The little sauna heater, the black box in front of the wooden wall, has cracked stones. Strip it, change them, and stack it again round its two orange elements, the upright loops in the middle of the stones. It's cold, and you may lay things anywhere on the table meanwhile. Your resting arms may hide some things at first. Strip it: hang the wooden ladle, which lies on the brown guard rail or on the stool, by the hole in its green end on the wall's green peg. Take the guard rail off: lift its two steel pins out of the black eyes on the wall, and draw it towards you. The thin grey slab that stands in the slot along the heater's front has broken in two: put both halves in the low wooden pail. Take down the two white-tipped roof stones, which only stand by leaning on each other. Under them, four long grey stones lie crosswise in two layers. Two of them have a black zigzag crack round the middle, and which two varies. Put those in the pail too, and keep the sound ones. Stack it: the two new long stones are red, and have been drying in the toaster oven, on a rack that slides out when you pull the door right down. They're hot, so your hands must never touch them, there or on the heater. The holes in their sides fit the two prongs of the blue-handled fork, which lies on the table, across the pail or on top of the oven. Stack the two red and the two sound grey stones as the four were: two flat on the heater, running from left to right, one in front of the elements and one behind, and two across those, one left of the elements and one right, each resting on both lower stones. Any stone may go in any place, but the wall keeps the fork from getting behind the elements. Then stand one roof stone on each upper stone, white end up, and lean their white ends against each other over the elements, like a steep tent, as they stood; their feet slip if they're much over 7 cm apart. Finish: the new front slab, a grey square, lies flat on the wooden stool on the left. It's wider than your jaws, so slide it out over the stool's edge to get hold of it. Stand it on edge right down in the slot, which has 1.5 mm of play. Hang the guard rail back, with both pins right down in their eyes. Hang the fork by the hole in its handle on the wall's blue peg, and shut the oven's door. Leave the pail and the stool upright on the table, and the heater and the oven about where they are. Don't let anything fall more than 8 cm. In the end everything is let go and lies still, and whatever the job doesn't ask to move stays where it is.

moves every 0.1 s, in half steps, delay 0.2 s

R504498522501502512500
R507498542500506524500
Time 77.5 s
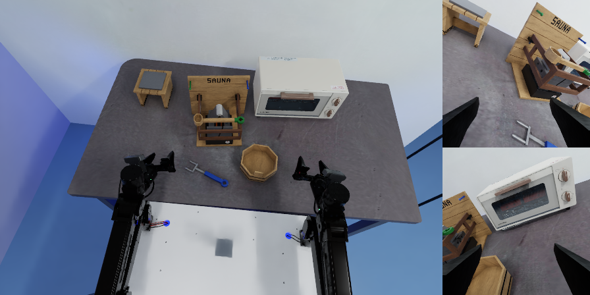C560 R584693349494517598593537499088 L452700358533529590587453484088

R509492555505506532500
R511484559509508535500
R513480561509508535492
R511480561511506535492
R517476589514508551475
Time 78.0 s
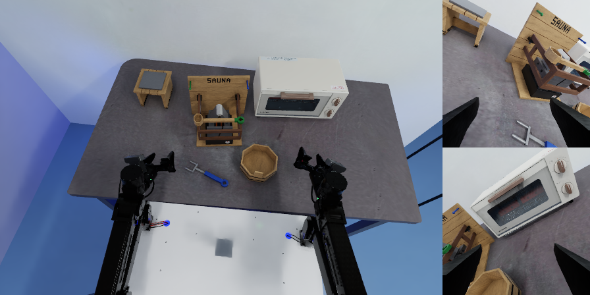C560 R586694359496518598583555494087 L452700358533529590587453484088

R520472615516510567480
R523466629520512577470
R525466628521512579480
R526472624519510579487
R528478622517510579500
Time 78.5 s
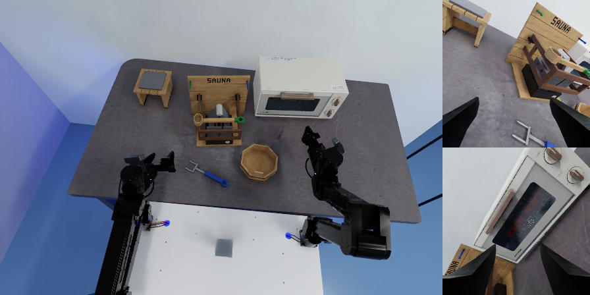C560 R589693380497513599555583491053 L452700358533529590587453484088

R523486602513508563500
R517492583508506549500
R512498569504502528500
R507502564501502512500
R505508554
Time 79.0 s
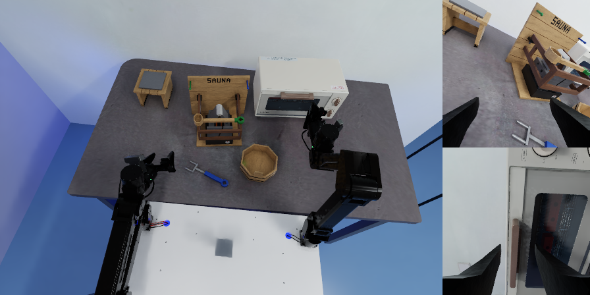C560 R594689409501501600503600499041 L452700358533529590587453484088

R502510548
R500514528
R501514512
R502512504
R502510502
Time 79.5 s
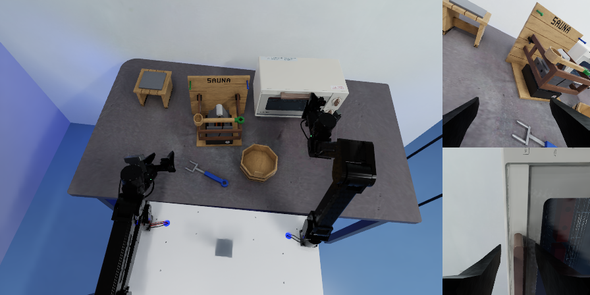C560 R595688419501500600500600500041 L452700358533529590587453484088

R502512502
R502512502
R502510502
R500504502
hold
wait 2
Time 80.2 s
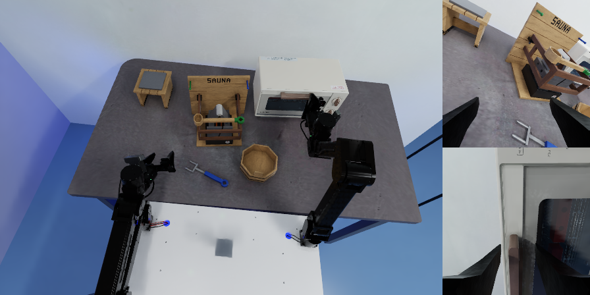C560 R595690419502501600499600499041 L452700358533529590587453484088

R500500500500498500460
R500500500500500500460
R500500500500500500474
R500510500496500500490
R500510500496500500490
R500510500496500500490
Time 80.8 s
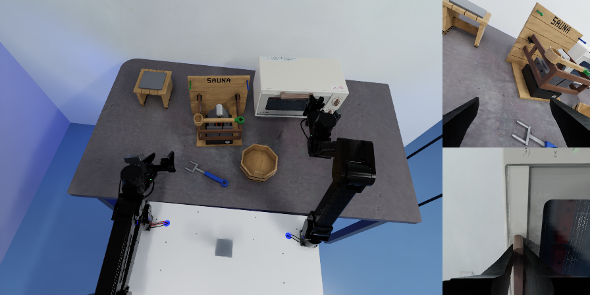C560 R595688419502499600500600501011 L452700358533529590587453484088

R498512478502500500490
R498514456508500501490
R497520440510498501490
R499522438510498501490
R495530438
R495536440500498502490
R495540446494498502486
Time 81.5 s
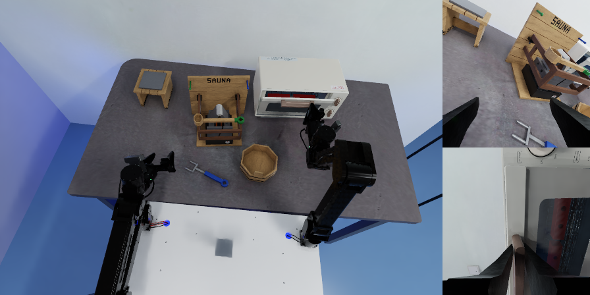C560 R595691409503491600500600509014 L452700358533529590587453484088

R496540452492498501485
R496528470492498501484
R497516486494498501483
R496510494496498500483
R496512494
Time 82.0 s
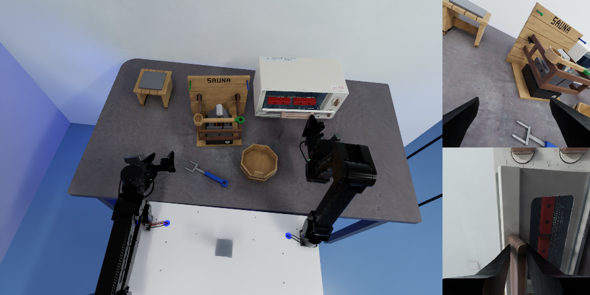C560 R595696400503492600500600508018 L452700358533529590587453484088

R498512494
R498512494494498502490
R496510496
R496508496
R496508496
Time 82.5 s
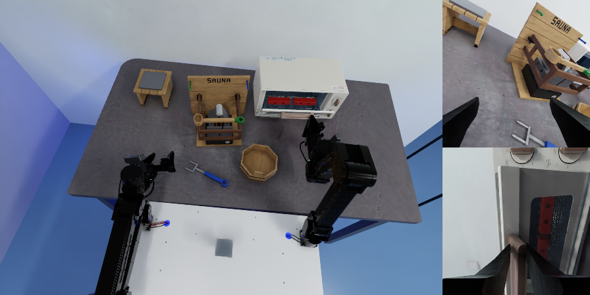C560 R595696400503493600500600507019 L452700358533529590587453484088

R498508496
R498508496498498502530
R496508496498498502531
R496504498498498500525
R500488500504498500506
R500486500
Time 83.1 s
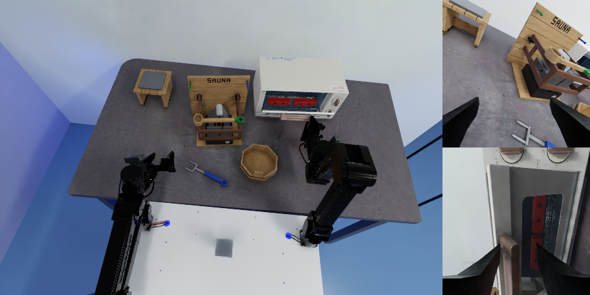C560 R594700399502497600499600503045 L452700358533529590587453484088

R500488500
R500490500
R518490502498500500500
R538488503494500499500
R546492502490502499500
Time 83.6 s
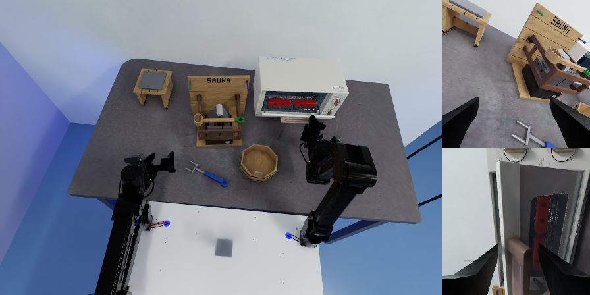C560 R594698399501495600499600505048 L452700358533529590587453484088

R548486500490502499500
R536500493480502500500
R525514486472502498500
R510546479458502500500
R502566476448500500500
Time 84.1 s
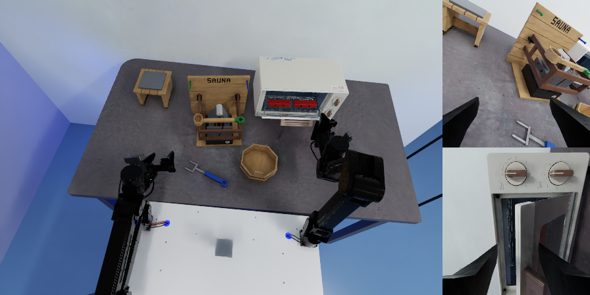C560 R604696398502506600499600494049 L452700358533529590587453484088

R502572478448500500500
R502572482450500500500
R503568488458500500500
R503562492466500499500
R504562498470502497500
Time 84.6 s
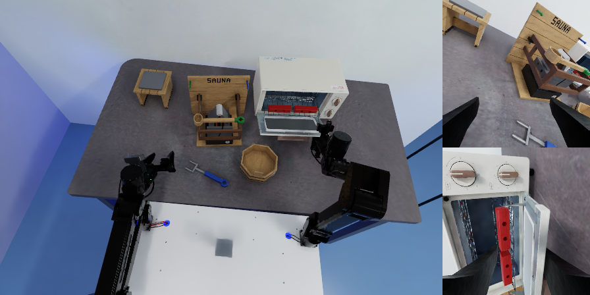C560 R603710393500542591497591458049 L452700358533529590587453484088

R504562500472502496500
R506552503478502496500
R504542506482500498500
R505522508490502497500
R504508504
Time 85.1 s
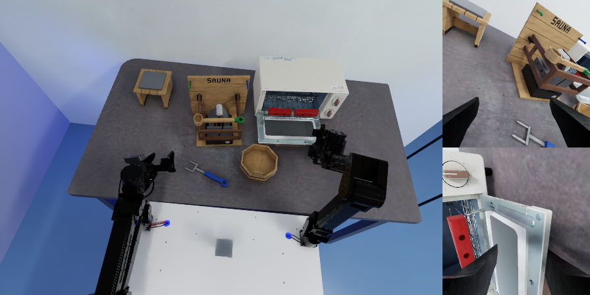C560 R604724392500562578497578438049 L452700358533529590587453484088

R504506500
R506506498
R504504498
R504504498
R504504500
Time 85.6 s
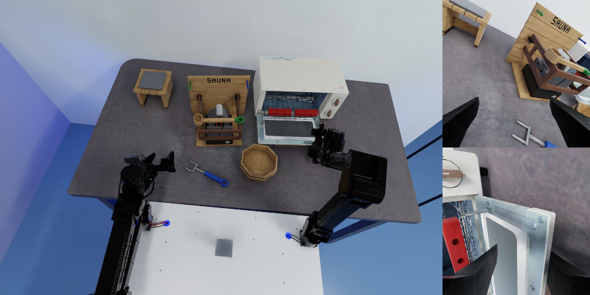C560 R604726392500564577497577436049 L452700358533529590587453484088

hold
hold
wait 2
R500502478
R498502456
R494498450500498502500
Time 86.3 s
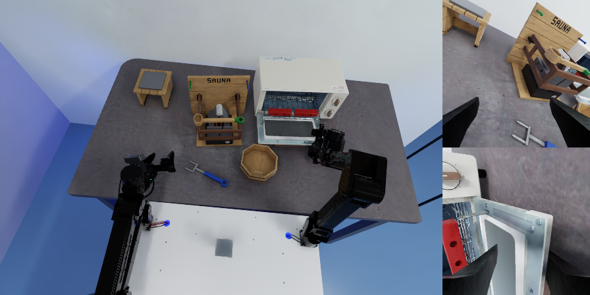C560 R604726392501565576497576435049 L452700358533529590587453484088

R489492459
R463480461497490512500
R438470459490486519500
R408452458482482530500
R388442455477480536500
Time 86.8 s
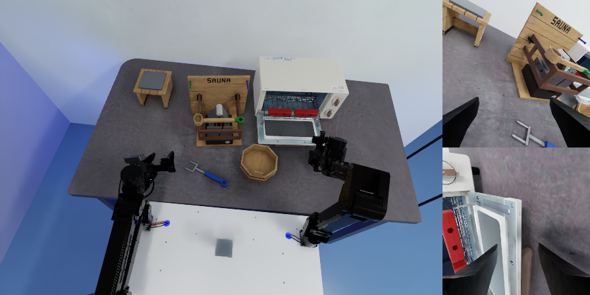C560 R602725383500565576497576435049 L452700358533529590587453484088

R379434464471478537500
R377434470467480537500
R378432484465482535493
R379432492465484533493
R380434502462486529493
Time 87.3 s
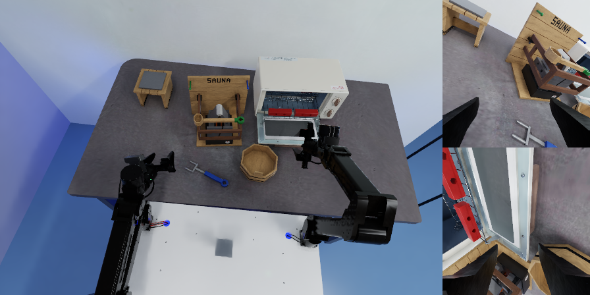C560 R575707376470574561493562422048 L452700358533529590587453484088

R380438508460486527500
R381444516458486526495
R379450522456486524500
R378460526455488520500
R378470528453488518500
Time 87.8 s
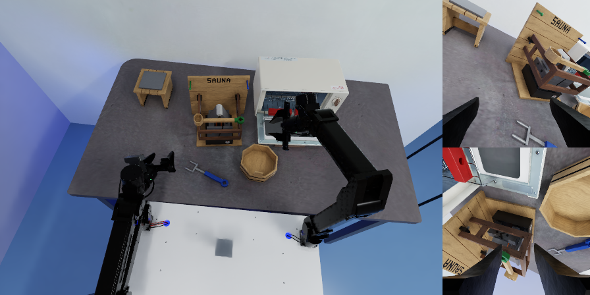C560 R550692381450578538494540409038 L452700358533529590587453484088

R392486525455490514500
R406500522457490512500
R431508512464494507500
R448510504472496504500
R476506496482498502500
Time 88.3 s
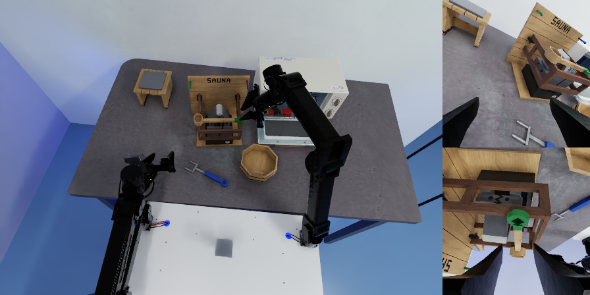C560 R523685391438578509501513401037 L452700358533529590587453484088

R491504493488500503500
R499502492492502503500
R500502496494502502500
hold
R498498496
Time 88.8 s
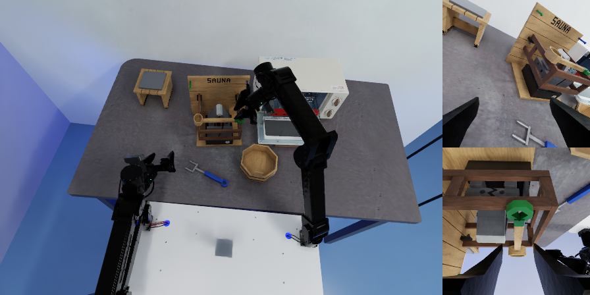C560 R517687393437577499504502400037 L452700358533529590587453484088

hold
hold
hold
hold
R496520500501500486500
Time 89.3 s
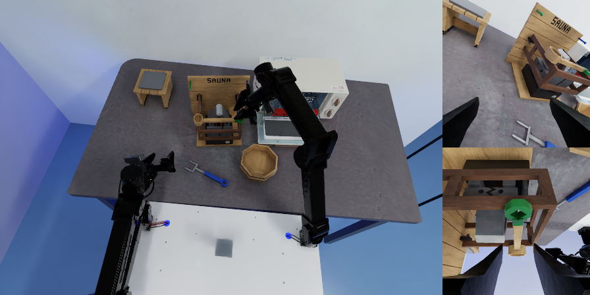C560 R516687392436577499503501400037 L452700358533529590587453484088

R490538501502502472500
R488550501501502464500
R492554501499502464500
R502536502500502478500
R506520501499502488500
R506506503
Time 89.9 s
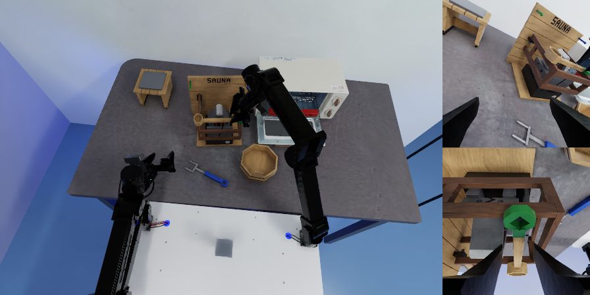C560 R513693392451587499503501400037 L452700358533529590587453484088

R504504502
R504508502
R504508502
R502504502
hold
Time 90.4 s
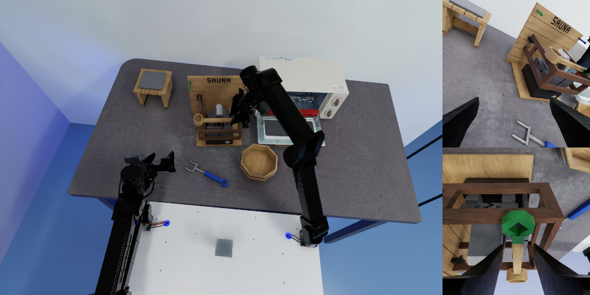C560 R514694392453588499503501400037 L452700358533529590587453484088

hold
hold
hold
R500500500500500500464
R500500500500500500464
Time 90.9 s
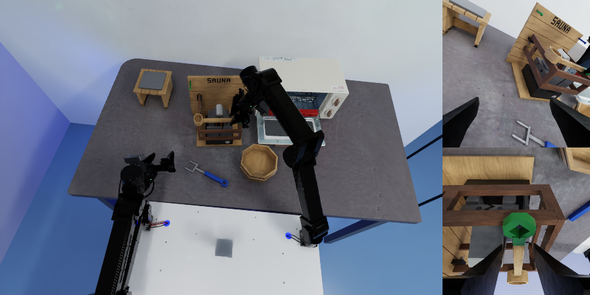C560 R514695392454589500503501400037 L452700358533529590587453484088

R500500500500500500478
R500500500500500500488
R500500500500500500488
R500500500500500500488
R500480500501500516490
R498460500501498530490
R492450499503494534490
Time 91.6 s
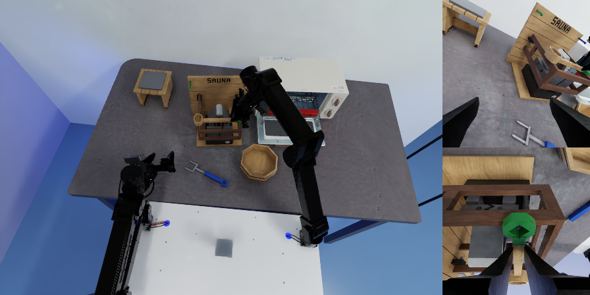C560 R514695392453588500503501400013 L452700358533529590587453484088

R488450503509492531490
R474456504527480512490
R462460507544468496490
R451458508561458483490
R445466509568452474490
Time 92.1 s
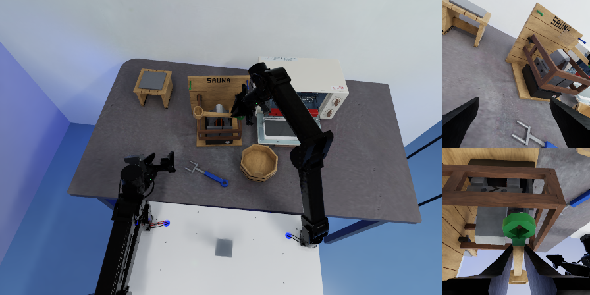C560 R513687393441580503508509401013 L452700358533529590587453484088

R442470507574450470490
R442472505576450468490
R441470509577452465490
R439466511577452465490
R439474515577454461490
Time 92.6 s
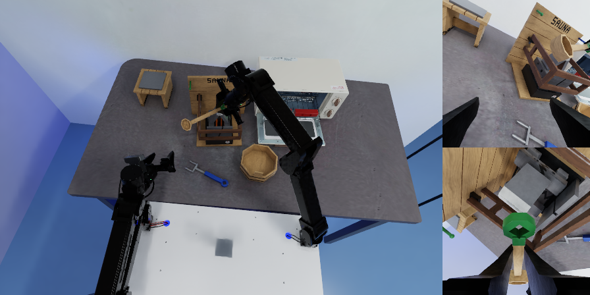C560 R499681393453585525549549427013 L452700358533529590587453484088

R439480517577456459490
R440486527579460457490
R441490533581464455490
R446502549578468453490
R449510558576472451490
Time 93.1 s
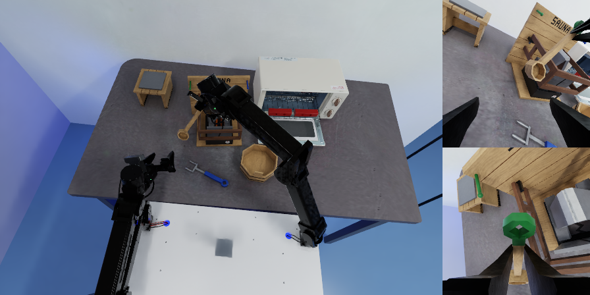C560 R485681396465576555584552482013 L452700358533529590587453484088

R460518572566478454490
R468530573559484457490
R479522560544490468490
R486512549532494479490
R494496529519496490490
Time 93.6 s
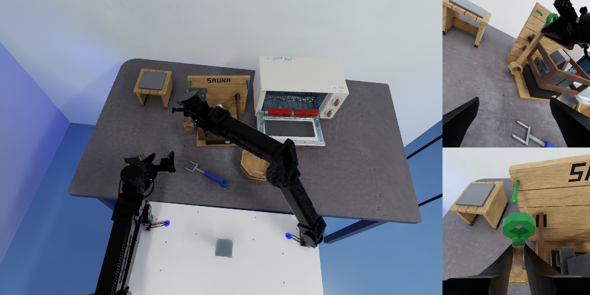C560 R476688407474556579596521517013 L452700358533529590587453484088

R497488514510498497490
R497484506
R496488504
R496492502
R498494502
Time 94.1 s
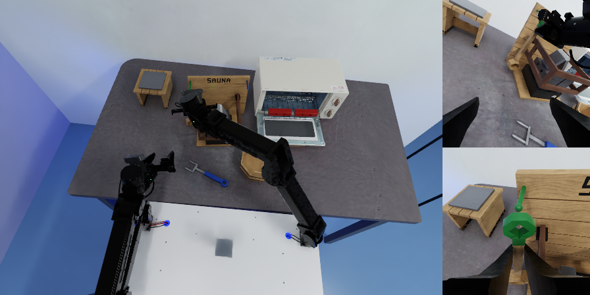C560 R475691413476548584597509522013 L452700358533529590587453484088

R498494502
R498496502
hold
hold
hold
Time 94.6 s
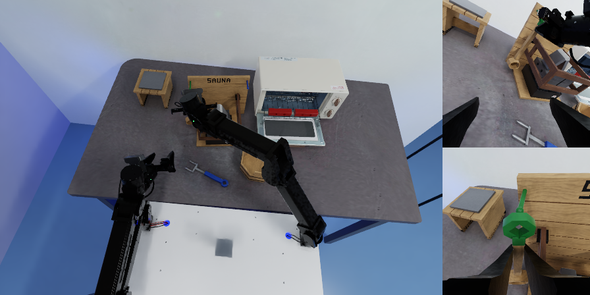C560 R474690413476547585597509523013 L452700358533529590587453484088

R501498506
R501498512
R501498512
R499500510
R495502510500498500490
R497502508
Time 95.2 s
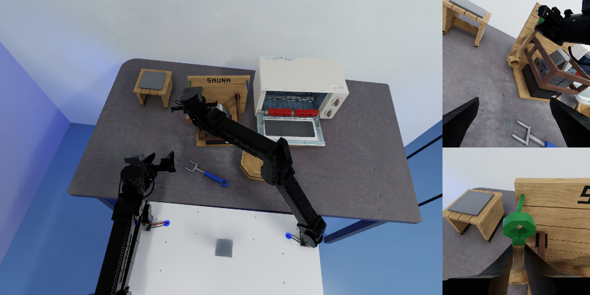C560 R475690415476546585597509522013 L452700358533529590587453484088

R497502510
R495498512
R495500510
R497504510
R497504510
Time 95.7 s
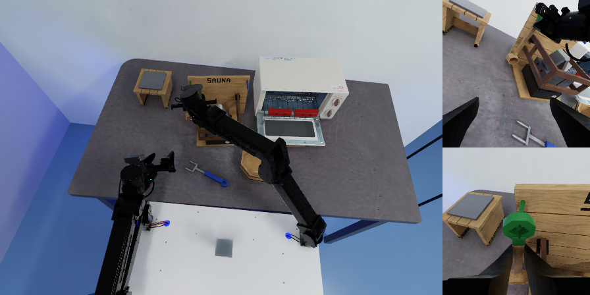C560 R474689418476545586597509522013 L452700358533529590587453484088

R497504508
R499504510
R499504512
R499504510
R499508508
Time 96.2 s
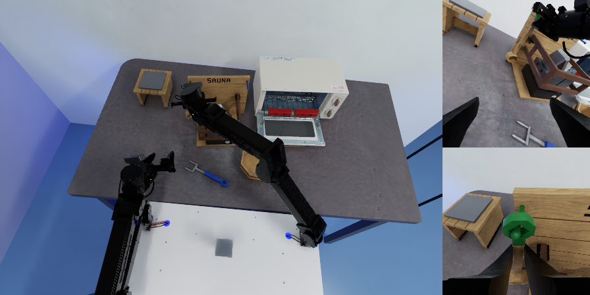C560 R474690421476545586597509522013 L452700358533529590587453484088

R497510508
R497508508
R498506504
R498506500
R498504498
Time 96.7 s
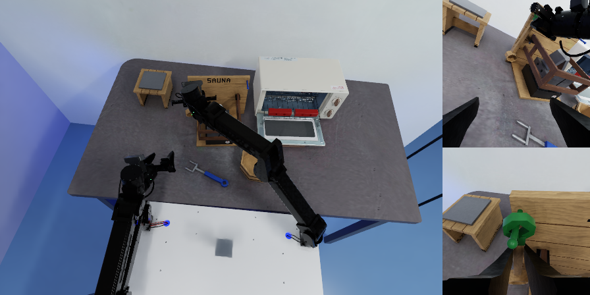C560 R474690423476545586597509522013 L452700358533529590587453484088

R500504498
R500506498
R500504498
hold
hold
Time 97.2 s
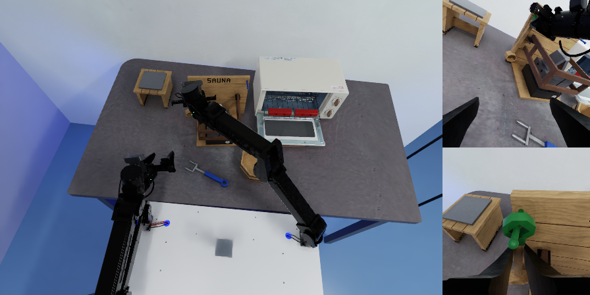C560 R473691423475546586597509523013 L452700358533529590587453484088

hold
hold
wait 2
R502502500500500498515
R502502500500500498515
R500502502500500498512
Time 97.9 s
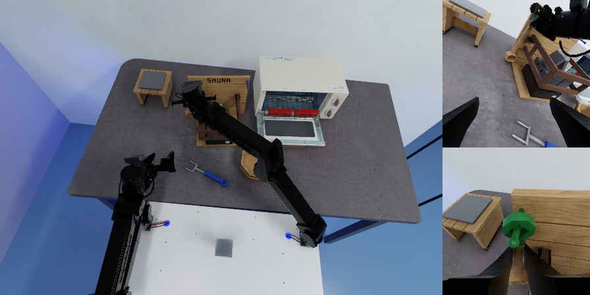C560 R473691423475546585597510523013 L452700358533529590587453484088

R496492502
R496492502
hold
hold
R502490480
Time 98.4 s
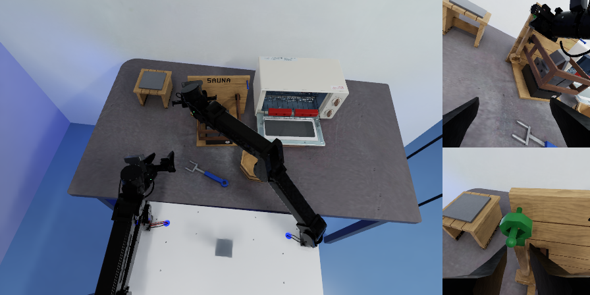C560 R474691423476547585597508523026 L452700358533529590587453484088

R509480461
R519464436500498502500
R524450424502494504500
R536460403498486498500
R545474386493478493500
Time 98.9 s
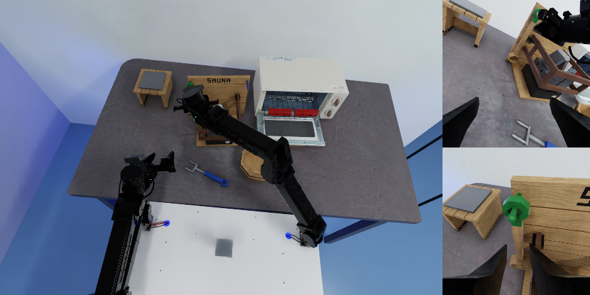C560 R476691416476549584597506524026 L452700358533529590587453484088

R546490374491468489500
R543500370489464487500
R537522370489460485505
R535536371487456483505
R530562379485452483507
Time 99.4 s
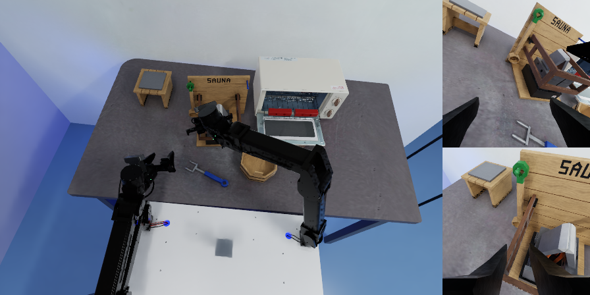C560 R488687387465557574590500543027 L452700358533529590587453484088

R525574390485450483500
R518592400485450485500
R510598409487450489500
R506592425489454493500
R501582438490460497500
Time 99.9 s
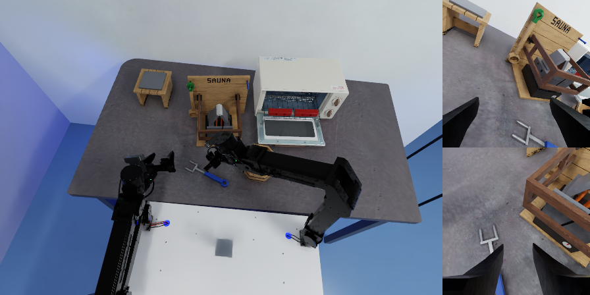C560 R497706361452572550569496572035 L452700358533529590587453484088

R496558456494470501500
R497544468496478500500
R495516484498488502500
R495500492498494504500
R496492496
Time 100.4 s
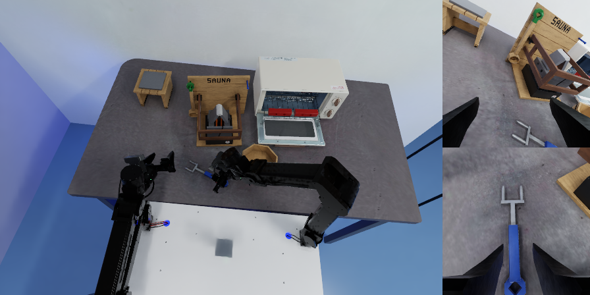C560 R498723349446577533551498586035 L452700358533529590587453484088

R498494498
R498494498
R498494496
R498494496
R498496498
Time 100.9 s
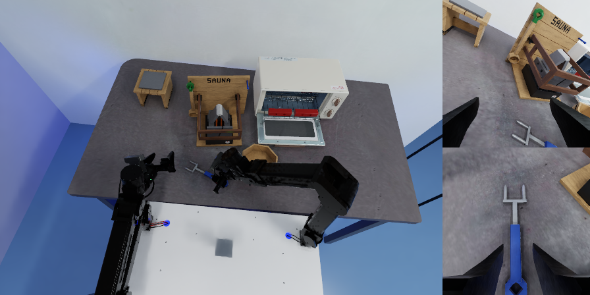C560 R498724349445577532549499587035 L452700358533529590587453484088

hold
hold
hold
R494512502
R488524503
R486536505
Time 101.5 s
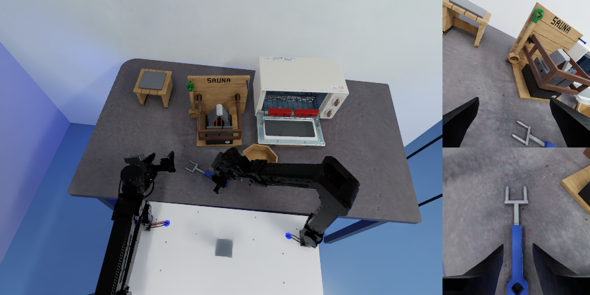C560 R498723349444577531549500587035 L452700358533529590587453484088

R486538505
R489536507
R489532507
R492518505
R496508502
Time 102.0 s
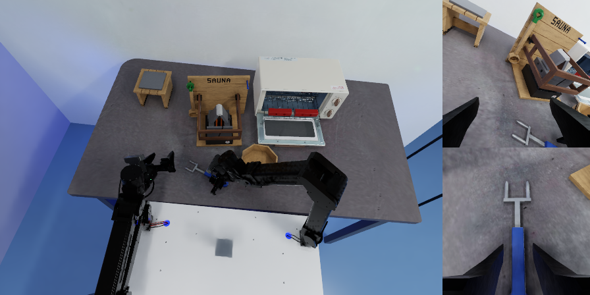C560 R495730350444577531548500588035 L452700358533529590587453484088

hold
hold
hold
R500502500500500500465
R500502500500500500465
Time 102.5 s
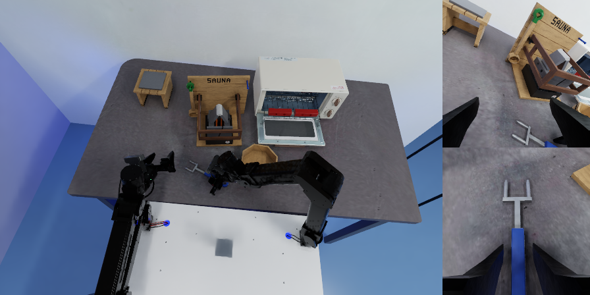C560 R494732350444577531548500588035 L452700358533529590587453484088

R500502500500500500479
R500502500500500500486
R500502500500500500486
R502502500500500500486
R502478500
R502456498
R504440498
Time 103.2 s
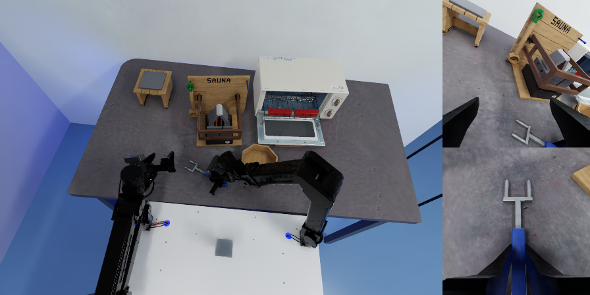C560 R494732350444577531548500588016 L452700358533529590587453484088

R508440497500502500490
R535452491500510498490
R559458485498516498490
R593452484498526498490
R615444484498532498490
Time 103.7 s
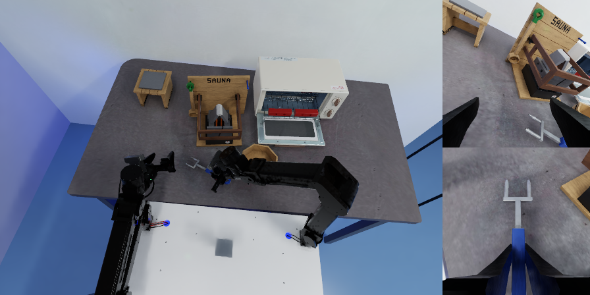C560 R496721349443576531549501587016 L452700358533529590587453484088

R630442493500538498490
R637448501498540498490
R641458510498540498490
R642462518498540496490
R641472528498540496490
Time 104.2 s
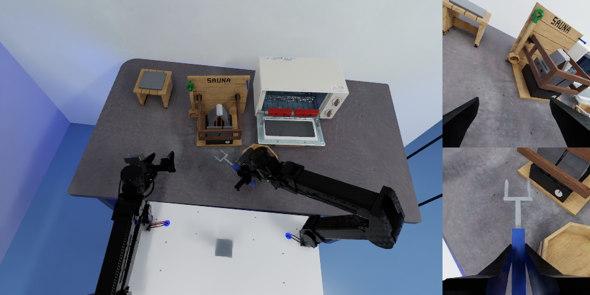C560 R524707346453576545570501571016 L452700358533529590587453484088

R639478533498540496490
R632486541500538498490
R628492545500536498490
R625498556502534500490
R621504560502534500490
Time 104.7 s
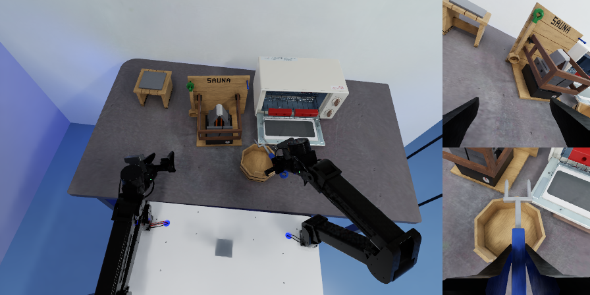C560 R554702354471578556589500545016 L452700358533529590587453484088

R618510564504532500490
R616516569506532499490
R602518564506530499490
R589516561508526499490
R566510547506518498490
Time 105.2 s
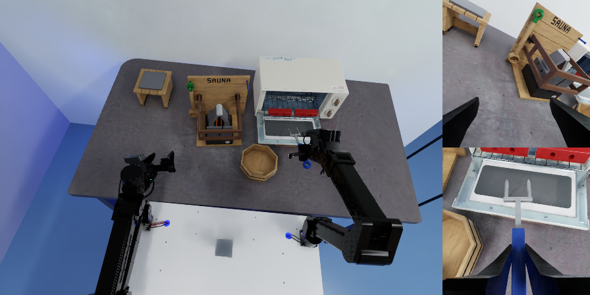C560 R586707368492579561599501512016 L452700358533529590587453484088

R547506536506512499490
R526496520506506499490
R509492509
R501490506
R500492504
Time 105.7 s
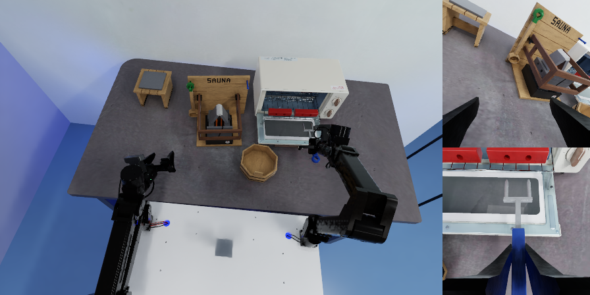C560 R598712376500578562600500500016 L452700358533529590587453484088

R500492504
R500492502
R500492502
R500494502
hold
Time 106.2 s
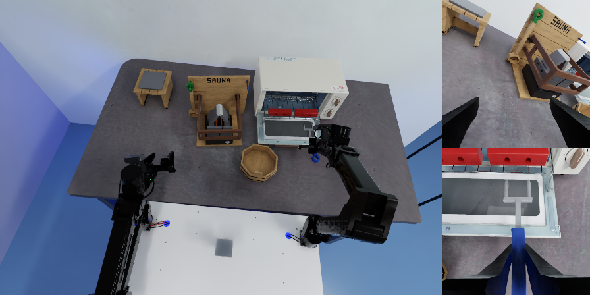C560 R598711376500578563600500500016 L452700358533529590587453484088

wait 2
L513496515492498503500
L527490532484496503500
L543470561477492510488
L555456582471488516488
L564452593470488523469
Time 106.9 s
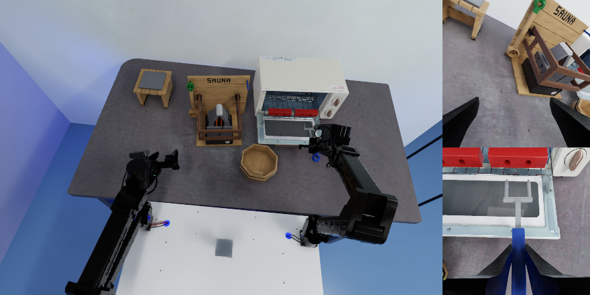C560 R598710377500577563600500500016 L456700361533539586588454487086

L566458595468488529475
L566470589469490537470
L563480585469492541482
L552496572473496542490
L543502561479498540500
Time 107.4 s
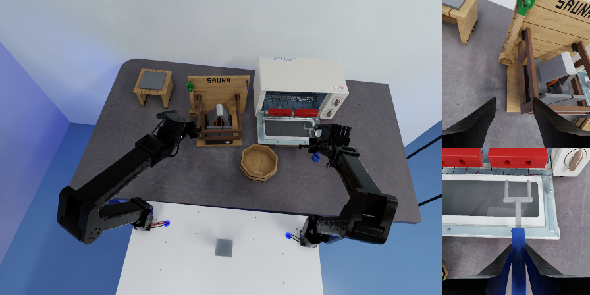C560 R598710377500577563600500500016 L474689383517564575596473501042

L528510542485500533500
L519510531490500527500
L505508514495498516500
L498506504499498510500
L494504501
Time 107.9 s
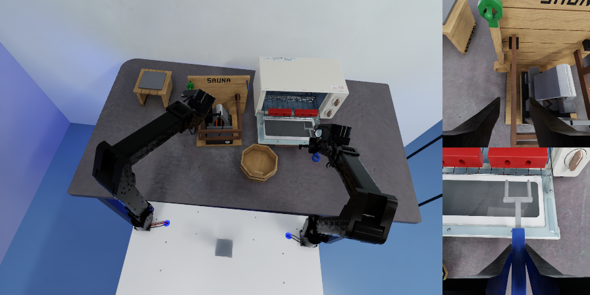C560 R598710377500577563600500500016 L484689396501575566600497503037

L496504502
L498504502
L498504502
L498504500
hold
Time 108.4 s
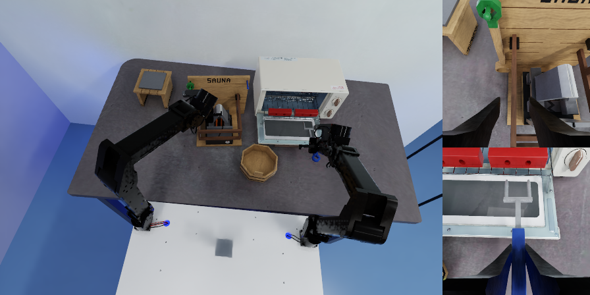C560 R598710377500577563600500500016 L484689396498575566600499504037

hold
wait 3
L500512504
L501526510500502498500
L501536514
L503536516
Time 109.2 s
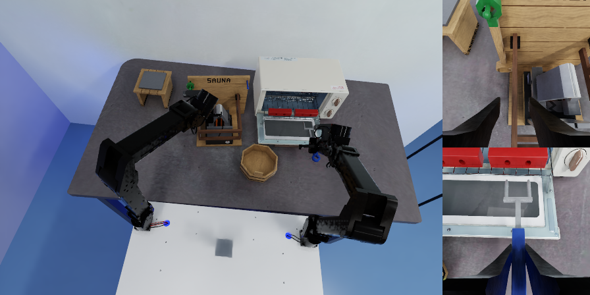C560 R598710377500577563600500500016 L484690396497575566600500504037

L505532514
L503532514
L503518510
L502508504
L504500502
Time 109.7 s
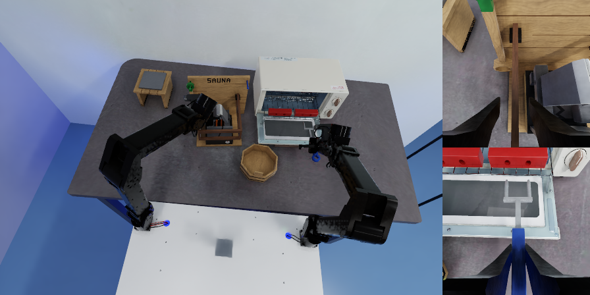C560 R598710377500577563600500500016 L483698399497575566600501503037

hold
hold
hold
hold
hold
hold
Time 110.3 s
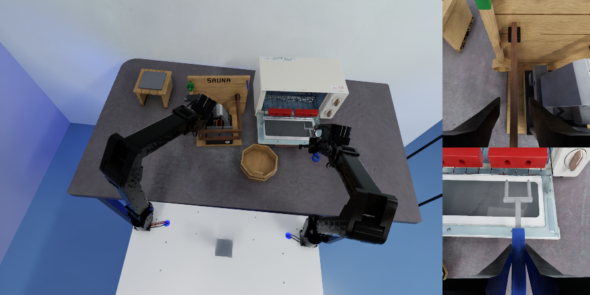C560 R598710377500577563600500500016 L484699399498575566600500503037

hold
L500500500502500500464
L500500500502498500464
L500500500500498500478
L502498500500500500493
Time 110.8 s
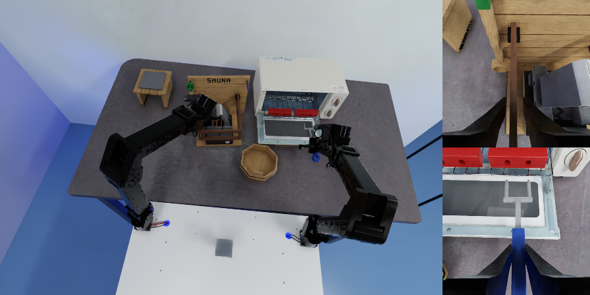C560 R598710377500577563600500500016 L484699399498575566600499503015

L500498500500500500493
L500500500500500500493
L500484498
L500470498
L500464496
L501464494
L502478472
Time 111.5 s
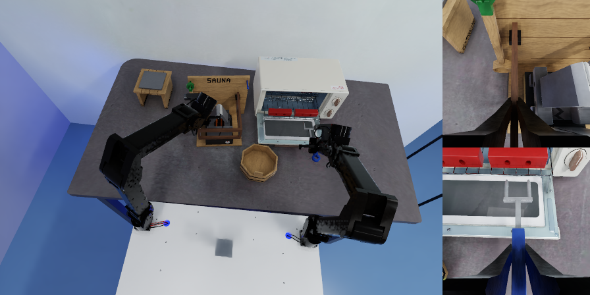C560 R598710377500577563600500500016 L483697399498575566600500503008

L502490454
L500498428
L497500414
L497498396500496498493
L497496388500494498493
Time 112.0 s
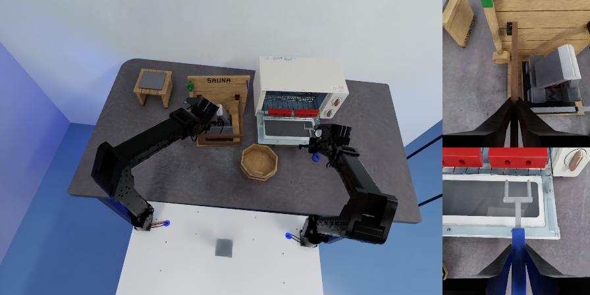C560 R598710377500577563600500500016 L484693391499576565600500501008

L494498382500494498493
L492498382500494500493
L486500403500492500493
L481500421502492500493
L464506453504492500493
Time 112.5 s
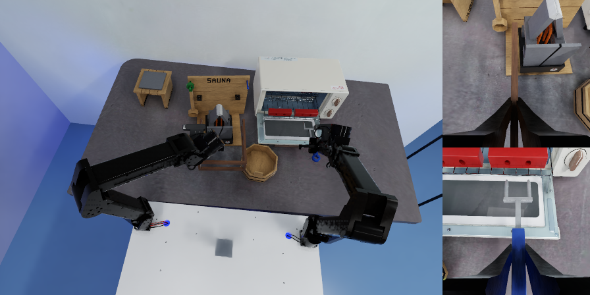C560 R598710377500577563600500500016 L486693361501577564600499499008

L449512470504494502493
L414526481504494502493
L388536477504496502493
L372544485
L371548493
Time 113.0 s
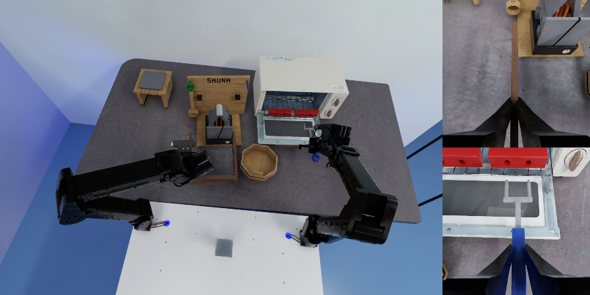C560 R598710377500577563600500500016 L477696350500577564600499502008

L398538507
L429528514502506502493
L445522519502508502493
L445522519504508502493
L436526529504510502493
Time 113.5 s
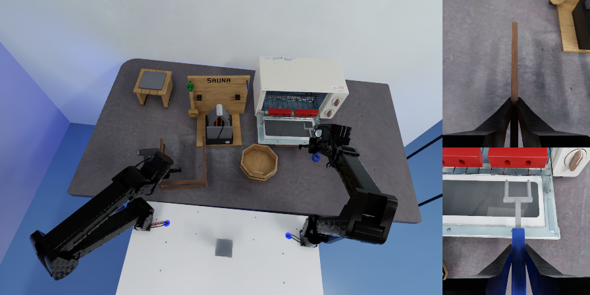C560 R598710377500577563600500500016 L449706348497577564600498507008

L427530540504510502493
L441522543506512501493
L463512539508514501493
L488500527508514499493
L499494516508510499493
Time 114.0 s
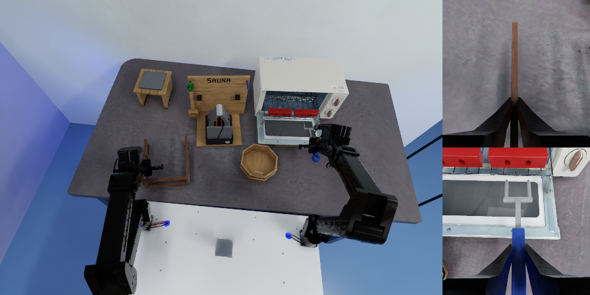C560 R598710377500577563600500500016 L431714354495578562600499509008

L505494508506506499493
L504496506
L504496506
L502494506
L502496504
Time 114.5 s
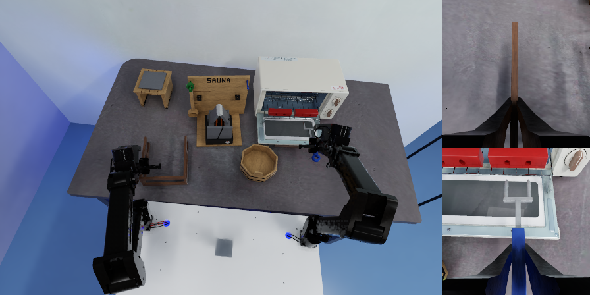C560 R598710377500577563600500500016 L430715356497577563600500505008

L502498502
hold
hold
hold
L500510500
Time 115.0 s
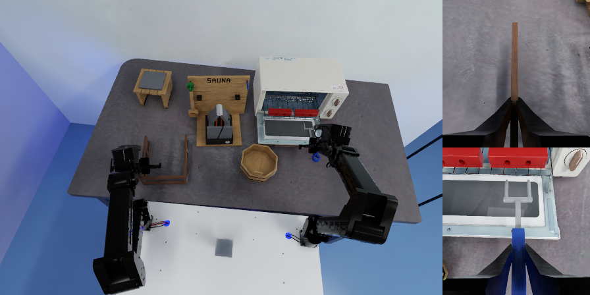C560 R598710377500577563600500500016 L430714357498576565600499504008

L500522500
L500526500
L500524502
L500514504
L500506502
hold
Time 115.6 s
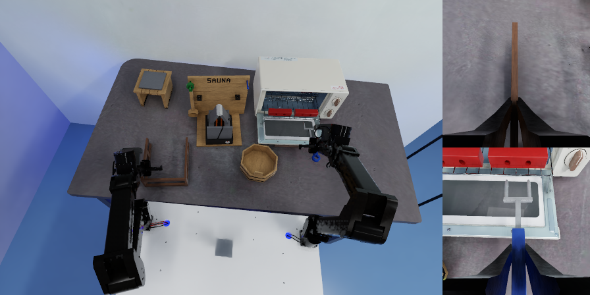C560 R598710377500577563600500500016 L430719357499576565600499503008

hold
hold
L498502498
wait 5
L498502498498500500529
L500502500498502500529
L500502500500502500522
L500500500500502502505
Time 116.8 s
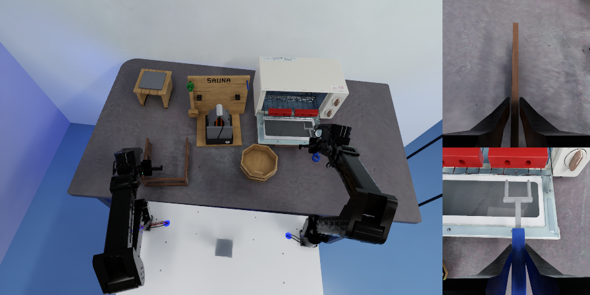C560 R598710377500577563600500500016 L430719357498576565600499504023

hold
hold
hold
L499478494
L501456488
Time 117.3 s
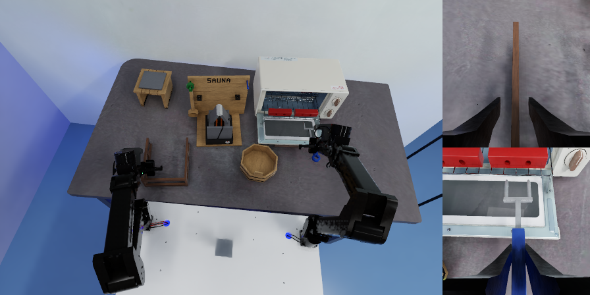C560 R598710377500577563600500500016 L430720357498576565600499503036

L505450488500502500500
L509460487496506498500
L532456497492520501500
L551448508490534503500
L574432520488552505500
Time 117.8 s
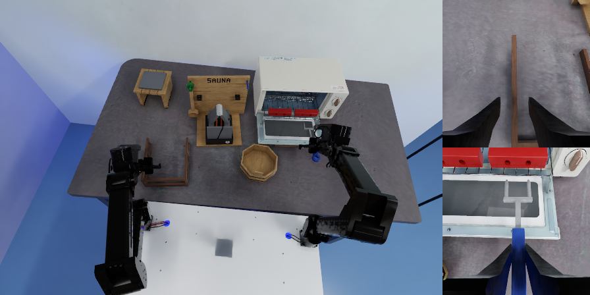C560 R598710377500577563600500500016 L431710356500576565600500500036

L586422525489562507500
L597416530491570507512
L599420532489570507512
L603430537490572505517
L606440543492572503511
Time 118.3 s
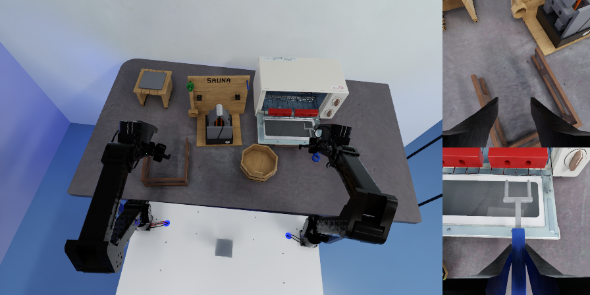C560 R598710377500577563600500500016 L447693361520580556592504462041

L605454553492572501515
L606466563494572501510
L604488570496568498507
L603498574498564496500
L595514580496558496500
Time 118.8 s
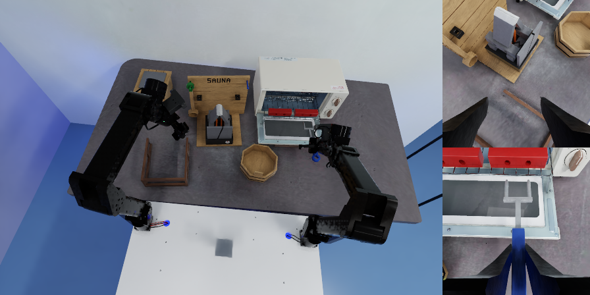C560 R598710377500577563600500500016 L471680376543584532558502418066

L591526583496554496500
L576534570496546496500
L565536559496538494500
L546530540496526494500
L534526527496520496500
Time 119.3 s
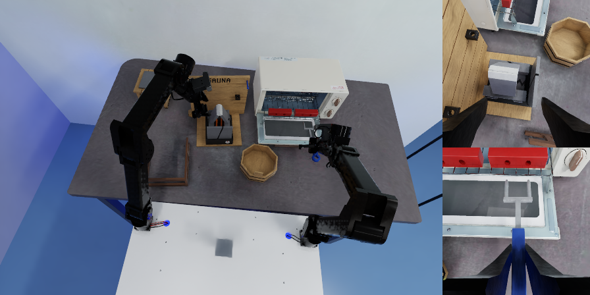C560 R598710377500577563600500500016 L494683399555583509515501401067

L519516508494512499500
L508510497494506499500
L503508492494502499500
L503506494494500499500
L503506494494500499500
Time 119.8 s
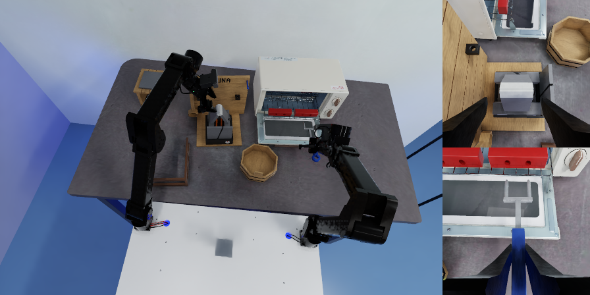C560 R598710377500577563600500500016 L499686405557582504504502400067

L503504494494500499500
L502504496
L502504496
hold
hold
hold
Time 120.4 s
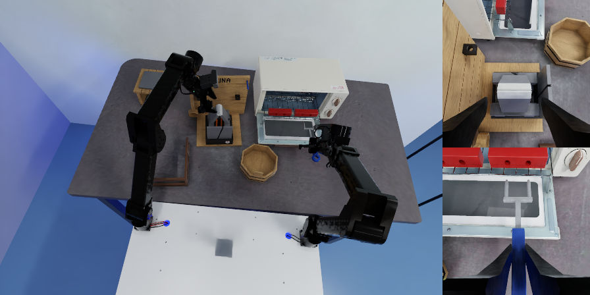C560 R598710377500577563600500500016 L500687404557582502504499400067

L510520501
L520540502500502500500
L524544504
L525540506
L513520509
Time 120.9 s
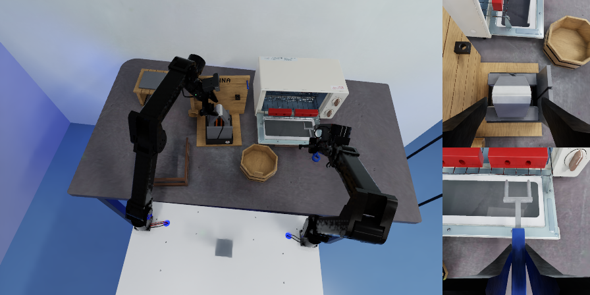C560 R598710377500577563600500500016 L502692403557582499503497400067

L505504508
L499496508
L497498506
L497496506
L497496506
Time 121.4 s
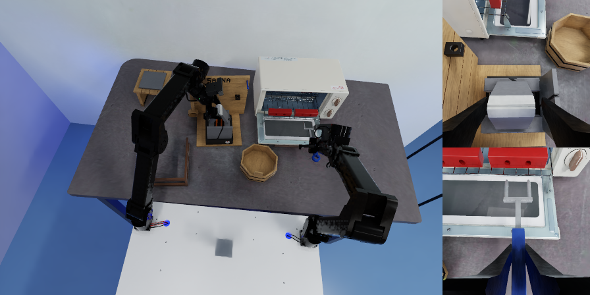C560 R598710377500577563600500500016 L505696404557582500503498400067

L496496504
L498496504
hold
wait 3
L500500500500500500460
L500500500500500500460
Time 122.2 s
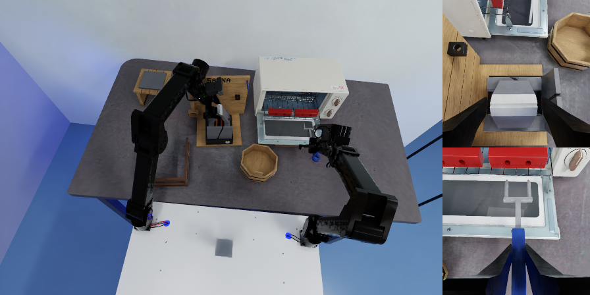C560 R598710377500577563600500500016 L504696404557582501503499400067

L500500500500500500460
L500500500500500500460
L500500500500500500460
L500500500500500500460
L500480498
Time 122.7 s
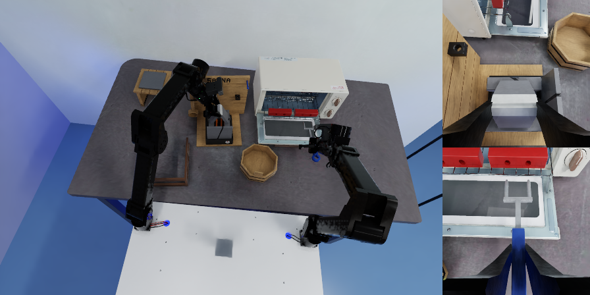C560 R598710377500577563600500500016 L504696404557582501503499400050

L500462498
L498452494
L491460491
L466466479
L443468469
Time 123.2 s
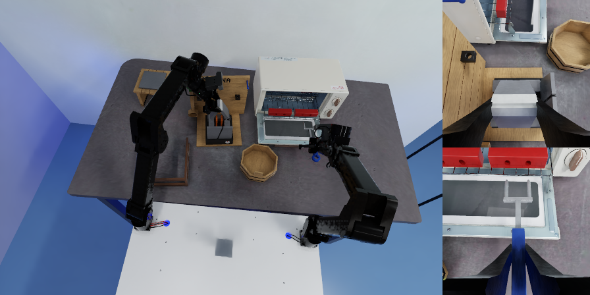C560 R598710377500577563600500500016 L504689405557582503503501400050

L425470468
L418470477
L421494487
L425514492498504496490
L432542500498506496490
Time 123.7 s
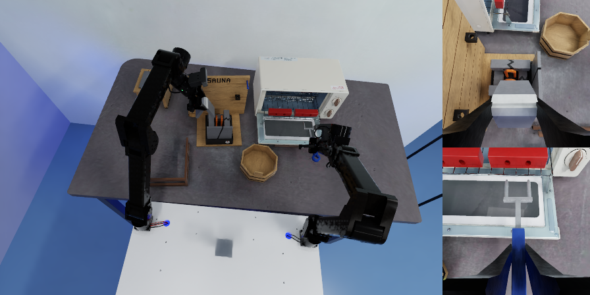C560 R598710377500577563600500500016 L488681401556583503505500400050

L434560506500506496490
L439584511502506496490
L445594511504504496490
L456596508504504496490
L464592507504504496490
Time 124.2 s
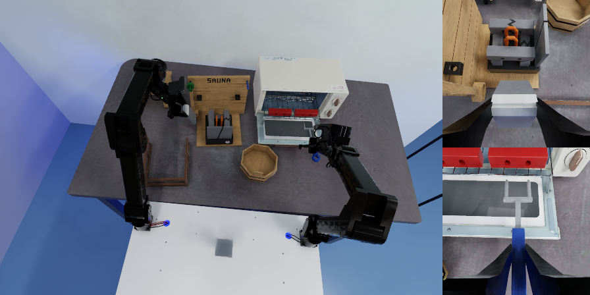C560 R598710377500577563600500500016 L470696401555583500505497400050

L476574506503504494490
L484560503501504494490
L498528500501504494490
L506510498499502494490
L508500495
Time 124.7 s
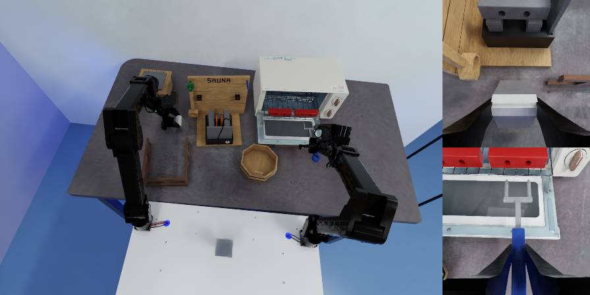C560 R598710377500577563600500500016 L461713403555583502504499400050

L508500495
L508498495
L508498495
L506500496
L504500496
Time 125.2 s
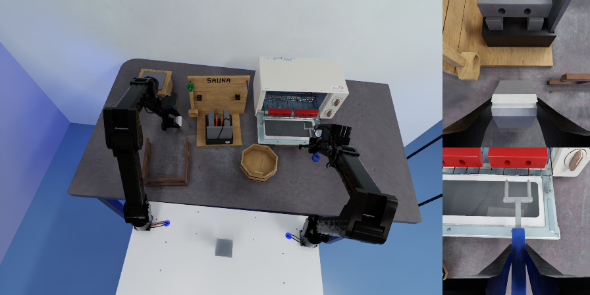C560 R598710377500577563600500500016 L461714403556583502504500400050

L502502496
hold
hold
hold
hold
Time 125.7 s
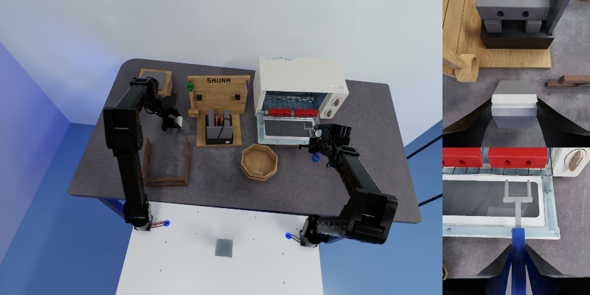C560 R598710377500577563600500500016 L462714402557582501503499400050

L500514500
L500526500
L500534502502502502490
L501532506
L501520506
L498508504
L498502504
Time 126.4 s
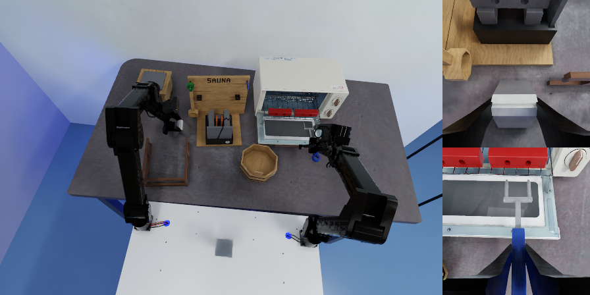C560 R598710377500577563600500500016 L462720402558582500503498400050

L498502504
L498502502
L498502502
L498502502
L498502502
hold
L496502500
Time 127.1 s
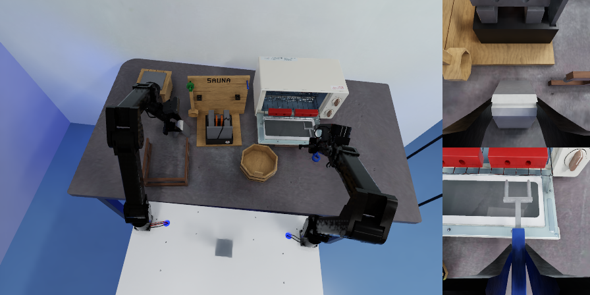C560 R598710377500577563600500500016 L462720402558582501503499400050

hold
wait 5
L498500500500500500517
L498500500500500500517
L500500500500500500515
L504498500
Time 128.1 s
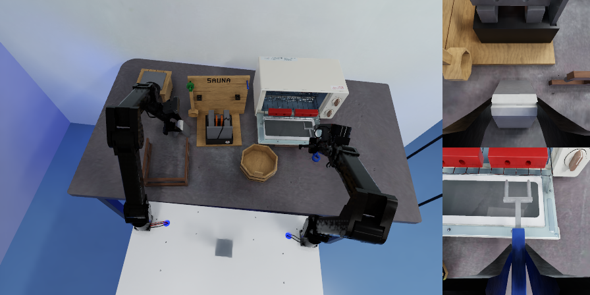C560 R598710377500577563600500500016 L462721402557582501502499400057

L506498499
L506496499
L506498499
L494476499
L484456497
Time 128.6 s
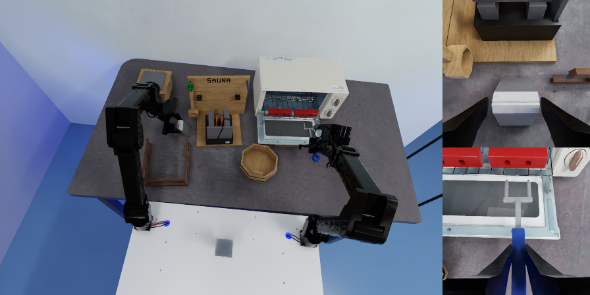C560 R598710377500577563600500500016 L462721403557582501503500400065

L486448495
L490450495
L519448482498500502500
L546442470499502506500
L576430451499500508482
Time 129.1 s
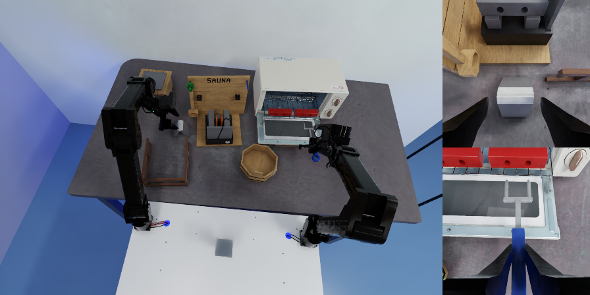C560 R598710377500577563600500500016 L460712402557582501503499400065

L587422441497498510482
L589436440497496510473
L586452447497494510483
L580478469499494508489
L575494486501492506500
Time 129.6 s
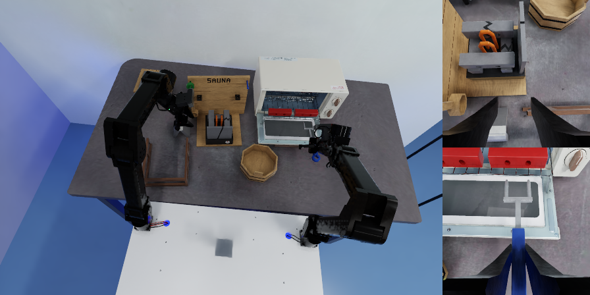C560 R598710377500577563600500500016 L479697390553585499500499400037

L561506505504492504500
L551510514504494502500
L525508516504494502500
L507502511
L499498510
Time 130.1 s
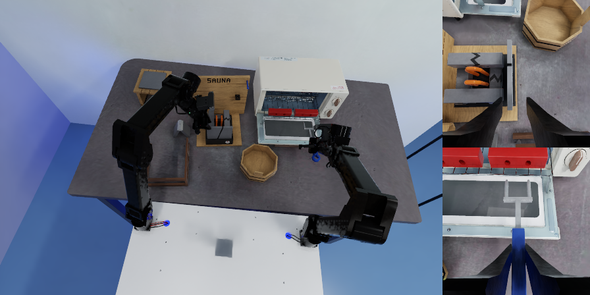C560 R598710377500577563600500500016 L494696387551586499502498400031

L497498508
L497498506
L497498506
L498498504
L498498504
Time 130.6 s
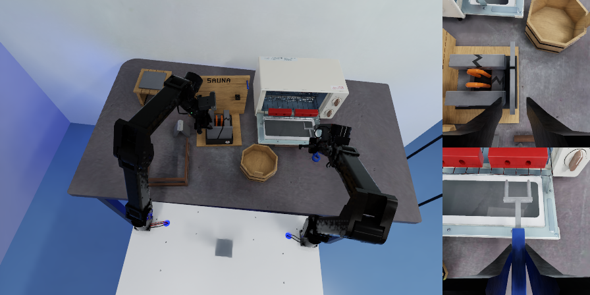C560 R598710377500577563600500500016 L495697388550587500503499400031

hold
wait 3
L508514499
L516530501
L518540500
L516542503
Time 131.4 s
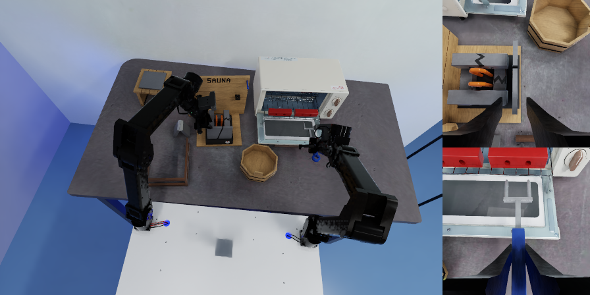C560 R598710377500577563600500500016 L496698388550587502504500400031

L510530501
L506514501
L502504500
L502504500
L502504500
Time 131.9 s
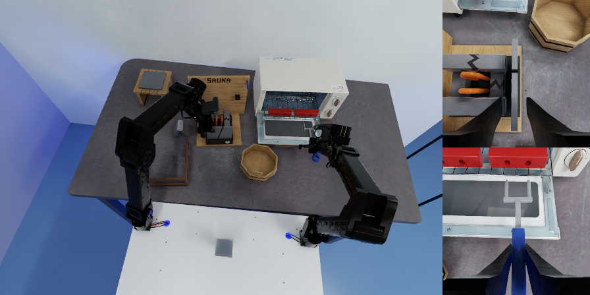C560 R598710377500577563600500500016 L498704388550587502504500400031

L502504500
hold
hold
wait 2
L500500500500500500470
L500500500500500500470
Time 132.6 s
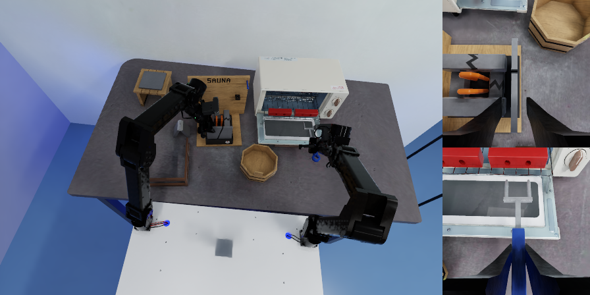C560 R598710377500577563600500500016 L498704388550587502504500400031

L500500500500500500483
L500500500500500500494
L500500500500500500494
L500500500500500500494
L500478500
L500456498
L498438496
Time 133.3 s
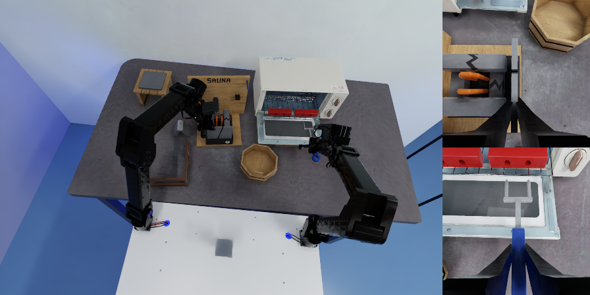C560 R598710377500577563600500500016 L498704388550587502504500400007

L498432494
L498436474500502498494
L498446454
L508444431506512498494
L517440416512520495494
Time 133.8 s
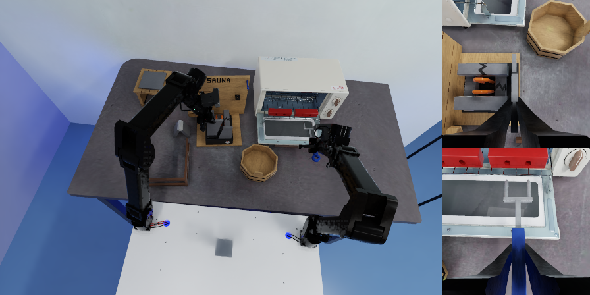C560 R598710377500577563600500500016 L498692388550586503504501400007

L527452415521532490494
L532466425527540488494
L545486440537550481494
L558496447544558476494
L573514458552566472494
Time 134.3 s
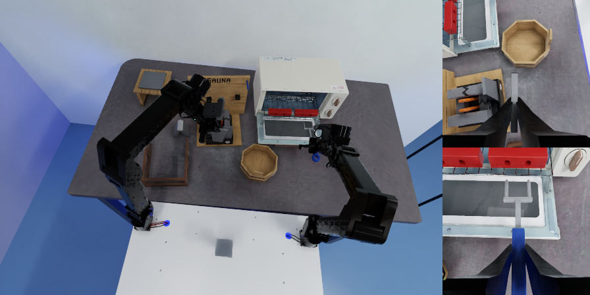C560 R598710377500577563600500500016 L503681371554584503487512402007

L583528465556570469494
L594548476557570467494
L603558481559568465494
L599560490548552470494
L592554494534538475494
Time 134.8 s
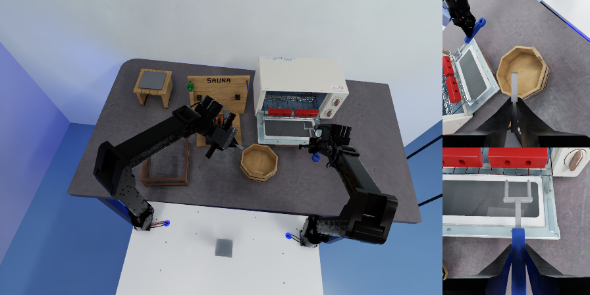C560 R598710377500577563600500500016 L521690360572570499447553434007

L570538498521522482494
L550528498511512489494
L526510498505504494494
L510500499
L502496502
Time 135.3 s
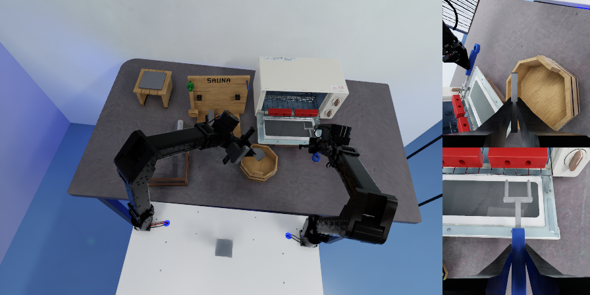C560 R598710377500577563600500500016 L537703358579561494443571459007

hold
hold
L504518502
L506536503
L510552505
L514556505502498502494
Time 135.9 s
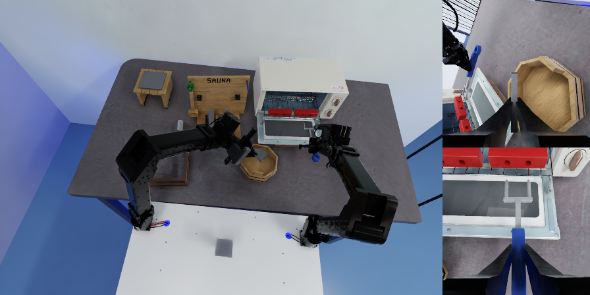C560 R598710377500577563600500500016 L538705358580560494443572460007

L517548509
L517540511
L511520509
L506506503
L502498502
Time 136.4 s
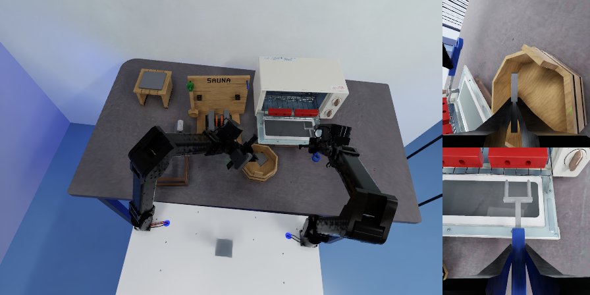C560 R598710377500577563600500500016 L541716359579561495442571460007

hold
hold
L502500502498500500516
L500500502500500500516
L500500500500500500513
hold
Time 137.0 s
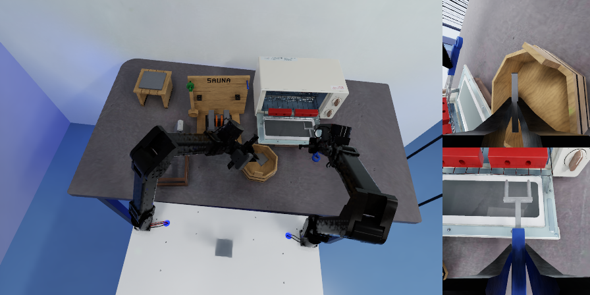C560 R598710377500577563600500500016 L541716360579561496443572460014

hold
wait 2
L482488500
L464474501
L458464507494496501500
L463464513488492503500
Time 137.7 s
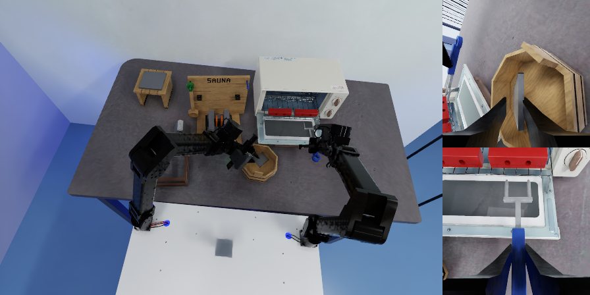C560 R598710377500577563600500500016 L541716360579561496443572460022

L456456528471476510500
L448442545455462514500
L435436558443448517505
L427442560435440519505
L425456558433436518506
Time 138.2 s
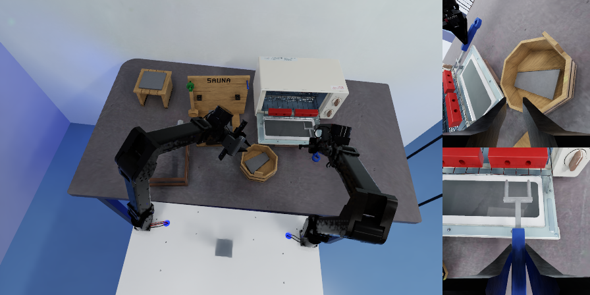C560 R598710377500577563600500500016 L529703368577564499449560438023

L426470556433436518500
L432496552437442515500
L440510547443446513500
L457518534457458510500
L470516523468470507500
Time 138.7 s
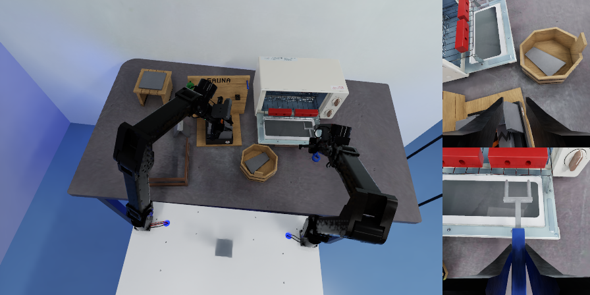C560 R598710377500577563600500500016 L513694385568574503486517403029

L485508509484484503500
L494504502494494501500
hold
hold
hold
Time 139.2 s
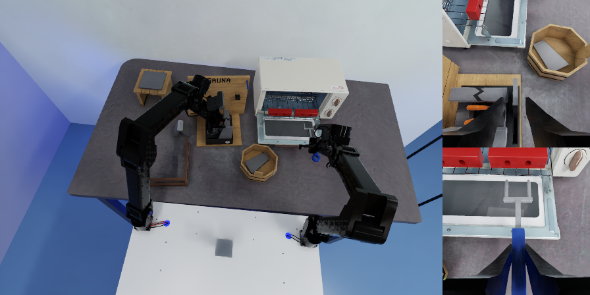C560 R598710377500577563600500500016 L508697389564577502504499400029

hold
L508514499
L516530501
L520538500
L518540502
L510524503
L504512504
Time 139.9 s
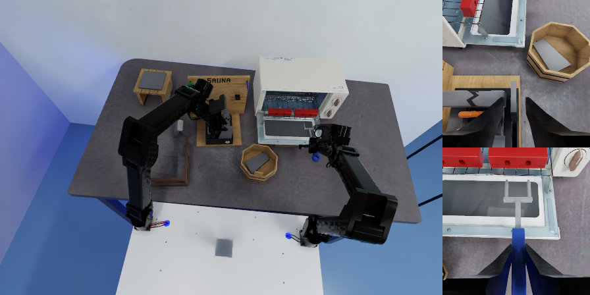C560 R598710377500577563600500500016 L510701388565576501503499400029

L500504502
hold
hold
hold
hold
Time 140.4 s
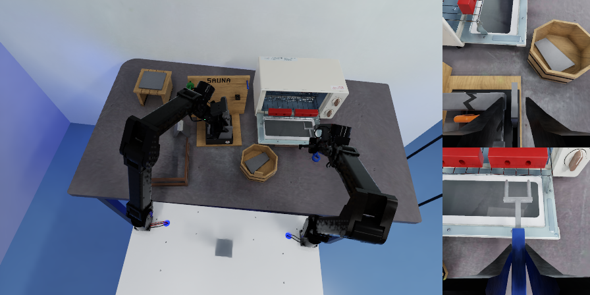C560 R598710377500577563600500500016 L512704389565576502504500400029

L500500500500500500471
L500500500500500500471
L500500500500500500484
L500500500500500500494
L500500500500500500494
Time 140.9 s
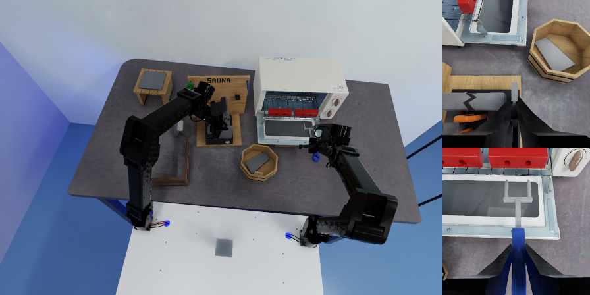C560 R598710377500577563600500500016 L512704389564576502504500400007

L500500500500500500494
L500476500
L500454500
L500436498
L498432496
L501452484504506498494
L504474474508512497494
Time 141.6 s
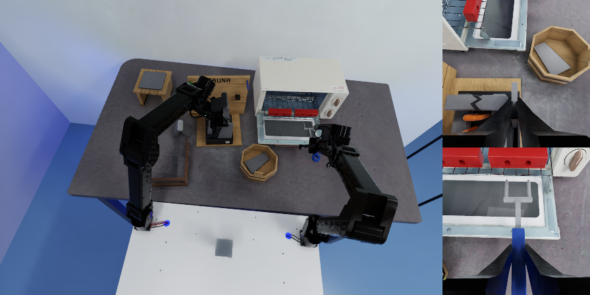C560 R598710377500577563600500500016 L512699389564577502504499400007

L521490442521534490494
L535492419535552483494
L561484411550568474494
L577478415557576467494
L588484424561578465494
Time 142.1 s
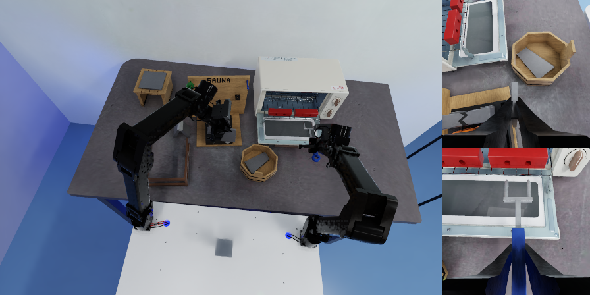C560 R598710377500577563600500500016 L515694377568573498482513402007

L592494428561576463494
L583512439555568465494
L574526446549560466494
L551530460538544473494
L536522469528532480494
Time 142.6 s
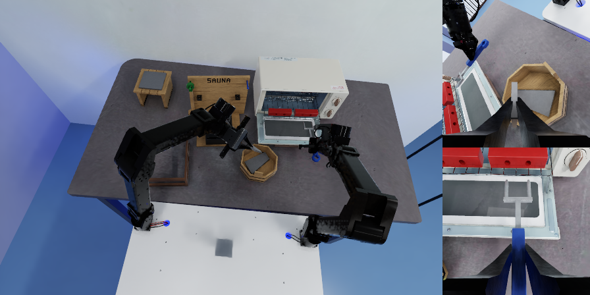C560 R598710377500577563600500500016 L534696360579559483445557440007

L519506484515516487494
L507496493505508492494
L502492498502504496494
L500494498
L500494498
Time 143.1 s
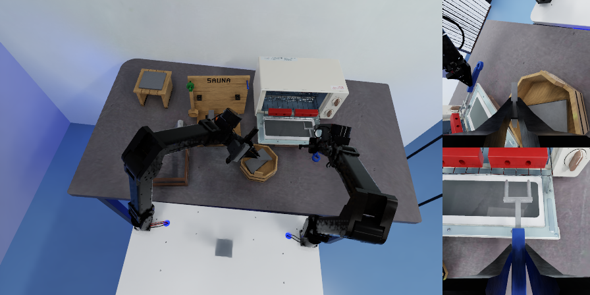C560 R598710377500577563600500500016 L540701355581554478442571459007

L500494498
L500494498
L500496500
hold
hold
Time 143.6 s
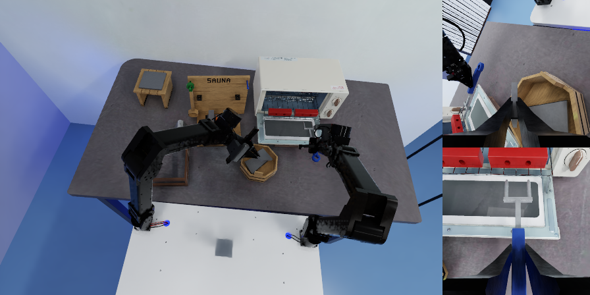C560 R598710377500577563600500500016 L540701355582553477442571460007

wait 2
L504518502
L506536503
L509556507
L511560507
L515552509
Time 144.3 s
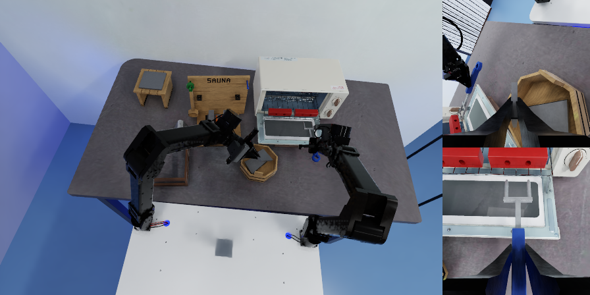C560 R598710377500577563600500500016 L540705356582553477443571460007

L517542511
L513526507
L506510503
L504500502
hold
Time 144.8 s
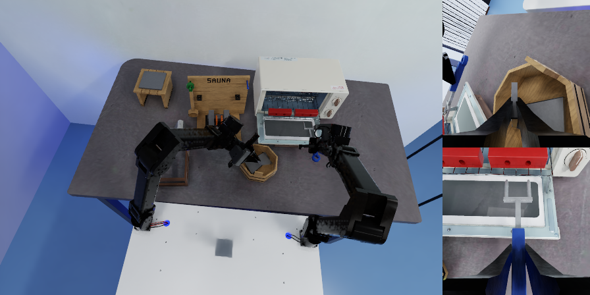C560 R598710377500577563600500500016 L542714357581553477442571460007

hold
hold
hold
hold
hold
hold
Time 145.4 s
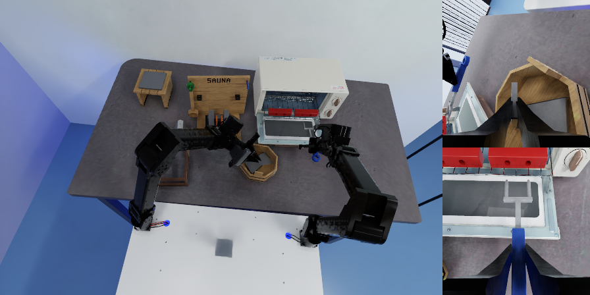C560 R598710377500577563600500500016 L543714357582553477443572460007

hold
hold
L500502500500500500516
L500500498500500498516
L500500498500500500513
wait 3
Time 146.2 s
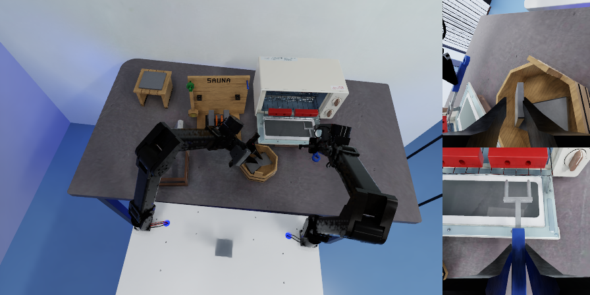C560 R598710377500577563600500500016 L543714358582553477443572461021

hold
L480488506
L463478511
L459476513494494502500
L463484513489490507500
L463490517474470520500
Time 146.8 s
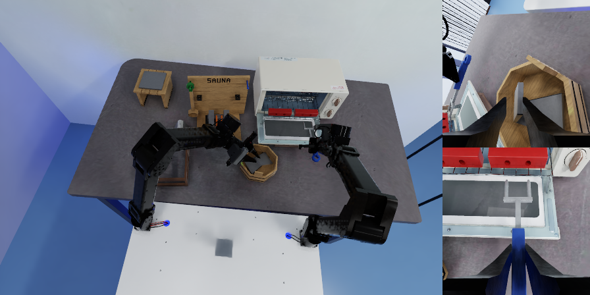C560 R598710377500577563600500500016 L539712359582553478443571459022

L460494527458450532500
L457492540453434536500
L453492542449428536500
L451492542451424534500
L451490542453422532500
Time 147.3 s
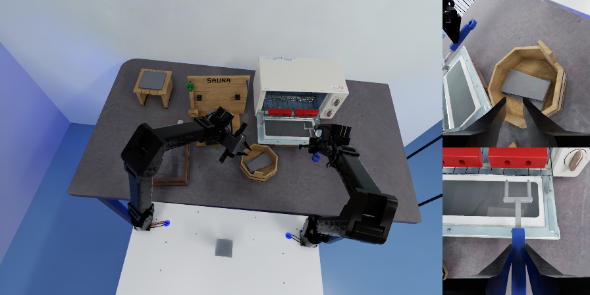C560 R598710377500577563600500500016 L531709365576564490450548428022

L451490542454418530507
L449490542456416528507
L449490542460414523507
L447488543464412523500
L447490543468410521506
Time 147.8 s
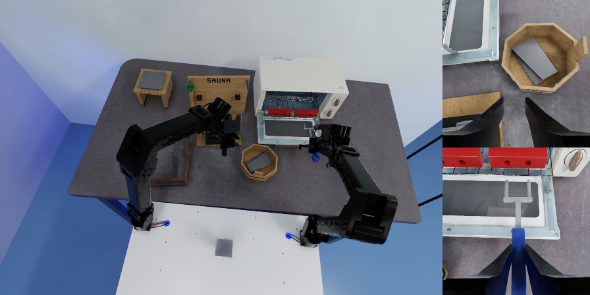C560 R598710377500577563600500500016 L522706374561579506492513401028

L447492543471408518500
L445498543475406518505
L446498545479406516500
L446498545485404513500
L446500545489404513500
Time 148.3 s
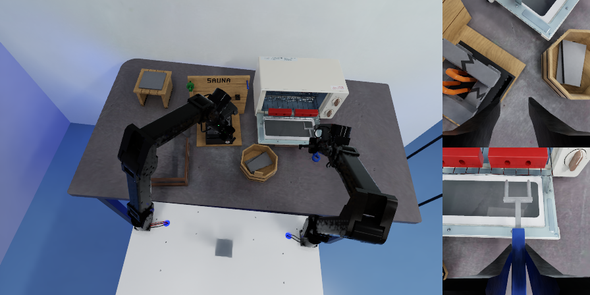C560 R598710377500577563600500500016 L510703384535591522564494423036

L446504547495404510500
L444506545499406510500
L453506538503424508500
L462506529504440506500
L477504518504466504500
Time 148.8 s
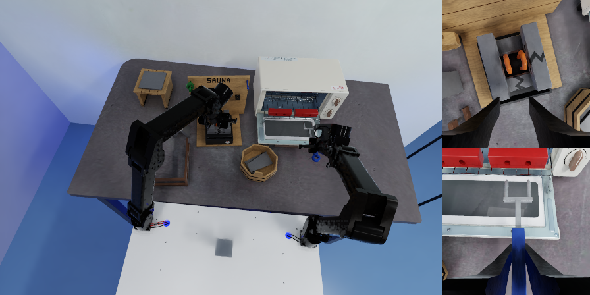C560 R598710377500577563600500500016 L500703394508595531599497483037

L487500511504484504500
L493498509502496504500
L495498506
L495500506
L495500506
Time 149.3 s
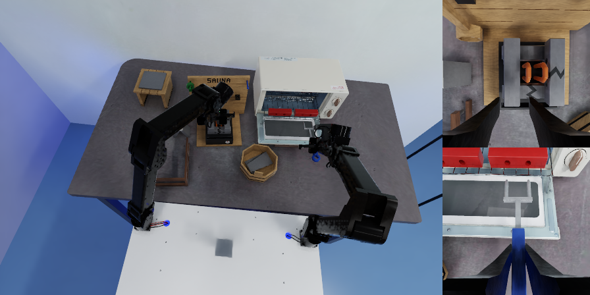C560 R598710377500577563600500500016 L497703396501594533600498503037

L494500504
L496500502
hold
hold
hold
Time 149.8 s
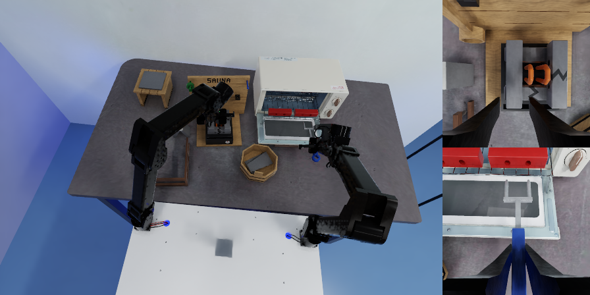C560 R598710377500577563600500500016 L496703397499594533600500504037

L500518504
L501538508
L501548510
L501544510
L502524506
L502510504
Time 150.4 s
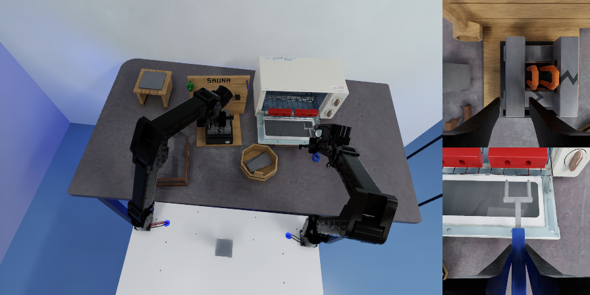C560 R598710377500577563600500500016 L496710398498594533600501503037

hold
hold
hold
hold
L502500500500500498463
L502500500502500498463
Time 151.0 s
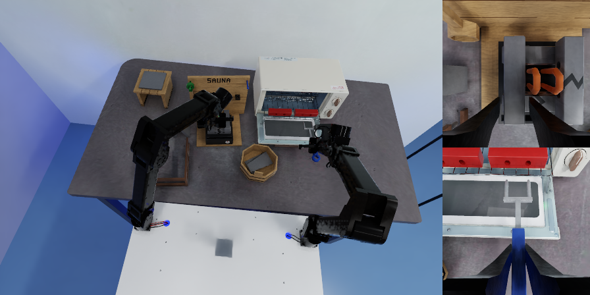C560 R598710377500577563600500500016 L496712398499594534600500503037

L500500500500500500477
L502500500500500500477
L502500498500500500477
L500478498
L500454498
L500438496
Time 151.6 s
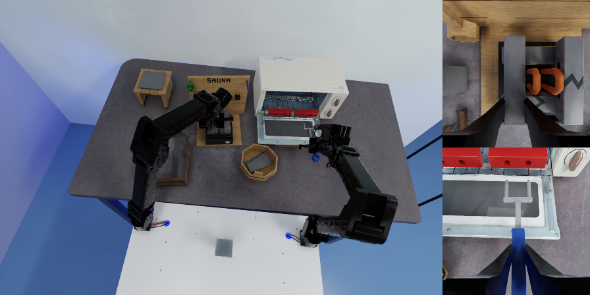C560 R598710377500577563600500500016 L496712398499594534600500503024

L499434492
L495448466
L495460444
L495476416
L494486404498496500490
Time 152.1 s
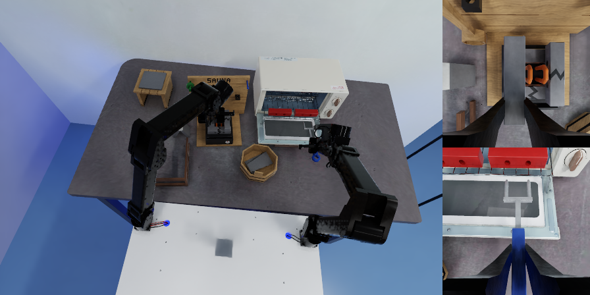C560 R598710377500577563600500500016 L496700395499594534600500503024

L498506402
L502524407
L513552413
L519570418504496498490
L527582436506496498490
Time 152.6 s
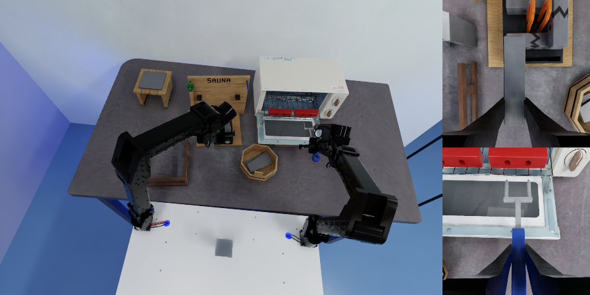C560 R598710377500577563600500500016 L496703372499595531600501502024

L532582451508496497490
L530564473508496497490
L525548484506496498490
L512520499506496498490
L504504504506496499490
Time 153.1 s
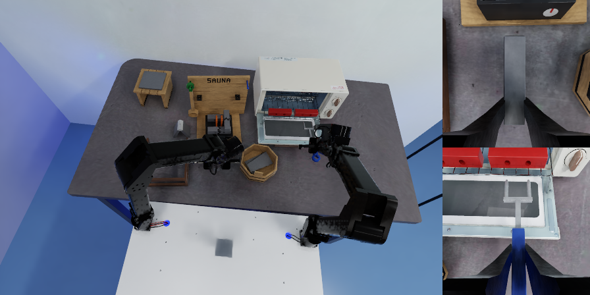C560 R598710377500577563600500500016 L502722357499595531600501502024

L499496506504496500490
L499496506
L498496504
L498494504
L498494504
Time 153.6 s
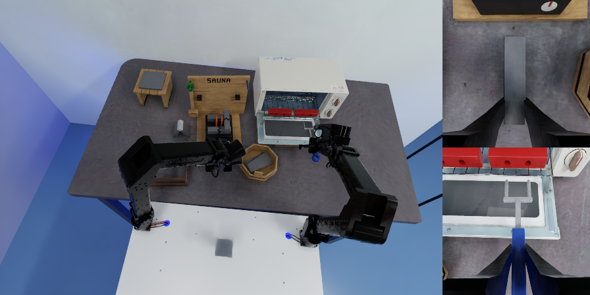C560 R598710377500577563600500500016 L503724357499595532600500503024

L498496504
hold
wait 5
L500516500
L502534500
L502544500
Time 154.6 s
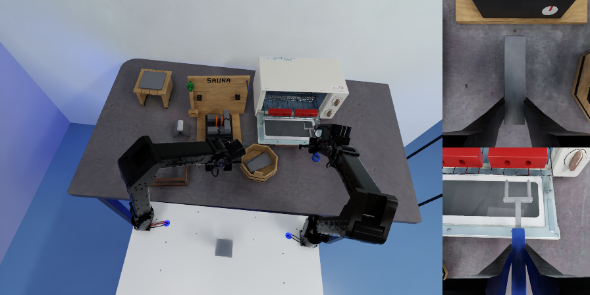C560 R598710377500577563600500500016 L503723357499594534600500504024

L502544500
L504528500
L504514500
L502506500
L500504498
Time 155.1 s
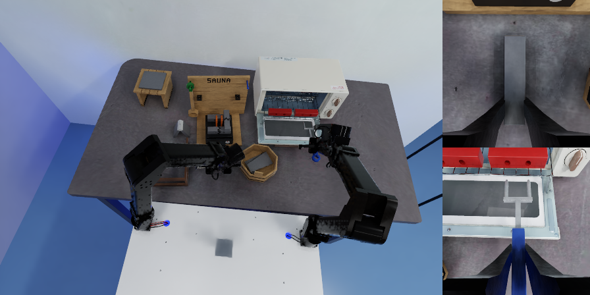C560 R598710377500577563600500500016 L503730357499594534600500504024

L500504498
L500506498
L500506498
hold
L500502498
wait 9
L500502498500500500514
L500502498500500500514
L500502498500500500512
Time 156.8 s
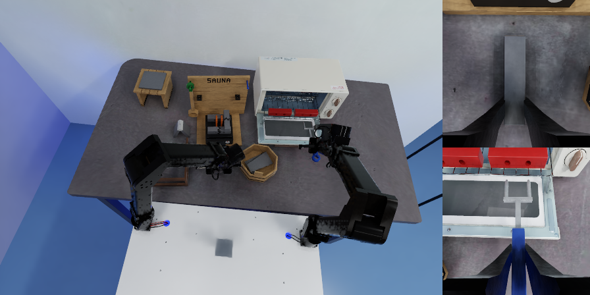C560 R598710377500577563600500500016 L503730358499594534600500504024

L502496502
L502496502
L502494502
L502496502
L500476500
L500454496
L500450498
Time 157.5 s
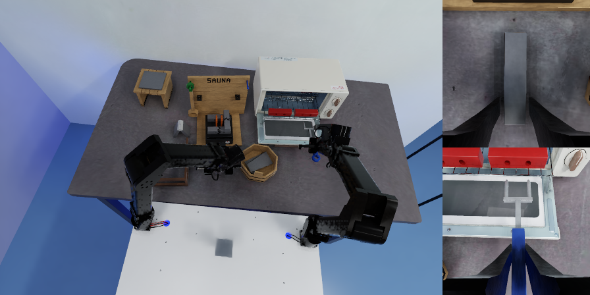C560 R598710377500577563600500500016 L503731357499594533600500504036

L496460500
L498466526502500502500
L504464550506500501500
L513452581510502501500
L514444599512502505500
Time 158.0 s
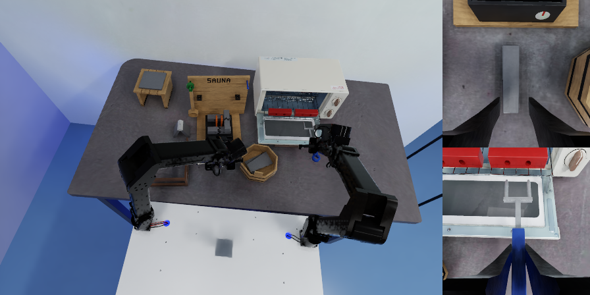C560 R598710377500577563600500500016 L505720359501594535600498504036

L517438611514502505500
L515442611515502507500
L512456601513502507500
L512470591513502507500
L510486567509502507500
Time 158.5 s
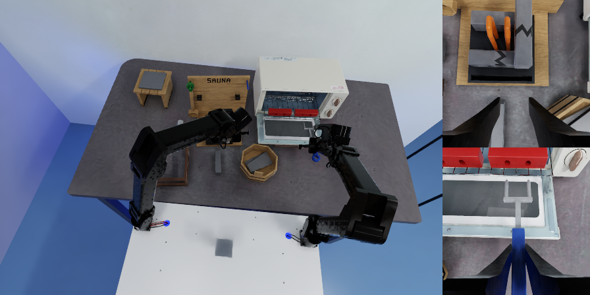C560 R598710377500577563600500500016 L510706384501589545600496505036

L506496552507502507500
L500502528502502506500
L497504512
L496504504
L498504502
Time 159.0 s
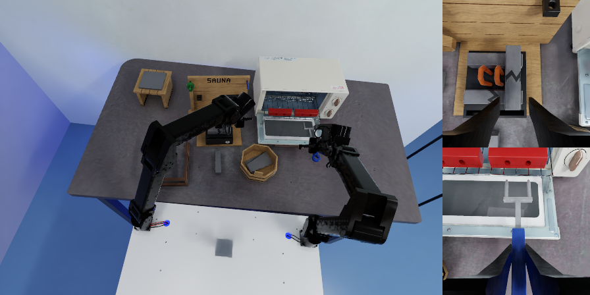C560 R598710377500577563600500500016 L513703396500587550600498504036

L498504502
L498504502
L496504502
hold
hold
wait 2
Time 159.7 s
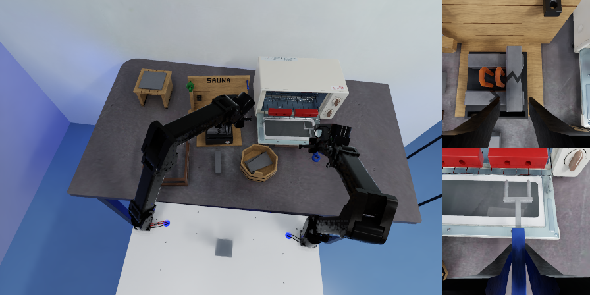C560 R598710377500577563600500500016 L513703397499587550600499503036

L500518504
L501536508
L501544510
L503542512
L505522510
L504508504
hold
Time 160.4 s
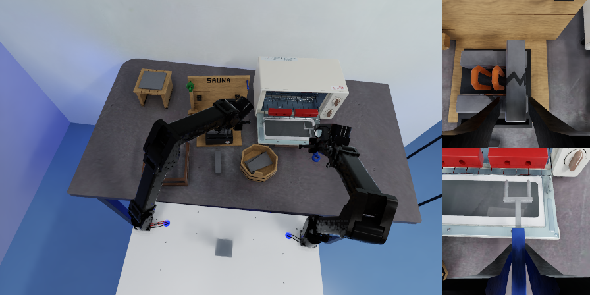C560 R598710377500577563600500500016 L512711398498587550600500504036

hold
hold
hold
L502498500500500498464
L502498500500500498464
L502498500500500498477
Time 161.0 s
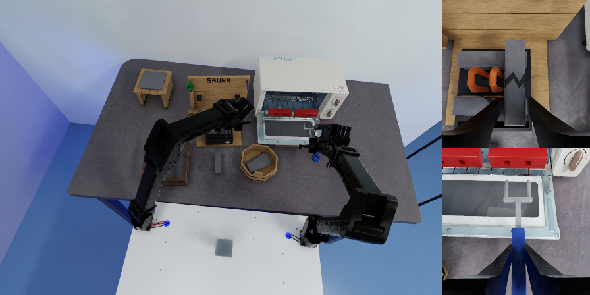C560 R598710377500577563600500500016 L512712399498587550600500504030

L502498500500500498477
L502498500500500498477
L502478500
L500458500
L498444500
L498442496
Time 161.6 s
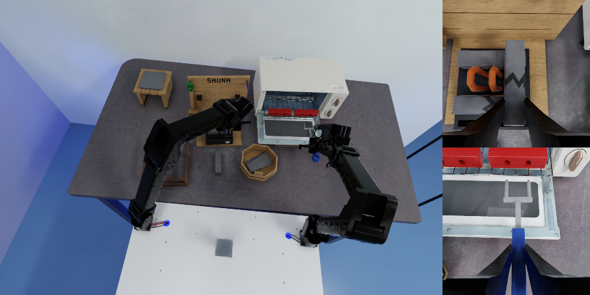C560 R598710377500577564600500500016 L513710399499587550600499503024

L501464488
L506484481496502502490
L526504456492506503490
L542512432490510501490
L560522405486514499490
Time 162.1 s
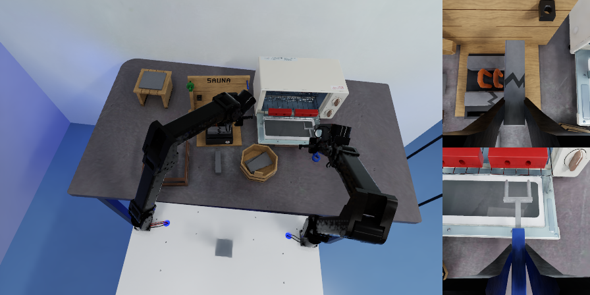C560 R598710377500577564600500500016 L514701396500587549600499502024

L567526392484514499490
L567524390484514501490
L567526390482514503490
L558526403484512505490
L549522416486510505490
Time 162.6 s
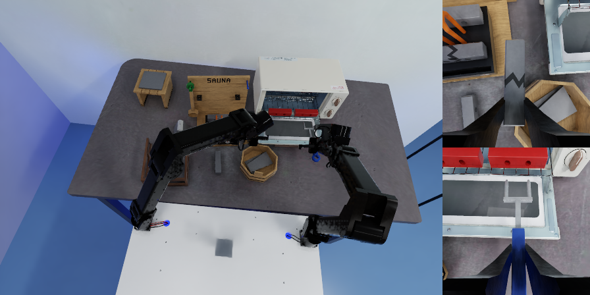C560 R598710377500577564600500500016 L529706374506592539599498490024

L535516439490506505490
L524512456494504504490
L508508477
L501504492
L496502500
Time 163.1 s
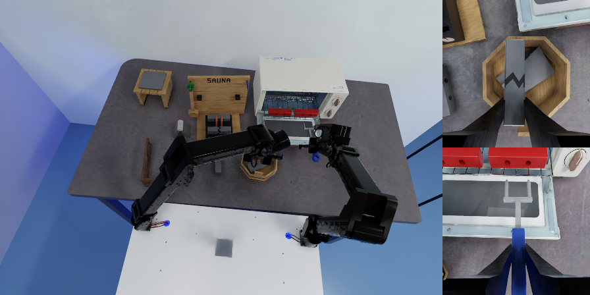C560 R598710377500577564600500500016 L539709358507595531598499482024

L496502502
L496504502
L496502502
L498502502
hold
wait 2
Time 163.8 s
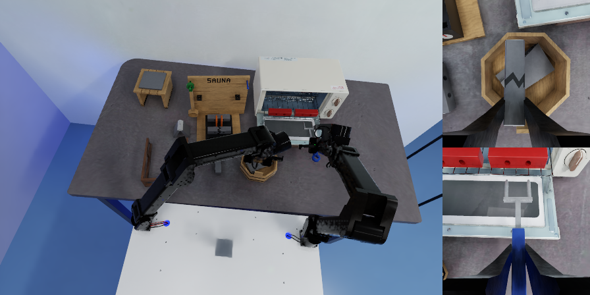C560 R598710377500577564600500500016 L539710357506595530598500482024

L498516502
L500530500
L500542500
L504544502
L504542502
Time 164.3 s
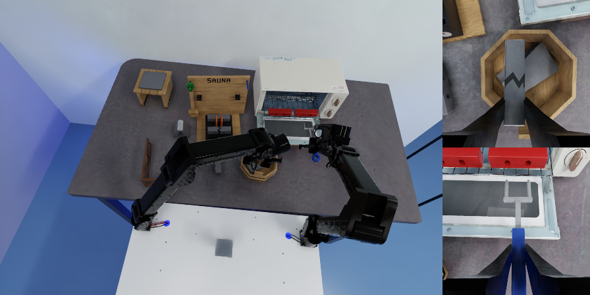C560 R598710377500577564600500500016 L539713357505595531598501482024

L504538502
L504520502
L504508502
hold
hold
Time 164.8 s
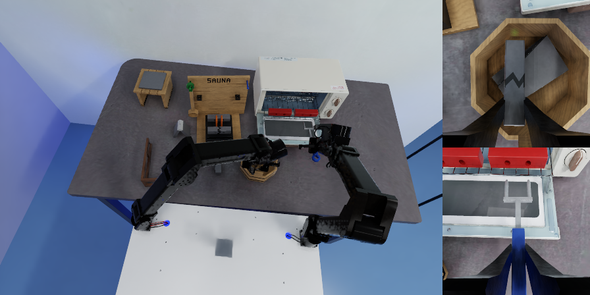C560 R598710377500577564600500500016 L539721357505595531598501482024

hold
hold
hold
hold
L498500500500500500514
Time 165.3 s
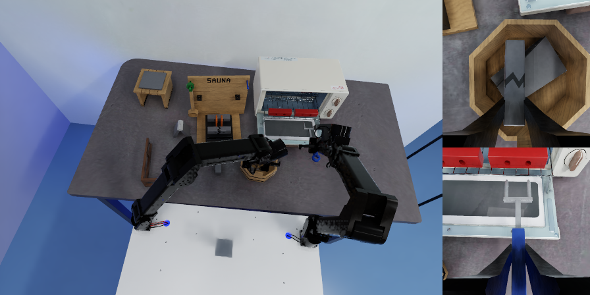C560 R598710377500577564600500500016 L539721357506595531598500482024

L500500500500500500510
L500500500500500500508
hold
hold
hold
L500478496
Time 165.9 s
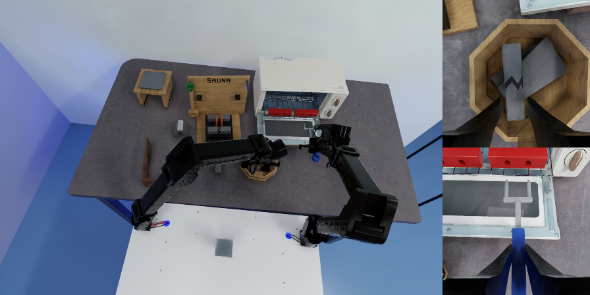C560 R598710377500577564600500500016 L539721357505595531598500482033

L498456494
L493448493
L487454493
L462468501498506504500
L439476509497512506500
L406480524493530511500
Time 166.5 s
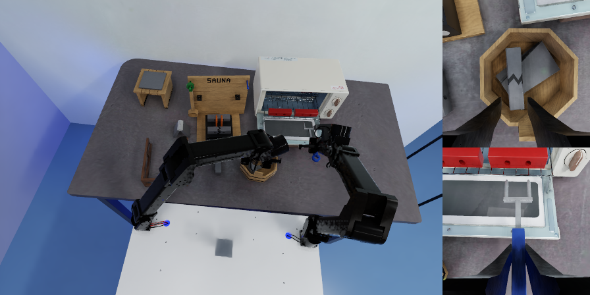C560 R598710377500577564600500500016 L538713357506595531598500482033

L386484534489544515500
L387490546487562517500
L398496551485576515500
L415502559483588513500
L427502568483596509500
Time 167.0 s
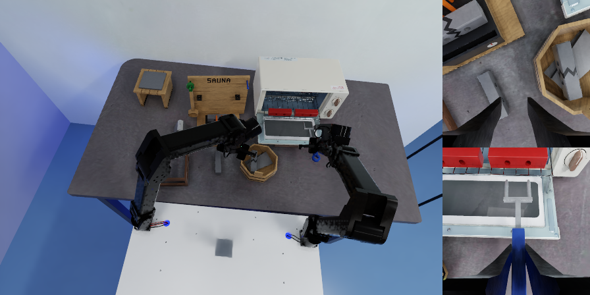C560 R598710377500577564600500500016 L514709365503597524590508456033

L444502579486600503500
L459502584488602497500
L476500578491594493500
L486498571493586491500
L496498550495564490500
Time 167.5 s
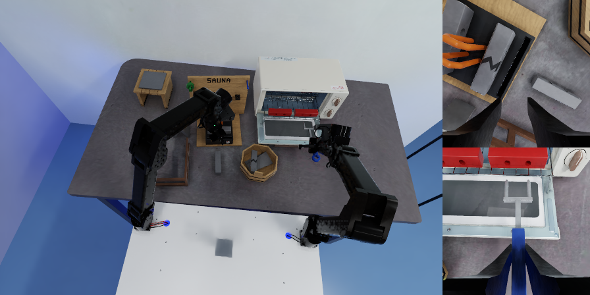C560 R598710377500577564600500500016 L499710383508599511548506413033

L501500532495548490500
L507500509495528492500
L510500495495514492500
L509498489496506494500
L509498489494504495500
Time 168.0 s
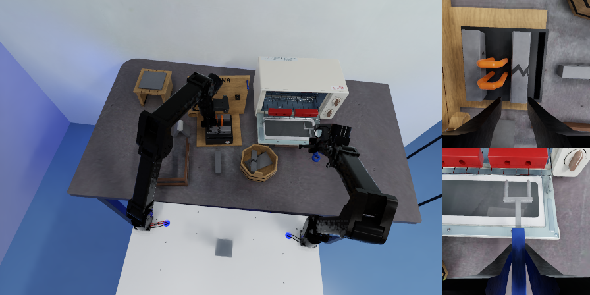C560 R598710377500577564600500500016 L495710397515599504507503400033

L509498491494504495500
L509500491496502494500
L505500494
L504500496
L504496500
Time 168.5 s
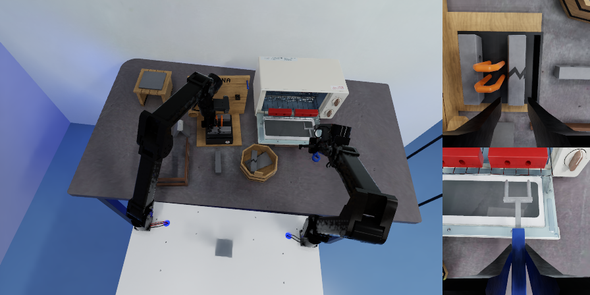C560 R598710377500577564600500500016 L496709396517599502505501400033

hold
hold
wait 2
L502518500
L504536500
L504548502
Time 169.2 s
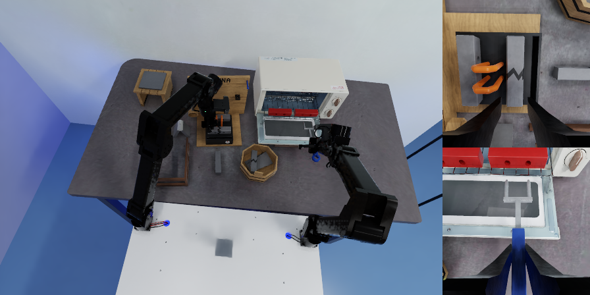C560 R598710377500577564600500500016 L496710396518598501504501400033

L506546503
L504532504
L502518502
L500508500
L498508500
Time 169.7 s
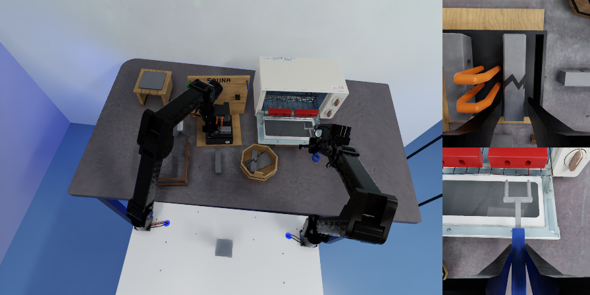C560 R598710377500577564600500500016 L497717396518598502504501400033

L498508500
L498508500
L498506500
L498504500
hold
hold
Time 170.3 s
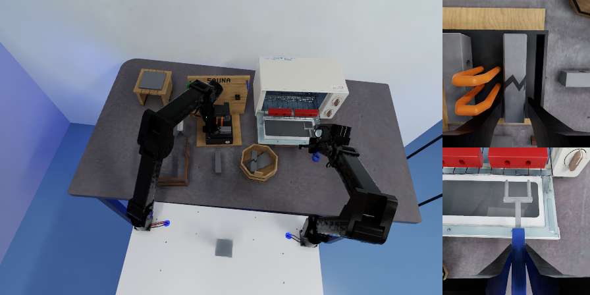C560 R598710377500577564600500500016 L497718396518598502504501400033

hold
L500500500500502502467
L500500500500502502467
L500500500500502502477
L500500500500502500477
L500500500500502500477
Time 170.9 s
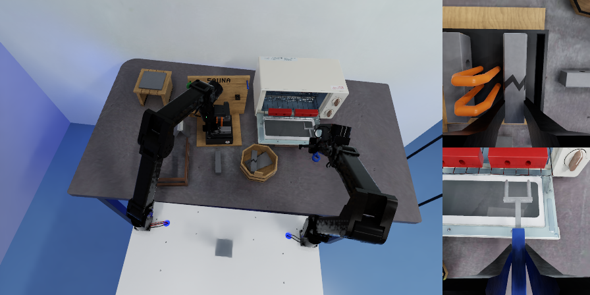C560 R598710377500577564600500500016 L497718396518598501504500400024

L500478500
L500456498
L502442498
L502442496500498500490
L511462487498490502490
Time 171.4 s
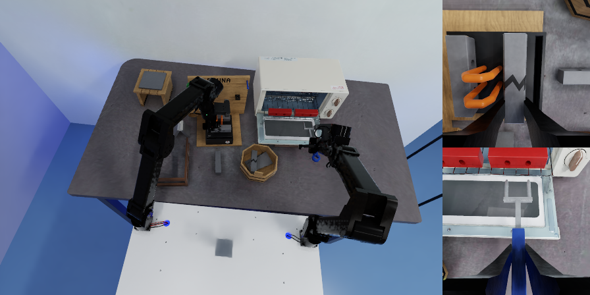C560 R598710377500577564600500500016 L497714396518598501504500400024

L520482476496482502490
L548498454492462505490
L571500440493444507490
L594502422495426508490
L601502415497414508490
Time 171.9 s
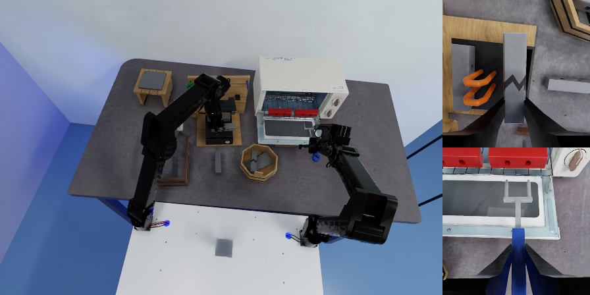C560 R598710377500577564600500500016 L503709391514599501518499402024

L603504415500408504490
L601506417502406504490
L602506419506406499490
L600506421508406497490
L585504433510416495490
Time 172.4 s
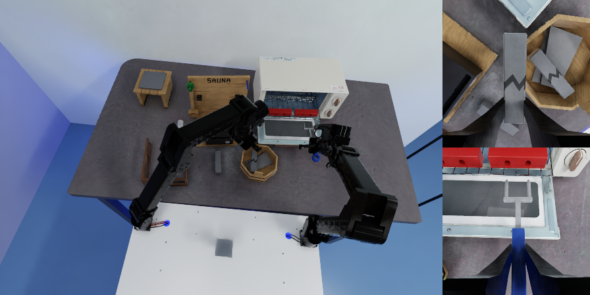C560 R598710377500577564600500500016 L529710370506600507571500429024

L572504444510426495490
L547502464510442495490
L532500475508456497490
L514496495506474499490
L501498506506486501490
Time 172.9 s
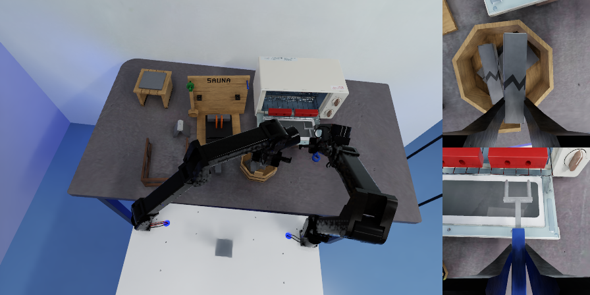C560 R598710377500577564600500500016 L548712354504599514597500474024

L495498510504494502490
L495498510504496502490
L497498508
L497498508
L497498506
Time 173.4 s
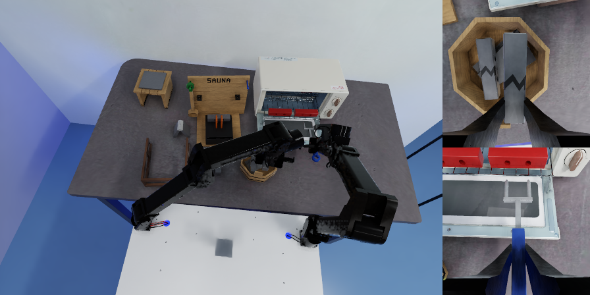C560 R598710377500577564600500500016 L549712353503599515598500481024

L498498504
hold
hold
hold
hold
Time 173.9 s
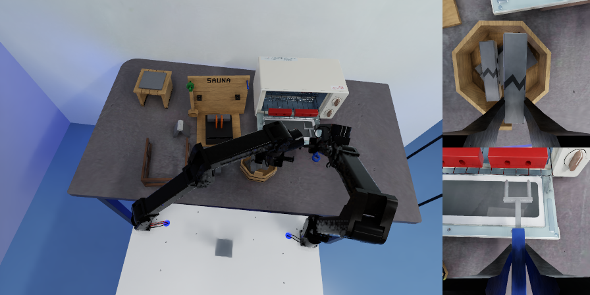C560 R598710377500577564600500500016 L549712354502599517598501482024

L500516502
L500530502
L502540502
L508538503501500494490
L508532503503500494490
L508528503501500494490
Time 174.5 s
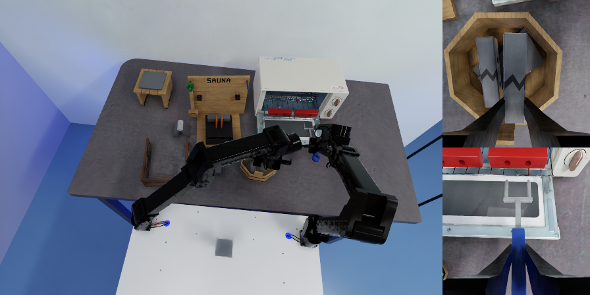C560 R598710377500577564600500500016 L548719354500599516598503483024

L508512503
L506500501
L504494502
L504494500
L504494500
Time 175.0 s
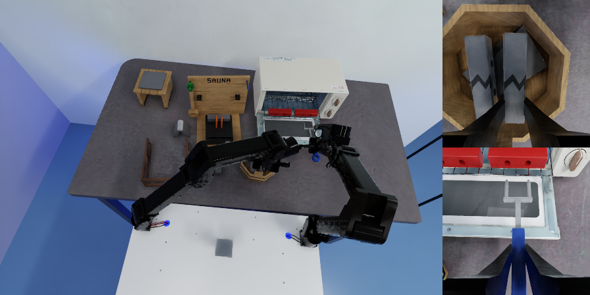C560 R598710377500577564600500500016 L548724355501599517598502483024

L504494500
L502496500
L502496498
hold
hold
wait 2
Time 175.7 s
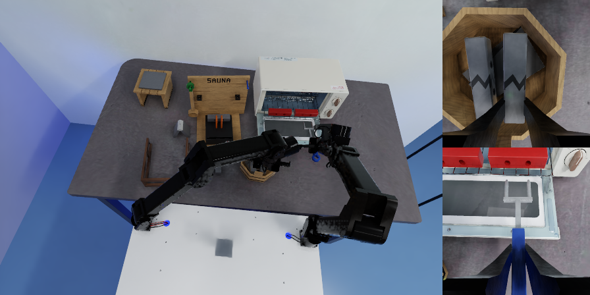C560 R598710377500577564600500500016 L549723355503598517599500483024

hold
hold
hold
L502500500500500500514
L500500500500500500510
L500500500500500500508
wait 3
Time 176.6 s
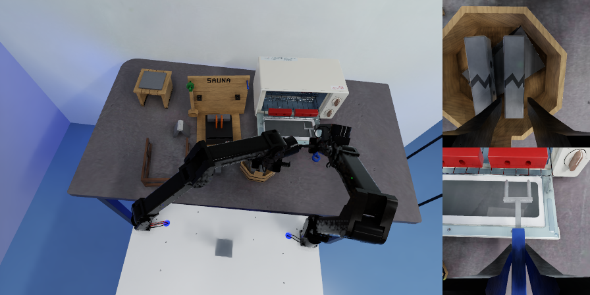C560 R598710377500577564600500500016 L549723355503598517599500483033

L500476498
L498450496
L486442497502498502500
L470450497
L442452501504492504500
L422452505508488501500
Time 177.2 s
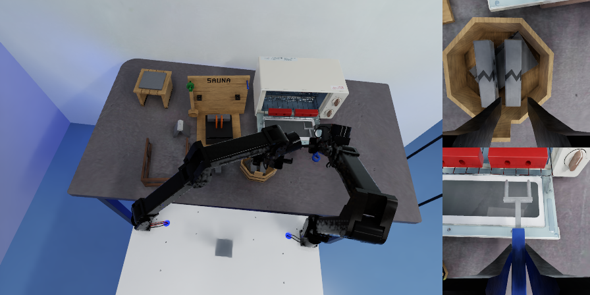C560 R598710377500577564600500500016 L549716355504598518598499483033

L409472512512486499500
L407492514514486497500
L397526515516484497500
L389546515518482497500
L397558517516482497500
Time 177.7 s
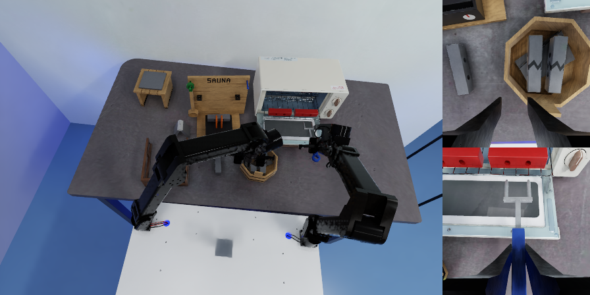C560 R598710377500577564600500500016 L527709354501597523599502490033

L407558516516482495500
L433544516514486495500
L451528514512490497500
L479510512508494495500
L493502509506496498500
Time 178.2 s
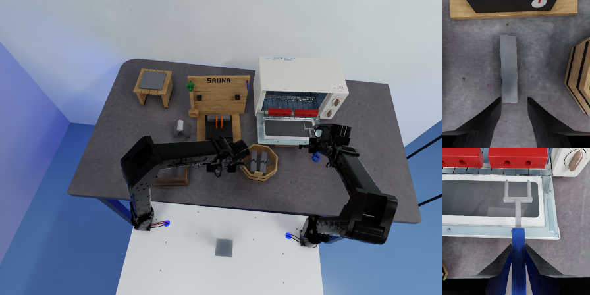C560 R598710377500577564600500500016 L504721355498595531600502501033

L501498506
L498498504
L498498502
L498498504
hold
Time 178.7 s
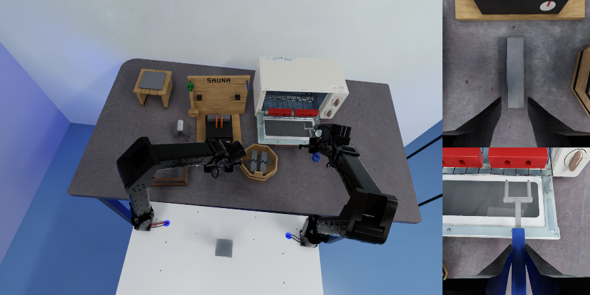C560 R598710377500577564600500500016 L503722356499594533600500502033

hold
hold
hold
L502518504
L503536508
L503548508
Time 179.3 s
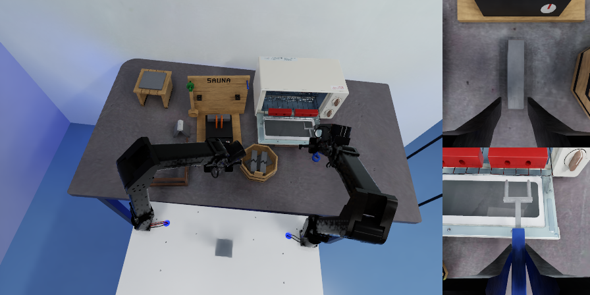C560 R598710377500577564600500500016 L503722356499594534600500503033

L501546508
L502526506
L502510504
hold
hold
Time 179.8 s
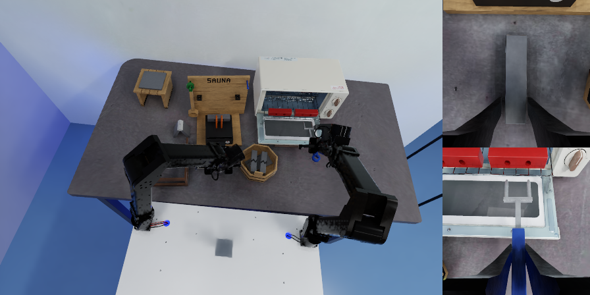C560 R598710377500577564600500500016 L503730357498594534600500504033

hold
L500502500498500500467
L500502500498500500467
L500502498498500500477
L500502498498500500477
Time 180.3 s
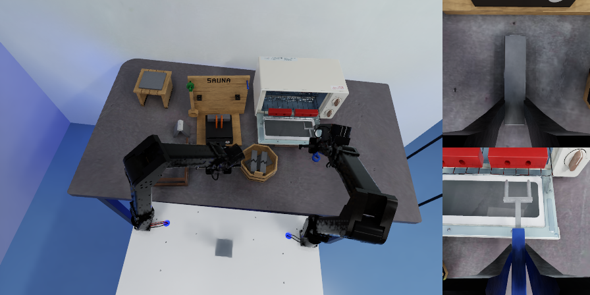C560 R598710377500577564600500500016 L503731358499594534600500504024

L500502498498500500477
L500476498
L500452498
L486438503
L470438506
L439436519
L421426535498500502490
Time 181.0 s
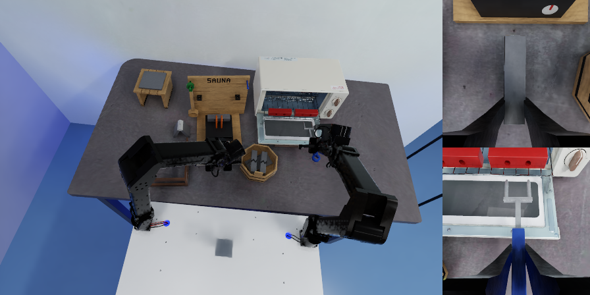C560 R598710377500577564600500500016 L502723358499594533600500504024

L407430560
L402442574
L403456590
L406464600502506500490
L416468597504506500490
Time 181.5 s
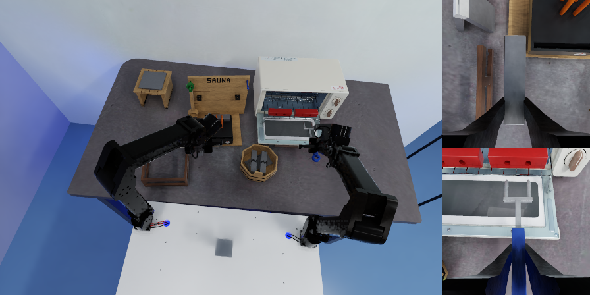C560 R598710377500577564600500500016 L482709371498595532600500507024

L425470589506508499490
L445472565506508499490
L460476548506506501490
L486484523
L497490510
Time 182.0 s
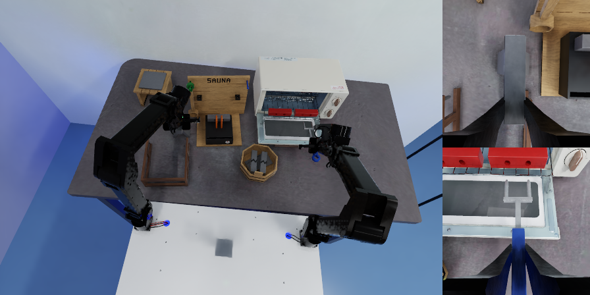C560 R598710377500577564600500500016 L463702390498594534600500505024

L502494502
L504494504
L504496504
L504494504
L502496504
L502496502
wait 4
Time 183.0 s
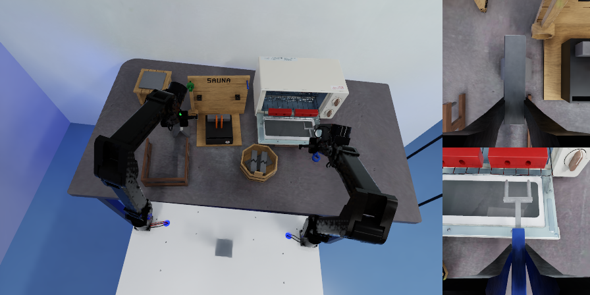C560 R598710377500577564600500500016 L462701392498594535600501504024

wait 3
R499496510500504500490
R496492520502506500490
R499494530502506500490
R501496534
R502498524
R501498510
hold
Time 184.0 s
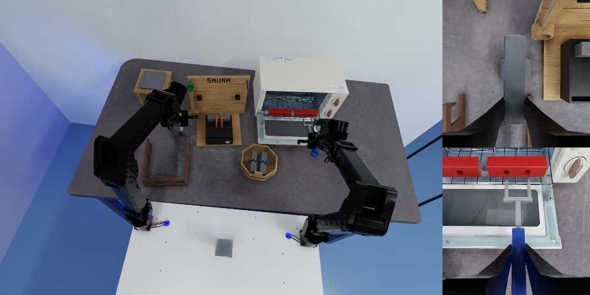C560 R598710382501577564600500498016 L462701392498594535600500504024

hold
R501500510
R499500516500498498490
R500500522
R500498522
R502498522
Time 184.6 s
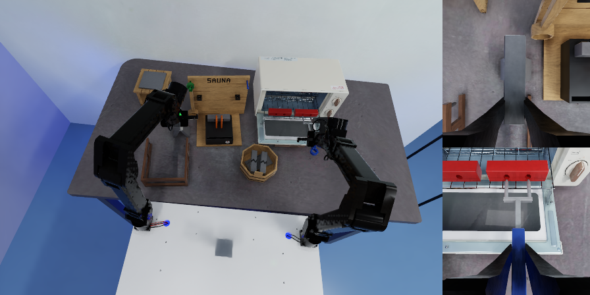C560 R598710384501577564600500498016 L462701392498594535600500504024

R502498522
R502500524
R500500524
R500500522
R500500522
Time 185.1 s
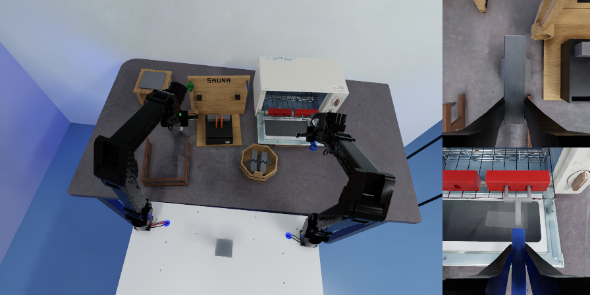C560 R598710389501577564600500499016 L462701392498594535600500504024

R501500514
R501500506
hold
hold
R502488498510502501490
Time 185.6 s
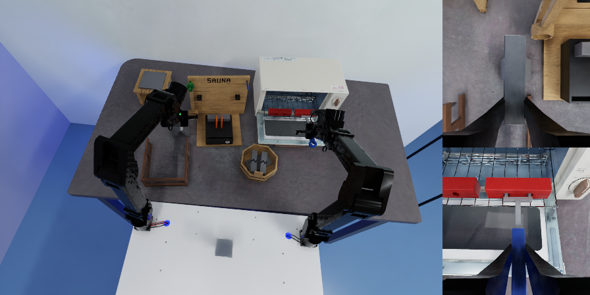C560 R598710392501577564600500499016 L462701392498594535600500504024

R501478494520502500490
R499472470516500501490
R500468452510500499490
R485472445
R470482448
R441484441
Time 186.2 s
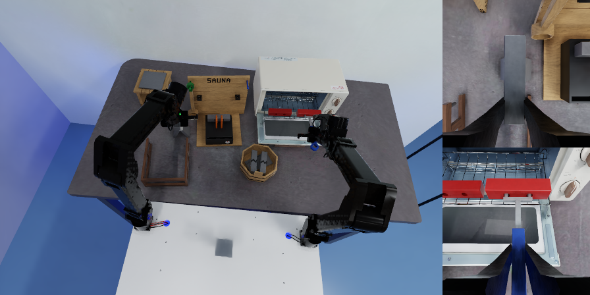C560 R598705387502571570600499498016 L462701392498594535600500504024

R418480431498498502490
R402482430
R400486432
R397494440
R395496449498506502490
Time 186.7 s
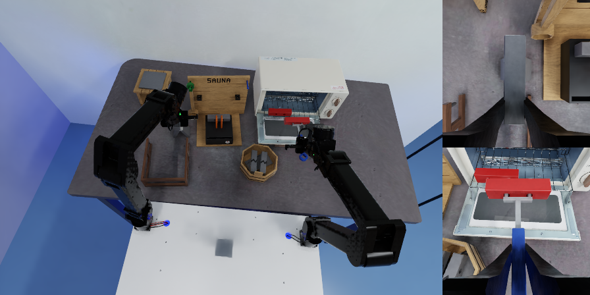C560 R579700371499571570600500502016 L462701392498594535600500504024

R393502463498506502490
R392500475500508502490
R389506489502508502490
R389510497504508502490
R388516509504506502490
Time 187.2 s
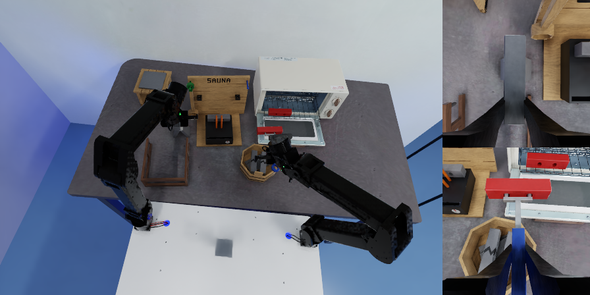C560 R551701361497573568600499505016 L462701392498594535600500504024

R387516519504506502490
R390520531504506502490
R393526537504506502490
R401528542506504499490
R407528544506504499490
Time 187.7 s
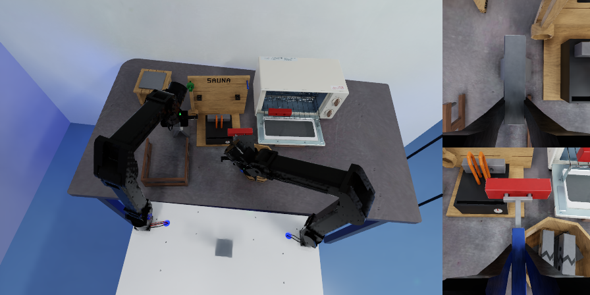C560 R525706363497574567600500505016 L462701392498594535600500504024

R433522540506504499490
R453516532504504498490
R482506520504504498490
R499500510504504496490
R506498503504504496490
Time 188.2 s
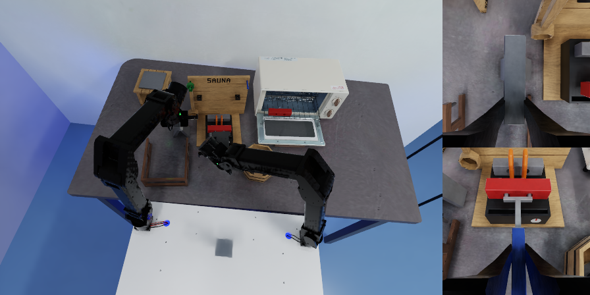C560 R504714372496574567600501504016 L462701392498594535600500504024

R508498503504502496490
R508498503504502496490
R508498503504502496490
R506498503
R504500502
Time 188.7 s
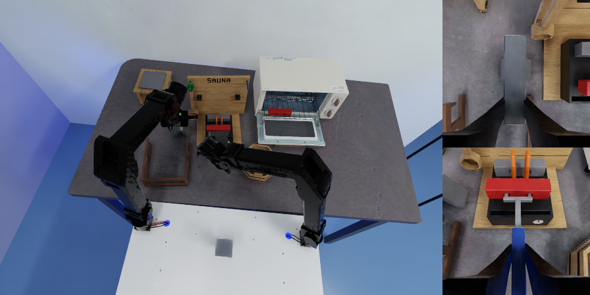C560 R504714372497573568600501504016 L462701392498594535600500504024

hold
hold
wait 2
R500508504494498499490
R501516508486498499490
R499524506488498499490
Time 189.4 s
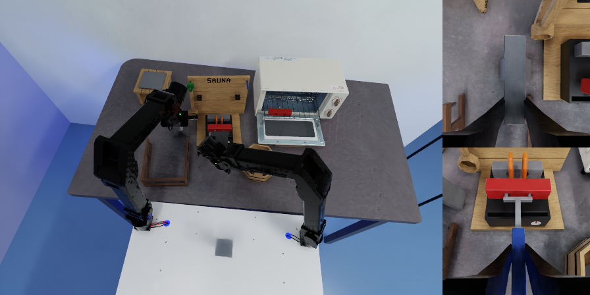C560 R504713373498573569600500503016 L462701392498594535600500504024

R496526500492498501490
R496518498
R496510498
R494504499
R496504498
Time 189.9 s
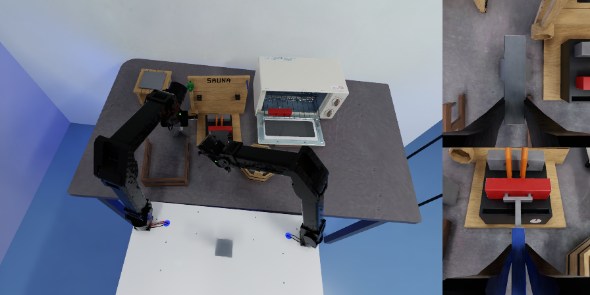C560 R505717374499576565600498503016 L462701392498594535600500504024

R496504498
R496504498
R498502498
hold
hold
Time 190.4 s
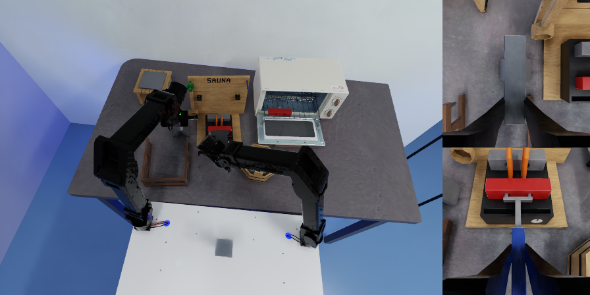C560 R504717374498576565600499503016 L462701392498594535600500504024

hold
hold
hold
R500502482
R501502462
R500498450
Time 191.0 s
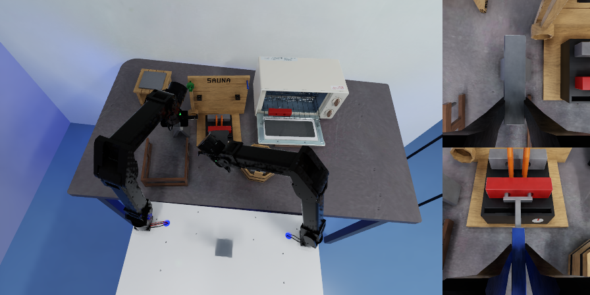C560 R504718373498577564600499504016 L462701392498594535600500504024

R502498448
R522488456
R539478465500504500490
R576458472498506500490
R602450471498508498490
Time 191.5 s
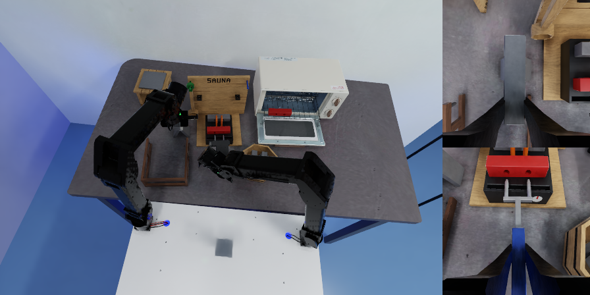C560 R506717363497577563600500505016 L462701392498594535600500504024

R617450486496506498490
R621456502496506498490
R623468528
R624476544498502498490
R621490560500500498490
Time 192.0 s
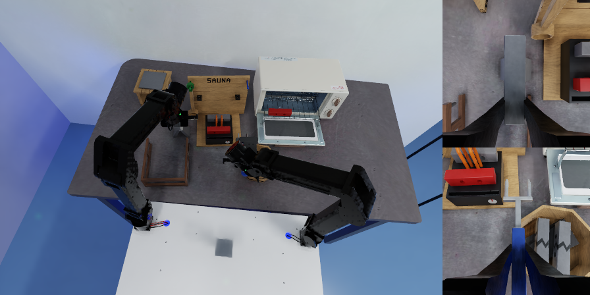C560 R527707359500579562600501500016 L462701392498594535600500504024

R618498568504498498490
R610514565506496498490
R603522560508496497490
R572518544508496499490
R543510533508494499490
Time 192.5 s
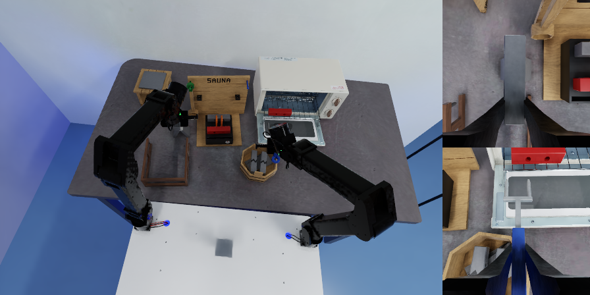C560 R561708374504579561600499495016 L462701392498594535600500504024

R513502535506494501490
R504498542
R497492530
R495490516
R497492506
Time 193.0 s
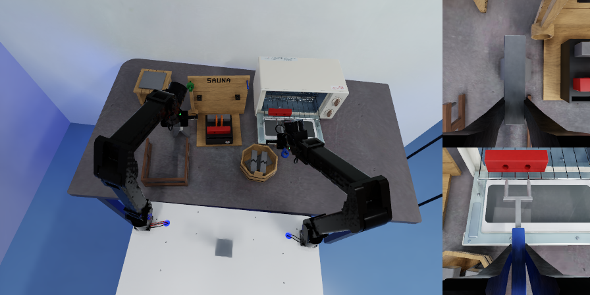C560 R569711382503578563600499497016 L462701392498594535600500504024

R496492504
R496492504
R496492504
R496492504
R498494502
R500496502
hold
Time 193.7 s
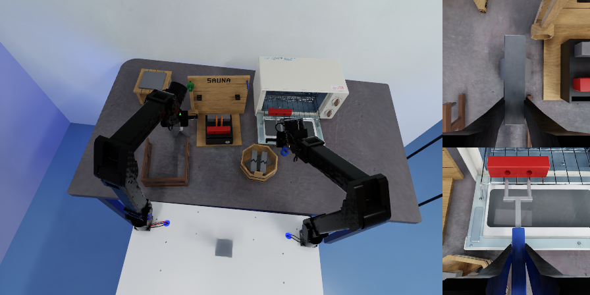C560 R569710383502577564600500497016 L462701392498594535600500504024

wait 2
R502498504
R507496507500496500490
R505498512
R503502516
R502504518
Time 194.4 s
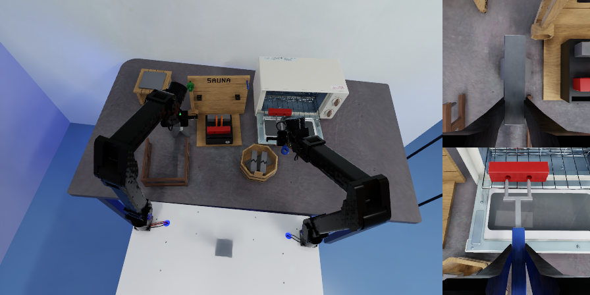C560 R569709384501577564600500498016 L462701392498594535600500504024

R500502518
R500502518
R500502518
R500502518
R500500520
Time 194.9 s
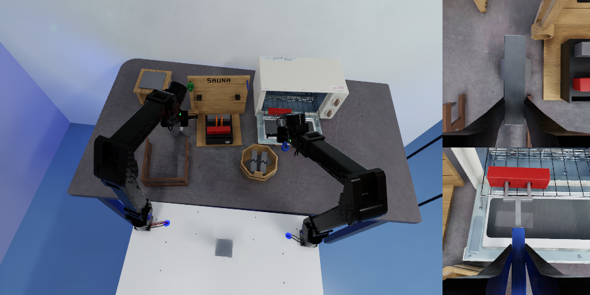C560 R569709388500577564600500499016 L462701392498594535600500504024

R500502520
R500502520
R501502512
R500502504
hold
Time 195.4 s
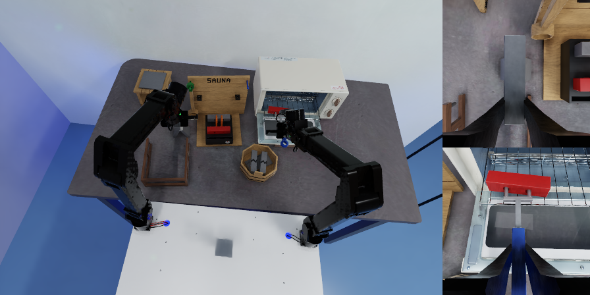C560 R569709392500577564600500499016 L462701392498594535600500504024

hold
R496502502500506500490
R490502503498512500490
R490502503498518500490
R490502501498518500490
R497502506500514500490
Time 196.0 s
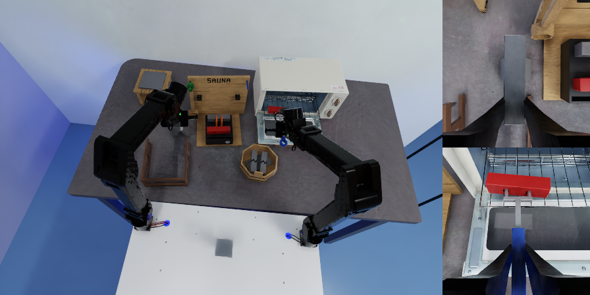C560 R568709393503577564600500496016 L462701392498594535600500504024

R499502512500510498490
R503502508500506498490
R504502502
R504502500
R504502500
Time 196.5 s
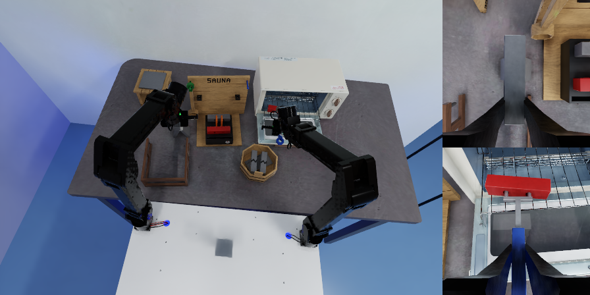C560 R567709395507577563599500489016 L462701392498594535600500504024

R504502500
R504502500
hold
hold
hold
hold
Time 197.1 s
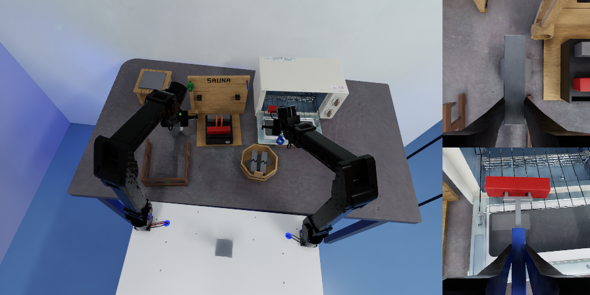C560 R567709395508577563599500488016 L462701392498594535600500504024

R498490494508500499490
R495478490518500498490
R494472470516500501490
R493468458512500501490
R491476459506494501490
R489486467502488500490
R478494478502466498490
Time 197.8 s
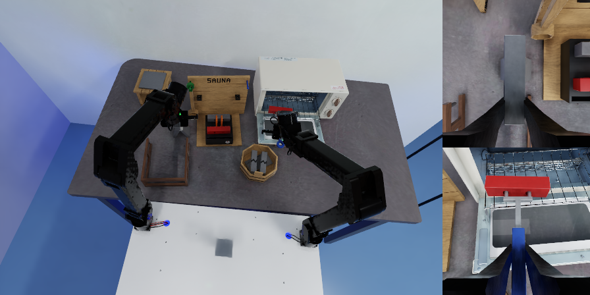C560 R566705389508572569599500489016 L462701392498594535600500504024

R463496485502444498490
R451494494502430500490
R448488500502424500490
R446488506504422498490
R443488511504420498490
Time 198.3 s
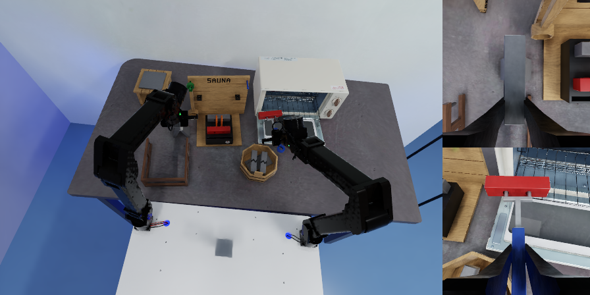C560 R560705384486573567598500521016 L462701392498594535600500504024

R441492515502422498490
R441492519502422500490
R442496525502420502490
R440500527502420502490
R438506531500422502490
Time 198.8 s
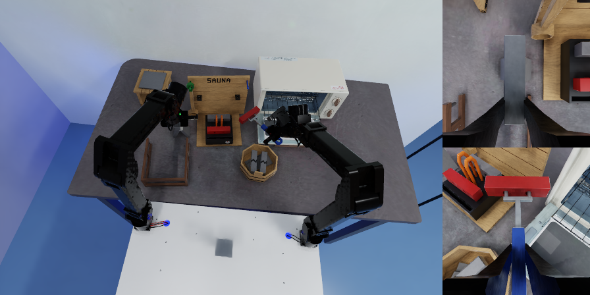C560 R550704390454574549572499569016 L462701392498594535600500504024

R441512533500422502490
R450512524498436504490
R461510513497450506490
R474502500497470508490
R481496490499484510490
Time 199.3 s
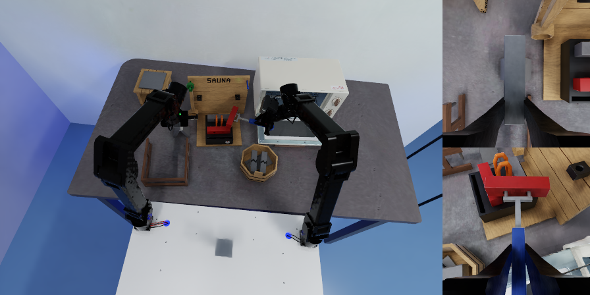C560 R540707400438575522532498595016 L462701392498594535600500504024

R487492487499492510490
R487490491499494510490
R487488491499494510490
R487488491499494510490
R491492493499496506490
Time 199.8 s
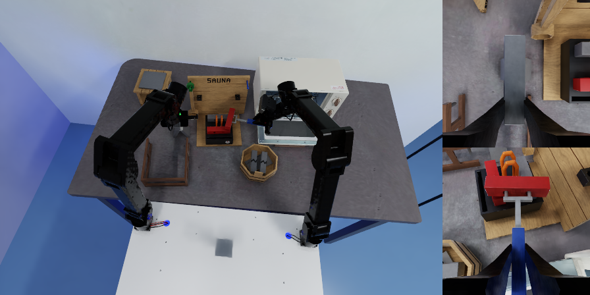C560 R538709401436575515521499598016 L462701392498594535600500504024

R496496496
R498496498
hold
hold
hold
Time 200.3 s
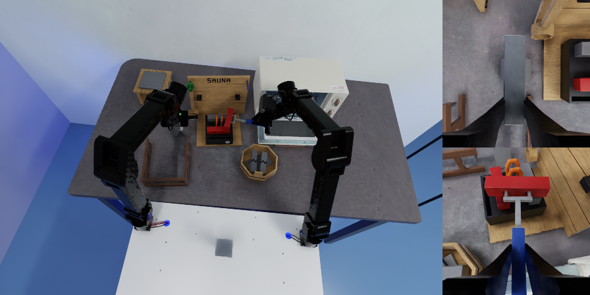C560 R537707400433573513519500598016 L462701392498594535600500504024

hold
R496508502499500494490
R494514504499502486490
R496526504499502486490
R504534504497502490490
R508528503498504494490
R508518503
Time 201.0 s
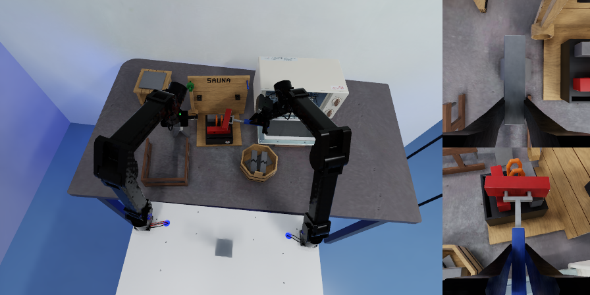C560 R535708400436576512518499598016 L462701392498594535600500504024

R506510503
R506508503
R506508503
R506506503
R504504502
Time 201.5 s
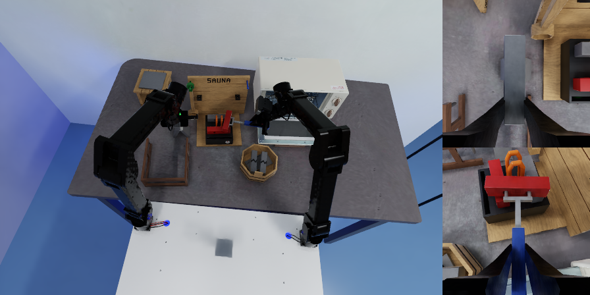C560 R536711400437577512518499598016 L462701392498594535600500504024

R502504502
R502504502
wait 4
R518502497
R536502493
R545500488
R549498488
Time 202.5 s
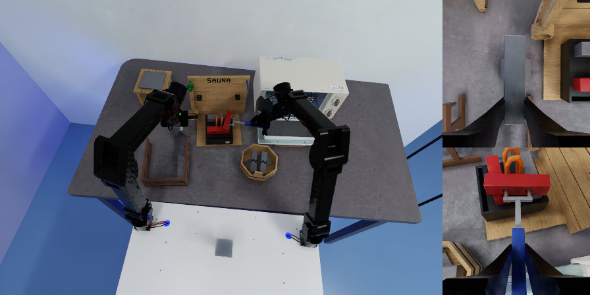C560 R537711401438577513519499598016 L462701392498594535600500504024

R532496499500510500490
R517494509500522502490
R500492524502536502490
R495492533502544502490
R484492529502530502490
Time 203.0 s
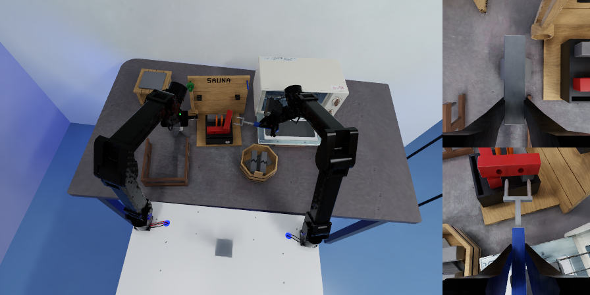C560 R546712400439578516526500597016 L462701392498594535600500504024

R478490522502516502490
R473492512
R473496508
R482498505
R492496503
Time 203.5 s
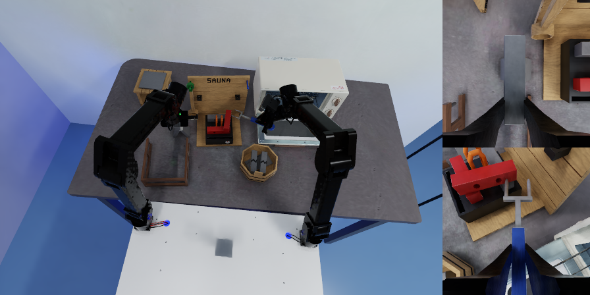C560 R542712405443578528544500590016 L462701392498594535600500504024

R498496504
R498496504
R498496504
R498496502
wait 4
R511492493
R525486484
R522464472504496498490
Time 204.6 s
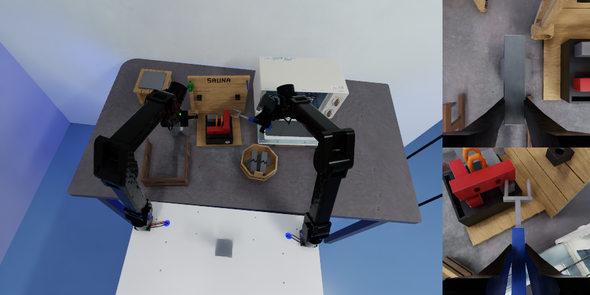C560 R541712405444577529545499589016 L462701392498594535600500504024

R513444463506492496490
R501428460517482485490
R496426458526472474490
R495434468541458458490
R498444476550448448490
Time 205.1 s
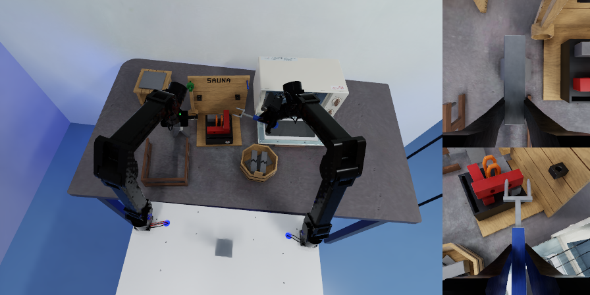C560 R544702400445578531541493591016 L462701392498594535600500504024

R497462486553442441490
R498472494553442437490
R498482504551442436490
R497486510551442434490
R495494516548442430490
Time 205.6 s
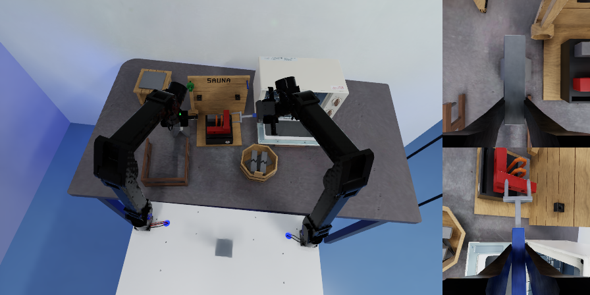C560 R541689396461582542494452588016 L462701392498594535600500504024

R494498521548442428490
R494502527544444426490
R495504531542444424490
R491510537540446420490
R487520541537448419490
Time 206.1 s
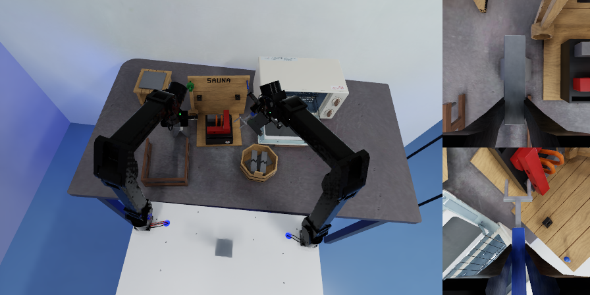C560 R538688399481579559431446549016 L462701392498594535600500504024

R482526552534454421490
R481528560530460423490
R485526555521474444490
R488520547513484465490
R496506528507494483490
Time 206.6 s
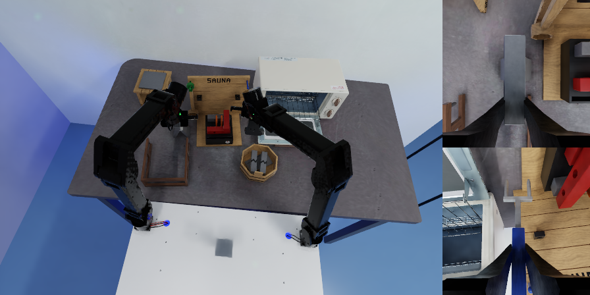C560 R533694409496568574401490504016 L462701392498594535600500504024

R501502512503498492490
R506500503
R506500503
R506502501
R506502501
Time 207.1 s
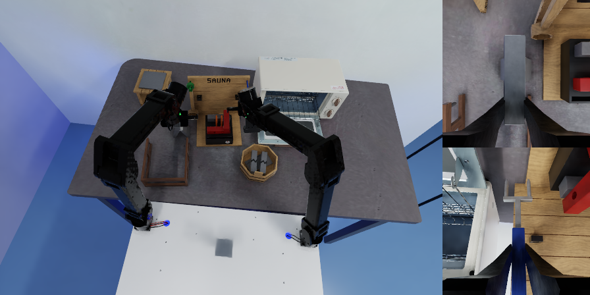C560 R531696414499564577400503496016 L462701392498594535600500504024

R506502501
R504502500
hold
hold
hold
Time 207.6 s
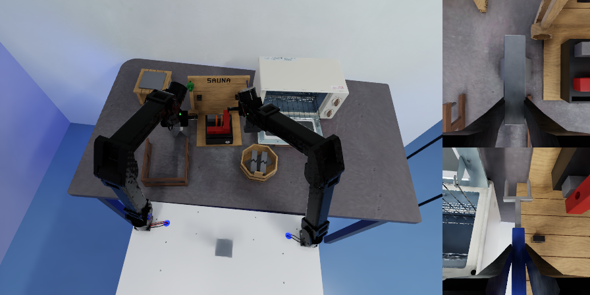C560 R531696415500563577400505496016 L462701392498594535600500504024

R501504506
R499504512
R499502512
R499498510
R499498512
R497500510
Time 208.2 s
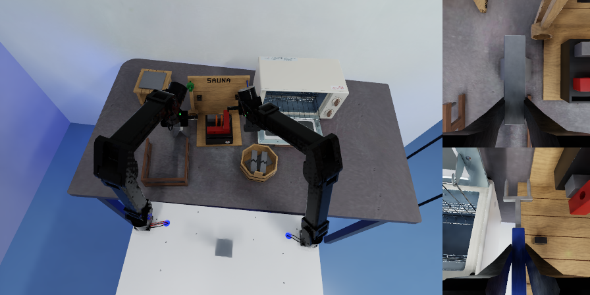C560 R532697416501563577400505497016 L462701392498594535600500504024

R497502510
R495500512
R497500512
R497500512
R495500512
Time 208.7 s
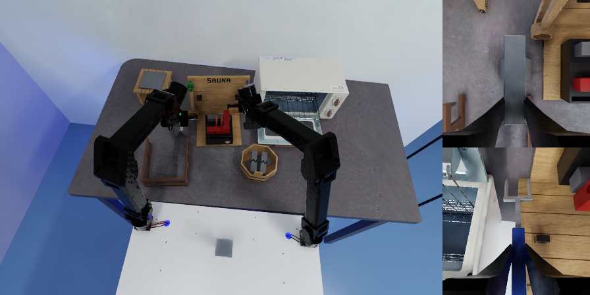C560 R532697419501563577400505497016 L462701392498594535600500504024

R495500510
R495502510
R497502512
R497502510
R497504510
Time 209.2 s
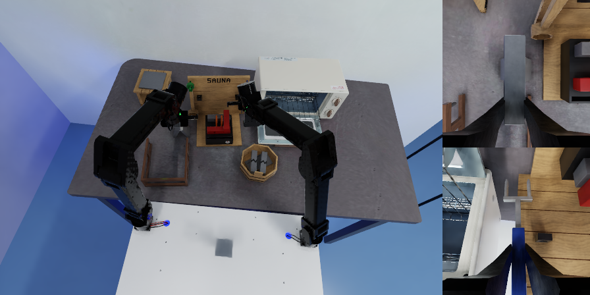C560 R531697422501563578400505497016 L462701392498594535600500504024

R495506510
R495506508
R496502504
R496500502
hold
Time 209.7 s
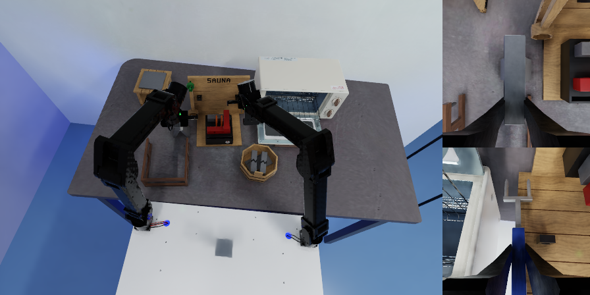C560 R531698424501563577400505497016 L462701392498594535600500504024

hold
hold
hold
hold
hold
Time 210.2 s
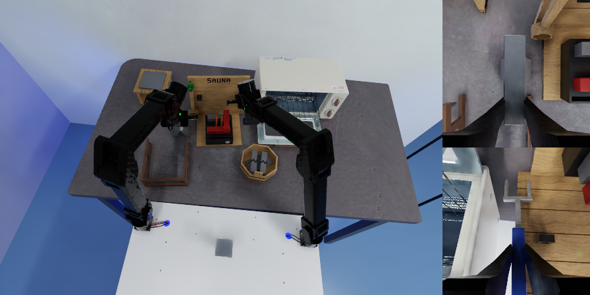C560 R531698425500563577400505496016 L462701392498594535600500504024

hold
R500502500502500498514
R500500500502500500513
R500500500502500500510
hold
hold
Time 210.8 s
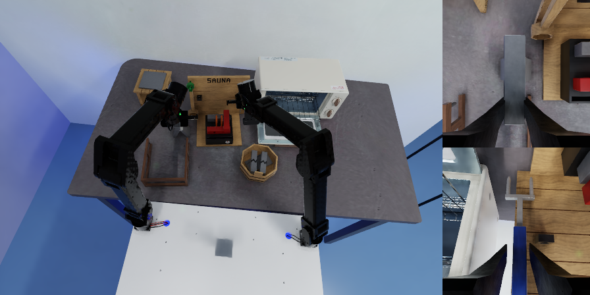C560 R531698425500563578400505496026 L462701392498594535600500504024

hold
R500484482
R501470464
R500464456500502502500
R504470455498504504500
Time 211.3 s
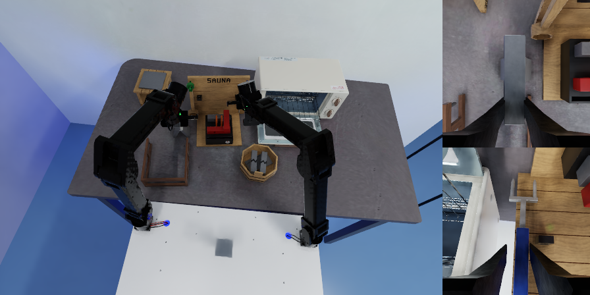C560 R531698424500563577400505496027 L462701392498594535600500504024

R518496454497514516500
R530512451498522528500
R549524436500538550500
R562526423504550568500
R567526416505556580500
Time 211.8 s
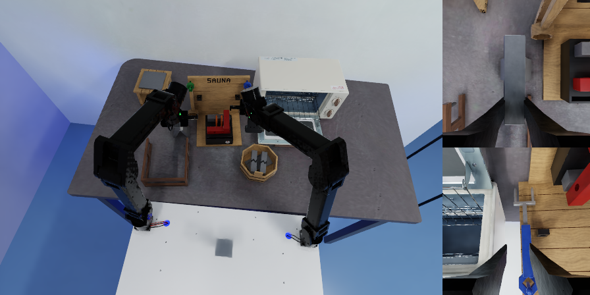C560 R534693413500564577400498502027 L462701392498594535600500504024

R567528418505558584500
R566528420505558584494
R564528424507558584494
R564528428509556586491
R565530432509556586494
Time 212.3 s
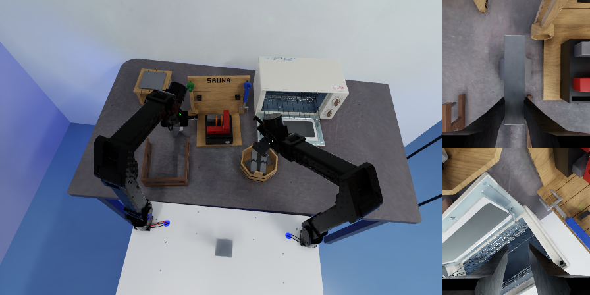C560 R553702390502562578429445545023 L462701392498594535600500504024

R565528440509554588492
R564526446509554588495
R562526455511552587494
R563528461511552585500
R564528471513550587500
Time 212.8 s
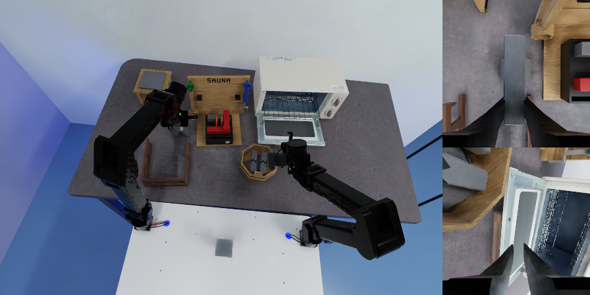C560 R571711374501558582497419558011 L462701392498594535600500504024

R564526479513548587500
R564524493515546587493
R562524503517544587493
R564522519519544587500
R563520531521542587500
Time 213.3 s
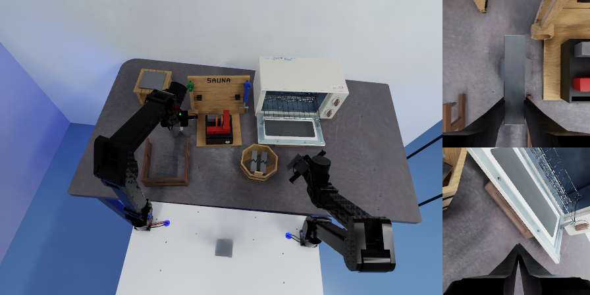C560 R589720367503553585567436537000 L462701392498594535600500504024

R560514543523540580500
R554510550524536572500
R540502547521526556500
R529498538518518543500
R512494523510508523500
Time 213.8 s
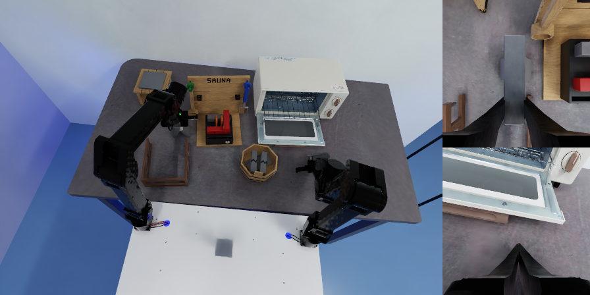C560 R604729373504546589599486503000 L462701392498594535600500504024

R503492510505502510500
R498494502
R496496498
R496496500
R496498500
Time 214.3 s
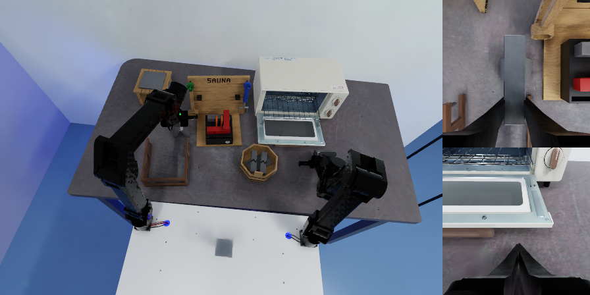C560 R607729377504542591600499496000 L462701392498594535600500504024

hold
hold
hold
hold
R500502518
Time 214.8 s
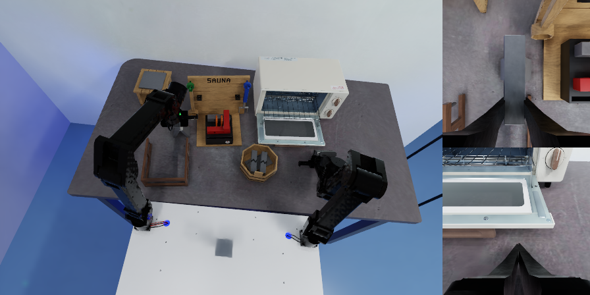C560 R606729377503542591600500497000 L462701392498594535600500504024

R501504538
R504504546502502500500
R504504542
R502490526
R503474512502502500500
R504454506
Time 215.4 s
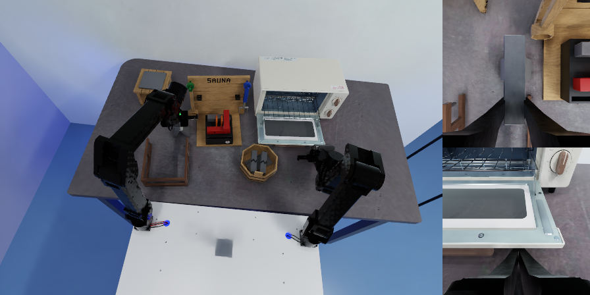C560 R606730385502541591600500497000 L462701392498594535600500504024

R505434510508502499500
R503420516510502499500
R503418518510500499500
R504418524510500497500
R502420528510500497500
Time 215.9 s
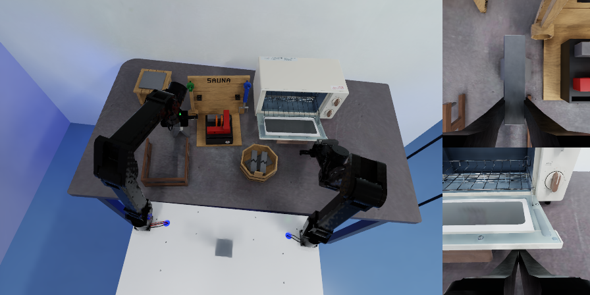C560 R606719386503540591600501496000 L462701392498594535600500504024

R501424536510502499500
R501426540510502499500
R502430548510500499500
R502430552510500499500
R503434558510502499500
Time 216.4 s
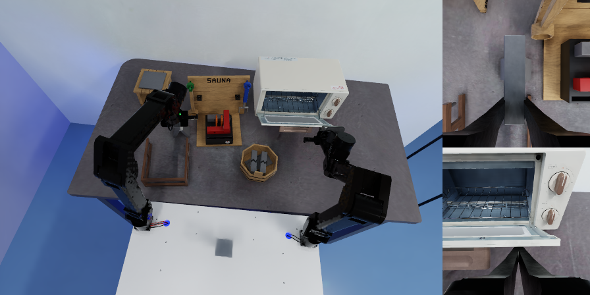C560 R607704393503536593600501496000 L462701392498594535600500504024

R503444560510502499500
R505456564508502499500
R506462566508502499500
R503472558506502498500
R504480550504502498500
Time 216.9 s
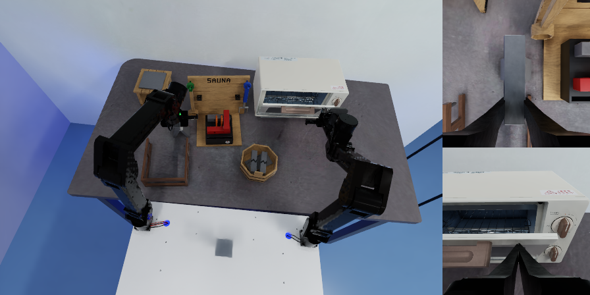C560 R607692407502529596600501498000 L462701392498594535600500504024

R504492528
R505498512
R502500504
hold
hold
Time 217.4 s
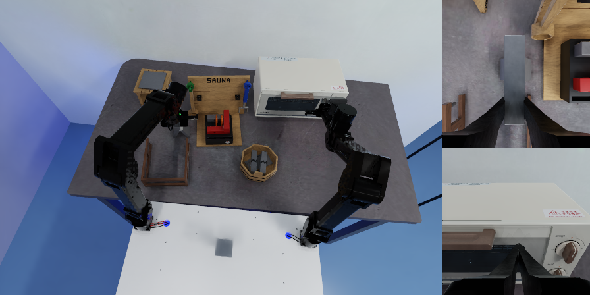C560 R607689415502526597600500498000 L462701392498594535600500504024

R504500502
hold
hold
hold
hold
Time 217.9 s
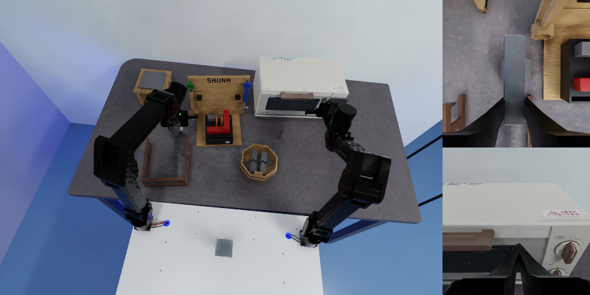C560 R607689415503526596600500497000 L462701392498594535600500504024

R501496484
R499492468
R498488454
R498486448
R498490454
R497492462
R496498478
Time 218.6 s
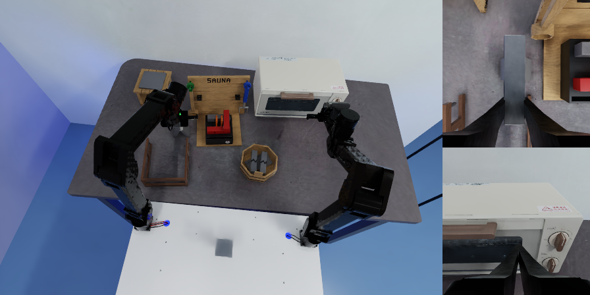C560 R607686407504526596600500496000 L462701392498594535600500504024

R497498490
R496500496
R496500496
R498500496
hold
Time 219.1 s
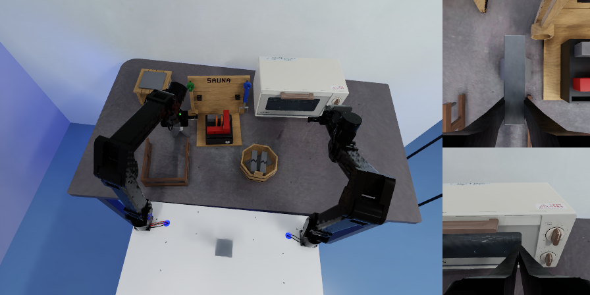C560 R607685403504527596600501496000 L462701392498594535600500504024

hold
hold
hold
hold
L527502506
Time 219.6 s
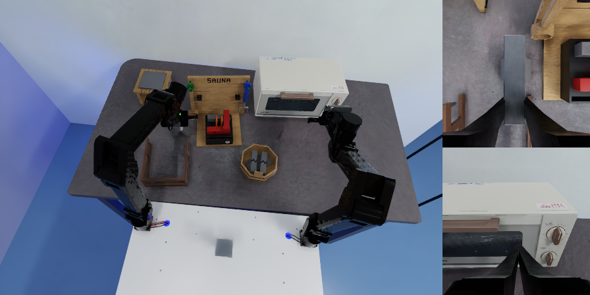C560 R607686403503527596600500497000 L462701392498594535600500504024

L551504510498500498490
L594510516
L618512520
L622514518
L606512517
L571508514500494502490
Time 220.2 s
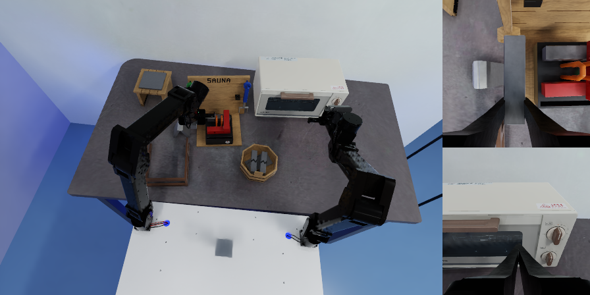C560 R607686403503526596600500497000 L481703396500594534600499501024

L551508510
L522506504
L506504503
L496502502
L496502502
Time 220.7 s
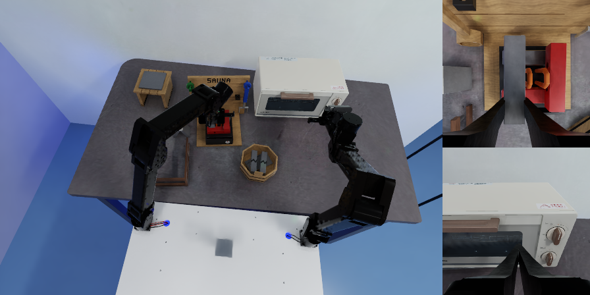C560 R607685403503526596600500497000 L496704398500594534600499503024

L494502501
L496502500
L496502502
hold
hold
hold
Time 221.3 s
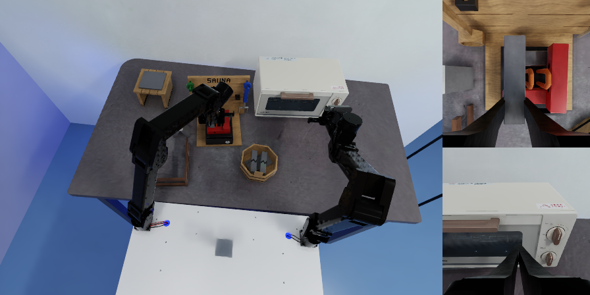C560 R607685403503526596600500497000 L496704398499594534600500504024

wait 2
L500518500
L502534500
L502544500
L504540502
L504524502
L504510502
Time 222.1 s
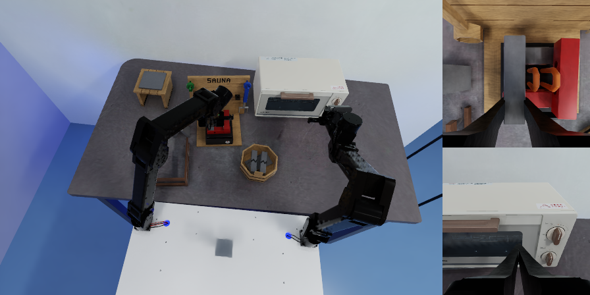C560 R607685403503526596600500497000 L495710398498594534600501504024

L504502502
hold
hold
L502502500500500498514
L502502500500500498514
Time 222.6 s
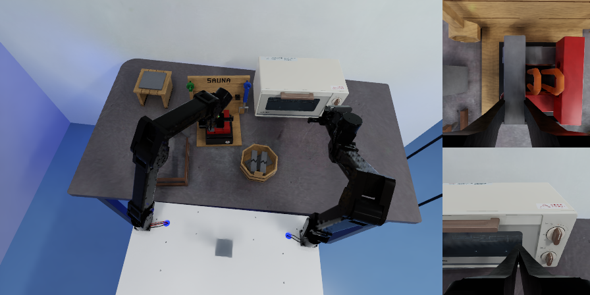C560 R607685403503526596600500497000 L496712398498594534600500504024

L502500498500500500512
L500500498
hold
hold
hold
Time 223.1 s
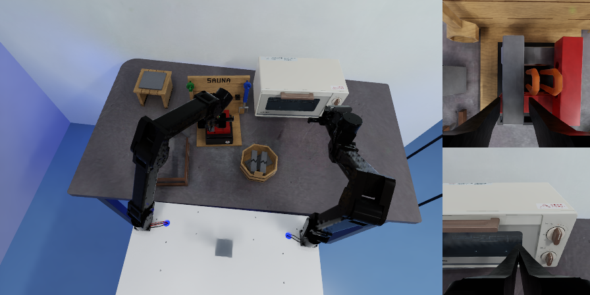C560 R607685403503526596600500497000 L496712398499594535600500504036

L498476496
L499452492
L492444495500502498500
L484450495
L450448502502510496500
L425438510505516494500
L400424524515526493500
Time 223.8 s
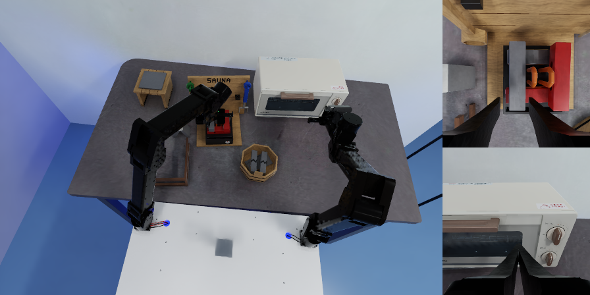C560 R607685403503526596600500497000 L495704397499594535600500504036

L394422531521536490500
L395428539531548491500
L400436547542558495500
L408456554556564503500
L417468559565566509500
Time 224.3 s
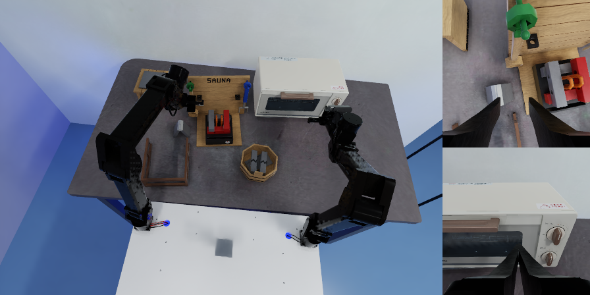C560 R607685403503526596600500497000 L468687404514587547598494483036

L427482562576564520500
L433492564583562529500
L443504563588556541500
L445508563588548547500
L453520558587540553500
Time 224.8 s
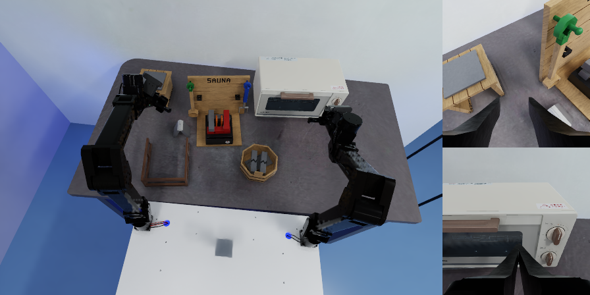C560 R607685403503526596600500497000 L446687415531561573581523446036

L454526554587536559500
L460532550584530565500
L462534545582524569500
L467536541576516570500
L469540535572512568500
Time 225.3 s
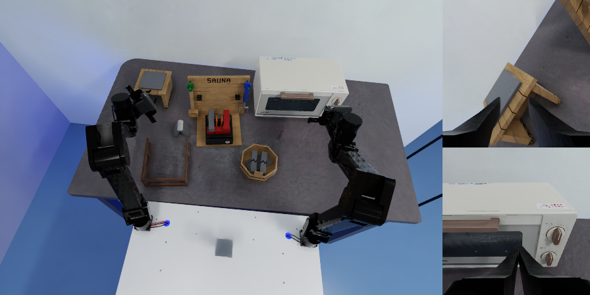C560 R607685403503526596600500497000 L433700427535526590545580460036

L478530526557508555500
L487516517544506543500
L495498508526504524500
L502496500511504511500
L504494498504504504500
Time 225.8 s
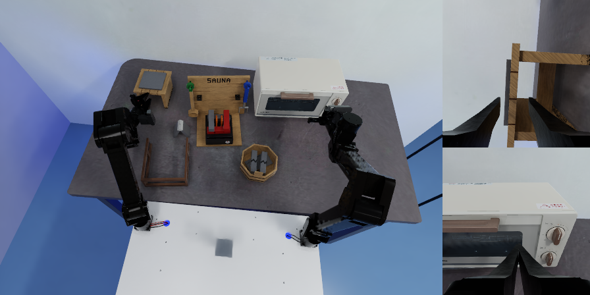C560 R607685403503526596600500497000 L426710435535502594504600497036

L504498498
L504498498
L504500498
hold
hold
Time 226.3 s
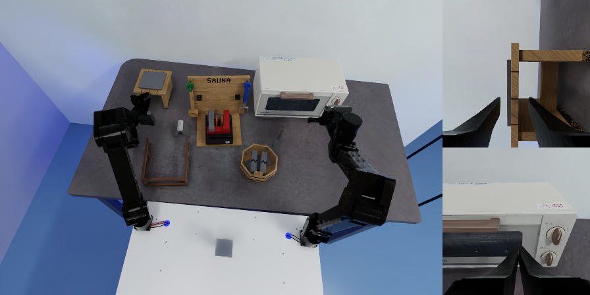C560 R607685403503526596600500497000 L426709435536500593501600500036

hold
hold
L503500518
L505500538
L508502551
L507504558
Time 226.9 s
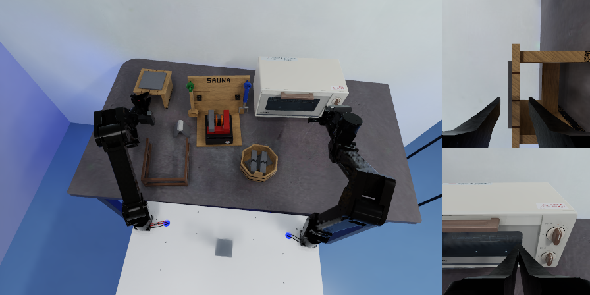C560 R607685403503526596600500497000 L426709436537499593501600501036

L505506560
L505506560
L504510546
L503512534
L500520518
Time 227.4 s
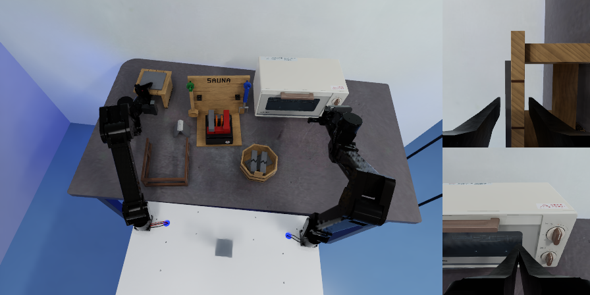C560 R607685403503526596600500497000 L428709450538498593500600502036

L501528508
L500522502
L500512502
L498514482
L497514462
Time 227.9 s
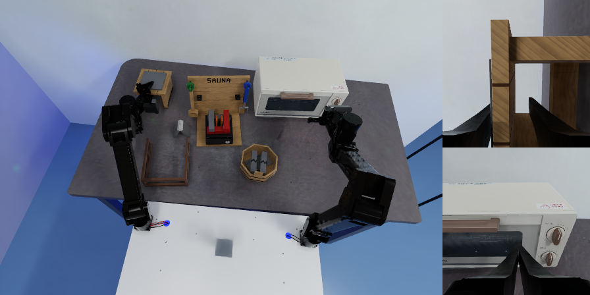C560 R607685403503526596600500497000 L428711453538498593500600502036

L496514448
L495514446
L496514448
L496514450
L499514468494500499500
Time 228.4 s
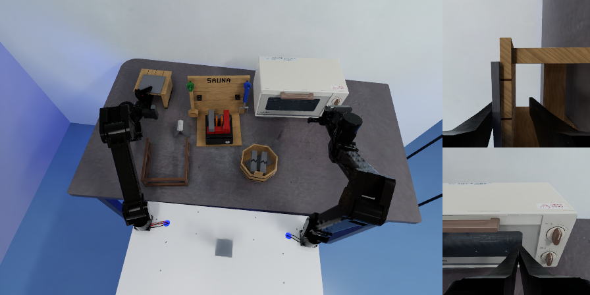C560 R607685403503526596600500497000 L428711444536497593500600503037

L501512486494500499500
L500498496494500499500
L500482496494500499500
L503478484
L504480472
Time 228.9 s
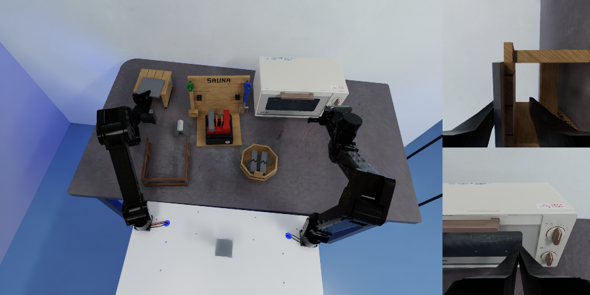C560 R607685403503526596600500497000 L427711439536499593500600501038

L502492478
L501494492
L500494500
hold
hold
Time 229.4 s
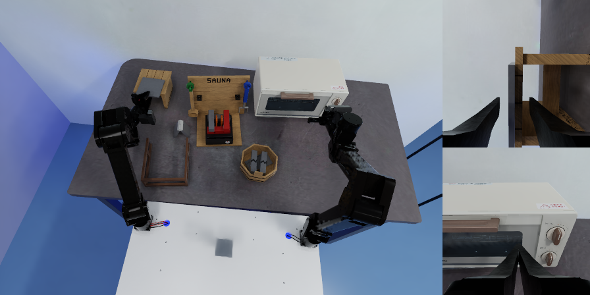C560 R607685403503526596600500497000 L427708435536500593501600500038

hold
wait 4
L499506516
L499510534
L499520536
L500526528
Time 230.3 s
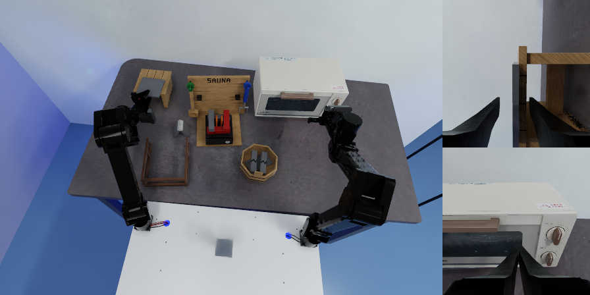C560 R607685403503526596600500497000 L427707437537499593500600501038

L497528514
L499532506
L500524502
L500514502
L499514488
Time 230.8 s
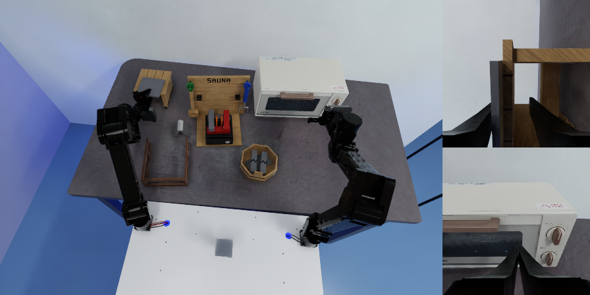C560 R607685403503526596600500497000 L427711441537499593500600501038

L496514476
L496514480
L499514490
L500504496
L500492496
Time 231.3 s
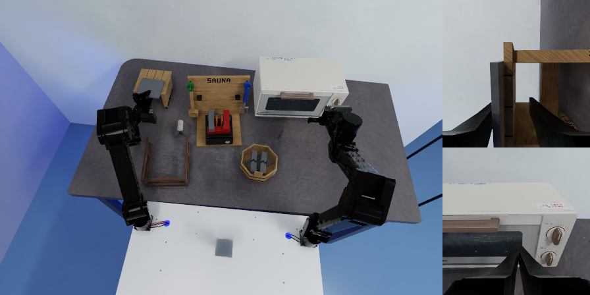C560 R607685403503526596600500497000 L427711439536498593500600502038

L501486492
L501482488498504498500
L500490482498506498500
L500494476498508498500
L500498482
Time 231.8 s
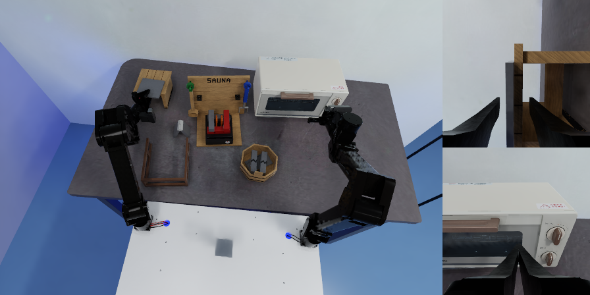C560 R607685403503526596600500497000 L427708437537499593500600501038

L501498492
hold
hold
hold
L500500500500500500463
L500500500500500500463
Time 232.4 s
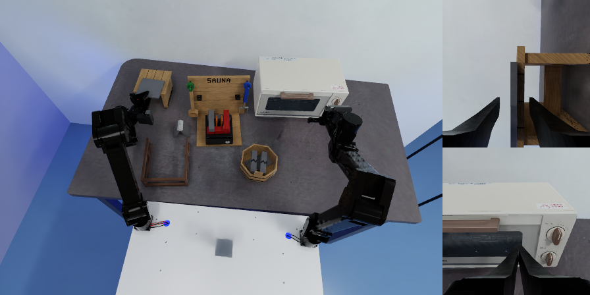C560 R607685403503526596600500497000 L426707435540500592501600500038

L500500500500500500477
L500502500500500500494
L500502500500500500494
L500502500500500500494
L499486492
L499470484
L513452461498500498494
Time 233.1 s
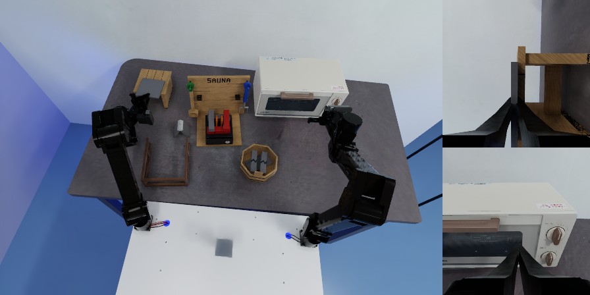C560 R607685403503526596600500497000 L426707435540500592501600500007

L529442443
L547434420489502493494
L562432404481504488494
L568436396466504483494
L570448396456504478494
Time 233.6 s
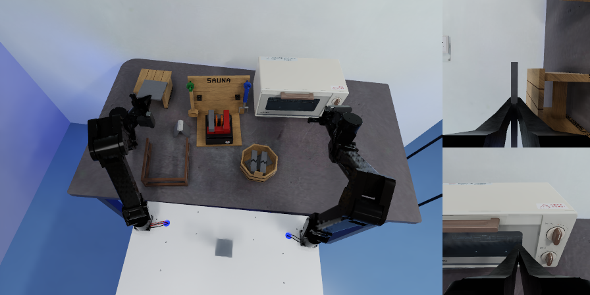C560 R607685403503526596600500497000 L432697423541502591503600496007

L557472415452502480494
L547492434452500484494
L540500445455498488494
L540488445461500489494
L544488446459502493494
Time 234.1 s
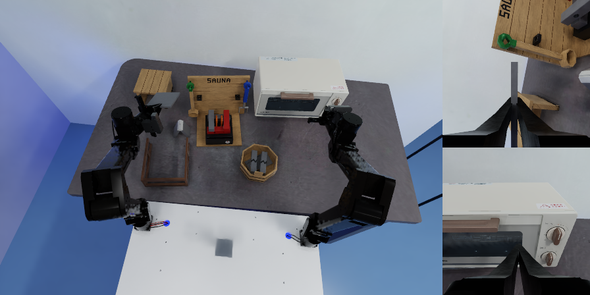C560 R607685403503526596600500497000 L448684400546524585517592465007

L548494450455500496494
L550498450454500498494
L548498448454500498494
L569504440441498509494
L591510432429498518494
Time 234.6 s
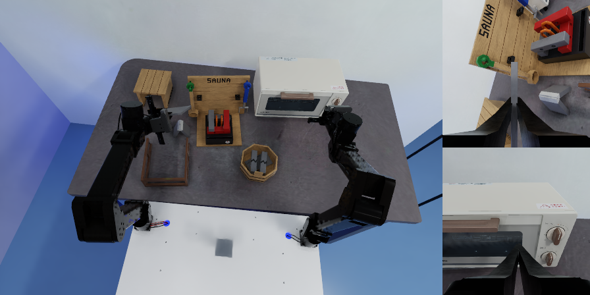C560 R607685403503526596600500497000 L459682389548547574519577439007

L599524442432498526494
L594536454439496533494
L599542480453496536494
L600544498465496535494
L596544518478496526494
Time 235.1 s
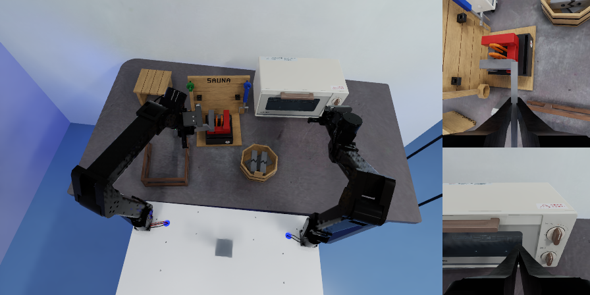C560 R607685403503526596600500497000 L483686377536585537508537408007

L589540531488498519494
L565526533495498508494
L549518528
L521504516
L509496507
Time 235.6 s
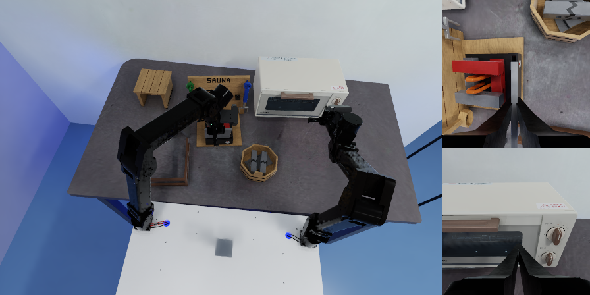C560 R607685403503526596600500497000 L503696381520595524503524403007

L502492504
L502492504
L500494504
L500496502
hold
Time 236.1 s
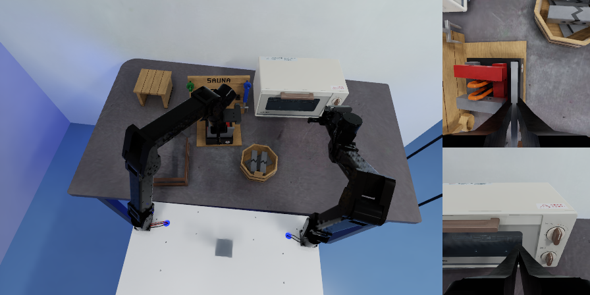C560 R607685403503526596600500497000 L506697383520595524504524403007

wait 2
L502506500500500504494
L502516500
L502520496
L501518494
L504516498498502500494
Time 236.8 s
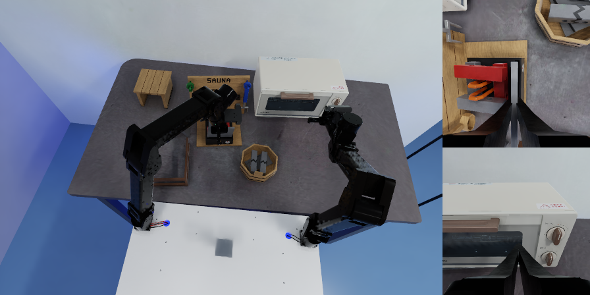C560 R607685403503526596600500497000 L506698383519595524503524403007

L506512501498502496494
L504510500
L504506500
L504504498
L504502498
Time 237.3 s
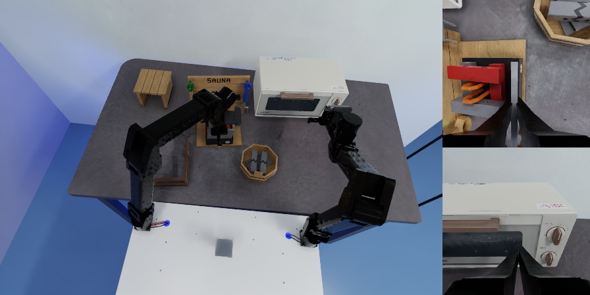C560 R607685403503526596600500497000 L506701383519595523503523403007

L504502498
L504502498
L504502498
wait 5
L499506506488502499494
L495510512480502496494
L493512515473502492494
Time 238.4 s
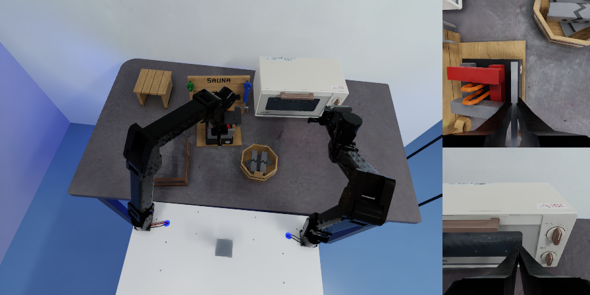C560 R607685403503526596600500497000 L506701383520595523503523403007

L493512515475502494494
L495514514476502496494
L495514512478502498494
L497506506488502497494
hold
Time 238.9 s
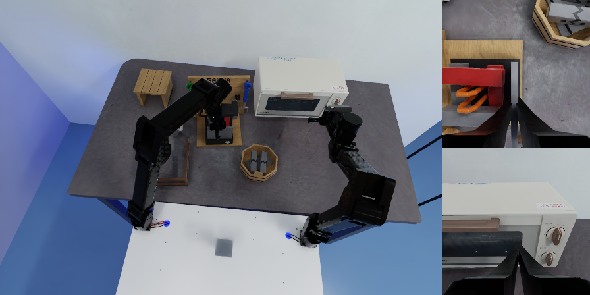C560 R607685403503526596600500497000 L506704387524597506504505400007

hold
hold
L498500498498502500518
L498500498498500500518
L498500498500500502514
L496500500
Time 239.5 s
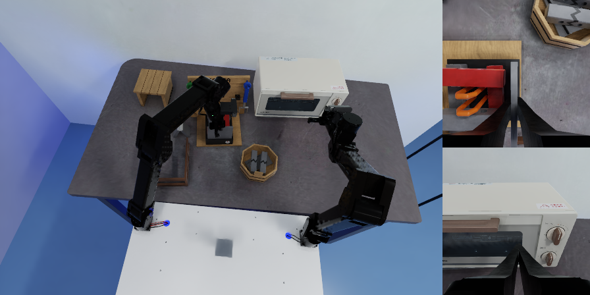C560 R607685403503526596600500497000 L506705388526597500503500400016

L496500502
L496500502
hold
L494480501
L488460499
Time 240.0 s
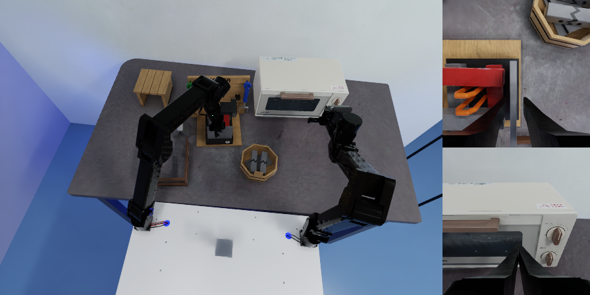C560 R607685403503526596600500497000 L505705388525597500503500400023

L478458498498500498500
L469464495
L447470488495502492500
L425470486493504487500
L407480492492504481519
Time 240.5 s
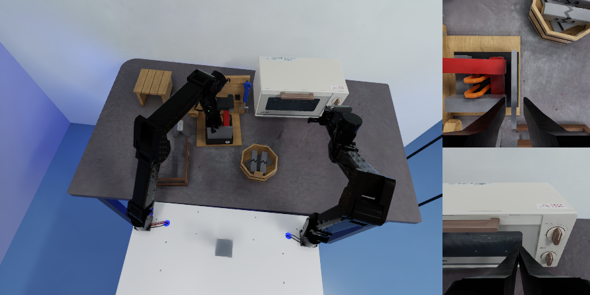C560 R607685403503526596600500497000 L502699388524597500503499400023

L400492500494504478519
L405510514498506476529
L410518524500506474520
L417536539506504473519
L418550549508502471509
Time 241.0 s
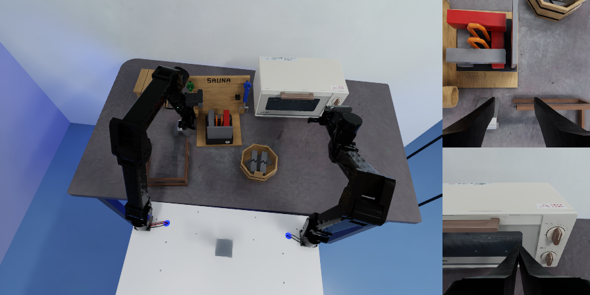C560 R607685403503526596600500497000 L477696389538592495503493400054

L432558554508502475505
L446556553510502477500
L469542541509504483500
L478532530507502487500
L493514515505502492500
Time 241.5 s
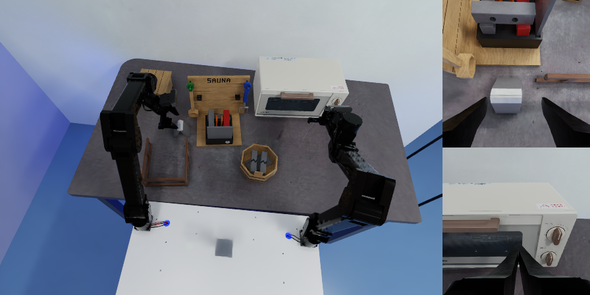C560 R607685403503526596600500497000 L460707399553585499504497400068

L501502508503502494500
L506498501
L504498500
L504498498
L504498498
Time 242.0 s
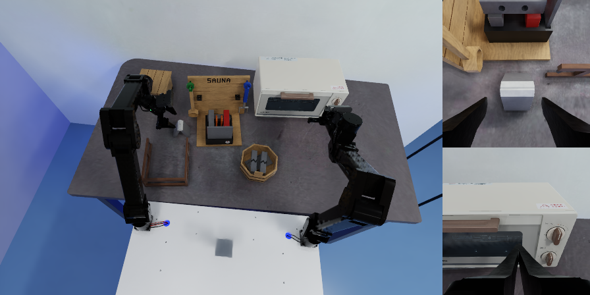C560 R607685403503526596600500497000 L457712403556583502503500400068

L504500498
hold
hold
hold
L510520497
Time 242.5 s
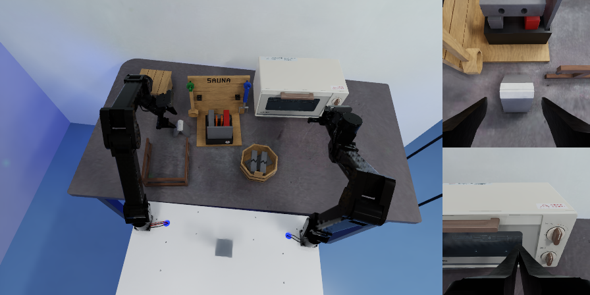C560 R607685403503526596600500497000 L457711403558582501502500400068

L520538494500498500500
L526546498
L524542504
L513522509
L505510508
L498502504
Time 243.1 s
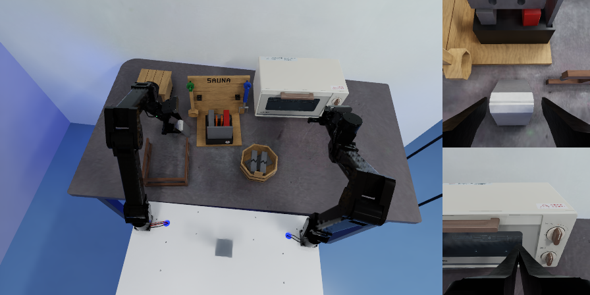C560 R607685403503526596600500497000 L462720401558582501502499400068

hold
hold
hold
hold
hold
hold
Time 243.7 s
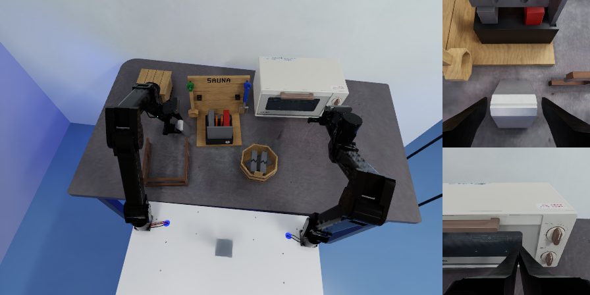C560 R607685403503526596600500497000 L462720402558582501503500400068

L498498500500500502460
L498498500500500502460
L498498500500500502460
L500500500500500500460
L498500500500500500460
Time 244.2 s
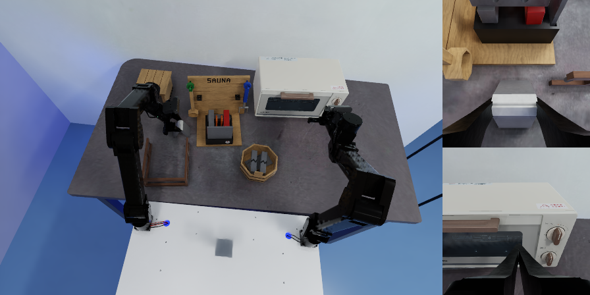C560 R607685403503526596600500497000 L462720402558582502503500400050

L500498500500500500460
L500478500
L500458500
L514424501
L526404498
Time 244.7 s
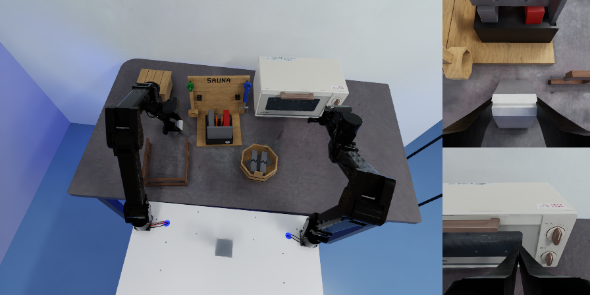C560 R607685403503526596600500497000 L462720402557582501503499400050

L544390492
L553388490
L565392485
L571396480
L577418480
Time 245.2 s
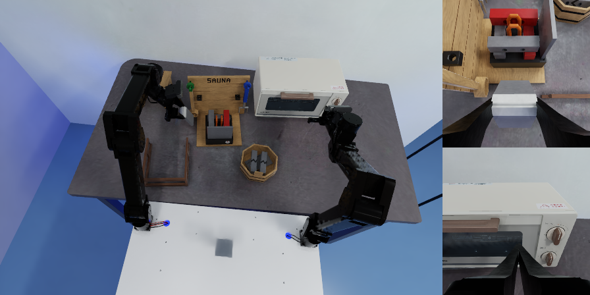C560 R607685403503526596600500497000 L469696403557582503503501400050

L577440482496498496490
L580476491494496497490
L582494499
L590518515
L593530526
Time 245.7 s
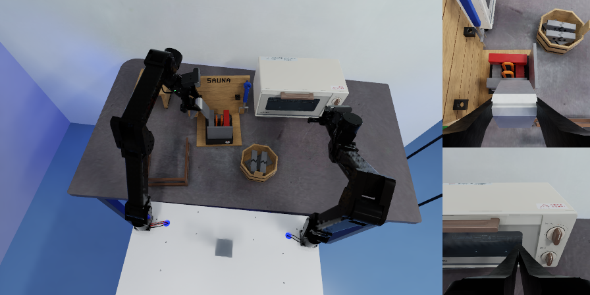C560 R607685403503526596600500497000 L487681399557582501503500400050

L575534532
L557528531
L530512522
L513502513
L506496505
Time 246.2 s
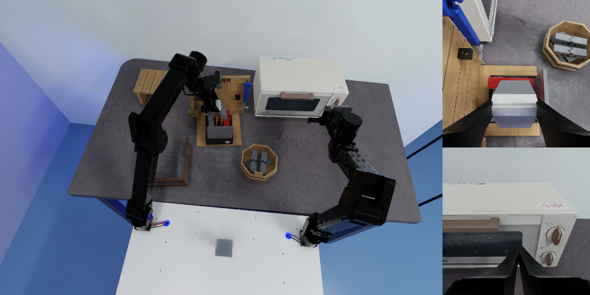C560 R607685403503526596600500497000 L503687403556583501504498400050

L506498505
L506498505
L506498505
L506498503
L504500502
L504500500
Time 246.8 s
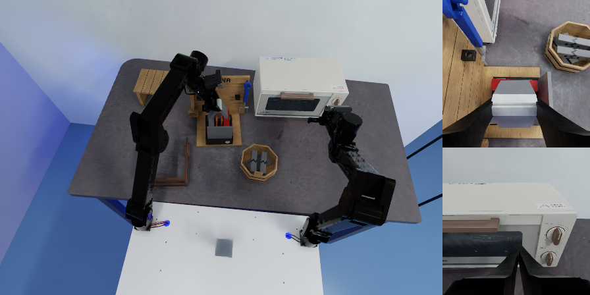C560 R607685403503526596600500497000 L503687404557582502505499400050

L504500498
hold
hold
hold
hold
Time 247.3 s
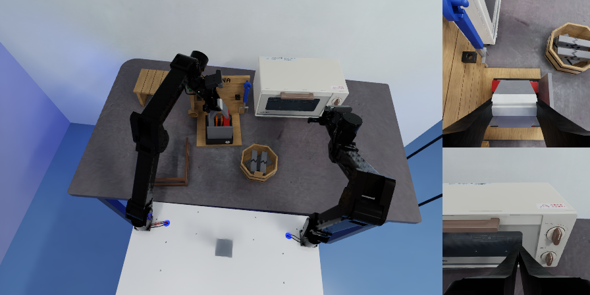C560 R607685403503526596600500497000 L504687404558582502504499400050

L500510500
L500522502
L500528502502502502490
L500524502
L498522502
L498524504
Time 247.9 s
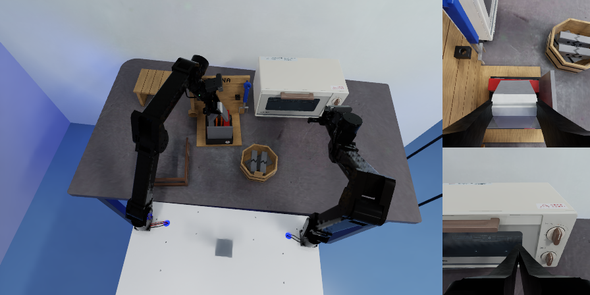C560 R607685403503526596600500497000 L504693404557582500504497400050

L499514506
L496502504
L496502502
L496502502
L496502502
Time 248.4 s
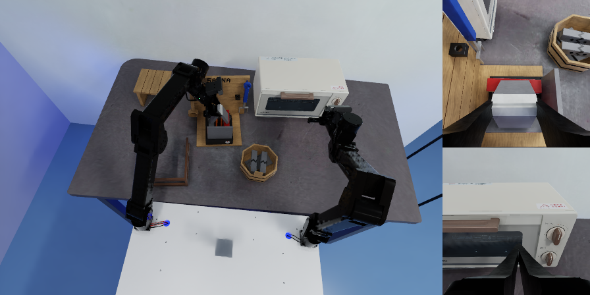C560 R607685403503526596600500497000 L504696404558582501504499400050

L496502502
L496502502
L496502502
L496502500
L496502500
L496502502
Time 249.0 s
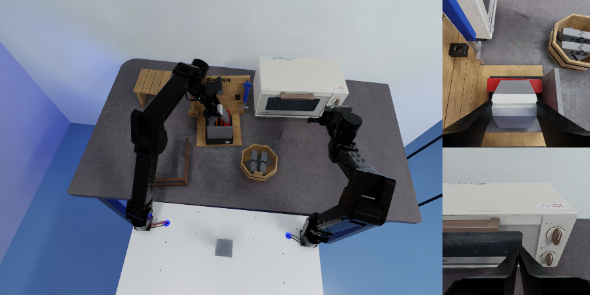C560 R607685403503526596600500497000 L504696404558582501503499400050

hold
hold
L498502500500498502517
L498502500500498502517
L498502500500498502515
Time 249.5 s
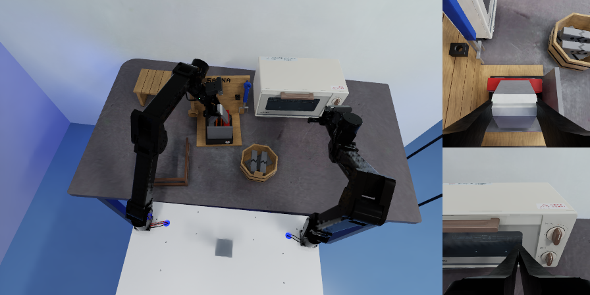C560 R607685403503526596600500497000 L504696405557582501503500400050

L504496498
L504496498
L504496498
L504496498
L494476497
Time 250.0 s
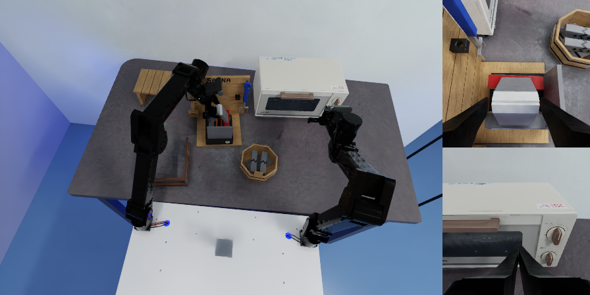C560 R607685403503526596600500497000 L503697405556583502504500400065

L484454497
L473446490500498500500
L468456481498494502500
L448460454496478504500
L432458433498464504500
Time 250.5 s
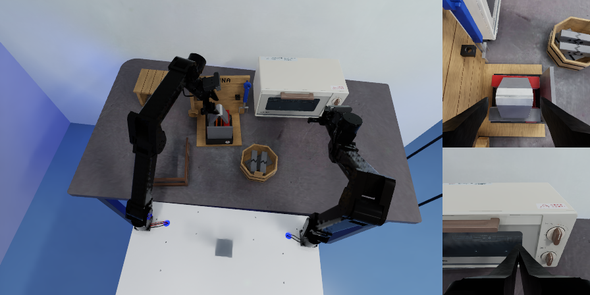C560 R607685403503526596600500497000 L501688404557582504505501400065

L411460421501448506500
L401470420502440506500
L393496419502432506489
L391510421504430504489
L388530427504428502484
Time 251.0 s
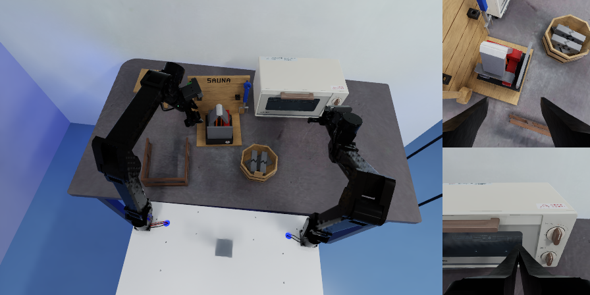C560 R607685403503526596600500497000 L482680385549584520538500407064

L388542433506426499490
L389556439508426499486
L389562443510426497491
L389568449512424497494
L390570453514424495500
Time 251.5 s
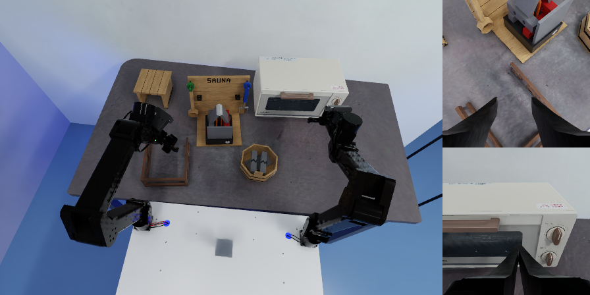C560 R607685403503526596600500497000 L459689367532584543578503437043

L399562464514430495500
L409552471514438497500
L432534482514454499500
L447522488512464499500
L470506499508480499500
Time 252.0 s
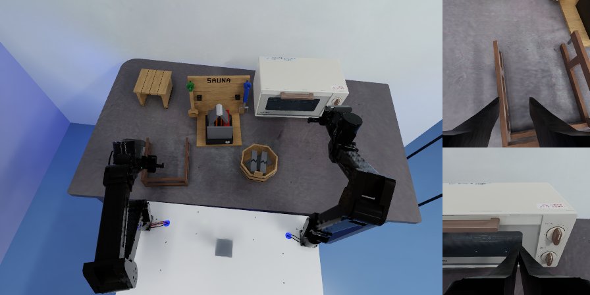C560 R607685403503526596600500497000 L435706354504579561600501492037

L486498503506492501500
L496492504
L496494504
L496494504
L494494502
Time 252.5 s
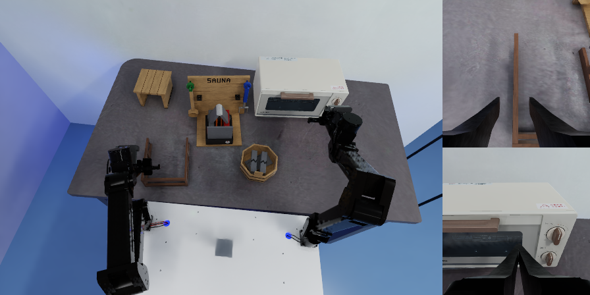C560 R607685403503526596600500497000 L430709353497577564600500504037

L496496502
L496498502
hold
hold
hold
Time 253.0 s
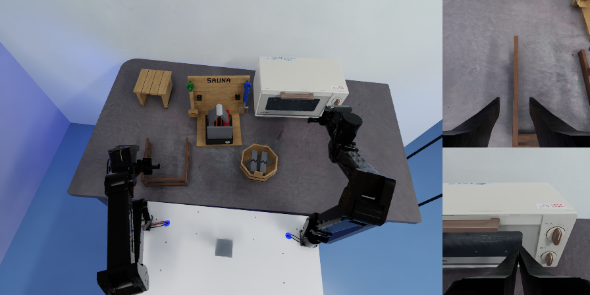C560 R607685403503526596600500497000 L430708354497576565600501504037

hold
L500516504
L503530508498500500500
L503538512
L501538514
L499534514
L499530514
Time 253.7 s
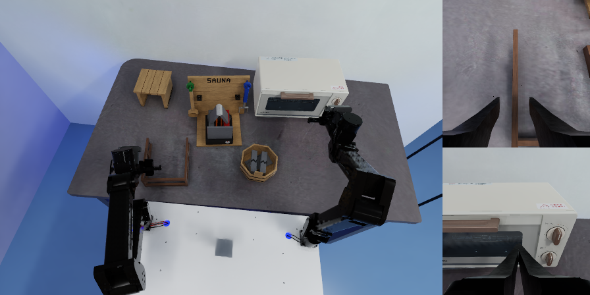C560 R607685403503526596600500497000 L430714355497577564600501503037

L501516510
L501504506
hold
hold
hold
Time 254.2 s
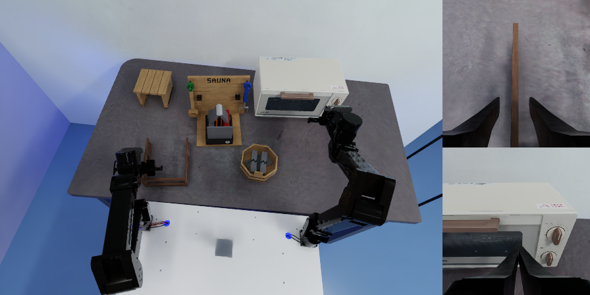C560 R607685403503526596600500497000 L430719357497576565600501503037

L500500500500500498463
L500500500500500498463
L502500500500500500477
L500500500500500500493
L500500500500500500493
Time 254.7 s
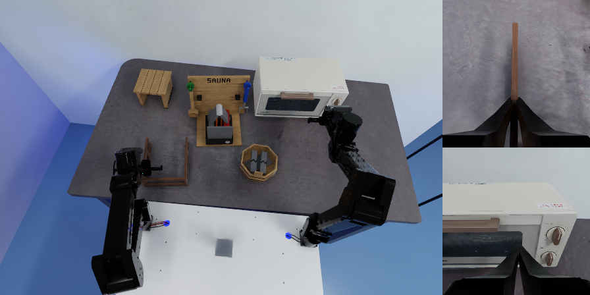C560 R607685403503526596600500497000 L430719357497576565600501504008

L500500500500500500493
L500478500
L500456500
L508452497
L515460493
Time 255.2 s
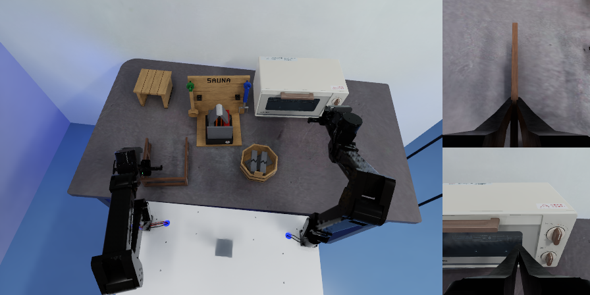C560 R607685403503526596600500497000 L430717356496577564600501504008

L544468474
L569464464
L573466466501496494493
L560470475501490494493
L551472482502488496493
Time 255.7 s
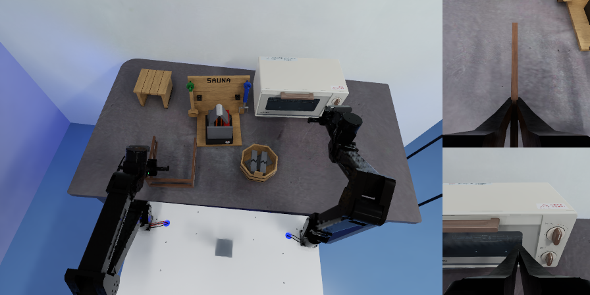C560 R607685403503526596600500497000 L440708352500577564600502498008

L553472484502488496493
L579462489504488496493
L606452495504488496493
L619446512505486494493
L616448522505486494493
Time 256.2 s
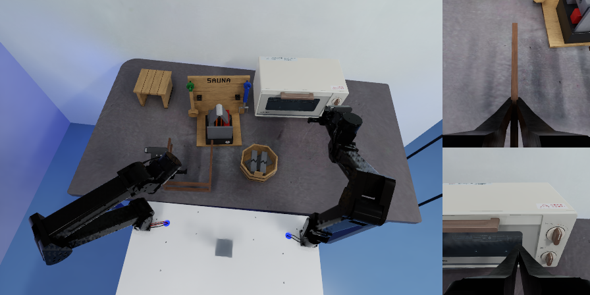C560 R607685403503526596600500497000 L458702347500578563600503497008

L595456530508490495493
L577464530506492498493
L543476539506494499493
L522484546506496499493
L504490574
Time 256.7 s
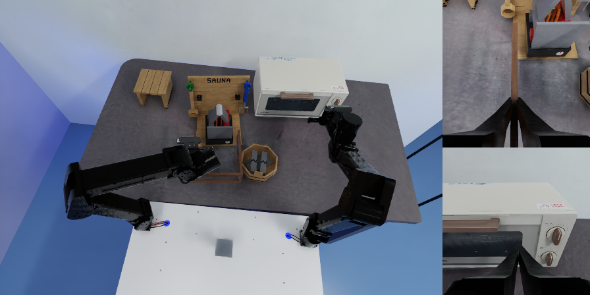C560 R607685403503526596600500497000 L481693351499578563600501501008

L502492598
L503492610
L501492612
L503494610
L503494606
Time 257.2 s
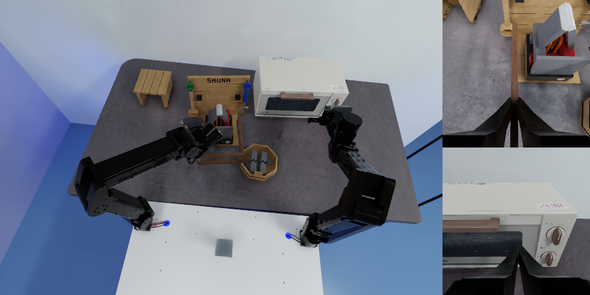C560 R607685403503526596600500497000 L483692371496577564600500505008

L505494584
L505494564
L505494536
L503494518
L504494506
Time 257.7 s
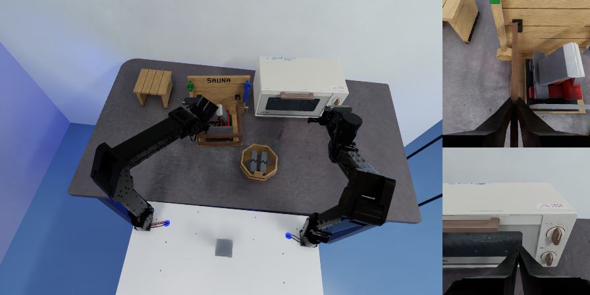C560 R607685403503526596600500497000 L483693390497577564600500504008

L502496506
L502496506
L502496504
hold
hold
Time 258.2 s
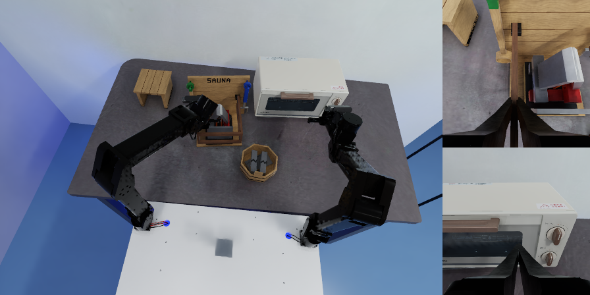C560 R607685403503526596600500497000 L483692391498577564600500504008

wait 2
L499502514502500500493
L500504528504500500493
L501504534
L501500532
L502502524
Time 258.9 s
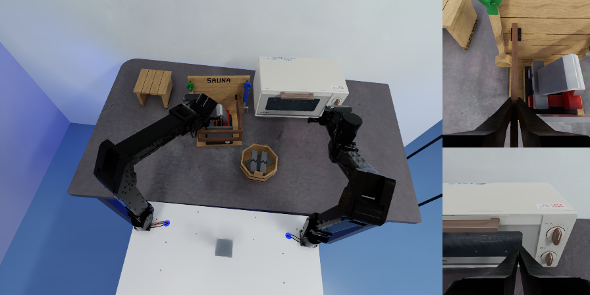C560 R607685403503526596600500497000 L483692395498576565600500504008

L500508518
L501516508
L500522504
L500528502
L500532500
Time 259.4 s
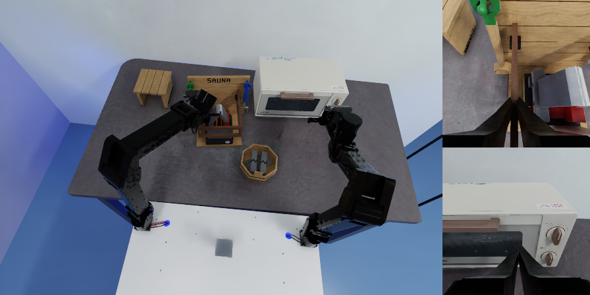C560 R607685403503526596600500497000 L483694399498575566600499504008

L500520500
L500510500
hold
hold
hold
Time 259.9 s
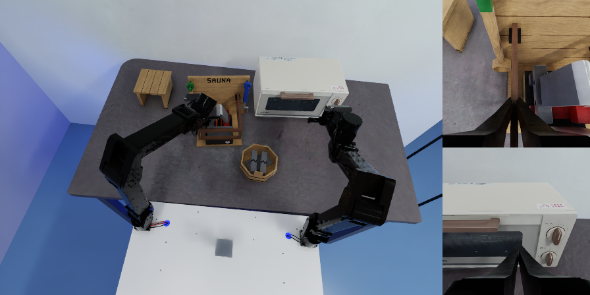C560 R607685403503526596600500497000 L484698399498576565600499504008

hold
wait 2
L498502500500500502529
L498502500500500500529
L498502498500500502522
L496504496498500502505
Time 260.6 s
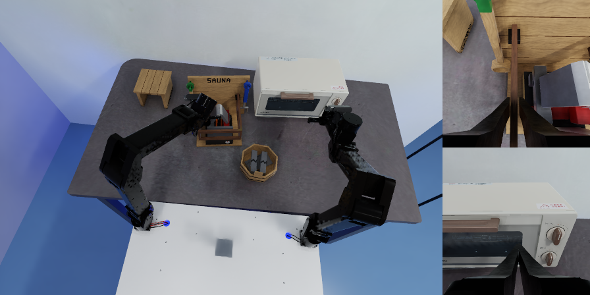C560 R607685403503526596600500497000 L484698400499575566600499504022

L496502496
L498502496
L498502496
L499478488
L500454478
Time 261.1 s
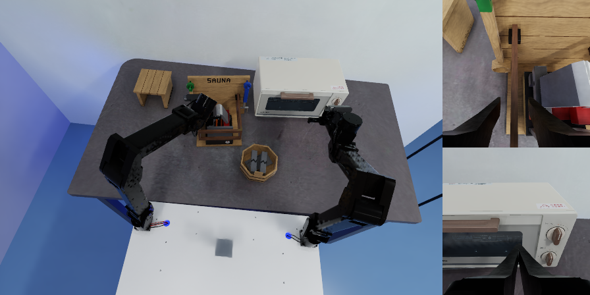C560 R607685403503526596600500497000 L484698399498575566600499504036

L502440474
L500444474
L498470482
L499488492
hold
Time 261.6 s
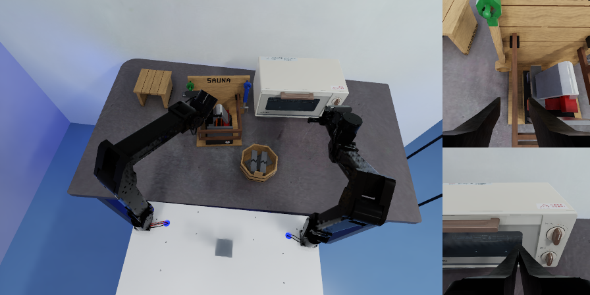C560 R607685403503526596600500497000 L484689395499575566600500503036

hold
hold
hold
hold
hold
hold
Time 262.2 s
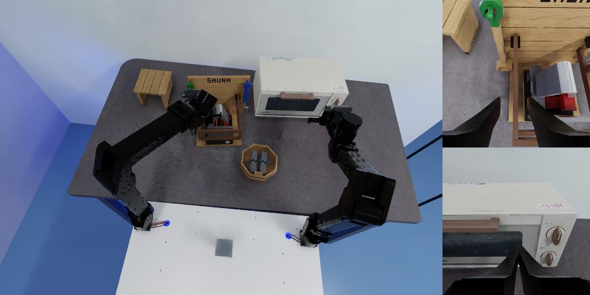C560 R607685403503526596600500497000 L483688394498575566600500503036

hold
hold
hold
hold
hold
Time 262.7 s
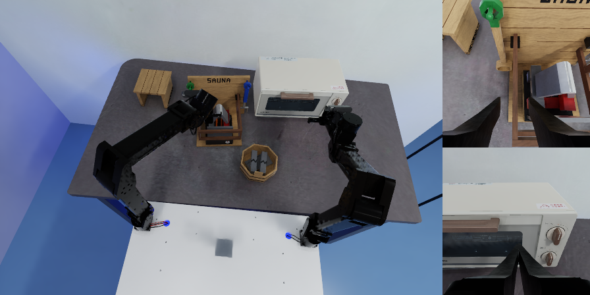C560 R607685403503526596600500497000 L484688394498575566600499504036

hold
hold
hold
hold
hold
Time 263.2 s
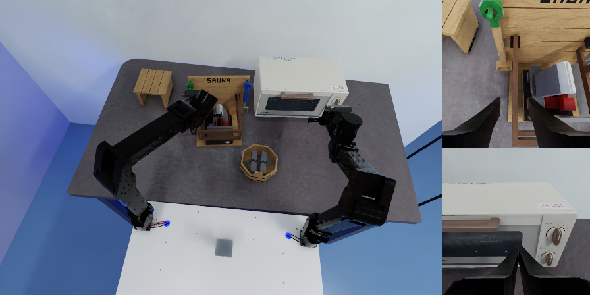C560 R607685403503526596600500497000 L484688394498575566600499504036

hold
hold
hold
hold
hold
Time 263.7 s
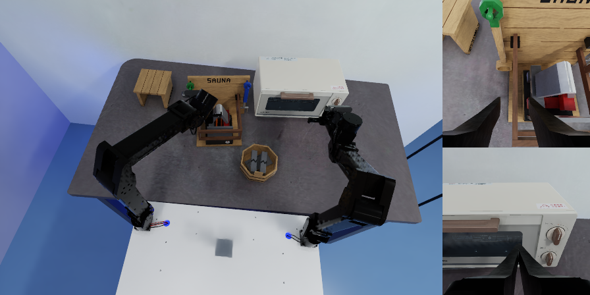C560 R607685403503526596600500497000 L484688394498575566600499504036

done
